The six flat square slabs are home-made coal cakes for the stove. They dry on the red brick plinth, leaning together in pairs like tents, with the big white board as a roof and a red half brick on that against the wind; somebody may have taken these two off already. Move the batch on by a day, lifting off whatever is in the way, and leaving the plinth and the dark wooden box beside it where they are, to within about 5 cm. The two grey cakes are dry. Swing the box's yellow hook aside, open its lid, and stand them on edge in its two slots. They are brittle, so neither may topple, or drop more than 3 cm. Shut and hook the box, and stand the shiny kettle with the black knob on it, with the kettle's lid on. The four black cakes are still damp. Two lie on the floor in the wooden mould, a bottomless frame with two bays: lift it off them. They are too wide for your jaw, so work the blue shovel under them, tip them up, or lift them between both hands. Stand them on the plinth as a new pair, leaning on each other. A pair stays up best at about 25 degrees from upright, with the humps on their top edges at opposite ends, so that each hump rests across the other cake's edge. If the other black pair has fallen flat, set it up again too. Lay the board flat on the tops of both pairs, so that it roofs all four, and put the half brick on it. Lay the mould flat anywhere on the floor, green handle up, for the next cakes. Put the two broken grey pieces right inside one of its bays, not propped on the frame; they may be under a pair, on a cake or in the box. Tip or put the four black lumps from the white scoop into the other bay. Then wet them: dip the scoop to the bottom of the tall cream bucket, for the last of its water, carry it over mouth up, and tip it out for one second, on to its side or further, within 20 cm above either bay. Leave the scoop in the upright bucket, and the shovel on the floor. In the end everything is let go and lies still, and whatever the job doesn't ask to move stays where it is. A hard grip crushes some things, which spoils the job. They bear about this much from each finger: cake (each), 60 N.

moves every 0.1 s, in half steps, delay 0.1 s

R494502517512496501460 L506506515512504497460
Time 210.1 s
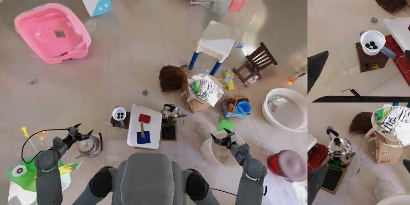C566 R613742305473557577594499534102e603715163 L390744313534557574591501458102e389715171

R487502532522492500460 L510510533523506493460
R472508559540486500460e500536514 L524526556539514488460
R457508583558480500477e508558531 L541534576555524484480e485564546
R435514588560474499489 L563548578554534482492e466570576
R424510591562470497500 L577558574551542484500
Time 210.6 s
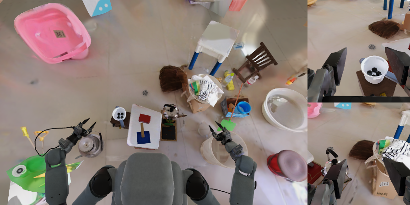C566 R606742318463529588589483543052e604723168 L398747326550526583584511446054e387724179

R405504585558464494500 L597560560541554491500
R394504578553462492500 L612562546532560500500
R382496563545460487500 L616560533523564511500
R375492552536462482500 L619560523518566520500
R367482535530462479500e515550597 L605560519517564530500e487528656
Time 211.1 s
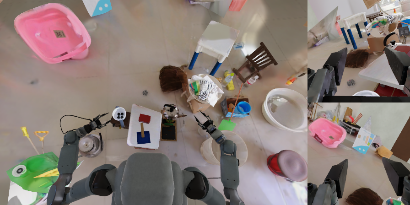C566 R576741338432492573565448555051e614741193 L430763337590505544539535415054e375738216

R364480523523464475500e506546592 L591560518516562536500e505530652
R363476513519464472500 L567558521519558542500
R358474504517462470500 L551556523521554548500
R358482494514462464500e515512595 L530558521522548552500e495460617
R358492486514462462500e505514602 L520556518522546554500e486434606
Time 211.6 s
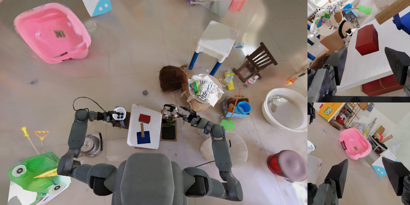C566 R545739341413502550533428561051e618746214 L445779339593537502481551416054e375740248

R360496475517460458500 L499562510519546560500
R365510465519458452500 L495560511517546561500
R378524453520456447500 L483558508513546561500
R387534444520456445500 L474558505509544561500
R400546437522458443500e477492619 L458556501503540560500
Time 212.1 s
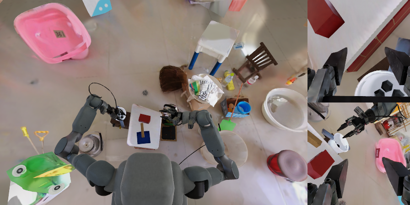C566 R513744332409537520478417552051e619746242 L442796342555580479427535442054e375725271

R412552431524458441500 L451552497496538559500
R428558430521460439500 L452538499495526547500e531428575
R434560431522462441500e457468623 L462524500496516533500
R443558438524466443500e451458622 L472512501496508519500
R451560443524468445500 L492504501499502506500e508470519
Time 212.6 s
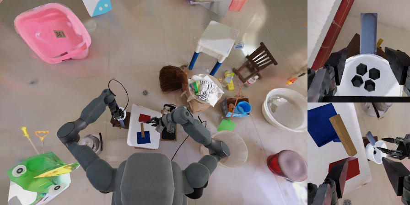C566 R495761317438578505424438522051e609741272 L432806341514594468407501462054e381710288

R455554455524472447500 Le501466512
R464554464524476445500e432352648 L496500500
R474554481530480442500e400320648
R481554496534482440500
R491540505527486453500 Le506466513
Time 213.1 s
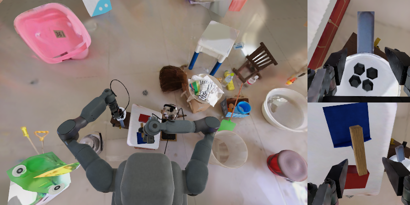C566 R484775307479597516402480495051e590715304 L432806341512594468407499463054e382706290

R499528512521492468500e396394544 Le506458515
R503514512510498485500e450440518 L494498501
R503502508505500493500
R502500504
hold
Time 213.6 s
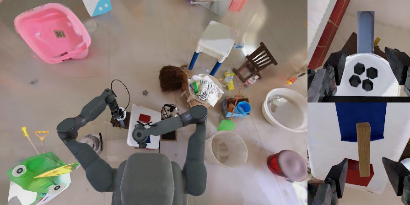C566 R483780308497596526401500489051e571695315 L432806341512594468407499463054e382702292

hold
hold
hold
hold
hold
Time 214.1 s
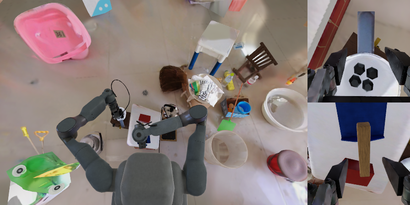C566 R483780308497596527401500489051e570695315 L432806341512594468407499462054e382701292

hold
R500514504 L501512494
R499528510 L503526488
R499544512e494482503 L504544477
R499554512e488476503 L505554473e504508504
R504544518 L503548475e507502507
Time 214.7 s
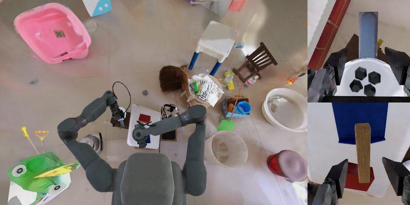C566 R482786310497596526401500489051e570695315 L433812339513594468407500462054e382703292

R502536514 L498538482
R499524506e490482501 L497522492
R500518500e488474501 L499516492
R501506506 L498510496
L498506498
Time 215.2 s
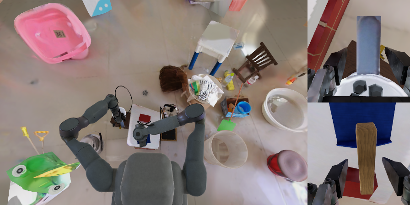C566 R483793313498596527401501489051e567691316 L434819336513594468407500463054e383704293

L496502500
L496502500
L496502500
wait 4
R500500500500500500460 L500500500500502500460
R500500500500500500460 L500500500500502500460
R500500500500500500460 L500500498500500500460
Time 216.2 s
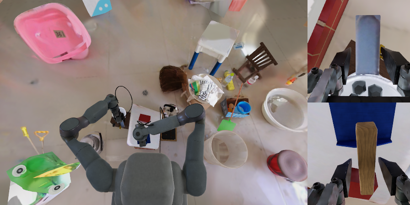C566 R482793312497596527401500489021e567691316 L434819336512594468407500463030e383704293

R502500500500500500478 L500500498500500500472
R502500500500500500478 L500500500500500500472
R502500500500500500478 L500500500500500500472
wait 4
R500482500 L500484500
R500466500 L500468500
R512442499496500504490 L496458482
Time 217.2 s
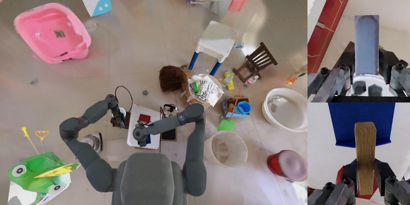C566 R483791312498596526401501489022e569689315 L433818335512594467407499463030e382703291

R527428493493500507490e558438481 L490458463502504500490
R571430506492506505490e595430465 L480472426502506500490
R605436519494510503490 L475484400504506500490
R626456532496518498490 L477498382
R627468536500520496490 L485502383504500498490
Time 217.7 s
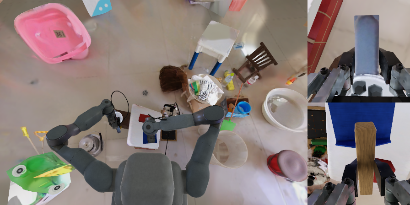C566 R500777314496598520400497495022e589678307 L427811319510595469406499465030e372699278

R629482542503522492490e591466433 L495518384504492496490
R630490544503522490490e577468433 L501532383501486494490
R632496544503520492490 L518554393499476492490
R634502543503520492490 L530570408499466492490
R635514539501518494490 L539580417497456494490
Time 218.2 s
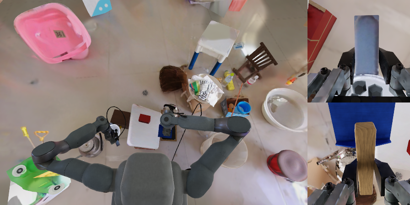C566 R533773324507597521401504514022e612673289 L427820294518595475413504451030e362698257

R633520538502516496490 L541584421497450494490
R635530533502512498490 L547582420500446498490e498528478
R630534530502508500490 L549580416500442502490e500534484
R631544524500508500490 L568568420500438502490
R629550520 L576560423498438504490
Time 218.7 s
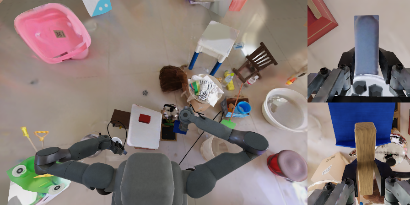C566 R567780333511597522403506523022e629679268 L438841277529595490447507415030e362705253

R627562516500502502490 L595544435496444502490
R623568517500500504490e530546426 L609530452494450501490
R616584511498498504490e520544445 L620514479493460495490
R608592514498496504490 L624504494493466493490e537592504
R594606510498494504490 L616496509495472492490e536586496
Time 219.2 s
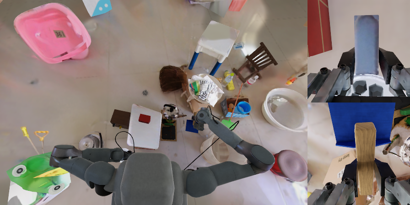C566 R597797338508597524402503520022e636689253 L463851266530595500492502400030e369722260

R587616508500494502490 L612490512495474489490
R571630504498492502490 L572510512499484492490
R557636506500490500490 L533534508500494498490
R541638506500488500490e480552553 L504546504
R532642502498486500490e476566553 L503544508
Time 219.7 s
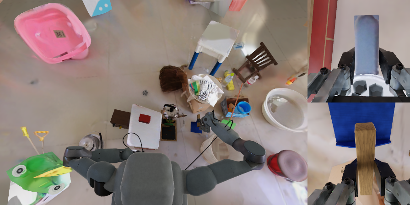C566 R613827342503596526401500511022e634695258 L481854267535594501506499400030e377738260

R521620504500490500490 L499532506
R514598502500494498490 L496520504
R508570499 L498508502e504496518
R506552497 Le504494522
R506532499 L502500504
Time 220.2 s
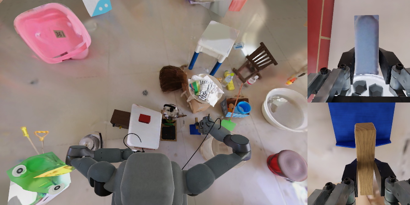C566 R616853343501596526400500504022e628708269 L481860267534594501507499400030e379740262

R502520500 L502498504
R500510502
R498504502 L500500504
R496502502
R496500502
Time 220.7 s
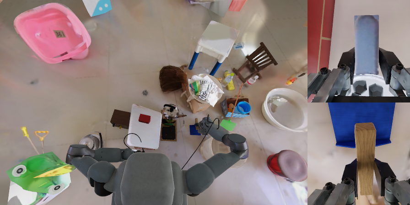C566 R617855343501597526400500504022e627710270 L481859267534594502507499400030e379740263

hold
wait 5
R500500500500500500538 L500500500500500500524
R500500500500500500538 L500500500500500500524
R500484496500500500533 L494482501500500500521
R501468490500500500514 L488466499500500500506
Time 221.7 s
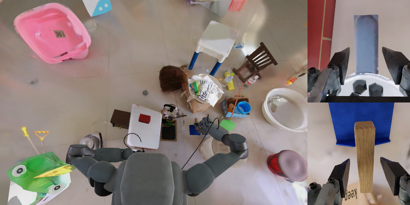C566 R616854343501597526400500504056e628708269 L481858268535594502507499400052e377737262

R498442486500504502500 L476444499502496498500
R494426485498506502500 L470430499503492494500e456436481
R470410497492528515500 L445424514516472480500e432404435
R447402512487550526500 L424426525529454469500
R441400529487554530500 L392448526529444475500
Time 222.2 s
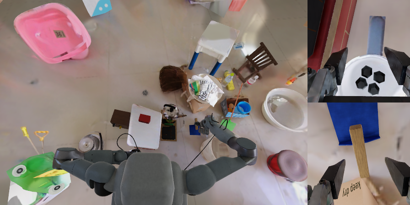C566 R611836340496598519404491526058e632702262 L470842273545587522527510404052e368723254

R443408529485554532500 L392460542528440479500
R447416532484554536500e503496494 L388482563527438487500
R450420536484554538500e502502496 L383498573525440493500
R452428538484554540500 L396504582523442485500
R450436536482554540500 L404506591522444479500e506530483
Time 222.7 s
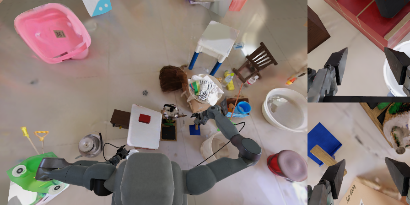C566 R596817346472595512431472567058e633700261 L446835289535570562572522434052e362712243

R444438542480554540500 L413518604508452479500e504524485
R441440545478552541500 L422526611496456478500
R438446543474552541500 L433518624494462479500
R436450543474552541500e491526511 L445518619492468481500
R434464542474550541500e492534505 L458508591495478489500
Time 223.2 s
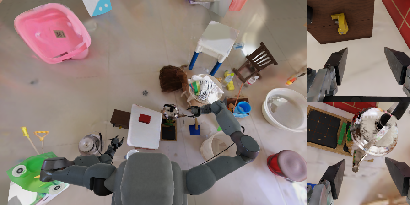C566 R579801356443581514485473595058e631701265 L426841314519566573595505470052e363717242

R428474540475552545500 L473504563497488492500
R426494536479552543500 L487504528498494496500
R426508536480552538500 L493498513e501504492
R440516521485536528500 Le499504490
R455516511492522519500
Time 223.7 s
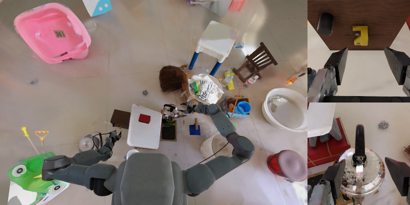C566 R561796368427560532537496593058e630709265 L421842325515567573598500479052e363718244

R480510504497512508500e499520492
R493506495e499514492
hold
hold
hold
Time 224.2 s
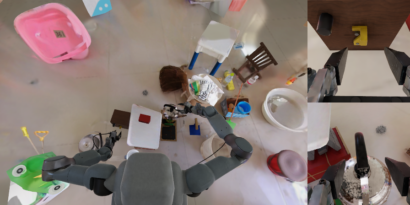C566 R556797369426556536544500590058e630712264 L421842325516567573598500479052e363718243

hold
hold
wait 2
R488506503500494500500
R477512507500490500500
R463520512500492502500
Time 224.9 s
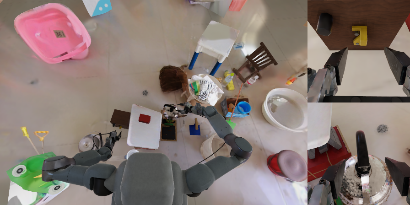C566 R555799369425557534542501591058e629713265 L421842325516567573598500479052e363718243

R459524515500492500500
R463526512
R469520513
R483514510
R491510505
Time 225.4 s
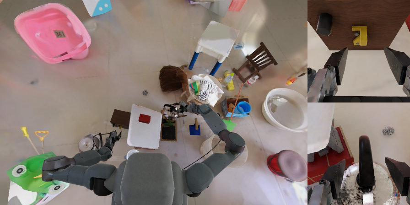C566 R547803372424557531538501593058e624717272 L421842325516567573598500479052e363718243

R496504502e498510496
R496502500e500510496
R496498502
hold
hold
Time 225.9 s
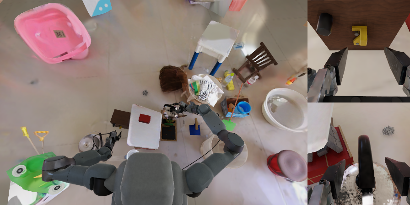C566 R547804372424557531538501593058e624718272 L421842325516567573598500479052e363718243

hold
hold
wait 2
R500500500500500500460 L501512512500502500488
R500500500500500500460 L505524524500502500488
R500500500500500500460 L503534542502500500492
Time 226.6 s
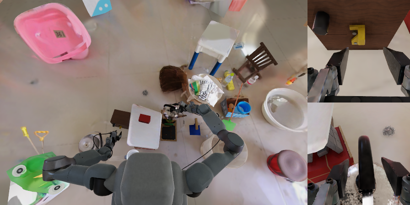C566 R546804372424557531538501593029e623718272 L423844327517567572597499478043e364721244

R500500500500500500470 L504540550
R500500500500500500482 L506532540
R500500500500500500482 L509522529
R500500500500500500482 L515512512
L523506504
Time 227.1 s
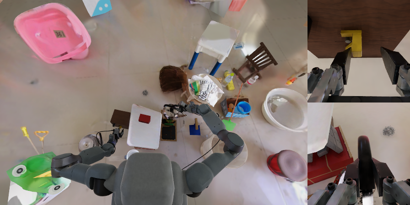C566 R546804372424557531538501593018e624718272 L426851334517567573597499478042e368729247

R500482500 L526508497
R500464500 L533512492
R486448536502524500490 L518502484e503510488
R470434576504546500490 L506492477e494494483
R446434597506556503490 L481474478
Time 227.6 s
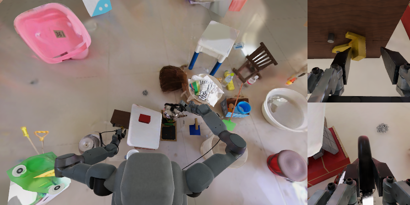C566 R547800379432560543554501584018e624719271 L431852332517566573598499478042e369730246

R435446604506558503490e477542515 L464462482
R430468608506558503490e451568534 L438456501502500500500
R426480609507558507490 L427458514
R415496606507558505490 L414458524504500502500
R411512601504558504490 L414458526506500501500
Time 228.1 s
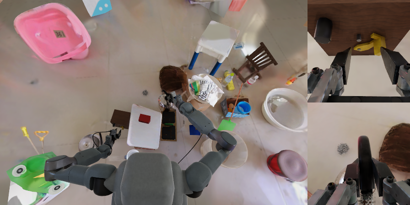C566 R534796404462557573588499547018e613729278 L419843331518566573597499477042e364721243

R402522581502562504490 L435476527e490476487
R401526565500566504490e301590560 L455492531e499498490
R424518537500556504490e325568536 L483512530
R454514517500548504490 L495522531
R493524511500528500490 L501518524
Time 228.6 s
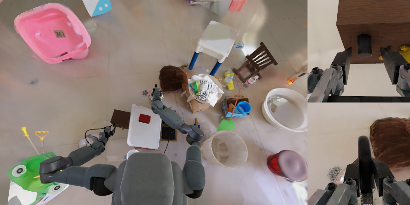C566 R511803419503557582600500496018e575749292 L409841337518565574597500477042e363716241

R505534509502510500490 L496508519
R509524507 L493502511
R505510506 L497500506
R496498504 L496498504
R498498502 L496498502
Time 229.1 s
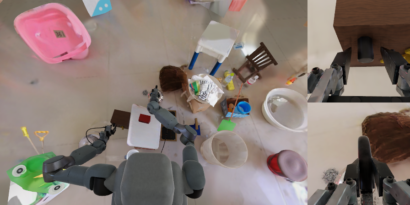C566 R512809420510557582599500487018e565751293 L409843340518565574597500477042e364720242

R498496502 L496498502
R498496502 L498498502
L498500502
hold
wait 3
R500498502500500500540 L500500500502500500472
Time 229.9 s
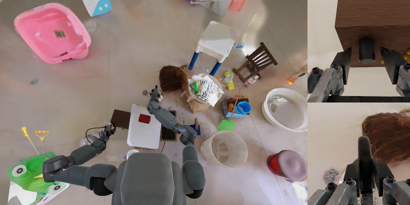C566 R512809420510556582599500487018e565751293 L408843340518564574597500477042e364720242

R500498502500500500540 L500500500502500500472
R500500500500500500536 L500502498500498500480
R502504498498500500517 L500502498498498500494
R502504498498500500505 L500502498498500500494
R502504498 L500502498500500500494
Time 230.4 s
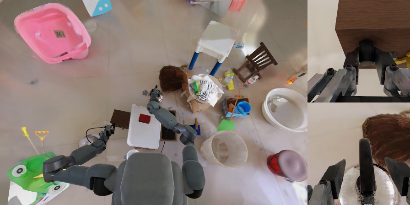C566 R511809420510556582599500488058e566751293 L409842341517564575597500478020e364720242

L500502498500500500504
hold
R500492484
R497482470
R496466450500494502500 L500486504496500500500
R495456436500488504500 L503472508494500501500
R521452421499460508500 L506452521492500501500
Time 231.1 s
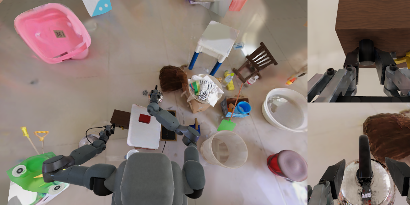C566 R512804413508557582599501490059e574751289 L408842340517566573597500478020e363718242

R536454411497434510500 L510438533492500501500
R579474401496432496500 L513428547496500500500
R576492389492432487500 L516426553496500500500
R576518389491436477500 L517430559496500500500
R585534394491440471500 L517432566496502500500
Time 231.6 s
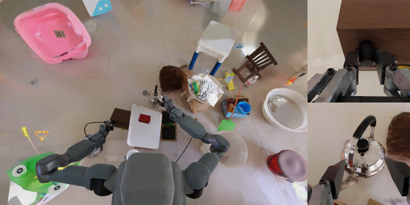C566 R525799389465562570590500544059e613737273 L409831345515574565598500478020e361711243

R567562394485438470500 L518438568496500500500
R559576401479436472500 L518438574496500500500
R544594409473438475500 L519444576496500500500
R543606421473442473500 L519448578498500500500e513538523
R537618432477446470500e464512552 L519458578496500500500e517544530
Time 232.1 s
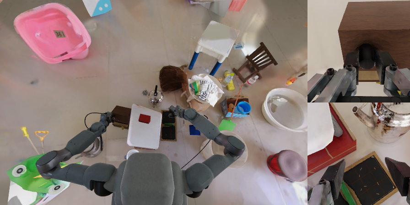C566 R538817362451581531548495587059e624721270 L412821358514580558597500477020e363713247

R540624441480450468500e454526553 L518464574494498501500
R543622451486460467500 L516472575494498501500
R546618459490466465500 L516478575494498501500
R535584472495476474500 L516486573494498501500
R523554485498486484500 L516490571492500501500
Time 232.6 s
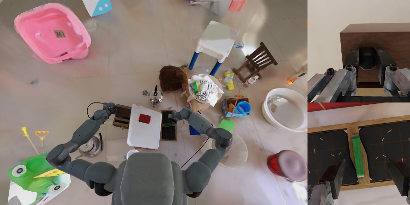C566 R548848347471596502508500600059e613726282 L417815376512585551597500478020e369722261

R515526494499494492500 L514498569492500501500e526472590
R504510498e496512498 L514504569490500501500
Re499510494 L513510565490500503500
L511514563490500503500
L509520559490500503500
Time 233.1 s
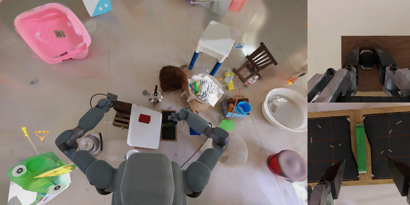C566 R549851347475597501506500600059e611728283 L420817390511589543598499478020e377719279

L508524555490500503500
L505522544492500503500
L502520534494500503500
L498514522
L498508514
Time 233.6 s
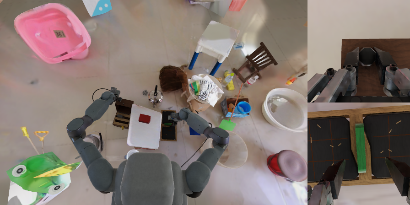C566 R550851347475597501506500600059e611728283 L423823400509593537597499477020e389714295

L499504508e512482517
L496500504e508482513
L496498500498500502490
L498498500498500502504
hold
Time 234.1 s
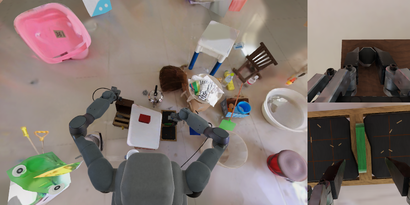C566 R550852347475597501506500600059e611728283 L423824402509593536597499478020e391712298

hold
hold
R494514497500500500483 L500498500500500500521
R487526493500500500483 L500498500500500500521
R483542492500498500487 L500484496502500500516
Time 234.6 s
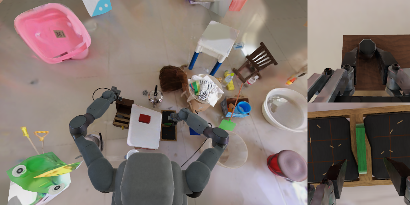C566 R549853346475597501506500600050e610729283 L423824401509593536597500478030e391711298

R483552494 L499470492e486460498
R487548495 L506448477506508497500e464442482
R494540497 L508432465510516501500
R498524500 L531428432520538498500
R500516500 L559426413528558495500
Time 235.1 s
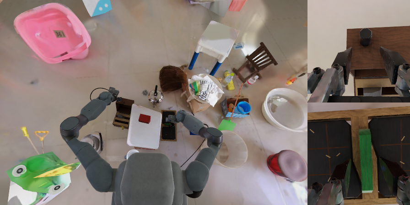C566 R545863345475597501505500600042e605735285 L422813396512591541595501470040e383702292

R500508500 L575434393522566496500
L583438394518570498500
L592444401512572501500
L590454403504570504500
L599462413501570508500
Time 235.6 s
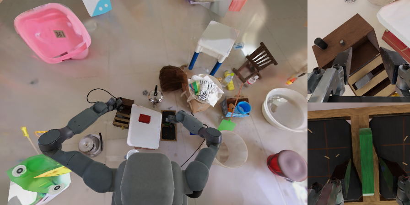C566 R545865345475597501505500600042e604736285 L442797369540584537556510417040e370693275

L600466420499570510500
L610474425495570511500
L615480433493568511500e544492568
L612490443489564505500e555504578
L612496455486556500500
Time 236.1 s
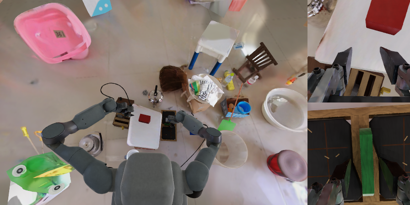C566 R545865345475597501505500600042e604736285 L466792351545589507502507400040e375688283

L574502478488538499500
L547504489492524497500
L516504500496508498500e516514514
L506502499
hold
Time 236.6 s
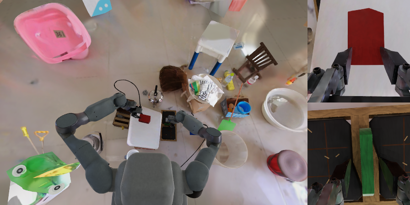C566 R545865345475597501505500600042e604736285 L480793345546588488477499403040e386690296

hold
hold
L500498502500500500540
L500498500500500500540
L500500500500500500540
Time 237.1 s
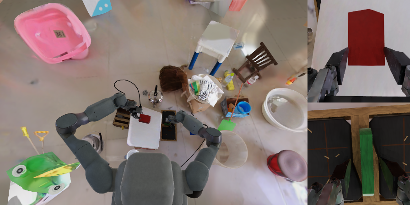C566 R545865345475597501505500600042e604736285 L481792345546588488477499403070e386690296

L500500500500500500523
L500500500500500500511
hold
hold
hold
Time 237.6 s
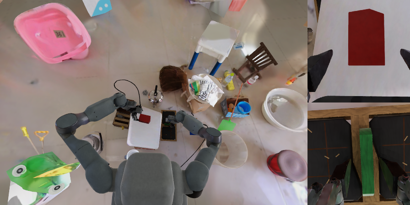C566 R545865345475597501505500600042e604736285 L481793345546588489477499403092e386691296

hold
L508514497
L513528494
L521546490
L525556489
L523552487
L517542490e511532509
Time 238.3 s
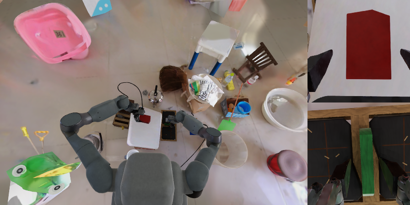C566 R545865345475597501505500600042e604736285 L486802343546588489477500403092e389695299

L510526497e506526503
L508516497
L504506502
hold
hold
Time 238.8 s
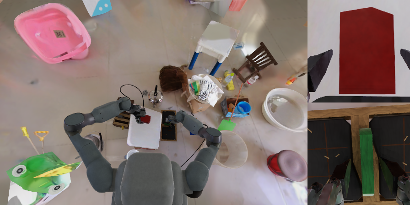C566 R545865345475597501505500600042e604736285 L487806343546588488477499403092e390699300

hold
hold
R500500500500500500460 L502500500500500500460
R500500502500500500460 L502500500500500500460
R500500502500500500470 L500500500500500500460
R500500500500500500485 L500500500500500500460
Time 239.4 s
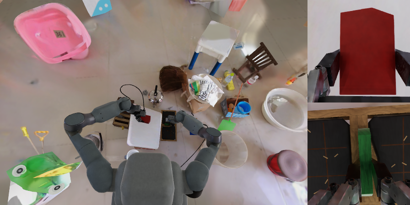C566 R545865345475597501505500600015e604736285 L487806343546588488477499403064e390699300

R500498500500500500485 L500500500500500500460
R500498500500500500485 L500500500500500500460
R500490500 L500484500
R500480500 L500468500
R500462502 L483448506504490502490
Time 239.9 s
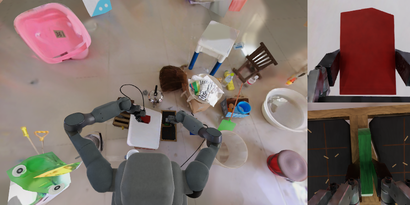C566 R545864345475597501505500600015e605735285 L487805342545588488477499403064e389698299

R498450504 L465438514508480503490
R501436492500496500490 L424446523513464505490
R506428481500494500490 L396458528517452504490e414498401
R522426441500478498490 L376480528514450502490e420512392
R534428404497466494490 L380492527512454501490
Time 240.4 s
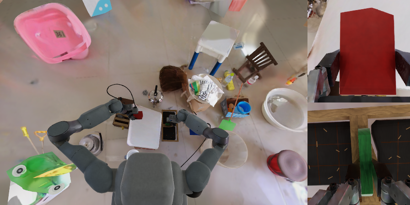C566 R547851341476597499501501600015e612727281 L467795349541591510507508401064e375694284

R537432379496456496490e567452436 L379506530510456499490
R531434380498450498490e561458431 L377510534510458499490
R529440378498444502490 L375520534508456499490
R528446372498436504490 L373526536508454499490
R528462372498432504490 L373534532506452499490e484518447
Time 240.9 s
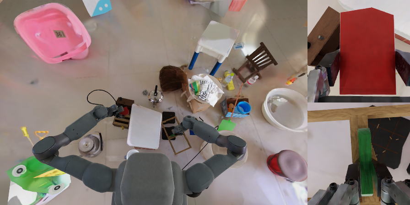C566 R558836311482598488457503590015e627715267 L435798358532589534546517413064e364696264

R524474371496428504490 L373538530506448499490e487520457
R512498374494426505490e517500456 L376548526506442499490
R507518379492426505490e507518469 L376554522504440502490
R487548387492428505490 L381564515502436502490
R479570398494428503490 L383568515502432502490
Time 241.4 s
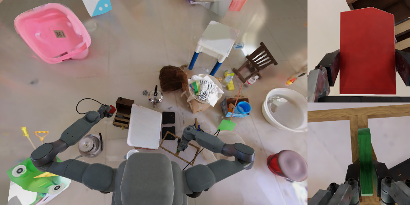C566 R564836281492597476410504544015e632713258 L402810364509587549583520448064e362700256

R454584433497440506490 L390576508500434500490
R442590466501454508490 L392582502502434498490
R463580492502476504490e462568520 L393588496503436494490
R487566493498492500490e474554501 L396594489501440492490e518560516
R500554498 L396598485503444490490e519566510
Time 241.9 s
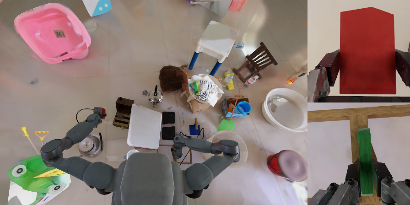C566 R555856270499597475400500504015e623727266 L376831365483587547598517505064e366709262

R498548502 L400598485506444485490
R498532500 L401600477504448485490
R500518498 L401598477504450485490
R500508498 L424584482505464489490
L442568486505476493490e531558505
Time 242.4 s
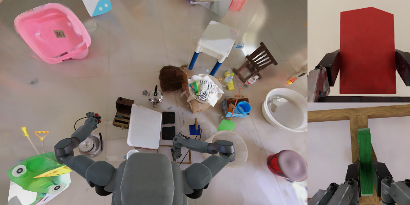C566 R556864270500597475400501504015e620732266 L355857360476588540588502548064e372725266

L467552496504488498490e527550503
L484542498
L492524503
L492512505
L492502505
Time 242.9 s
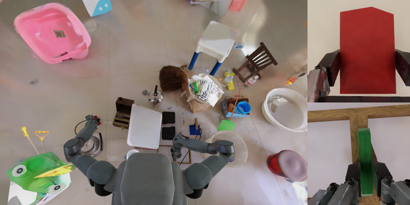C566 R555864270499597475400500504015e620733267 L350869358475588540584499554064e378735268

hold
hold
hold
L500500500500500500529
L500500500500500500529
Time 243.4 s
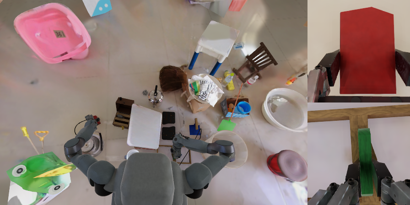C566 R555864270499597474400500504015e620733267 L349869359474588540584499555065e378735268

L500500500500500500526
L502500500500500500510
hold
hold
hold
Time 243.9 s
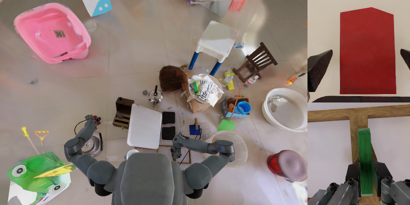C566 R555864270499597474400500504015e620733267 L349869359474588540584500555092e377733267

hold
L503486494
L509472487
L518448478500504500500
L529434473502508500500
L553420474509532507500
L578414473514556515500
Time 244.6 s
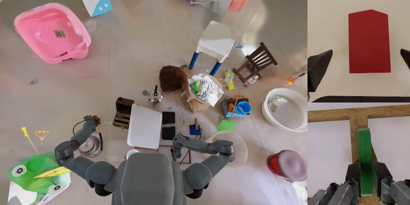C566 R555864270499597474400500504015e620733267 L351857354474586543587502550092e370725260

L600426459517564522500
L607436452521562528500e473450441
L618450443522558532500e483470452
L614456441524554534500
L612460441526552533500
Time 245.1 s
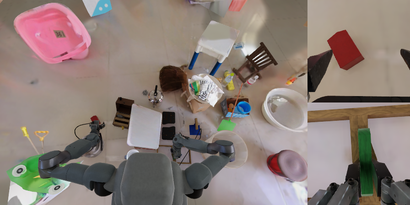C566 R555864270499597474400500504015e620733267 L376835346484565574596528497092e362711247

L605468434524550536500
L599466435524550536500
L595466435526548533500
L589464430528550531500
L586464426528554531500e499506476
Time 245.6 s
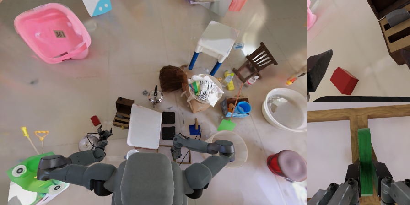C566 R555864270499597474400500504015e620733267 L399824333502543590575559470092e362711244

L574462423530554531500e497500474
L562460425530552531500
L562466427532552531500
L566474426535552528500
L572488428540550530500
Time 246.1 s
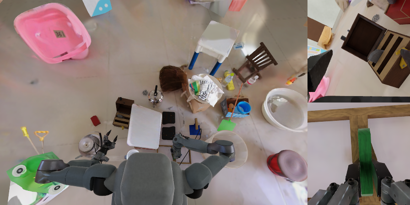C566 R555864270499597474400500504015e620733267 L421812314541520589537586464092e362713240

L575496429542548530500
L577504433543546527500
L576510439545542527500e515550486
L558512457534530518500e512540485
L532510478523516511500
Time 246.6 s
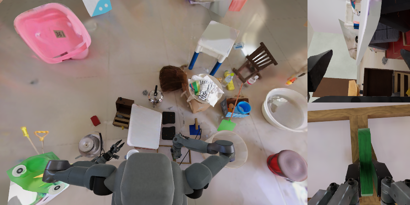C566 R555864270499597474400500504015e620733267 L443811296573503568504600492092e364722240

L511506493513508507500
hold
L498500504
L498498504
L498498504
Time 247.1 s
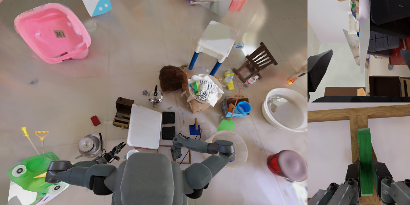C566 R555864270499597474400500504015e620733267 L446812294576501565500600499092e365725239

hold
hold
hold
hold
L509500509500500500460
L520500516500500500460
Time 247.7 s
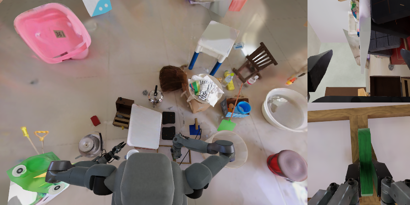C566 R555864270499597474400500504015e620733267 L446812294576501565500600500088e365725240

L531498525500498500460
L537496528500498500475
L538494532500500498487
L536496534500500498495
L533496528e505514493
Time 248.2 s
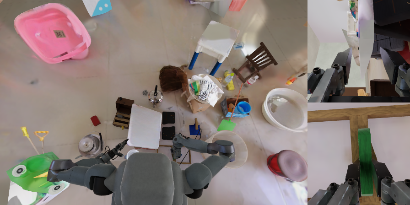C566 R555864270499597474400500504015e620733267 L453812301576501565499600499040e366727241

L531496523e505514491
L518498514
L513500507
L506502501
L504500502
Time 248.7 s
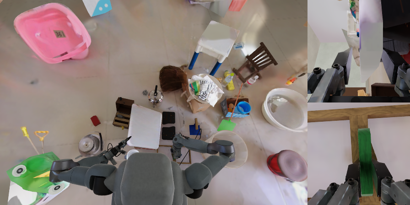C566 R555864270499597474400500504015e620733267 L458812305576501565499600500039e367729240

hold
hold
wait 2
L502500500500498500461
L502498500500498500461
L500500500500500500473
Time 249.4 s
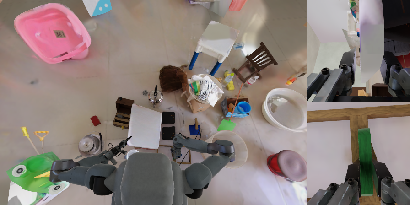C566 R555864270499597474400500504015e620733267 L459812306576501565499600500021e367729240

L498500498500500500487
L498500498500500500487
L500500500500500500487
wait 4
L500482500
L500466500
L468456502502482498490
L438456505504464496490
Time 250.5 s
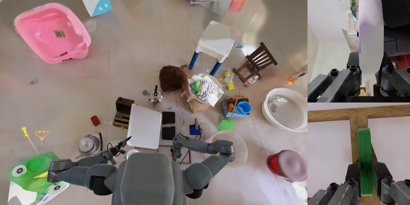C566 R555864270499597474400500504015e620733267 L455807306572501569499600500015e366726239

L404462507504448496490
L385464517504438496490
L383464537500440496490e493482458
L393462554496446496490e492476465
L400458582496456500490
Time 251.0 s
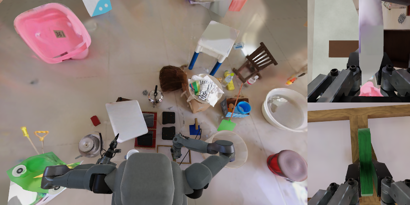C566 R555864270499597474400500504015e620733267 L429800312533500595501600500015e364721233

L416460596494466501490
L420464610494466501490
L424468615496466500490
L424476615500466500490e506522497
L420482616502464500490e513542494
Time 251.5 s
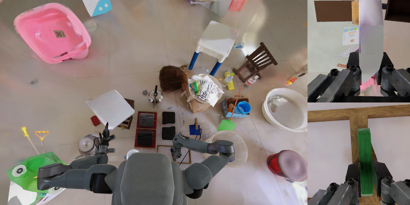C566 R555864270499597474400500504015e620733267 L405796337498508600501600492015e363717234

L412494612502462500490
L410498613502460500490
L413506604502460502490
L418516594502462504490
L429538566498468504490
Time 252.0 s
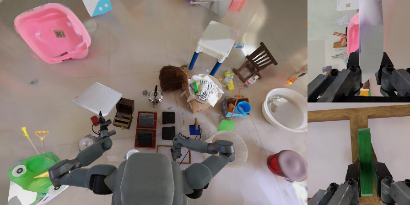C566 R555864270499597474400500504015e620733267 L384799362465510593504599490015e369732237

L437554545500476504490e538550552
L466532524497484508490e508478606
L478558500493486509490
L475580491492488515490e532516575
L481614470487492513490
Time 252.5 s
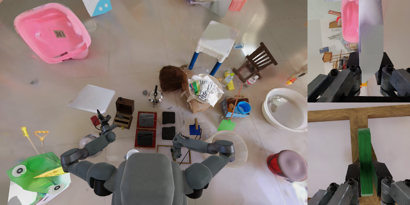C566 R555864270499597474400500504015e620733267 L373814368447512584503599488014e376740253

L493622453487496510490
L495618438489498509490
L496616430489500511490
L500598444491502509490
L500578462495502507490
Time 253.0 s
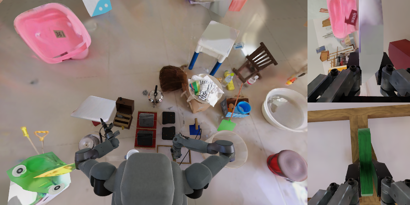C566 R555864270499597474400500504015e620733267 L373844355444517581497597478015e388754256

L494552487
L492542497
L494524501
L494512503
L494504503
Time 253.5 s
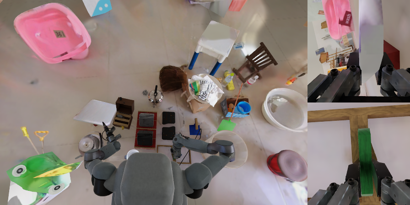C566 R555864270499597474400500504015e620733267 L373856351444516582494597477015e398762256

hold
hold
hold
L500502500498500500540
L500502500500500500540
L511498487500500500540
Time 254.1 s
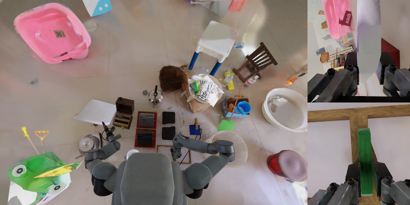C566 R555864270499597474400500504015e620733267 L373856351444516581494597476029e398762256

L519494472500500500540
L537496450498502496526
L547494436496504496515
L574494425483526488500
L598496419472548479500
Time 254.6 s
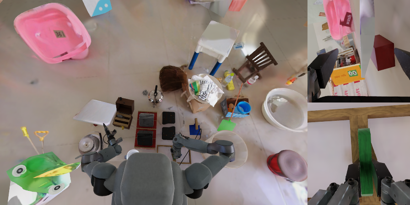C566 R555864270499597474400500504015e620733267 L381854342449519584494596474078e392758251

L598488419467560477500
L608486424467564477500
L597474447472566483500
L578468463476566487500e443396498
L557466486482566502500e459412496
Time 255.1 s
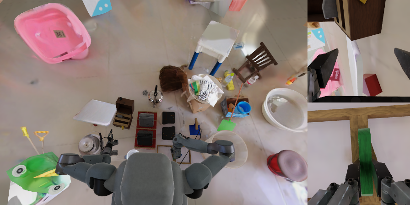C566 R555864270499597474400500504015e620733267 L405851325504547588488588453078e370732249

L542468501489566513500
L532470519494564523500
L523476524498562532500
L516478532502558540500
L517478540505554544500
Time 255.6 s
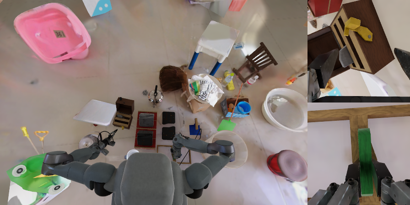C566 R555864270499597474400500504015e620733267 L415845325541561568445576465078e363715250

L514480551509550547500
L513478561514546551500
L512482571518538554500e503502510
L513484581524534556500e508516515
L514486589528528555500
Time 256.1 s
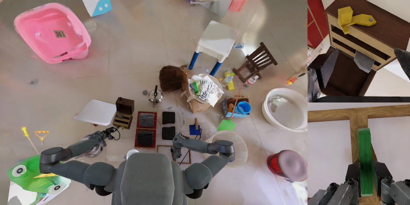C566 R555864270499597474400500504015e620733267 L416843339533575558408539503078e363710254

L510488591530524555500
L512488573525516540500
L509496545515508525500
L498502520508502513500
L501500508
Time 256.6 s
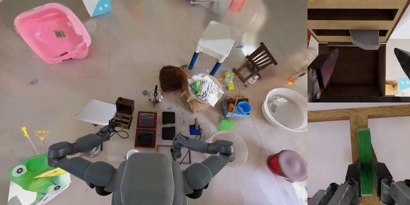C566 R555864270499597474400500504015e620733267 L417841356515571568402500521078e367716261

hold
hold
hold
L505510508
L506522517
L507534529
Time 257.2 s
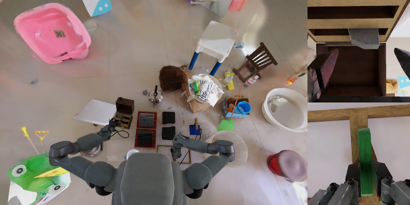C566 R555864270499597474400500504015e620733267 L418842357515571569402499522078e368718263

L506540534
L504534532
L501526528
L498516518
L499510510
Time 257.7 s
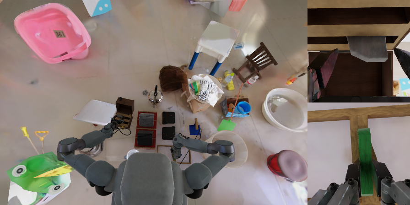C566 R555864270499597474400500504015e620733267 L420850364515571569402499522078e373724269

L498504504
hold
hold
hold
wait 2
L500500500500500500460
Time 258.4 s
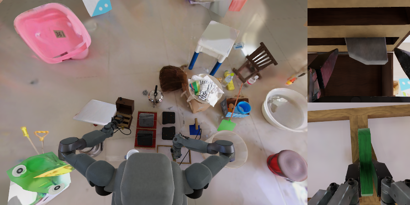C566 R555864270499597474400500504015e620733267 L419851365515571569402499521078e374725269

L500500500500500500460
L500500500500500500460
L500500500500500500460
L500500500500500500460
L500500500500500500460
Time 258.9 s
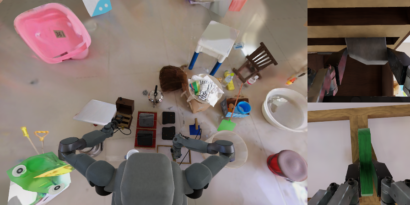C566 R555864270499597474400500504015e620733267 L419851365515571569402499521053e374725269

L500482500
L500464500
L500440504
L502426504
L504418504
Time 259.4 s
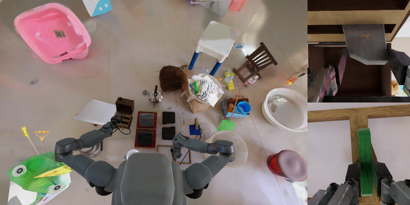C566 R555864270499597474400500504015e620733267 L419843364514572568402499521053e371720267

L507418505
L523422471490496501490
L540424439478488502490
L568424410468484502490e485476470
L579422397464480502490e492490481
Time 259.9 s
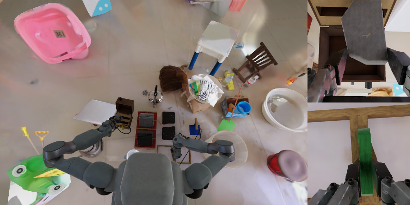C566 R555864270499597474400500504015e620733267 L421826355507580560401498513053e365711261

L582432386462476500490
L579442382458474501490
L578458385456468499490
L576468387454464499490
L572492383451458497490e538550554
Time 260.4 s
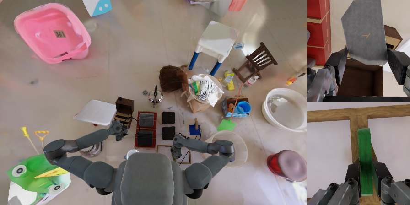C566 R555864270499597474400500504015e620733267 L438815323493597521401497485053e368713265

L570504388451454495490e542552548
L570524386451452493490
L570532392455452493490
L577540393463450492490
L583544398469450489490e516532502
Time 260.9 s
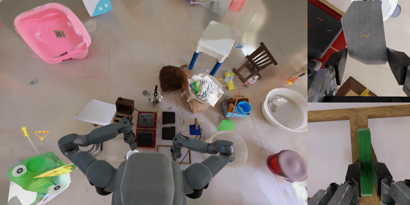C566 R555864270499597474400500504015e620733267 L458818293501597476416488447053e376725274

L594546403476454485490e511534491
L591552409482454486490
L601556410488456483490
L606556418492456481490
L611560429493456477490
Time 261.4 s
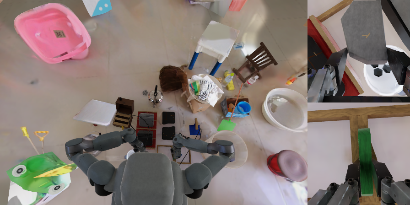C566 R555864270499597474400500504015e620733267 L483831272528590468445488418053e380737268

L610568439497454476490e522580409
L608578456497454474490e533584400
L609584466497456472490
L597590489499460472490
L588590498499464472490
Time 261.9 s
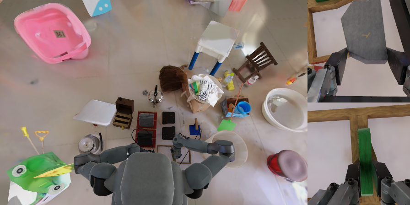C566 R555864270499597474400500504015e620733267 L514849263560579486480498402052e388755248

L555572506498474482490
L529552505499484490490e536530462
L511524509502492496490e517516476
L502510502
hold
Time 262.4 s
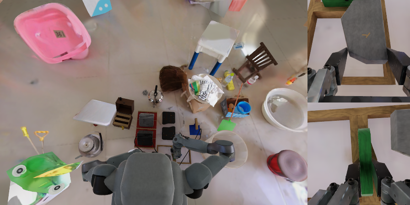C566 R555864270499597474400500504015e620733267 L525861263571570497496499400052e397764238

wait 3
L500516500
L500532500
L496540498
L496540496
L498530496
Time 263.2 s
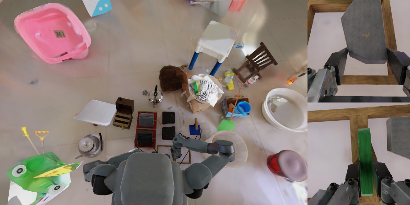C566 R555864270499597474400500504015e620733267 L525867264571570497497499400052e399766238

L498520498
L500510500
L500504498
hold
hold
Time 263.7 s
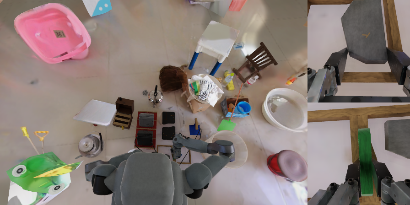C566 R555864270499597474400500504015e620733267 L525870264571570497497499400052e401767238

R500500500500500500527 L502500498500502500514
R500500500500500500527 L500500498500502500508
R500484504500500500523 L488488499500502500506
R501468508500500500507 L476476499
R500446520502502500500 L458460501500502500500
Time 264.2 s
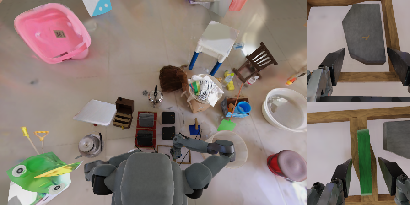C566 R555863270499597474400500504040e621732266 L524869264571570497496500400060e398765238

R499432526 L448446502502502496500
R483432564505526511500 L426438500518518482500
R470440596506550521500 L413432496531534470500
R470450624507558527500e526480463 L395438498539544471500
R464458631508558533500e516494464 L398436505543546473500e440430503
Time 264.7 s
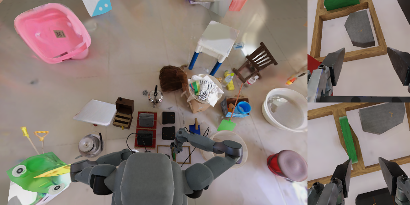C566 R550847284483596478404489527040e626724263 L507854263580559493479517404060e383752238

R460466629506556538500 L401438517546546479500e452438503
R462472625502554540500 L406440525546546483500
R459468623498552540500 L417440533551548488500
R461466621496550539500 L424440543553546492500
R455460618492546537500e478542504 L437440549554544494500
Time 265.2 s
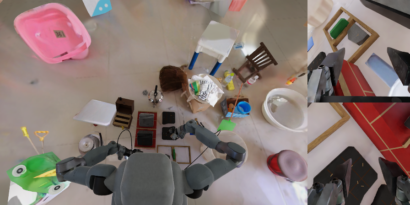C566 R537837315443582497438459567040e627726260 L483838266583551478448559438060e371735242

R454458614488544536500e473550507 L443442553556544498500
R446458615486542538500 L448444554556548498500
R444462613484542540500 L454444557554550498500
R445474605486538536500 L456450571552550496500
R446486597488536534500 L460452579550550494500
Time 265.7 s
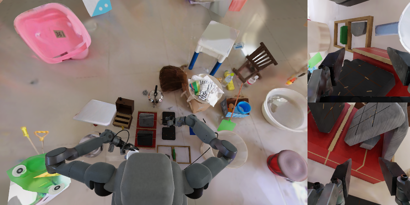C566 R521825344420558515484455588040e619736264 L469824279574561472437578500060e365718254

R461496569491526523500e455552509 L464460593547552493500
R477504543494516515500e466540502 L471460600545554491500
R492502523497508506500 L481468617541554491500
R501502508 L486476626540554494500
L497490637538552496500
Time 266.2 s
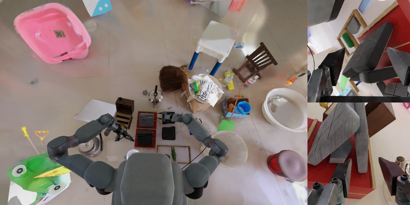C566 R513824357415546525505460591040e611745267 L462815301562568462459570559060e370713270

L504498644536550496500
L514510643532544498500
L516518645528540503500
L519524633523534504500e608498601
L522526626521528504500
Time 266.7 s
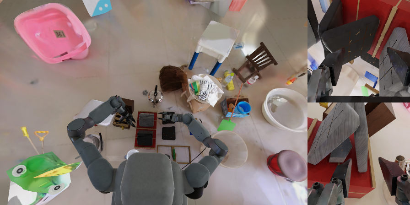C566 R513824357415546525505460591040e611745267 L466816335547578459495549587060e390715296

L508524592515518506500
L503516562511508505500
L495508529504504502500
L495502511
L496502502
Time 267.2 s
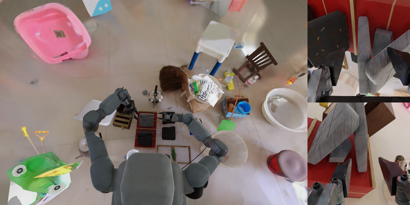C566 R514824357415546525505460591040e611745267 L469820351540583461505541591060e407715308

hold
hold
hold
R486506500500500500489 L505514491502500502471
R470512501500498502489 L510528483502498502471
R456518503500498502492 L517540470498500500479
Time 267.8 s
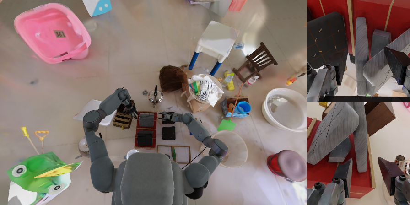C566 R512824358415546525505460591035e610746267 L469822351539584462505539592044e407716308

R454524503 L519546470498500498495
R460522506 L519542476
R466520506 L518534480e510508503
R479514506 L515520488e509500505
R486510504e484516500 L505514493
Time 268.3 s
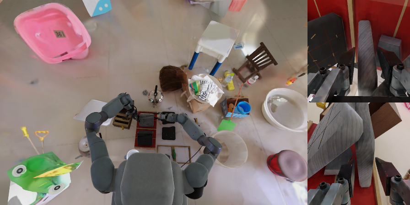C566 R503829359414545525505460591031e603750271 L473832345540583461505540591031e408720307

R494506501e489512495 L502504500
R498502498
R500504496
R500502498
R500504496
R500502498
hold
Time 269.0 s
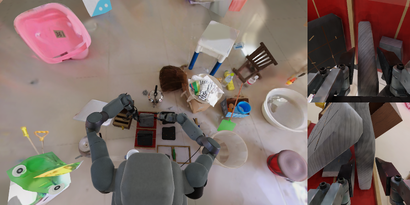C566 R501829359415546525505459591031e602751270 L474833345540583461505540591031e409720307

hold
hold
R498500500500500500469 L500500500500500500469
R498500500500500500469 L500500500500500500469
R498500500500500500479 L500500500500500500479
R498500500500500500478 L500500500500500500479
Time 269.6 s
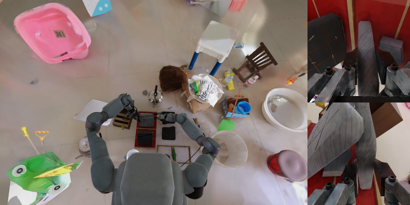C566 R501829359415546525505460591022e601751272 L474833345540583461505540591022e405719305

R500500500500500500478 L500500500500500500479
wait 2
R501494506488500501490 L499496494512500501490
R500490514476500501490 L499490488522500500490
R503476526466498500490 L500476478536502498490
R504464534458498499490 L499462472544502497490
R503450542460502500490 L496448466542502495490
R499442544466504502490 L502440466537506492490
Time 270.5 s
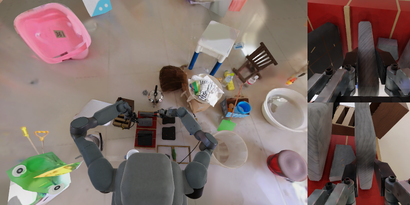C566 R501826362415551509504488599022e597749279 L470830342540591486503514599022e389713296

R489462523482506500490 L460456484521508494490
R481478508496508500490 L418472501508508497490
R471488489500506502490e506516479 L384486521504506502490
R470490485500506502490e505518475 L374490524502506502490
R466486488500508504490 L370492529502506500490
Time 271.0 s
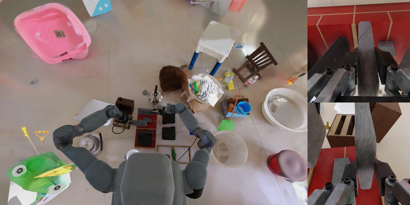C566 R497820365415552508509500600022e595748282 L454822339543590495511500599022e375706282

R466488488500508502490 L371494533502506500490
R466490484500508502490 L370498543500506502490
R464488484500508502490 L373500550500506504490
R466488484500508502490 L380504558502506504490
R466486484502508502490 L386506559502506502490
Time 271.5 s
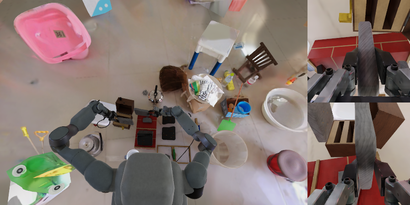C566 R489819362416552514517501598022e596751277 L423822346542590491519500598022e373705280

R472488487502506502490 L418526543
R479490488500504502490 L449542528502500502490
R487494495 L481546512e525518529
R490492497 L493544507e523514526
R494494501 L494530501
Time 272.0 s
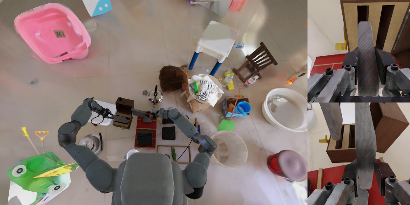C566 R483818359416552518522501598022e596753274 L410830353542590491522499598022e379709286

R494492501 L496516502
R496494500 L498506502
R496494500 L500500504
R498494502 L500498504
R498494502 L500498504
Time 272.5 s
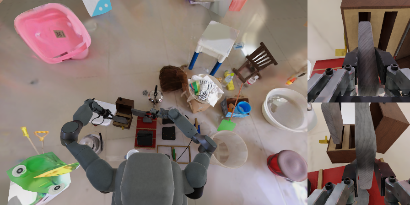C566 R483817359416552518522501598022e596753274 L409833353541591491522500598022e381711288

R498496502 L500498504
R498496500
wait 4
L500506500
L498512498
L498516496
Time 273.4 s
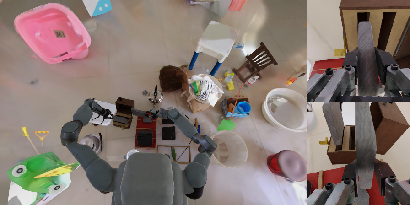C566 R483817359416551518522501598022e596753274 L409834353542591491522499598022e381711288

L498518498
L500518500
L500518498
L498514498
L498512498e509500509
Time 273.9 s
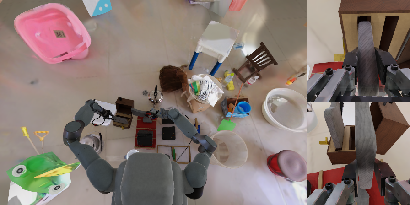C566 R483817359416551518522501598022e596753274 L409838353542590491522499598022e383713289

L498506500e507496509
L494502499
L496498502
hold
hold
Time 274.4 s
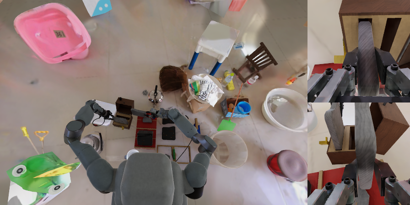C566 R483817359416551518522501598022e596753274 L409839353542590491522500598022e384714291

L498512502
L500524502
L500538500
L500542500
L498544498
L498544500
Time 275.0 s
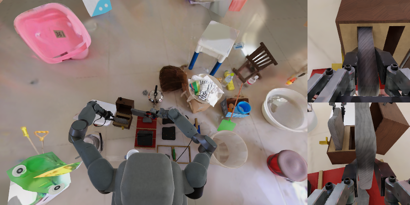C566 R483817359416551518522501598022e596753274 L409846353542590491522499597022e388719293

L498534500
L498522500
L498508500
hold
hold
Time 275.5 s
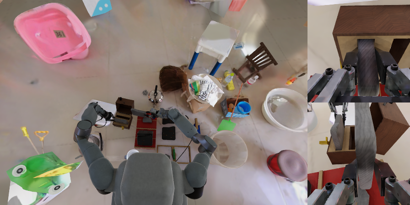C566 R483817359416551518522501598022e596753274 L409852353541591491522500598022e392724294

hold
L502502500500500500514
L502502500500500500509
L492486501500500500507
L484470502
L477442509
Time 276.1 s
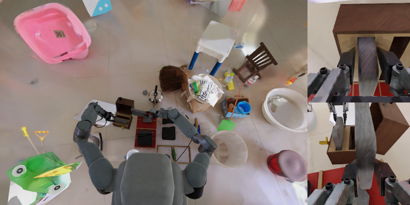C566 R483817359416551518522501598022e596753274 L408851353542590491522500598031e391722293

L475424511
L491396513
L505376511502502502500
L524362513
L532360513502504502500
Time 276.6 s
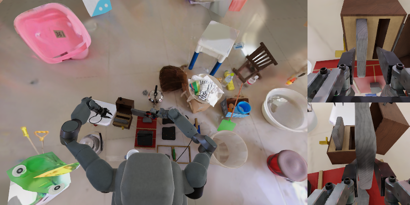C566 R483817359416551518522501598022e596753274 L405823356541591492521499598031e380705288

L552370516502504504500
L568376519502502504500
L603412519503502506500
L623442520501502508500
L640468513499502510500
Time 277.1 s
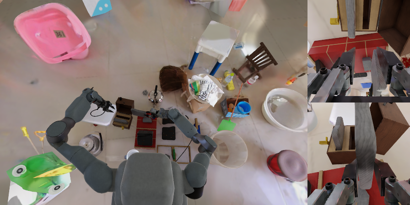C566 R483817359416551518522501598022e596753274 L421799360536593493520500598031e376693285

L642476514501498512500
L634486511503500512500
L626492510503502512500
L587500506503504510500
L557506504503506510500
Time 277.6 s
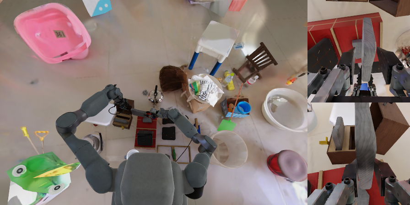C566 R483817359416551518522501598022e596753274 L453796364526596494519500598031e387689297

L521506504503502506500e522484518
L508502499e511486509
L490502499
L494502501
L496502500
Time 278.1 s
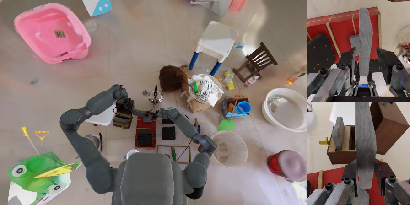C566 R483817359416551518522501598022e596753274 L459796364524597495521499598031e391687301

L496502500
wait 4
L500514500
L502528502
L506546497500502498500
L508556495
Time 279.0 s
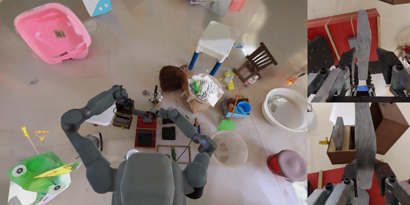C566 R483817359416551518522501598022e596753274 L459800365524597496522498598031e392689302

L507550493e518512514
L509540493e518506514
L504524496
L502516498
L502510498
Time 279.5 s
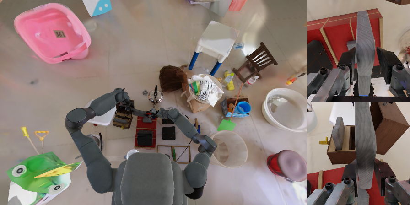C566 R483817359416551518522501598022e596753274 L460808365524597496522498598031e395691304

L504504498
L504502498
L504502496
L502502496
L502502496
L502502498
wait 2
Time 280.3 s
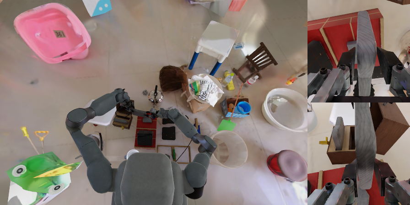C566 R483817359416551518522501598022e596753274 L460809364524597496522499598031e395692304

hold
L500500500500500500470
L500500500500500500470
L500500500500500500479
L500500500500500500479
L500500500500500500479
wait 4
R500500500500502500540
R500500500500502500540
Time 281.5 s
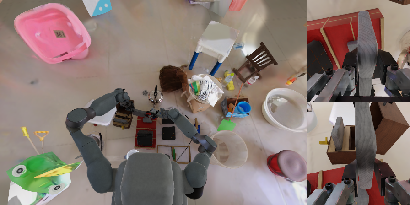C566 R482816359416551519522501598024e596753274 L460809364524597496522499598022e395692304

R500502500500500498540
R504506500500500498531
R502504500500500500518
R502502500500500500510
hold
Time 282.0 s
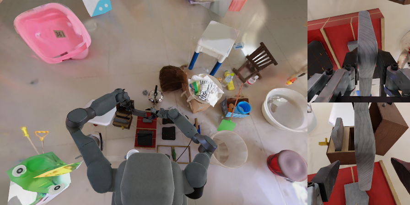C566 R482816359416551519522500598075e597753274 L460809364524597496522499598022e395692304

hold
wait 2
R516492496
R531482492
R549476490499500494500
R557474486499496488500
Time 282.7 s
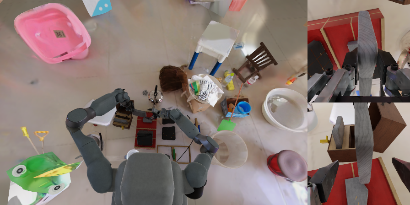C566 R487815358417552519522501598077e599751274 L460810364524597496522499598022e395692304

R541520487494486464500 L484498500
R521566490491478441500 L468498502
R493572493490476433500 L434496501e478482484
R487566495492476430500e407470601 L412494502e473480477
R484546502498486446500e418484574 L394496506
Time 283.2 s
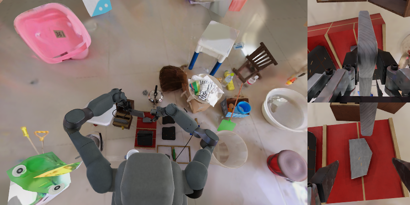C566 R495828354447584503508502600077e597743284 L452809364525597495523499597022e392691301

R480530504502498466500 L392500504
R494518503502502482500 L388504502498498502490
R494504501 L384506503
R498498504 L396510506
R498498504 L408518502
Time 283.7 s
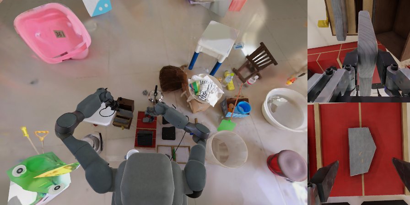C566 R493833353467594501505501600077e585742294 L426809365524597495522499597022e385690295

R498498504 L445538498
R498498504 L475554497e516514516
L495556494e521514522
Re501488508 L495548494
Re503486510 L494530499
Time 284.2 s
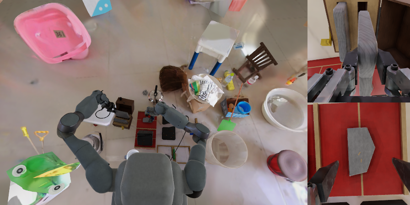C566 R493833354467594502506500600077e585741294 L417819365524597495522499598022e386693296

L496520498
L500508500
L502504498
hold
hold
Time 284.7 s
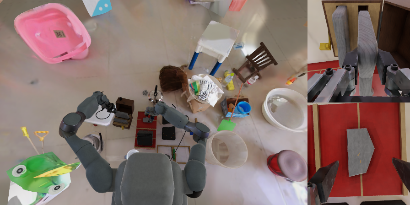C566 R493833354467594502505500600077e585740295 L416822365523597495522500598022e387695297

hold
hold
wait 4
R494514499 L498508500500500502490
R487526495 L496514500
R479544490 L496520500
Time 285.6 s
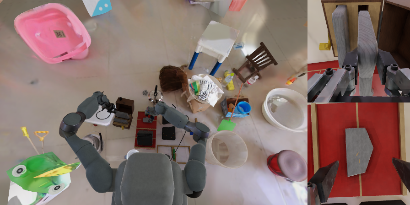C566 R493834355467594502506500600077e584740295 L416823365523597495521500598022e387695297

R475554489498502500500 L494522501
R481548492 L496518500
R485540494 L498514500
R490526497 L498506502e509492509
R493518495 Le509488507
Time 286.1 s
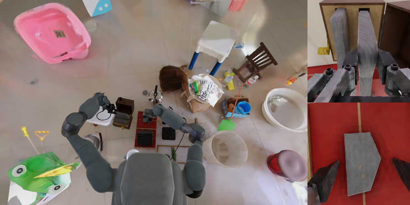C566 R488844354467594502507500600077e578745294 L416828364523597495521500598022e388697298

R496508496 L494498503
R496504496 L496498502
R496502496
R496502496
hold
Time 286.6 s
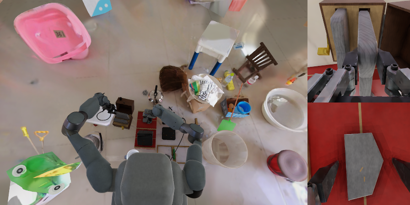C566 R488846353467594502507500600077e577745294 L416828364523597495521500598022e389697299

hold
hold
hold
R500500500500500500460 L500510500
R500500500500500500460 L500520500
R500500500500500500460 L500532500
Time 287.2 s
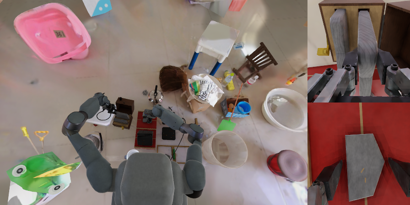C566 R487846353467594502507500600059e577746294 L416828365523597495522500598022e390697300

R500500500500500500460 L500536500
R500500500500500500460 L500542500
R500500500500500500460 L500546500
R500484500 L500544500
R500470500 L500538500
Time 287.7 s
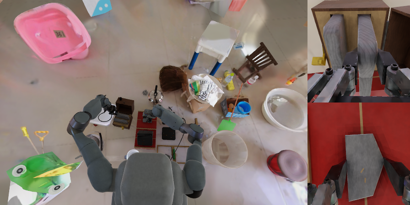C566 R487846353467594502507500600052e579744294 L415839365522597495522500598022e394704302

R513446494496498504490e537468508 L500526500
R525432491493496511490e553460506 L500518502
R563434473489492511490 L502508502
R589440448485488514490 L502504500
R601466430489488505490
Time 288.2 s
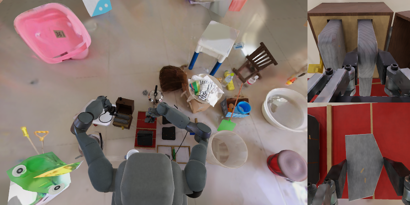C566 R496833347460592493502508600052e590739293 L415843365522597495522500598022e396707303

R600488422496490498490
R588502406500490498490
R587510396500492500490
R574516387502492502490
R566522384502494504490
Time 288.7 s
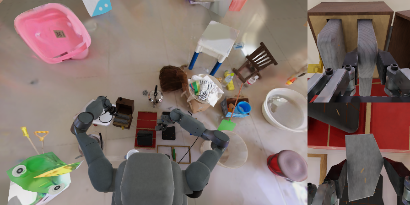C566 R520832326461591488495510599052e612733278 L415843365522597495522500598022e396708303

R549538380502498504490e557502401
R537554381504504500490e543510403
R517568381506508497490
R509578386505508493490
R504580393503508494490
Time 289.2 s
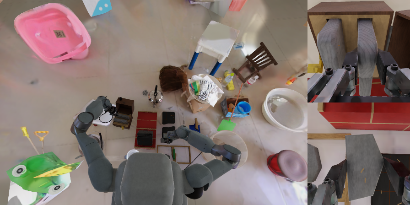C566 R531846300462592495497504600052e624733256 L415843365523597495522500598022e396708303

R501578403503508492490
R500558430503508494490
R494538450502504496490e493524471
R496516480
R495502494
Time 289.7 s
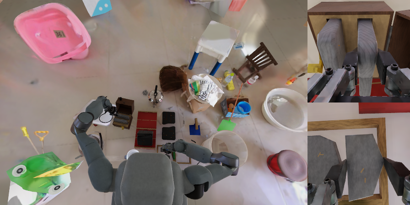C566 R531861282467594500503501600052e624739247 L415843365523597495522500598022e396708303

R500498504
hold
hold
R498514498
R495530494
R495538492
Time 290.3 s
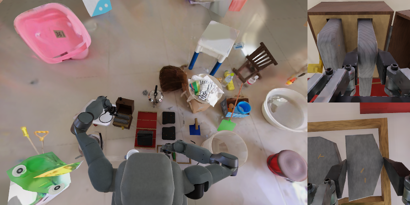C566 R531862282467594501504500600052e623740247 L415843365523597495522500598022e396708303

R499538492
R502530496
R502520498
R502510500
R500504498
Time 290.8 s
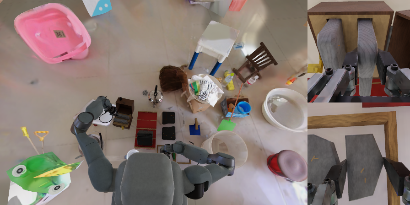C566 R530869282467594501504500600052e620743247 L415843365523597495522500598022e396708303

hold
hold
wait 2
R498500500500500502514
R500500500500500502507
R502500500498500500506
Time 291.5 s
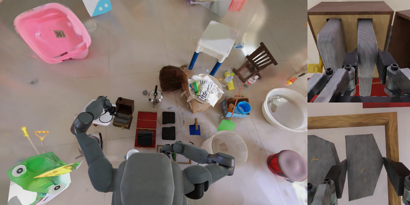C566 R530869281466594501503500600055e620744247 L415843365523597495522500598022e396708303

hold
hold
hold
R506484501
R512470501
R521448504502498498500
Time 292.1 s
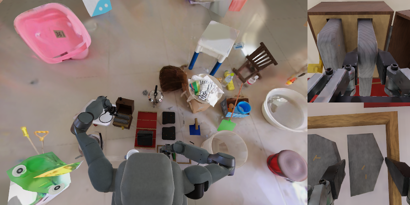C566 R531868281466594500503501600058e621742247 L415843365523597495522500598022e396708303

R523432504504496498500
R528440521514470496500
R534454534523446491500
R537466544528438495500
R535470540527436503500e520462498
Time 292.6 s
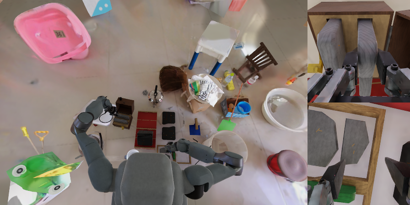C566 R539855286470595504477489597058e628732248 L415843365523597495522500598022e396708303

R541478544525436507500e517466490
R544484547523438509500
R551488559523436509500
R558492566523436509500
R565500579523438511500
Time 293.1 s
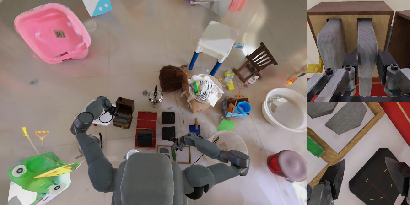C566 R548850299457590503425463555058e630724251 L415843365523597495522500598022e396708303

R568506587521438512500
R557514582511448509500
R545518576503460506500
R533518565500470504500
R536518552498474500500
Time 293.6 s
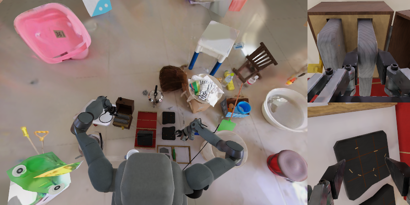C566 R557852315448585491415450517058e625724264 L415843365523597495522500598022e396708303

R537518540496478498500
R532518535494480497500e427472605
R527514521497490494500e455484561
R521508510499496494500
R512504497
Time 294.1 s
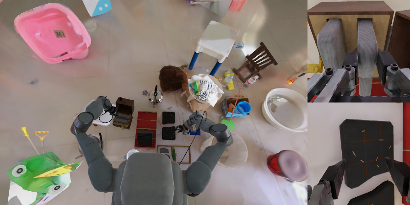C566 R561855323450584481414450506058e612717288 L415843365523597495522500598022e396708303

hold
hold
hold
R497514494
R495530491
R493550489500502500500
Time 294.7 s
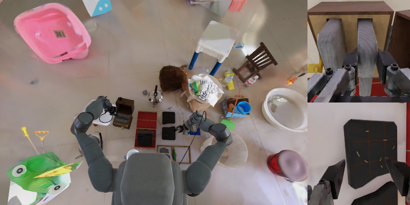C566 R562857322450584481413450505058e610719289 L415843365523597495522500598022e396708303

R491562491e460536521
R481546494e458524525
R477528496
R470512501
R462506502
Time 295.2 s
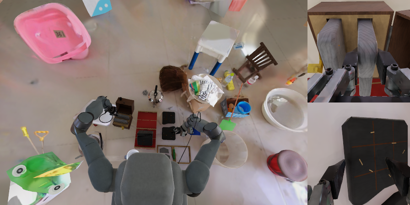C566 R557866322450585481413450506058e603724293 L415843365523597495522500598022e396708303

R456504501
R452504501e472496523
R452502501e469494526
R458502499
R464504502
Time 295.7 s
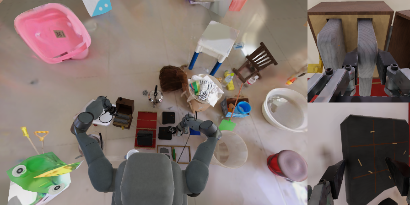C566 R547867322450585481413450507059e598724297 L415843365523597495522500598022e396708303

R462504500
R472508501
R482512498e475504515
R492512499e475502515
R496510500
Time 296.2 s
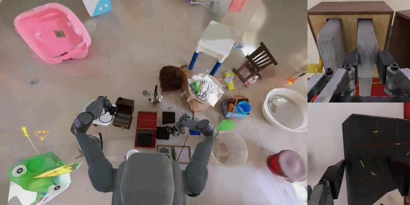C566 R540869322450585481413450507059e594725299 L415843365523597495522500598022e396708303

R496504502
hold
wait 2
R496498498
R494498499
R494500499
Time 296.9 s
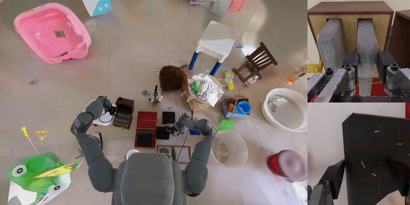C566 R540870323450585481413451506059e592725300 L415843365523597495522500598022e396708303

R494500499
R494500501e487494510
R494500501e487494510
R496498500
R496498500
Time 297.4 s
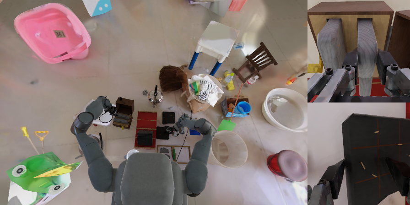C566 R540870322450585481413451506059e591725301 L415843365523597495522500598022e396708303

R494498501
R496498500
R496498500
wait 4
R494498501
R492498503
R490494503
R490488503
R490476501e495472513
R490466501e500464514
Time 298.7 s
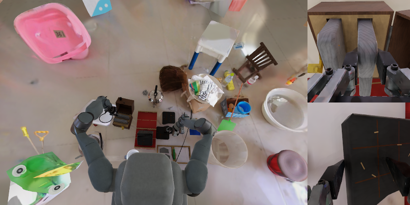C566 R540869323451585481413451506060e591723301 L415843365523597495522500598022e396708303

R488458501
R486454502
R480450502500500504495
R476446503500500504495
R472446503
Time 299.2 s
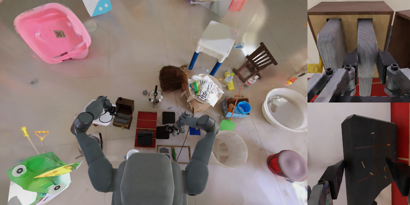C566 R539859323451585481413451506059e593713304 L415843365523597495522500598022e396708303

R470448503
R474452505e495454511
R479456506e491454513
R480462504
R478466504
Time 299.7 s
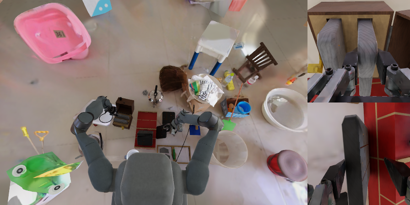C566 R529846323449584481414449507056e593703306 L415843365523597495522500598022e396708303

R472468503
R466470506
R464476506
R467480508
R469486508
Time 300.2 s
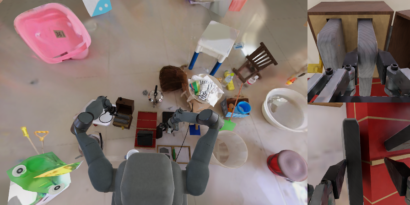C566 R520838323449584481414449507056e591697308 L415843365523597495522500598022e396708303

R471490507
R475496507
R477498507
R489492507e485486508
R499486506e491478505
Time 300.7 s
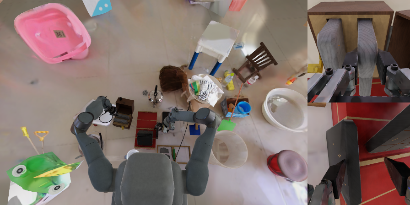C566 R510835324449584481414449506056e587696310 L415843365523597495522500598022e396708303

R513504505
R521524504
R525546503
R525558503
R500500500500500500500
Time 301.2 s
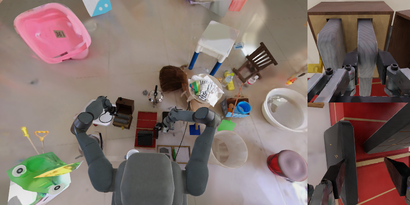C566 R510835324447583480415448506056e586695310 L415843365523597495522500598022e396708303

R500500500500500500500
R511510507
R510506503
R511502505
R513504505
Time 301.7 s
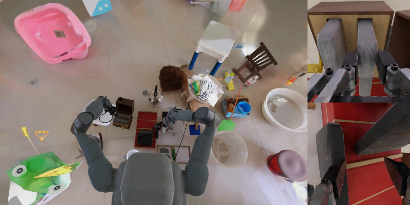C566 R507833324445581480416446507056e585694310 L415843365523597495522500598022e396708303

R513506507
R527504507503500494500
R543504509503500490500
R545514509503502490500
R541528507503502492500
R527546503
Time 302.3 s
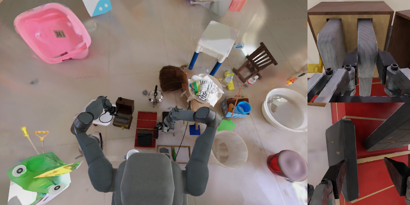C566 R513834325449584481414449506056e586693310 L415843365523597495522500598022e396708303

R516560500
R508560499
R506554501
R504536504
R506524503
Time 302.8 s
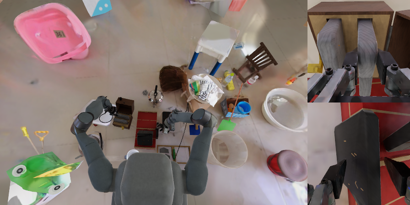C566 R514846325450585482413451506056e584702310 L415843365523597495522500598022e396708303

R506512503
R506506503
R504504504
R504504504
R504504502
R504504502
R504502502
R504502502
hold
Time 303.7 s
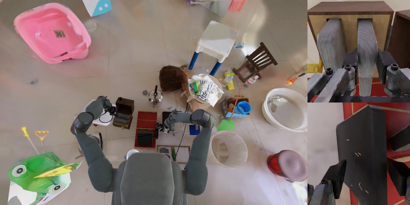C566 R515848325451585482413451506056e583704310 L415843365523597495522500598022e396708303

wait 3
R500500500500500500460 L500500500500500500514
R500500500500500500460 L500500500500500500509
R512498499500500500460 L496484502500500500508
R524494495500500500463 L492470501
R536488494500500500463 L490448501
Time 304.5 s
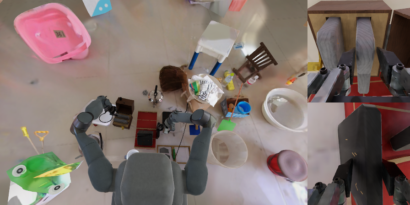C566 R517848325451585482413451506035e584703310 L416841365523597495521500598031e395707303

R535480492500500500467 L492436497496500498500
R540460494498500502471 L540444483480496486500
R544442497498500504474 L587458470467492475500
R558432516515488504476 L615478465465490476500
R566424529528476503478 L617490463466486480500
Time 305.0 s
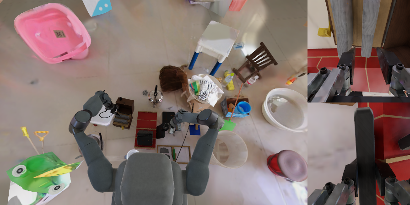C566 R529840324452586482413451503022e593696306 L427827361535592481518513598031e396704303

R545408545540484520478 L616496457469482477500
R518392556547492539478 L620498456473478473500
R478408553546492549490 L608502458475480475500
R441428553544486553490e550542460 L606506460475484477500
R419460547545470543490e506564499 L575506471482490484500
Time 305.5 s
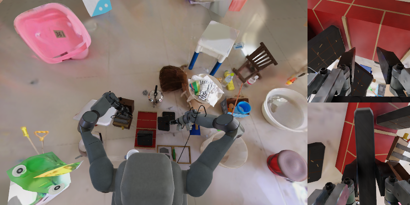C566 R533818336430572505431435469022e609687295 L457825352559574468506535594031e402713306

R419484551548458531490 L544506481489494491500
R410506542551454528490 L517504492
R409520536552458532490 L506502495
R417546509549466539490 L499502494
R418560501547474545490 L497502494
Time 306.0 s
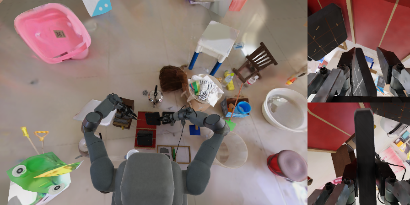C566 R511817345410543501473444421022e600707300 L466825350565568467505540591031e405717306

R443558494532484535490e437654477 L500502496
R465548496519494524490e448620468 L500504496
R487518511510502513490 L498504496
R495506509 L500502496
R499496506
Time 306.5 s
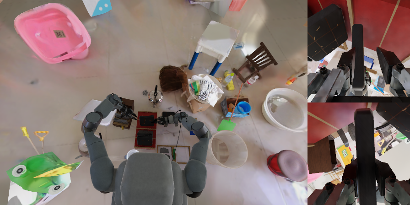C566 R500827343402521497494458409022e587735297 L466825349565568466505541591031e405717306

R498494504
R498494504
R498494504
R498496504
R498498502
R500498502
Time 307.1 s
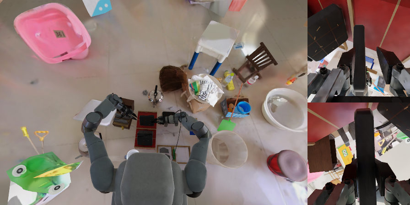C566 R499826344402521497494459409022e586737297 L466825349565568466505541591031e405717306

hold
R498512500
R498526500500502502490
R496538496
R497540492
R500528496
R500520500e488530481
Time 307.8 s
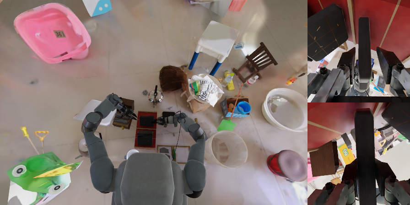C566 R499832344402520498493459409022e582742295 L466825349565568466505541591031e405717306

R500510500e494522485
R500506500
R500508496
R500508496
R502508496
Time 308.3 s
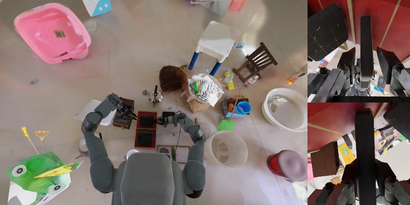C566 R499833344402519499494459409022e581745293 L466825349565568466505541591031e405718306

R502508496
R502508496
R500506496
R500506496
R502506496
R502506496
R502506496
R502506496
R500506496 L512512497
R500506496 L523522493502502502500
R502506496 L536536484
R502506496 L544544479
R502506496 L538542478
R502506496 L530534481
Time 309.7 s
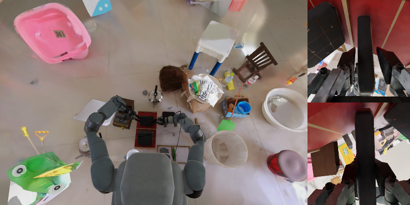C566 R499833344402519499493459409022e581745293 L475833346564569466506540591031e408721307

R502506496 L515522490
R502506496 L509514493
R502506496 L504508498
R502506496
R502506496
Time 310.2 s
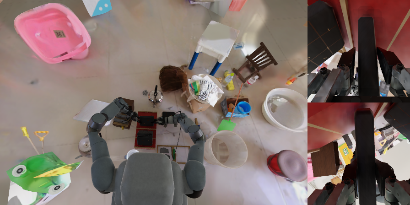C566 R499833344402519499493459409022e581745293 L477836344564569466506540592031e410723307

R502506496
R502506496
R502506496
R502506496
R502506496
R502506496
R502506496
R502506496
R502506496
R502506496
R502506496 L500500500500500500470
R502506496 L500500500500500500470
R502506496 L500500502500500500479
R502506496 L500500500500500500479
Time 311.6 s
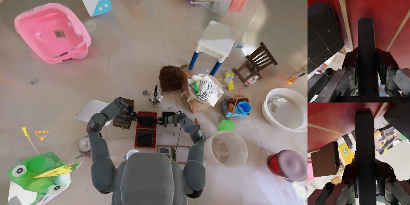C566 R499833344402519499493459409022e581745293 L477837344564569466506540591022e410723307

R502506496 L500500500500500500479
R502506496
R502506496
R502506496
R502506496
R502506496
R502506496
R502506496
R502506496
R502506496
R502506496
R502506496
R502506496
R502506496
R502506496500500500514
R502506496500500500510
R502506496498500500508
hold
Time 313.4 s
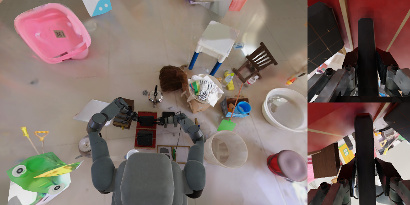C566 R499834344402519499493459409030e581746292 L477837344564569466506540591022e411723307

hold
R500500500
hold
hold
hold
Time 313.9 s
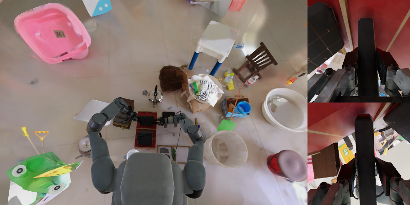C566 R499834344402519499493459409030e581746292 L477837344564569466506540591022e411723307

hold
R514494500
R528490499
R557486504
R577484505
R597492523489520487500
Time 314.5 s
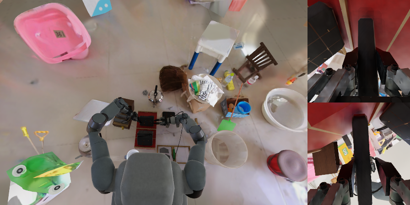C566 R506832343402518498494458409030e586744291 L477837344564569466506540591022e411723307

R609500540473540477500
R603508539465546474500e617424467
R585522537463548472500e593436464
R577524544465554474500
R582528545467554474500
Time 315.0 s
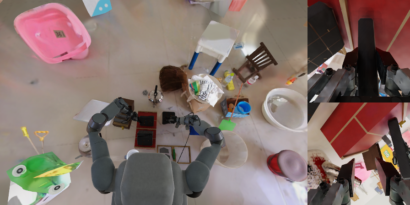C566 R533838354414544527450443434030e608730285 L477837344564569466506540591022e411723307

R595536536467554477500
R604538535468558479500
R603548537466556480500
R585550541466550482500e500510496
R556538536476534485500e490516503
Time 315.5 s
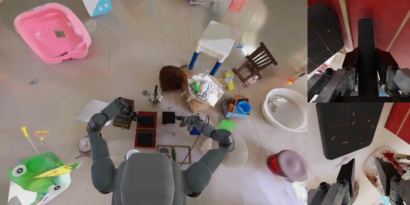C566 R559850365446572544417445489030e616722280 L477837344564569466506540591022e411723307

R535528528485522490500
R515516512493510495500
R507504505
R504502500
hold
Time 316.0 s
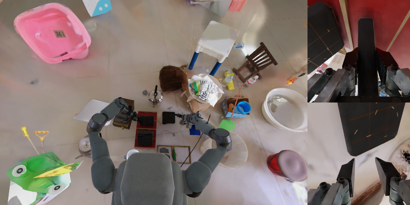C566 R565855369457579544414450506030e614725282 L477837344564569466506540591022e411723307

hold
R500514496500502500525
R495528489500502500525
R486548483498500500517
R482560484500500500505
R479548490
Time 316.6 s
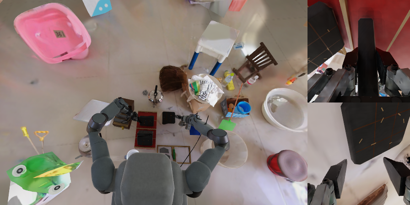C566 R563863367458579544414450506054e611729282 L477837344564569466506540591022e411723307

R475534493
R466514500
R460506498
R456502499
R447502498
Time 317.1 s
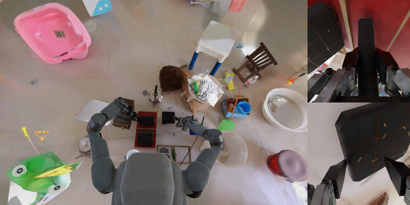C566 R557867366459579545413451507055e607734283 L477837344564569466506540591022e411723307

R445502496e490516497
R449502496e492516497
R453502495
R453502495
R466506498
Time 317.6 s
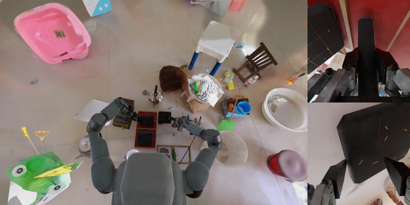C566 R547868366459579545413451507055e604736284 L477837344564569466506540591022e411723307

R478512498
R490512499
R494508501
R496504500
hold
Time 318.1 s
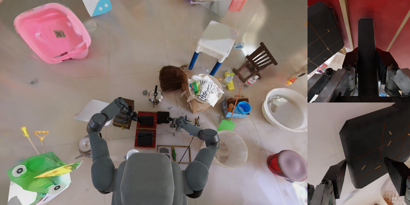C566 R543870365458579544413451506055e602738284 L477837344564569466506540591022e411723307

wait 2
R494498501
R492498501
R492490501
R492484501
R490470501
R490460503
R486450504
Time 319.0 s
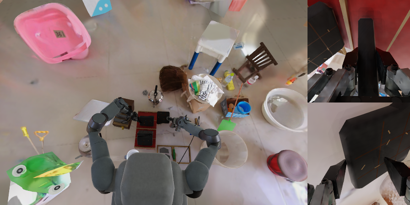C566 R543868365459580544413451507055e604736284 L477837344564569466506540591022e411723307

R484446504
R478442504
R472440505
R466440506
R460440504e517484492
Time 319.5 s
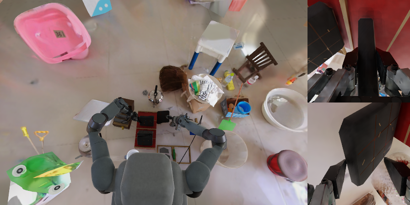C566 R541856366460580544413452507055e610730283 L477837344564569466506540591022e411723307

R456444503e513490492
R452446503
R448452500
R446454500
R442460500
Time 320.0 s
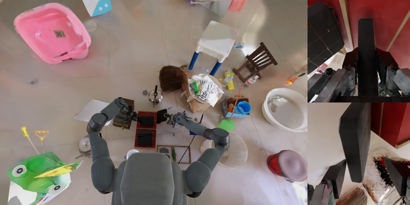C566 R533845367459580545413451507056e612726283 L477837344564569466506540591022e411723307

R442464500
R444472500
R452476505
R456482505
R458486505e487514506
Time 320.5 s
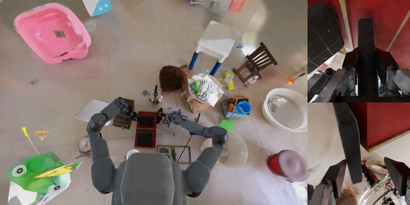C566 R521838367458579544413451507056e610726286 L477837344564569466506540591022e411723307

R468486506e490514501
R472486501
R488482499
R500478500
R513494507504502502500
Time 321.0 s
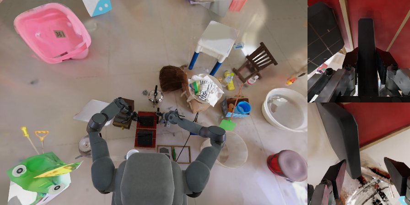C566 R515835367458579544414450506056e607728287 L477837344564569466506540591022e411723307

R519514510506504499500
R513542505510506499500
R504556504514508498500
R497560492508504499500
R499552492
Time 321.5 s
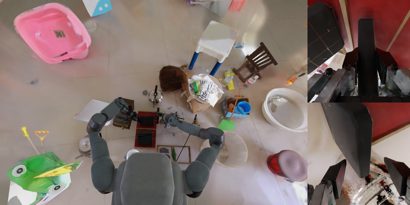C566 R517841369460575553414449506056e606732285 L477837344564569466506540591022e411723307

R504532502
R502520502e493518493
R500508500e497512492
hold
hold
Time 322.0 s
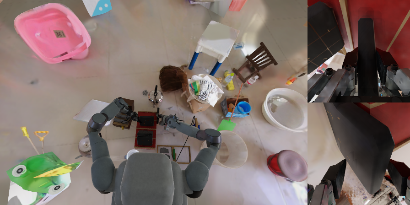C566 R517848369460575553414450506056e604736284 L477837344564569466506540591022e411723307

hold
R500500500500500500460
R500500500500500500460
R512498499500500500460
R522496498500500500462
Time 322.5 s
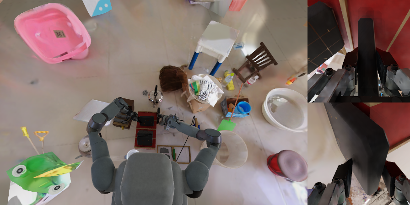C566 R517847369460575553414450506038e604736284 L477837344564569466506540591022e411723307

R534492496500500500463
R534490496500500500465
R536474496500500500469
R536458496500498502472
R541438504498500502474
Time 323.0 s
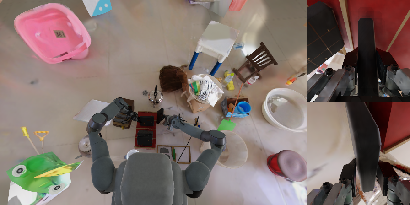C566 R527845368462576553413451507025e610732281 L477837344564569466506540591022e411723307

R543428507496504500476
R538398520489514495478e536458482
R535376526481522492478e527458491
R517354530478528498478
R513348529474532501490
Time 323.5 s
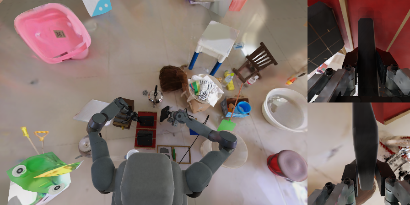C566 R539825369472584546413457525022e618723277 L477837344564569466506540591022e411723307

R500360514471538507490
R481368506470544515490e490486519
R448404486471546527490e487512511
R427432474474550535490
R419474463470548542490
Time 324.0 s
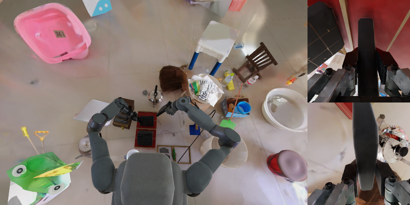C566 R533795366472592528443461572022e617719281 L477837344564569466506540591022e411723307

R414494467473544545490
R426532484473536549490
R431558498474528555490
R445594512480522557490e466598464
R450614520488516558490e450608463
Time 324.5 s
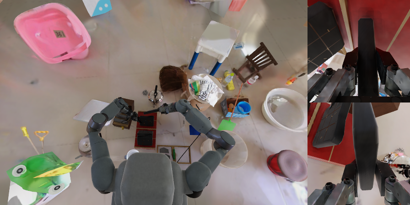C566 R513801363442579521481462591022e613731277 L477837344564569466506540591022e411723307

R453620513494512555490
R463616512499510548490
R477584511502508534490
R487558510502508522490
R497524510501506510490
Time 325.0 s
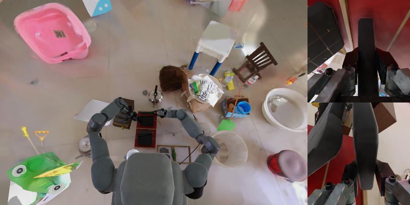C566 R502825365416549524503460592022e600751272 L477837344564569466506540591022e411723307

R499506506
R501496506
R498494504
R498494504
R498492504
R498494504
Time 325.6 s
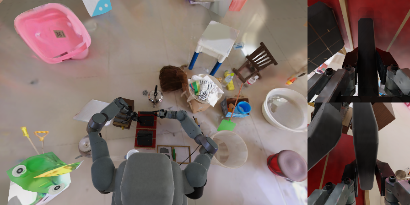C566 R502827365416547526506461592022e598753272 L477837344564569466506540591022e411723307

R498496502
hold
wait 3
R500514498
R497528494500502498490
R496540486
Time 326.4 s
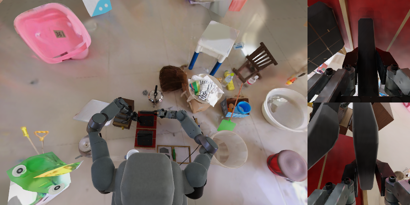C566 R501827366416547526507460591022e598754272 L477837344564569466506540591022e411723307

R496542480496500498490
R496532484
R499520488
R499512490
R501512492
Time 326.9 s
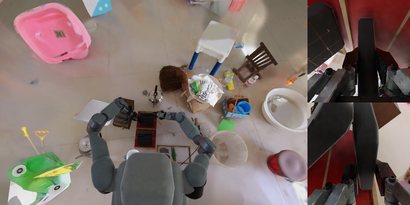C566 R500833364416547527507461592022e596755271 L477837344564569466506540591022e411723307

R501510492
R501510492
R501510492
R501510492
R501510492
R501508492
R499508494
R499506494
R499506494
R499506494
R500506496
R500506496
R499506494
R499506494
R500506496
R500506496
R499506494
R499506494504500498490
R499506492508500497490
R501504492
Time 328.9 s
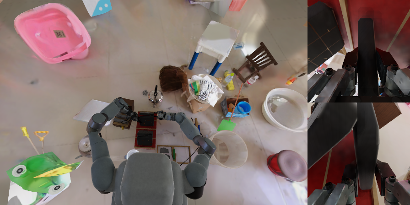C566 R500833364416547528507459591022e596756271 L477837344564569466506540591022e411723307

R504504496
R504504498
R504504498
R504504498
R504504498
R504504498
R504504498
R504504498
R502502498
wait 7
R502502500500500500514 L500500500500500500514
R502502500500500500508 L500500500500500500509
R502502502500500500507 L500500500500500500508
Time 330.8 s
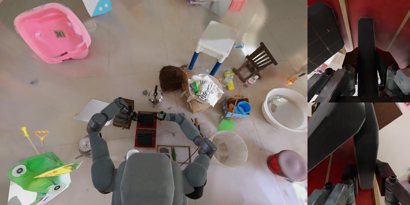C566 R501836362417548527506459591029e597756270 L477837344564569466506540591030e411723307

R497488510
R495486511
R500500500500500500500
R500500500
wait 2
R497492506502500502500
R493486511504500504500
R511478505 L489486507
R526472497 L477474513
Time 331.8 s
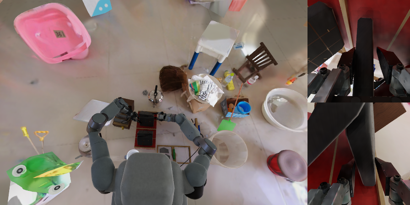C566 R501835362416547527506458591030e597755269 L477836344564569466506540591031e410723307

R541470491 L466464520
R543470487 L462460522
R529476491 L474470517
R515482494 L485482512
R502488496 L494492503
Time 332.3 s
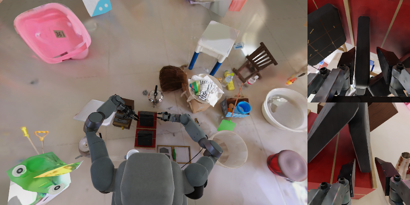C566 R510830360416547528506457590030e604752265 L470829348564569466506540591031e407719307

R500494500e499506492
R498496502e495508494
R496494502
R496496500
R496496500
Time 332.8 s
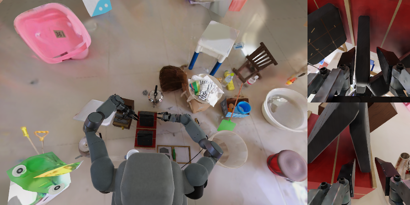C566 R511829359416547528506457590030e605753264 L469828348564569466506540591031e407719307

R496496500
R496498500
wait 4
R492506499508508501506 L508510495504500500506
R484510498516516500506 L517518488508502499506
R473520493514512500500 L524524479506504499500
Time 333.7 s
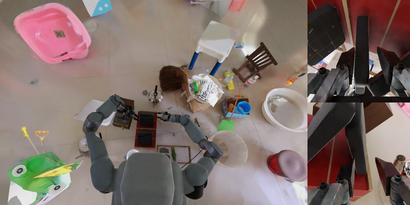C566 R509829361417545534510453588032e604754263 L470830348564570468505538592034e407719306

R466520500510508501500 L528528477
R463518510504504502500 L524530481
R467520510 L522528481
R483516512 L515518488
R491508511 L507512493
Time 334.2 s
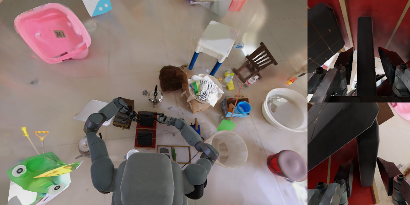C566 R501833361419542540515448584035e600758261 L476835345564570468507536593036e407721306

R497504506 L504508496
L502506496
L500504498
L500504500
L500504500
L500504498
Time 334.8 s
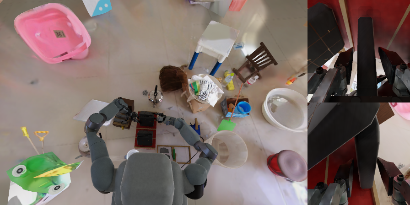C566 R500834362419542541515448584035e598759262 L477836344564570468507536593036e408721306

L500504498
hold
hold
hold
hold
R500500500500500500464 L500500500502500500465
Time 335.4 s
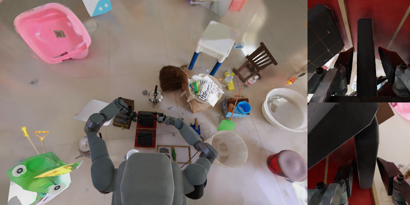C566 R500834362419542541515448584035e598759262 L476836344564570468507536593036e408721306

R500500500500500500464 L500500500502500500465
R500500500500500500476 L500498498500500500476
R500500498500500500478 L498498502500500500479
R500500498500500500478 L498500502500500500479
R500500500500500500478 L500500502500500500479
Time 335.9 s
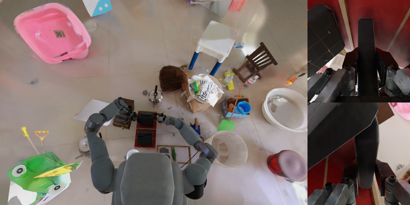C566 R500834363419542541515448584022e598759262 L477836344564570468507536593022e408721306

hold
hold
R502498500496500500490
R502496502490498501490
R504494504488496501490
R507492507488496501490 L500500502498500500490
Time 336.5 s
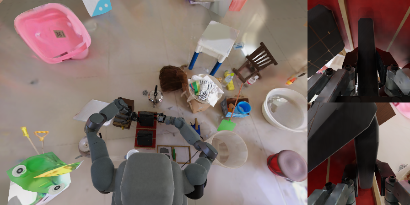C566 R500834362418543538514452586022e598758263 L476836344564570468507536593022e408722306

R505492506488496501490 L500500502494500501490
R505494506488496501490 L500500502494498501490
R504496504494496501490 L500500504494500501490
R504498504498496500490 L500500504494500499490
hold
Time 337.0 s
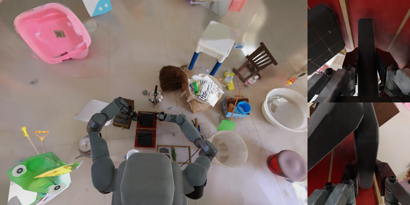C566 R502833362417546531511459591022e598757267 L476836344563569465507540591022e411723307

hold
hold
hold
R500498500500498502520 L500500502500500500521
R500498500500498502520 L500500500500500500521
R500500500500500500518 L500500500500500500518
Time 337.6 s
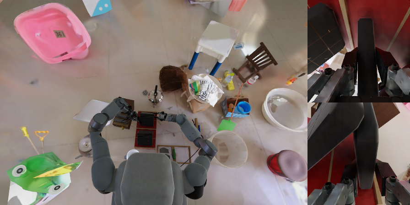C566 R502833362416546530510459591029e597757267 L476837345563569464507541591030e412724307

R500500500500500500506 L502500498500500500506
hold
hold
hold
hold
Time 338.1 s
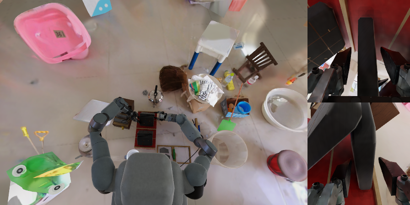C566 R502833363416545529510459591040e598756267 L477837345564568464507541591042e412724307

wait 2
R515492494 L487486508
R531484489 L475474515
R545478485 L466464522
R546474483 L464462522
R533480486 L472472517
R519488492 L483484512
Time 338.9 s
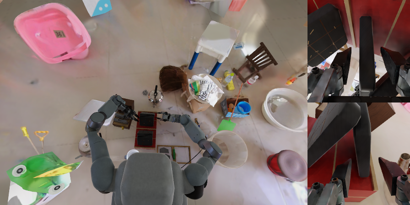C566 R510829360416546530510459591040e604754264 L470830348563569464507541591042e409721307

R506496495 L494494505
R504498498
hold
hold
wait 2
R511500487504504498511 L490498487498488496500
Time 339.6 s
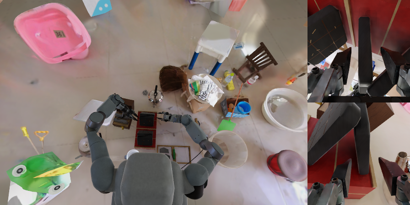C566 R512828359416545529510459591040e607752261 L468829349563569464507541591042e407719306

R519500474509508495511 L481496474497476492500
R533504436513514489508 L454496445490454487500
R538502407517518486500 L447494425488440479500
R528502376509514489500 L441500408481434478500
R517502361499510492500e551460396 L450502409479432476500
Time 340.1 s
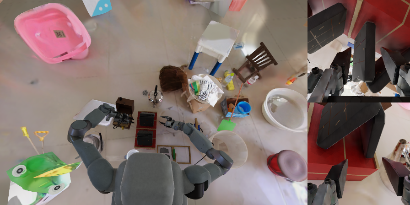C566 R521829347425549544517449584051e617747247 L458827341580560490477546586042e385716290

R504504359485502496500e539462415 L457502418479432476500
R494504360474498499500 L455508422477434476500
R483504367470492497500 L454512429475434475500
R473508364468486498500 L454518435473434475500e468506415
R457510368473478493500 L453526439473434475500e480512426
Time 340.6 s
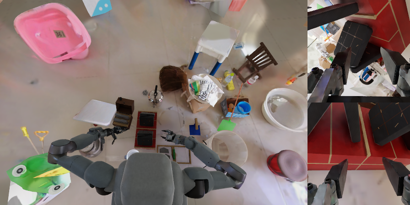C566 R521831309427561531513467594051e626738230 L443828325582542538444570543042e367715262

R452514373480474486500e498504482 L450526447475434475500
R435512383490470479500e485526488 L446532450479434474500
R418512392495466474500 L443534454485432472500
R399516407491476475500 L439544458491432473500
R394526419487490473500 L438548465495432474500
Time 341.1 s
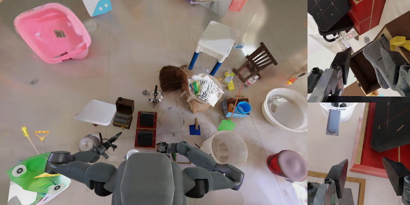C566 R508837282437577508485478596051e623742229 L428833319557533575450586501042e366722250

R396534431479506476500 L429550476502432478500e530586442
R401540445473516479500e393602500 L422552487506430479500e539592431
R430532468480516486500e412576488 L412552506508428483500
R456522481485514492500 L408548520510428485500
R487516495493508495500 L401540551511428491500
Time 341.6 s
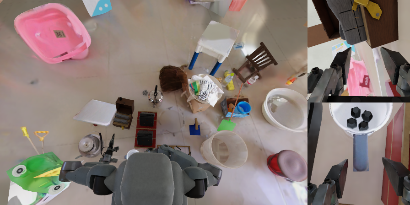C566 R487845269452588497490498599051e604763231 L407845318504522598476595480042e375743239

R492504501 L399538570509428493500e574582474
Re490506483 L439516549506458497500e546548481
Re490506483 L471504511502486500500
L487504491
L500504496
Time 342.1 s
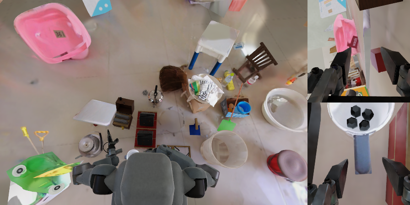C566 R486847268454588496492501600051e600765229 L392851328468517593488597478042e387756234

hold
hold
L466510536500478500500
L430520572502454500500
L440506579506460499500
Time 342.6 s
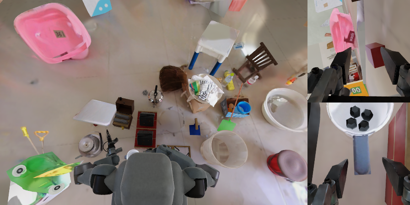C566 R486847268454589496492500600051e600765229 L387853331459518589490597476042e389758235

Re487508477 L456498557504474502500
Re487508477 L472502521500488504500
L493500509
hold
hold
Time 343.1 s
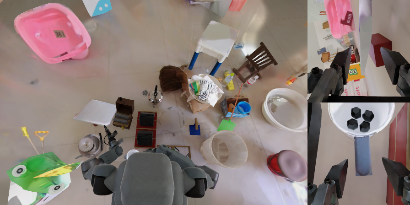C566 R485847268453588496492500600051e599766226 L380854340445516582494597477042e397764241

hold
hold
hold
hold
hold
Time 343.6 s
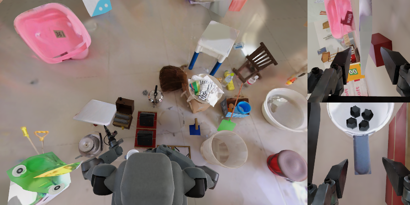C566 R486847268454588496492500600051e597767225 L380854340445516582493597477042e397764242

hold
R491512495 L497500512
R485524492 L493502525
R477540489 L484502538
R475550489e452524469 L479504543500498500500
R479544490e452522465 L478504535
R485536490 L481504528
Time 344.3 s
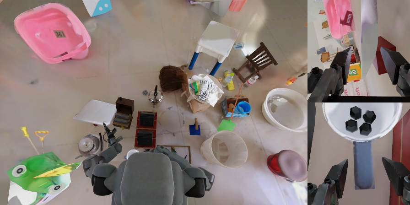C566 R480855267453588496492500600051e592770222 L377855348444516581494597477042e399765246

R492526499 L486504516
R496516500 L491500511
R498508500e484506482 L499502506
Re486504481
hold
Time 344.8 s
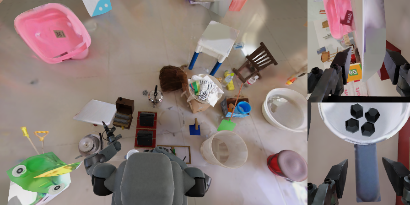C566 R478859266454589496492500600051e587772219 L374855351444516581494597477042e400765248

hold
hold
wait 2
R502500502500500500460 L500500500498500500460
R502500502500500500460 L500500500498500500460
R500500500500500500460 L500498500500500500470
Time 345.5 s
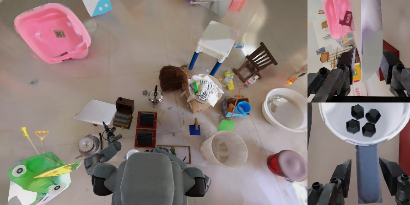C566 R478859266453588496492500600035e586772218 L375856351444517581494597476023e400765248

R500500500500500500470e490502487 L498498500500500500487
R500500500500500500471e490502487 L498496500500500500487
R500500500500502500470 L498496500500500500487
R500484500 L498482498
R500468498 L498466498
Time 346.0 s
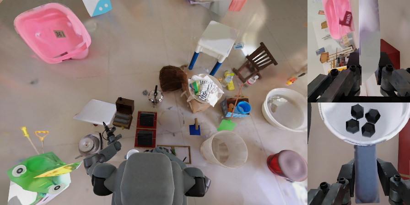C566 R479858266454589496493500600030e586772216 L375855351444517581494597476015e398764248

R518456496500502500490 L500442502
R538456494500504500490e516482448 L502428504
R576464492502508502490e534464422 L503418508508498497490
R599470487502512504490 L501414510509494495490
R619476487502512500490 L510390517511500495490e436408576
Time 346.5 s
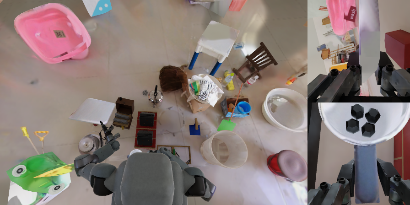C566 R493850264453588499498500600030e594764206 L371838349440516578497597478015e384751248

R616474489502510500490e559430429 L519364522513504494490
R614474493504508500490e553428434 L525358505515512492490
R618476491502508500490 L542360493515522490490
R621478499504502498490 L564392463513540490490e439412442
R621480503506496497490 L586418444511558493490e449412437
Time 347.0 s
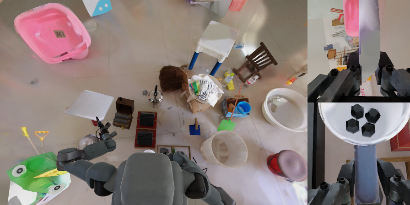C566 R518844262453588504505498600030e609748195 L377807350451508587499600491015e370730254

R618478513506490499490 L600468420503566494490
R619476517506486497490 L608490418502570498490
R616470531506484495490 L623504426502566500490
R609462536504482498490e543438525 L624504438502558502490
R604454547506478497490e538444530 L630502455502548502490e500508480
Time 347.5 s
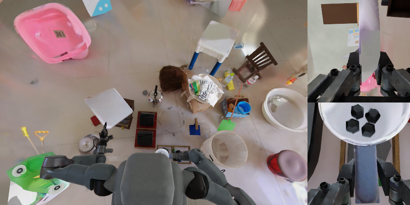C566 R546837267452588502494494600030e625728198 L406798333509502600498600498015e363716245

R602452551506478495490 L631500467504542504490e504520479
R601458557508474495490 L631500467504536502490
R602466563509468493490 L635502467504534500490
R602488569511456489490 L632508453502532498490
R601504573513446489490 L628514439500532496490
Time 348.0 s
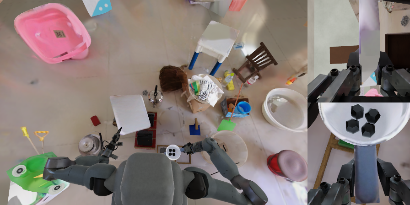C566 R570827280454589495468489594030e632718209 L441800323545500589496600502015e364721243

R597526572513442487490 L613522427497528494490e514540484
R591538574512442485490 L598526423495524494490e514540478
R560532554509458489490 L562522441496516496490
R539522540507472493490e499512542 L538514460496510498490
R520512516504486498490e505492526 L518506482
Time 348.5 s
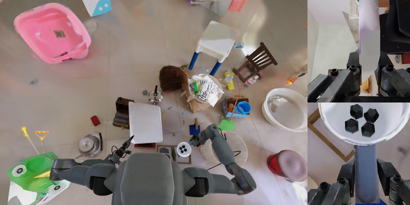C566 R590833295468594485427486567030e630730223 L465805306563501578499600500015e368729242

R512506503 L509502491
R506502499 L506496497
R504502500 L506496499
L506496499
L504496500
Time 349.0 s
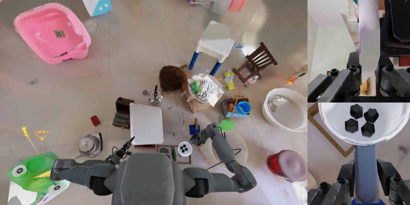C566 R591834295469594485426486566030e631729226 L466806305563502577499600499015e368730242

L502496500
hold
hold
hold
hold
R500494502512500499490 L500510500
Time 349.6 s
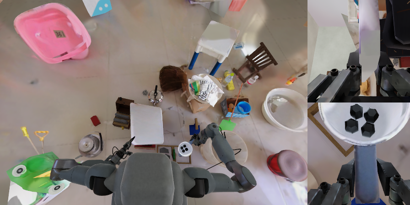C566 R591834295469594485426486566030e632727225 L466806304564501577499600499015e368730242

R498488504522500500490 L498520498
R498476498542498499490 L498526498
R498468498558498500490e551258523 L496528500
R490476481554498498490e535220617 L496520502
R493480473544494497490e509274634 L496510502
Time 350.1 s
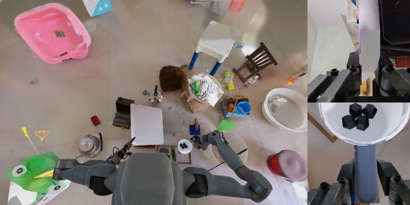C566 R592830300471594516428467562030e637706221 L466810304564501577499600499015e369733242

R486482461554488496490e489348614 L498504502
R487488451558490498490e492444551
R491498441556498498490 Le501504488
R497504452546502499490 Le501504488
R495504458538500502490
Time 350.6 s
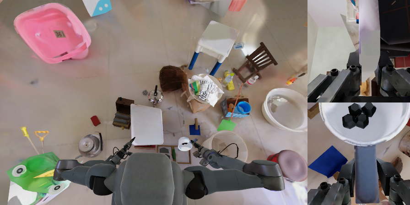C566 R590825295472572563425442532030e638685233 L466811304564501577499600499015e370734241

R504506467538500498490
R504510465536502498490
R504512463536502498490
R504512465536500498490
R512512464536502498490
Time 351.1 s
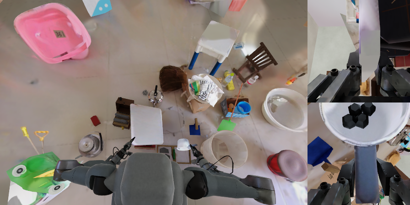C566 R589825288471549582425435512030e636702215 L466811304564501577499600499015e370734241

R518512464538504496490e426594343
R516516462538504496490e406600360
R518518462538504498490
R516518466534504496490
R513516470532504494490e399594447
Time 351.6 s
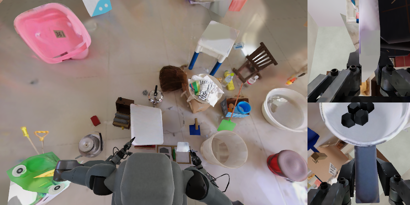C566 R589828278471519594425435490030e618725183 L466811304564501577499600499015e370734240

R512512479522502498490e420568465
R515510490512502499490
R512502501508502497490
R504500502e470516485
Re474510485 Le501502490
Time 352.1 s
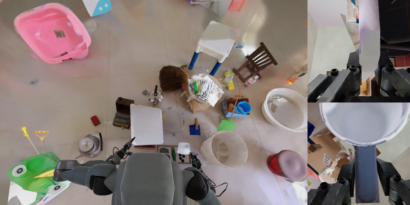C566 R590830274472506596424438482030e603739176 L466811304564501577499600499015e370734240

R506496503 Le501502490
hold
hold
hold
hold
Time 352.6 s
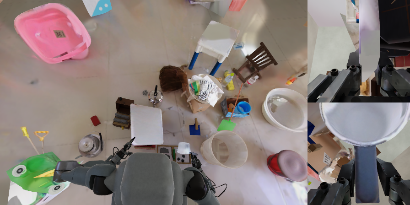C566 R590830274473505596423438482030e601738174 L466811304564501577499600499015e370734239

hold
R501492512488500499490 L498494500
R501486524476500501490 L500486500
R493462547454498503490e576378492 L500486504500508500490
R489450566436498505490e599340517 L499492508502514500490
R486440574432496506490 L496500515502512500490
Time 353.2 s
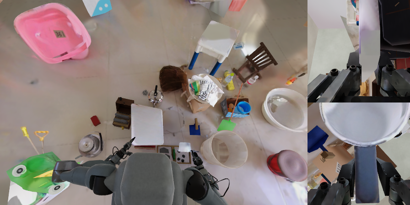C566 R593829280475532591423436501029e611723175 L466810304566501575500600499015e369733240

R476452569430494506490 L495508511500510500490
R478460555438498505490 L496510504
R482456552446500506490 L496512502
R496424555465510508490 L500506500
R506384568483518510490
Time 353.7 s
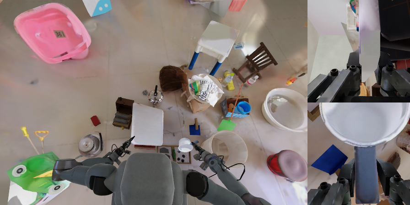C566 R592819294473575560428443539029e630696190 L465811306571501571499600499015e369732241

R513370565487526511490
R518366568487528510490
R520364570485530512490
R522364568485530512490
R533368561483534512490
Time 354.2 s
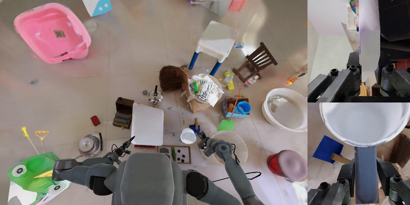C566 R597786310479584551452446569029e628697188 L465811306571501571500600499015e369732241

R538370556479538514490
R562396529474544517490
R581420505470550521490
R598466461470558523490
R606496436476560521490
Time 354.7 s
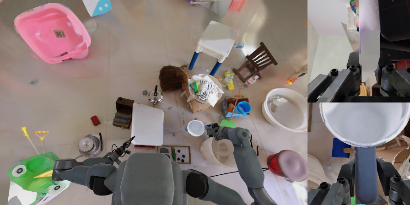C566 R609765314481591537490460591029e631698195 L465811306571501571500600499015e369732241

R609508411478566521490e468486433
R607502410482570520490e464476430
R606496404486572516490
R602492406487574513490
R598486407487572511490e462468446
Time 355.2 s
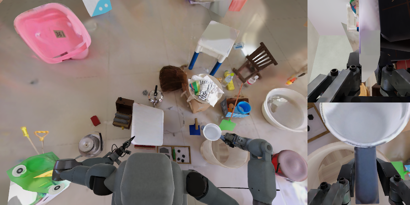C566 R635765292486593533551479583029e624696181 L465811306571501571500600499015e369732241

R600482406485572510490e469454457
R602482402474562503490
R592482405466550502490
R561488437468526498490
R536492462472506497490
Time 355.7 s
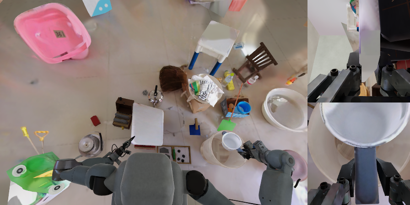C566 R659761269496598517588495547029e620687175 L465811306571501571500600499015e369732241

R510496485484498500490
R508498495494500499490
hold
hold
hold
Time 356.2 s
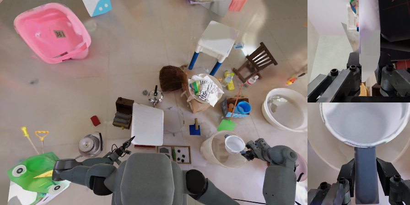C566 R662760266498600507588499547029e623683180 L465811306571501571500600499015e369732241

hold
R496518498 L500500500500500500527
R494536501 L500500500500500500527
R490578501498500502490 L489502487500500500523
R490608501 L475506475500500502507
R490632497 L453510461496498502500
R494638497 L441510454492496503500
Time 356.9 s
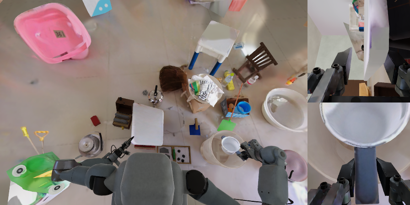C566 R661777267498600507588498547029e624686181 L463810304571499571501600501040e368730241

R494640497 L420514501472486497500
R493640495e517542528 L407514549453476489500
R495640494e520540536 L422502593448468482500
R496642496 L444496613447464476500e483446494
R497642494 L474488628451460471500e491470495
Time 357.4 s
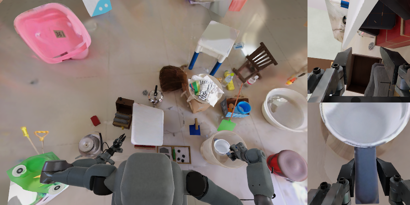C566 R661816267497600508588499547029e630694191 L441814317554523581517591463040e363718240

R499640490 L489488632454458469500
R501618490 L499484633458458468500
R501596488 L497480637459458472500
R503568492 L491474638459458476500
R503548490e516490569 L485466640459458478500
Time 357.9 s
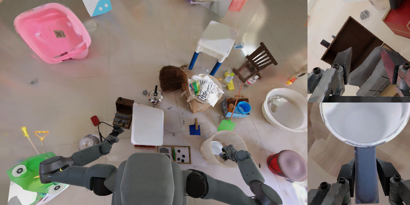C566 R660841267497600507589500547029e636698207 L436814346530547583553564444040e363717242

R504528496e512488553 L477464639460456482500e526560535
R503518494 L469464640458456485500e540578554
R502510496 L464474629458456481500
R500504498 L461476621462456482500
L463490599464462484500
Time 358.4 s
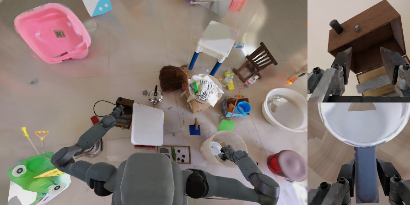C566 R661847266497600506588500547030e638696217 L431810376511576564583529452040e371728257

L461494585469470489500
L454504574469472491500
L457510569469472489500
L456508559475476491500
L455504547481480496500e555428576
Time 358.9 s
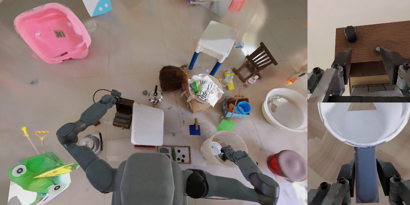C566 R660847266497600506588500547029e638696218 L427811394510591541596502471040e380709287

L468506522488488499500e533456543
L477500511
L490504499
L498506496
L498504496
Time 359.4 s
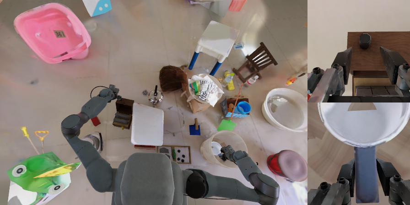C566 R660847266497600506588500547029e638696218 L422812399509593536597500478040e386701296

L498504496
L500504498
hold
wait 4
R500484500 L503512506
R500468500 L505526511
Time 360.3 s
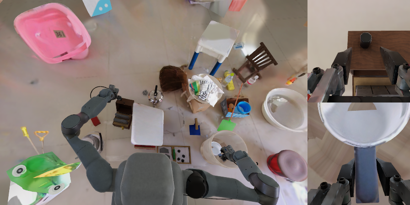C566 R660846266497600506588500548029e637696214 L422813399509593535598499478040e388702297

R502444502 L506542517
R502428504 L504550522e544508535
R501398508 L500544518e542502534
R501376508 L490532515
R503364512 L490516515
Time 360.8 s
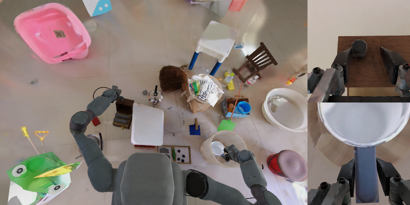C566 R660826265497600505588501547029e632696197 L424823403509593535597499478040e395704303

R503362510 L493514509
R503362506 L498506504e516488514
R505362506 L496502502e515480512
R505362506 L494496503
R507362505 L496496504
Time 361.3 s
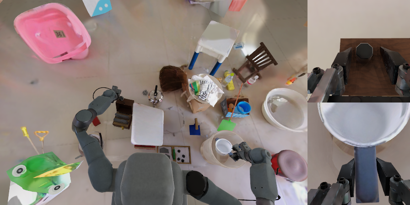C566 R660795266496600506588501547029e626691184 L424825403509593535598499478040e398703305

R506362503 L500496504
R506362503 L500496504e513484511
R492384481508506501490 L500496504e515480512
R478406462514512502490 L496498502
R450446433521506504490
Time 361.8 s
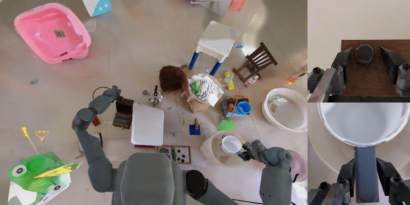C566 R658764264495599509589500545029e620685176 L424825404509593535597499478040e399701306

R425474426525496505490e387494392
R407506426523480506490e385492406
R400526433517464504490 Le517480512
R394546449513448505490 Le520478514
R395556461510438503490 L494496501
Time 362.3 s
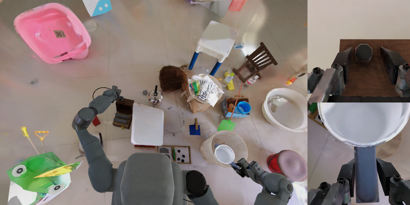C566 R637762247487596526580495560029e596686155 L424825404509593535598499478040e400699307

R396566471508434503490e466488484
R399572479508436503490e481478492
R401578483504444504490
R401578493504452504490 Le517484512
R405580511506462503490 Le519484512
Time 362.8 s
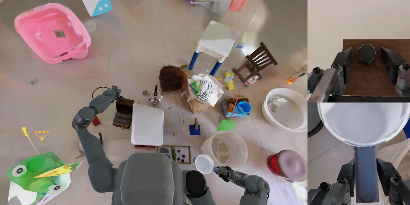C566 R613780241472594521535490593029e590687151 L424825404509593535598499478040e401698308

R406582523506470503490
R411584534505478506490e536536518
R416584544503484508490e551542528
R432584554501482506490
R441584565501480506490 Le517488510
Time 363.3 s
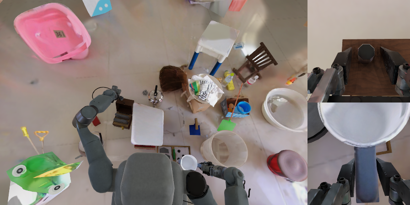C566 R592802249466592517514487598029e599697157 L423825404508593535598499478040e403696309

R465580580500470504490 Le519488510
R481578587498460502490
R503572596496450500490
R515568597494444499490
R528558591494446497490
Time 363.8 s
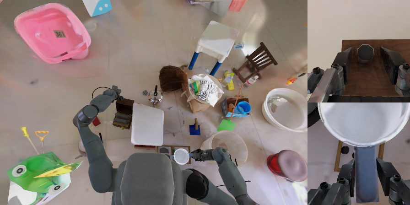C566 R584821270459591502479488597029e626708188 L424825404509593535597499478040e405694310

R541540560495460494490
R538532538495470494490e506354767 Le517490508
R524534556496466498490e474364793 Le519490510
R527536581496452498490e449364840
R536538591496448496490e437360855
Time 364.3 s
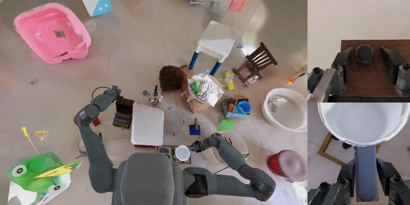C566 R587829281460591488453491588029e638703224 L424825404509593535597499478040e407693311

R539536596497446494490e426346866
R537524582499454492490e428326846
R539512564499466492490e431310818
R542502550501476490490e433304783
R544496535501484490490e435310749
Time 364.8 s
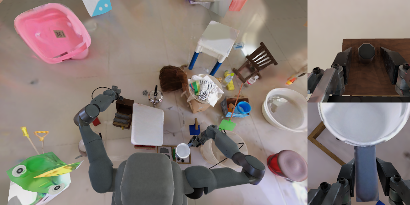C566 R587835290462590479436491577029e636708242 L423825403509593535598499478040e407693311

R545492521499490490490e438324716
R552490512499494490490e440342682
R563486509501498488490e446364645
R581484507500500484490e457390599
R582484509502502484490e474424553
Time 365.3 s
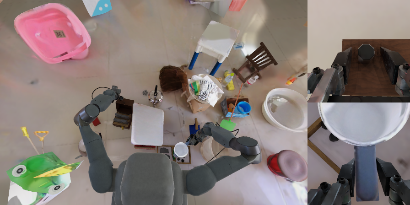C566 R587835293463590476432491573029e632693265 L423825404509593535598499478040e407693311

R547492505501500490490
R504498502
hold
hold
hold
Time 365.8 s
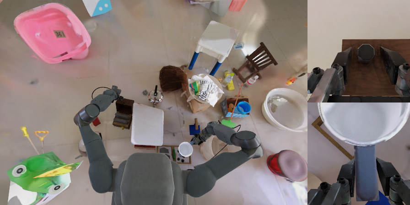C566 R593834293467591477432494573029e629685269 L424825404509593535598499478040e407693311

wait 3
R500496504512500501490 L500500500498500500473
R503490506524500499490 L500500500498500500473
R498482502536502500490 L500500502500500500481
R492476503546500499490 L500502498500500500494
R485474496552502498490 L498492486502500500494
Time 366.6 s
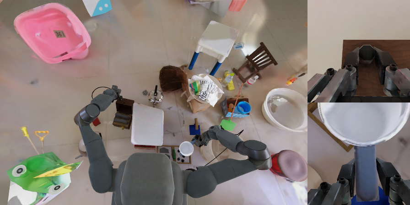C566 R595832295470595496430481569029e634686251 L424825404509593535598499478020e407692311

R479472494552502500490e499628204 L497480474506500499494e476464487
R473474493553504502490 L493470456508500497504e457450473
R484468500556504498490 L490466447508502497500
R488476481554502496490e435512352 L491468439508502497500
R490482467550502496490e441484390 L491472439510500497500
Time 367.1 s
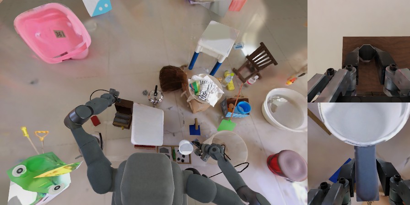C566 R593825294474585546428451550029e628707190 L421818394510590542597500478020e396683304

R492492451548502497490 L491478437510500497500e431480443
R492496449548502497490 L491484435510500497500e433490439
R493504440546502497490 L492490432510500497500
R495506438548502495490e446520448 L492494430510502497500
R497512434548502495490e443538456 L492502430510502497500
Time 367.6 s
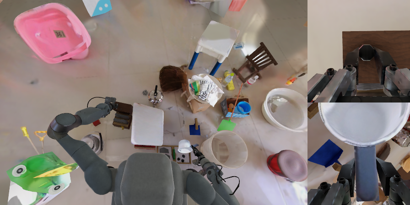C566 R591822284477555580426437522029e612710169 L417814380512585552598500478020e381680290

R494516432546502495490 L492508430508500497500
R499518436544504495490 L492514428508500497500e451524439
R500518442542502495490 L490520429508502497500e452530435
R502518462526502495490 L490526431508500495500
R504516477512502497490e444542484 L490532431508500497500
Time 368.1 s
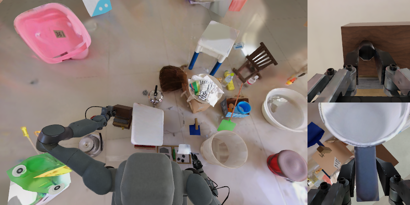C566 R590823271479524595423436499029e597722161 L414815366514579560597500478020e372683278

R501502492e452526483 L490540429508500497500
R506500497 L490548429506500497500
R504498502 L490556431504500498500
L488562431504500500500e490542485
Re473510491 L491564437506502499500e495546492
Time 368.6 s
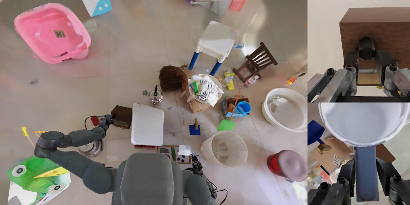C566 R590824270479521596423437497029e590727159 L412823353515572568598500478020e368689272

Re469512489 L492560449508502497500
R504498502 L493560458506502497500
L494560466506502499500
L497552476508502499500e506554499
Re477508492 L500544482506502499500e500552486
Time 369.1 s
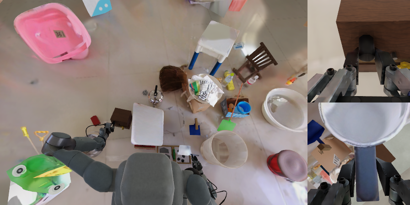C566 R590824270479520596423437497029e587728158 L409837342517566573598500478020e369700274

Re473510493 L501528490
L502518496502500500500
L502508500
L504504500e497508488
Le494506487
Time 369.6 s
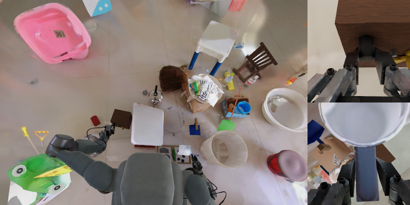C566 R590824270479520596423437497029e584729157 L409842340517564575598500478020e370707272

hold
hold
hold
hold
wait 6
R501496512488500501490 L502498502500500500521
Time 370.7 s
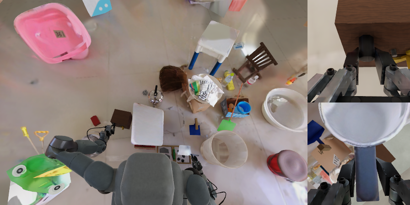C566 R590824270479520596423437497029e585728157 L409842340517564575598500478020e369708270

R503492524476500503490 L502498502500500500521
R504474552454498505490 L495488489500500500516
R502466572437498509490 L485482474e477488452
R493456585435494509490 L487480459e473488443
R489470582433494510490e619456577 L495480454
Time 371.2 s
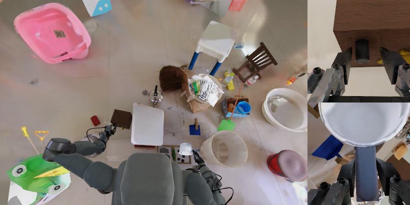C566 R593823281478561576428437529029e600714161 L409838337518564575597500477040e367707267

R495470563442494506490e610474588 L528510465
R493464549452490503490 L551540472496498500500
R504428522466492502490 L571558472494500501500e523560526
R500500500500500500490 L500500500500500500500
R500500500500500500490 L500500500500500500500
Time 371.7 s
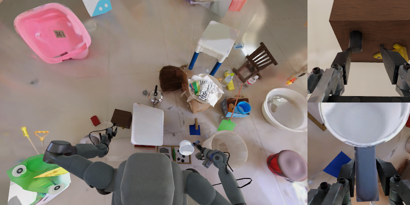C566 R594814292474581553428447545029e618708175 L413836335518562576597499477041e366709265

R492504481487500506490 L490518503501492506500
R502476518 L489508495
L475498497
L482498498
L484500500e494498483
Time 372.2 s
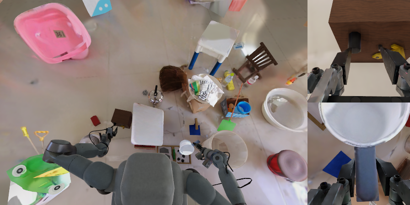C566 R593815290472583548430448549029e618708175 L412838335515562577598501479041e366708265

L490502497e494500487
L489502495
L492504497
L492504497
L492502497
R499484494490504501490 L496494486
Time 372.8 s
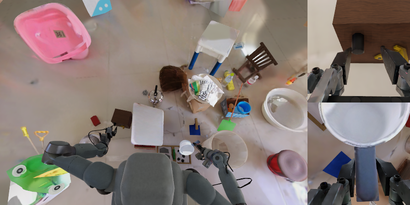C566 R593815289472583548429449549029e619706176 L412837336515562577598502480041e366708263

R501466490478508502490 L501486476
R503440494472514503490e538442536 L531490472498502498500
R509426493468518502490e543428545 L553496474496502496500
R521416488466520500490 L562516481496504496500e506526501
R533408488470526499490 L557534486496504498500e511542507
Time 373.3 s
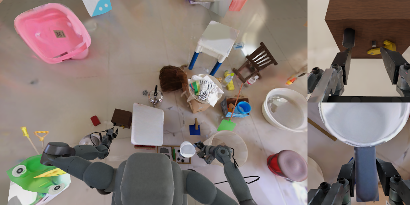C566 R594803286474592529439460569029e624699181 L417836331515563576598501480041e366708263

R556396494473536497490 L540552494
R570386492475544497490e502456504 L532564500
R588386496485550492490e495450491 L516558502
R602390497489552487490 L510544503e513542494
R610396494491556491490 L502520504e500526480
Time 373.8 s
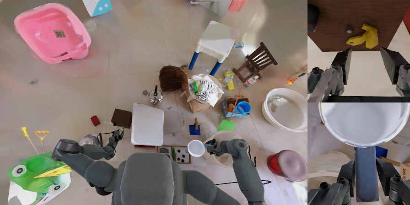C566 R611774282485598515475481595029e625689182 L426850329516564575598500478041e371720267

R614400495493560495490e491446493 L500506502
R624412490490564501490e497426506
R633424481483566506490
R636448477478566517490
R632468477479566527490e519414566 Le494504483
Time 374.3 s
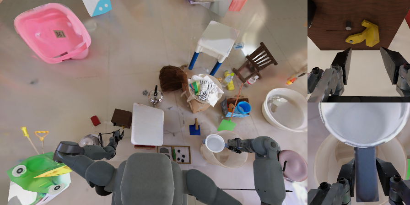C566 R637756279489599510524493597029e625679183 L426851330516564575598500479041e371723265

R633504461481560514490 Le494506481
R633530447483552496490
R580536457492530485490e485444510
R541534467498510478490e473432495
R509520473496500486490
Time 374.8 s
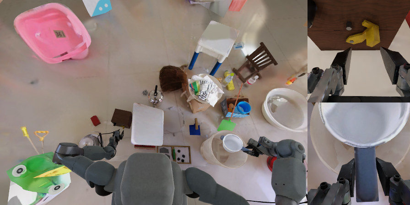C566 R664758272490599507560501580029e626666192 L426851330516564575598500479041e370723263

R497508488
hold
hold
hold
hold
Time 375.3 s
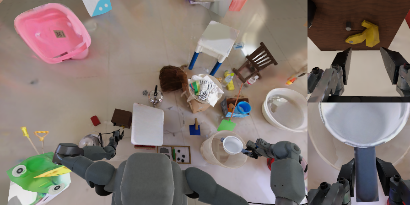C566 R665760269494600505560500580029e624661192 L426851330516564575598500479041e370724263

R500518498 L511504505
R500536498 L521510510500500498500
R496578496 L521520522
R496610498e518502536 L511526531
R492632497e526508549 L497518530e507522493
R495640491 L492510523e500512484
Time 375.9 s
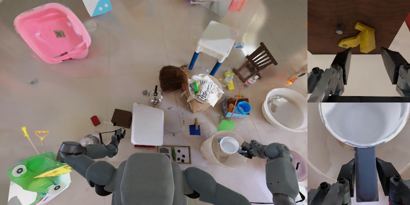C566 R665780270494600507560498580029e628664197 L430855335518564575597499478041e372727265

R497642490 L479498512
R497640490 L477488507
R499640490 L474482505
R499640490e531554575 L477480507
R499640492e527562580 L475484509
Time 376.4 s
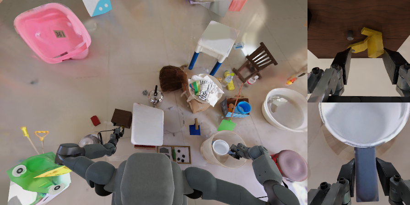C566 R664812270494600507560498580029e635674210 L426853336518564575597499478041e371726262

R501640488 L473488509e488488479
R503618490 L477490509e490494479
R505596489 L479494506
R507566493 L490498503
R503548494 L494500501
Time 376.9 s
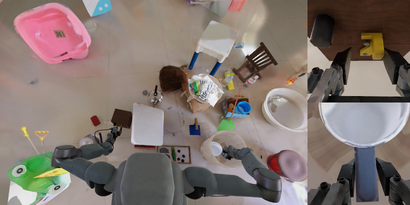C566 R664841270493600506560499580029e639690225 L421850338517564575598499478041e369723259

R504528498 L495492492
R502518498 L496486484
R502508500 L497480474
R500504500 L500476466
L503484472
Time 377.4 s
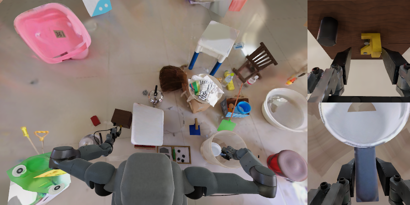C566 R665847269494600505560499580029e639695227 L420847335517564575598500478041e367721257

L504492481
L505496491e496500486
L501500494e497502488
hold
hold
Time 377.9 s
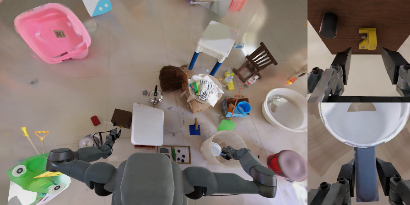C566 R665847269494600505560499580029e639695228 L420845331517564575598500479041e366719254

hold
R498502500500500500517 L489488493504496498540
R498502500500500500517 L474478485506492497540
R500500500500500500515 L440460489510482499540
R504498500500502500505 L419442499516476498522
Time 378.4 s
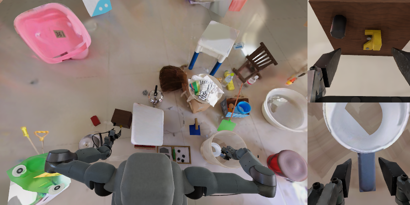C566 R664847269493600505560500580042e639695227 L416842331514561578599499483076e365717252

R504482498 L397438517514468496510
R506466497 L387442533511464495500e486470463
R504442502 L386462557502462496500e491482473
R501426506 L385488567491458495500
R497396508 L385506569482458500500
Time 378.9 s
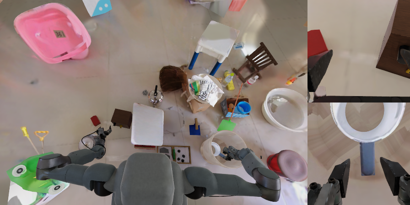C566 R665839268494600505561500579045e639689224 L388831337490557581599497514092e362710246

R493374511 L382520559474460505500
R492360517 L391544548470464499500
R488360517e471408459 L398566540467468494500e517548524
R490360517e468406467 L412578540468472485500e523560530
R491362509 L424584539469474477500
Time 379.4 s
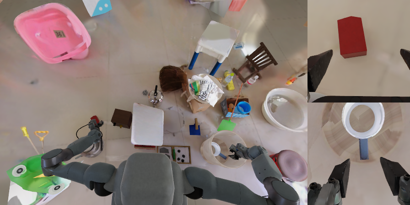C566 R663804270493600505561500579045e633668211 L361846348471580552588502547092e364717252

R495364511 L441560531480480482500
R500364516 L453530529491486491500
R529390541e484468500 L475514511494494497500
R559416564e507500527 L491504507
R556450554 L498498504
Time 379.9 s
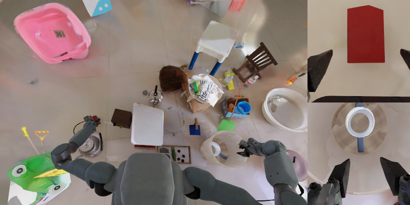C566 R666776274493600505561501579045e627655206 L353856352474588540584500555092e369725258

R543468540
R520484518
R509494507
hold
hold
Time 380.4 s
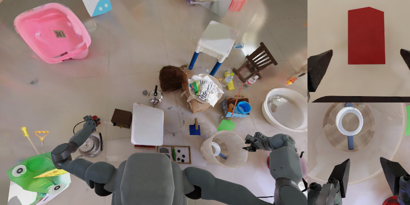C566 R672771281494600506561500579045e630658210 L353856352474588540584500555092e370726259

hold
L497514508
L492528515
L484542520
L476550521500498502500
L476546517
L477536513
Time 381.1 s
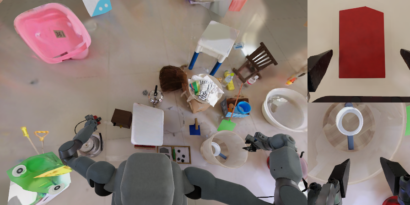C566 R673771281494600505561500579045e630658210 L352864357475588540584499555092e375732264

L479522506
L482512502
L490506501
L496502500
hold
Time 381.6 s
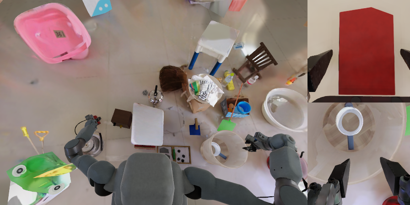C566 R673771281494600505561500579045e630658210 L349869359474588540583499556092e379737267

hold
hold
L498500498500500500460
L498500498500500500460
L500500498500500500460
L500500498500500500460
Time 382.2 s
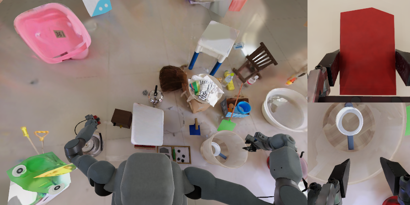C566 R673771281494600505561500579045e630658210 L349869359474588540583499556064e379737267

L500500498500500500460
L500500500500500500460
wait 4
L500482500
L500466500
L513438507502512502490
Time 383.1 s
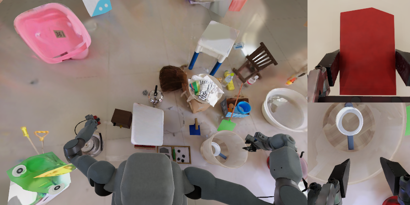C566 R673771281494600505561500579045e630658210 L349867358474588539583500555064e377734266

L532418515504524502490
L564398519504546504490
L591390518505564506490
L606388516504570504490e460430452
L612392514502568504490e471442455
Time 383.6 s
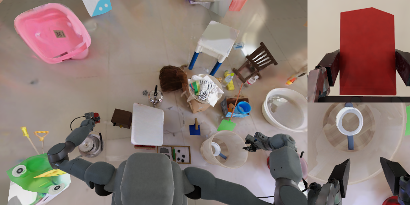C566 R673771281494600505561500579045e630658210 L363843360489586549599504515064e366717257

L616396513502566502490
L620398511500568502490
L624404508498566502490
L625414504498564502490
L631422500498564502490
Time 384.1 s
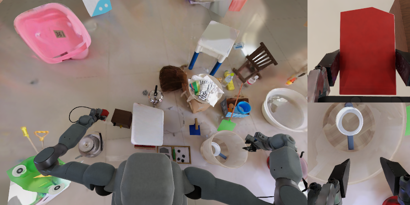C566 R673771281494600505561500579045e630658210 L393820360516588545589507455064e362707252

L630424496496564502490
L634428491498564500490
L636430489500562498490
L634436479500562498490e512520533
L636438477500560498490e517526540
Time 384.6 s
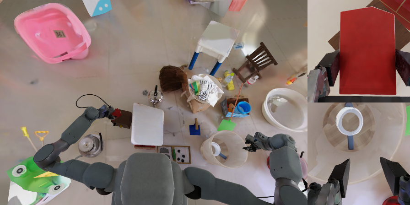C566 R673771281494600505561500579045e630658210 L422806355534590528554506416064e363706257

L640440472500560496490
L637446469502560496490
L635458463502562496490
L636472455500564496490
L633490451498566496490e555540582
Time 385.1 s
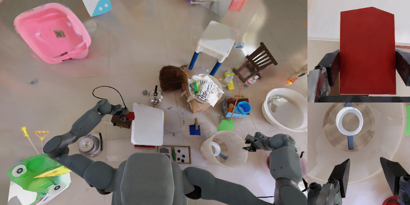C566 R673771281494600505561500579045e630658210 L456796345545589504501503400064e370712270

L631502449496566496490e570546587
L619518450494558497490
L606528454494554499490
L561536473498532500490
L525538493500512500490
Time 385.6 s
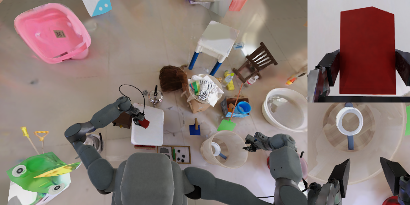C566 R673771281494600505561500579045e630658210 L486800331541588476450500413064e386721290

L500530502
L504518500e503488510
L504504502e501482508
L498498504
L500496504
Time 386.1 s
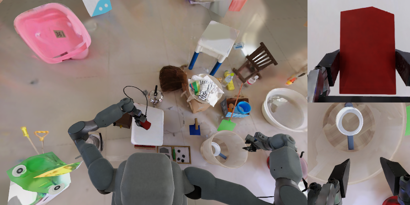C566 R673771281494600505561500579045e630658210 L487805330540588474447499415064e389721293

L502496502
L502496504
L502496504
L502496502
hold
hold
L502502502
L502506502
L500506500
L500504498
L498504496
L498504498
L500504498
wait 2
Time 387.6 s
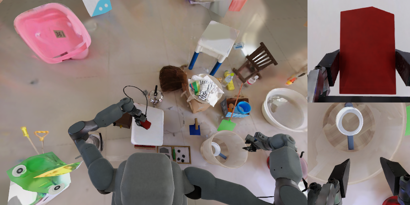C566 R673771281494600505561500579045e630658210 L487806331540588475447499415064e389721293

hold
hold
L500500500500500500529
L500500500500500500529
L500500500500500500526
L500500500500500500509
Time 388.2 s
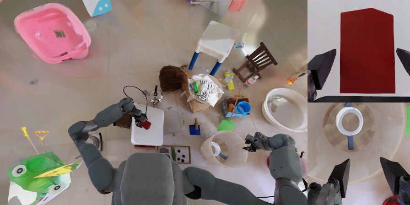C566 R673771281494600505561500579045e630658210 L487806331540588475447499415087e389721293

hold
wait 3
L492484503
L485468508
L478448517502496496500
L474436521501492492500
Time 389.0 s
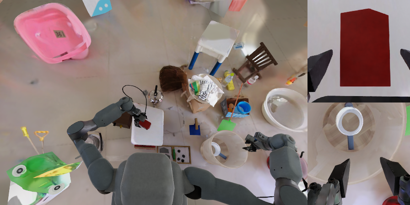C566 R673771281494600505561500579045e630658210 L485800332541588475448500415092e386719289

L482444518501474476500e441480444
L494456515503458457500e423494406
L487472513503446455500
L492472517501442458500
L500468538499438470500
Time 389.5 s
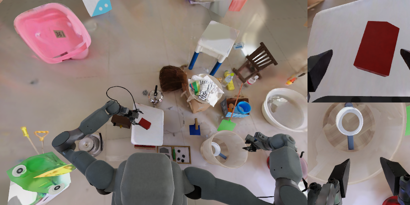C566 R673771281494600505561500579045e630658210 L483788339573568500488514402092e373717274

L504472558494434481500
L519474582490432487500
L527486598489432493500e523554508
L544496608490434487500e545584523
L557504610492434479500
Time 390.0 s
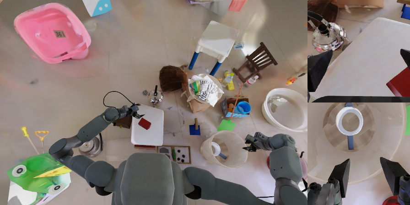C566 R673771281494600505561500579045e630658210 L486783360569561539545506411092e373723267

L557524612491434475500
L561532614495436472500
L561546610494438481500
L559554610493438489500
L554558605488440503500
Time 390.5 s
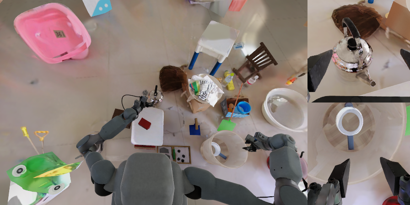C566 R673771281494600505561500579045e630658210 L503790393542552574589489457092e401750278

L545566596482444518500
L530546571484460520500
L515530549488474517500e589472562
L493520525493486511500e530472539
L493504513501498506500
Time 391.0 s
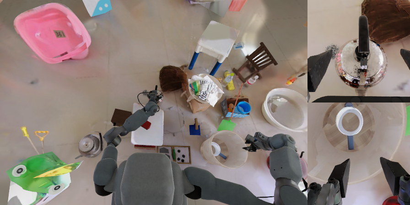C566 R673771281494600505561500579045e630658210 L510801407511564576599497487092e433757291

L496504500
L496504500
hold
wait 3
L503510512500500500468
L505518526500500500468
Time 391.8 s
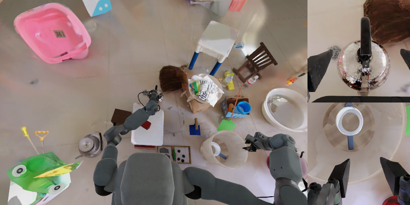C566 R673771281494600505561500579045e630658210 L510801409510564576599499488088e434755293

L506528538500500500477
L507534547500500500494e522466536
L503534542e518464536
L496524537
L498518520
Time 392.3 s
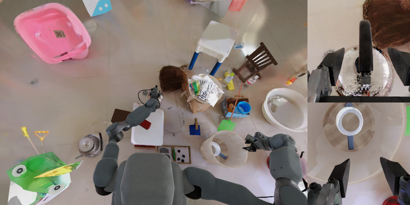C566 R673771281494600505561500579045e630658210 L512808418511564576599498487061e438750298

L499512512
L501504506
L502498502e499488510
L504496500e499490508
L500496502
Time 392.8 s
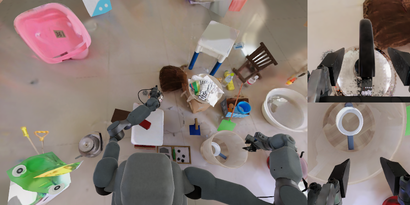C566 R673771281494600505561500579045e630658210 L512811420511564576599498487061e440748300

hold
hold
hold
hold
L500500500500500500460
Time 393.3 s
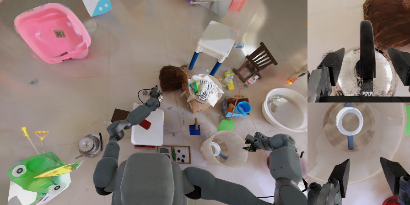C566 R673771281494600505561500579045e630658210 L512811420511564576599499487061e439748300

L500498500500500500460
L500498500500500500460
L502498500500500500469
L500500502500500500481
L498500502500500500483
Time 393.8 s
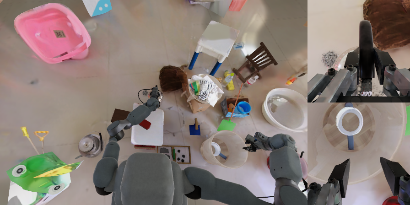C566 R673771281494600505561500579045e630658210 L512810420511564576599499487019e439747301

L498500502500500500483
L500500500500500500483
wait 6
L501482508
L502464514
L499434526
L498408538504496498490
L487376550506490495490
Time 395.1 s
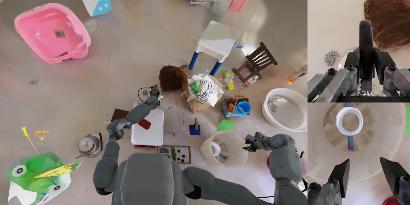C566 R673771281494600505561500579045e630658210 L511806422509566575599500488019e439745303

L476362551505484493490e494446535
L467354550507482493490e488442536
L457348551509484495490
L441356547508484495490
L430360544508482495490
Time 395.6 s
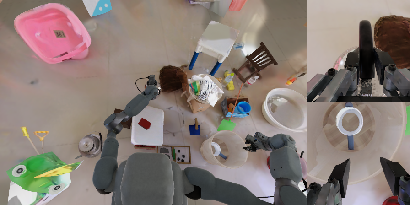C566 R673771281494600505561500579045e630658210 L501777432501565576600496501019e437734309

L414374526508484495490
L402388507508486495490e428458506
L387422478506490499490e400474487
L383442459508494503490
L386472438506496501490
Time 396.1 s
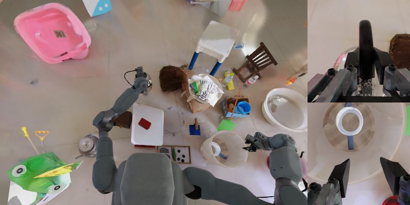C566 R673771281494600505561500579045e630658210 L475754432492562578599495514019e421726309

L391490428504498502490
L391492424502496502490e388496434
L387490424502492500490e394486431
L384484430502486500490
L382486433500480500490
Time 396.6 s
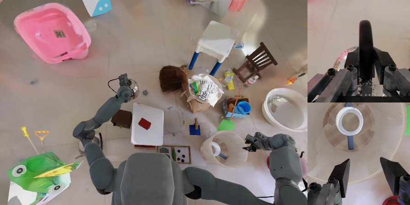C566 R673771281494600505561500579045e630658210 L444754414486562577598496521019e394727293

L384476432500474496490
L386472430497472494490
L420486410498488498490
L450502393500502500490e421460402
L498526375500524502490e416448377
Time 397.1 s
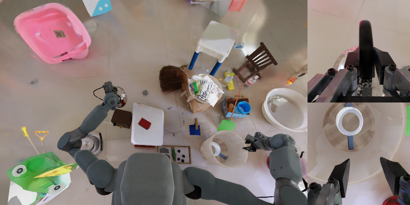C566 R673771281494600505561500579045e630658210 L417754393475566571592495538019e377722275

L526536372503540506490
L543542377503544506490
L546540386503542508490
L532542430503526506490
L516542466500512502490
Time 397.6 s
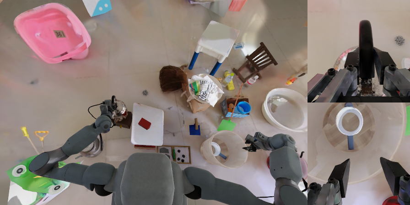C566 R673771281494600505561500579045e630658210 L423764365495565576600499507019e361706247

L503524494
L496510500
L495498507
L498498504
L498498504
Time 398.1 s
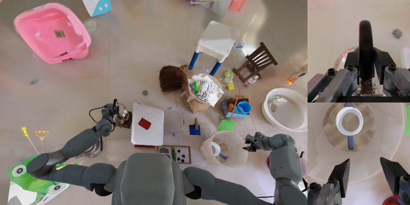C566 R673771281494600505561500579045e630658210 L425769362498565576600499504019e360704245

L496498504
L496498502
L496498502
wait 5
L500498502500500500540
L500498500500500500540
L500498500500500500537
L502502498498500500518
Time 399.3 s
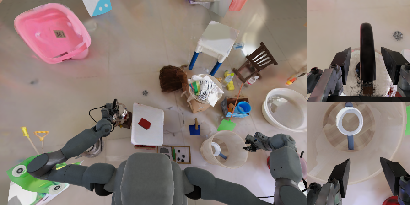C566 R673771281494600505561500579045e630658210 L424769363498564577600499504049e360704245

L502502498498500500505
hold
hold
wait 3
L499484494
L499468488
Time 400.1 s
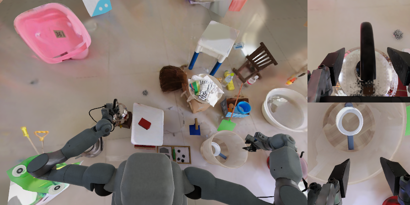C566 R673771281494600505561500579045e630658210 L425768362498565576600499504060e360702244

L494442487
L492428483
L473412489
L455406495
L456422501
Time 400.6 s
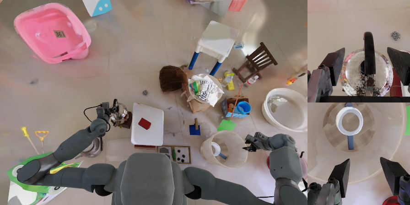C566 R673771281494600505561500579045e630658210 L421753358498565576600499504060e359694238

L468442502
L486474500
L492488503
hold
hold
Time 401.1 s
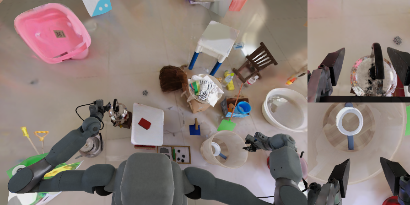C566 R673771281494600505561500579045e630658210 L416744358497564577600499504060e359687232

hold
hold
hold
hold
hold
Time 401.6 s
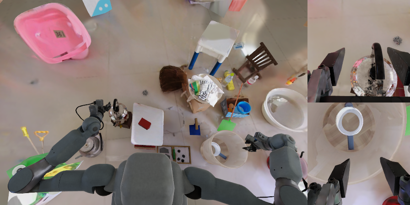C566 R673771281494600505561500579045e630658210 L415744358497564577600499504060e359687232

hold
hold
hold
hold
hold
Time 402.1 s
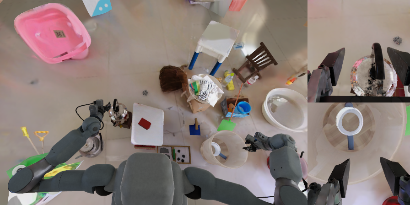C566 R673771281494600505561500579045e630658210 L415744358497564577600499504060e359687232

done
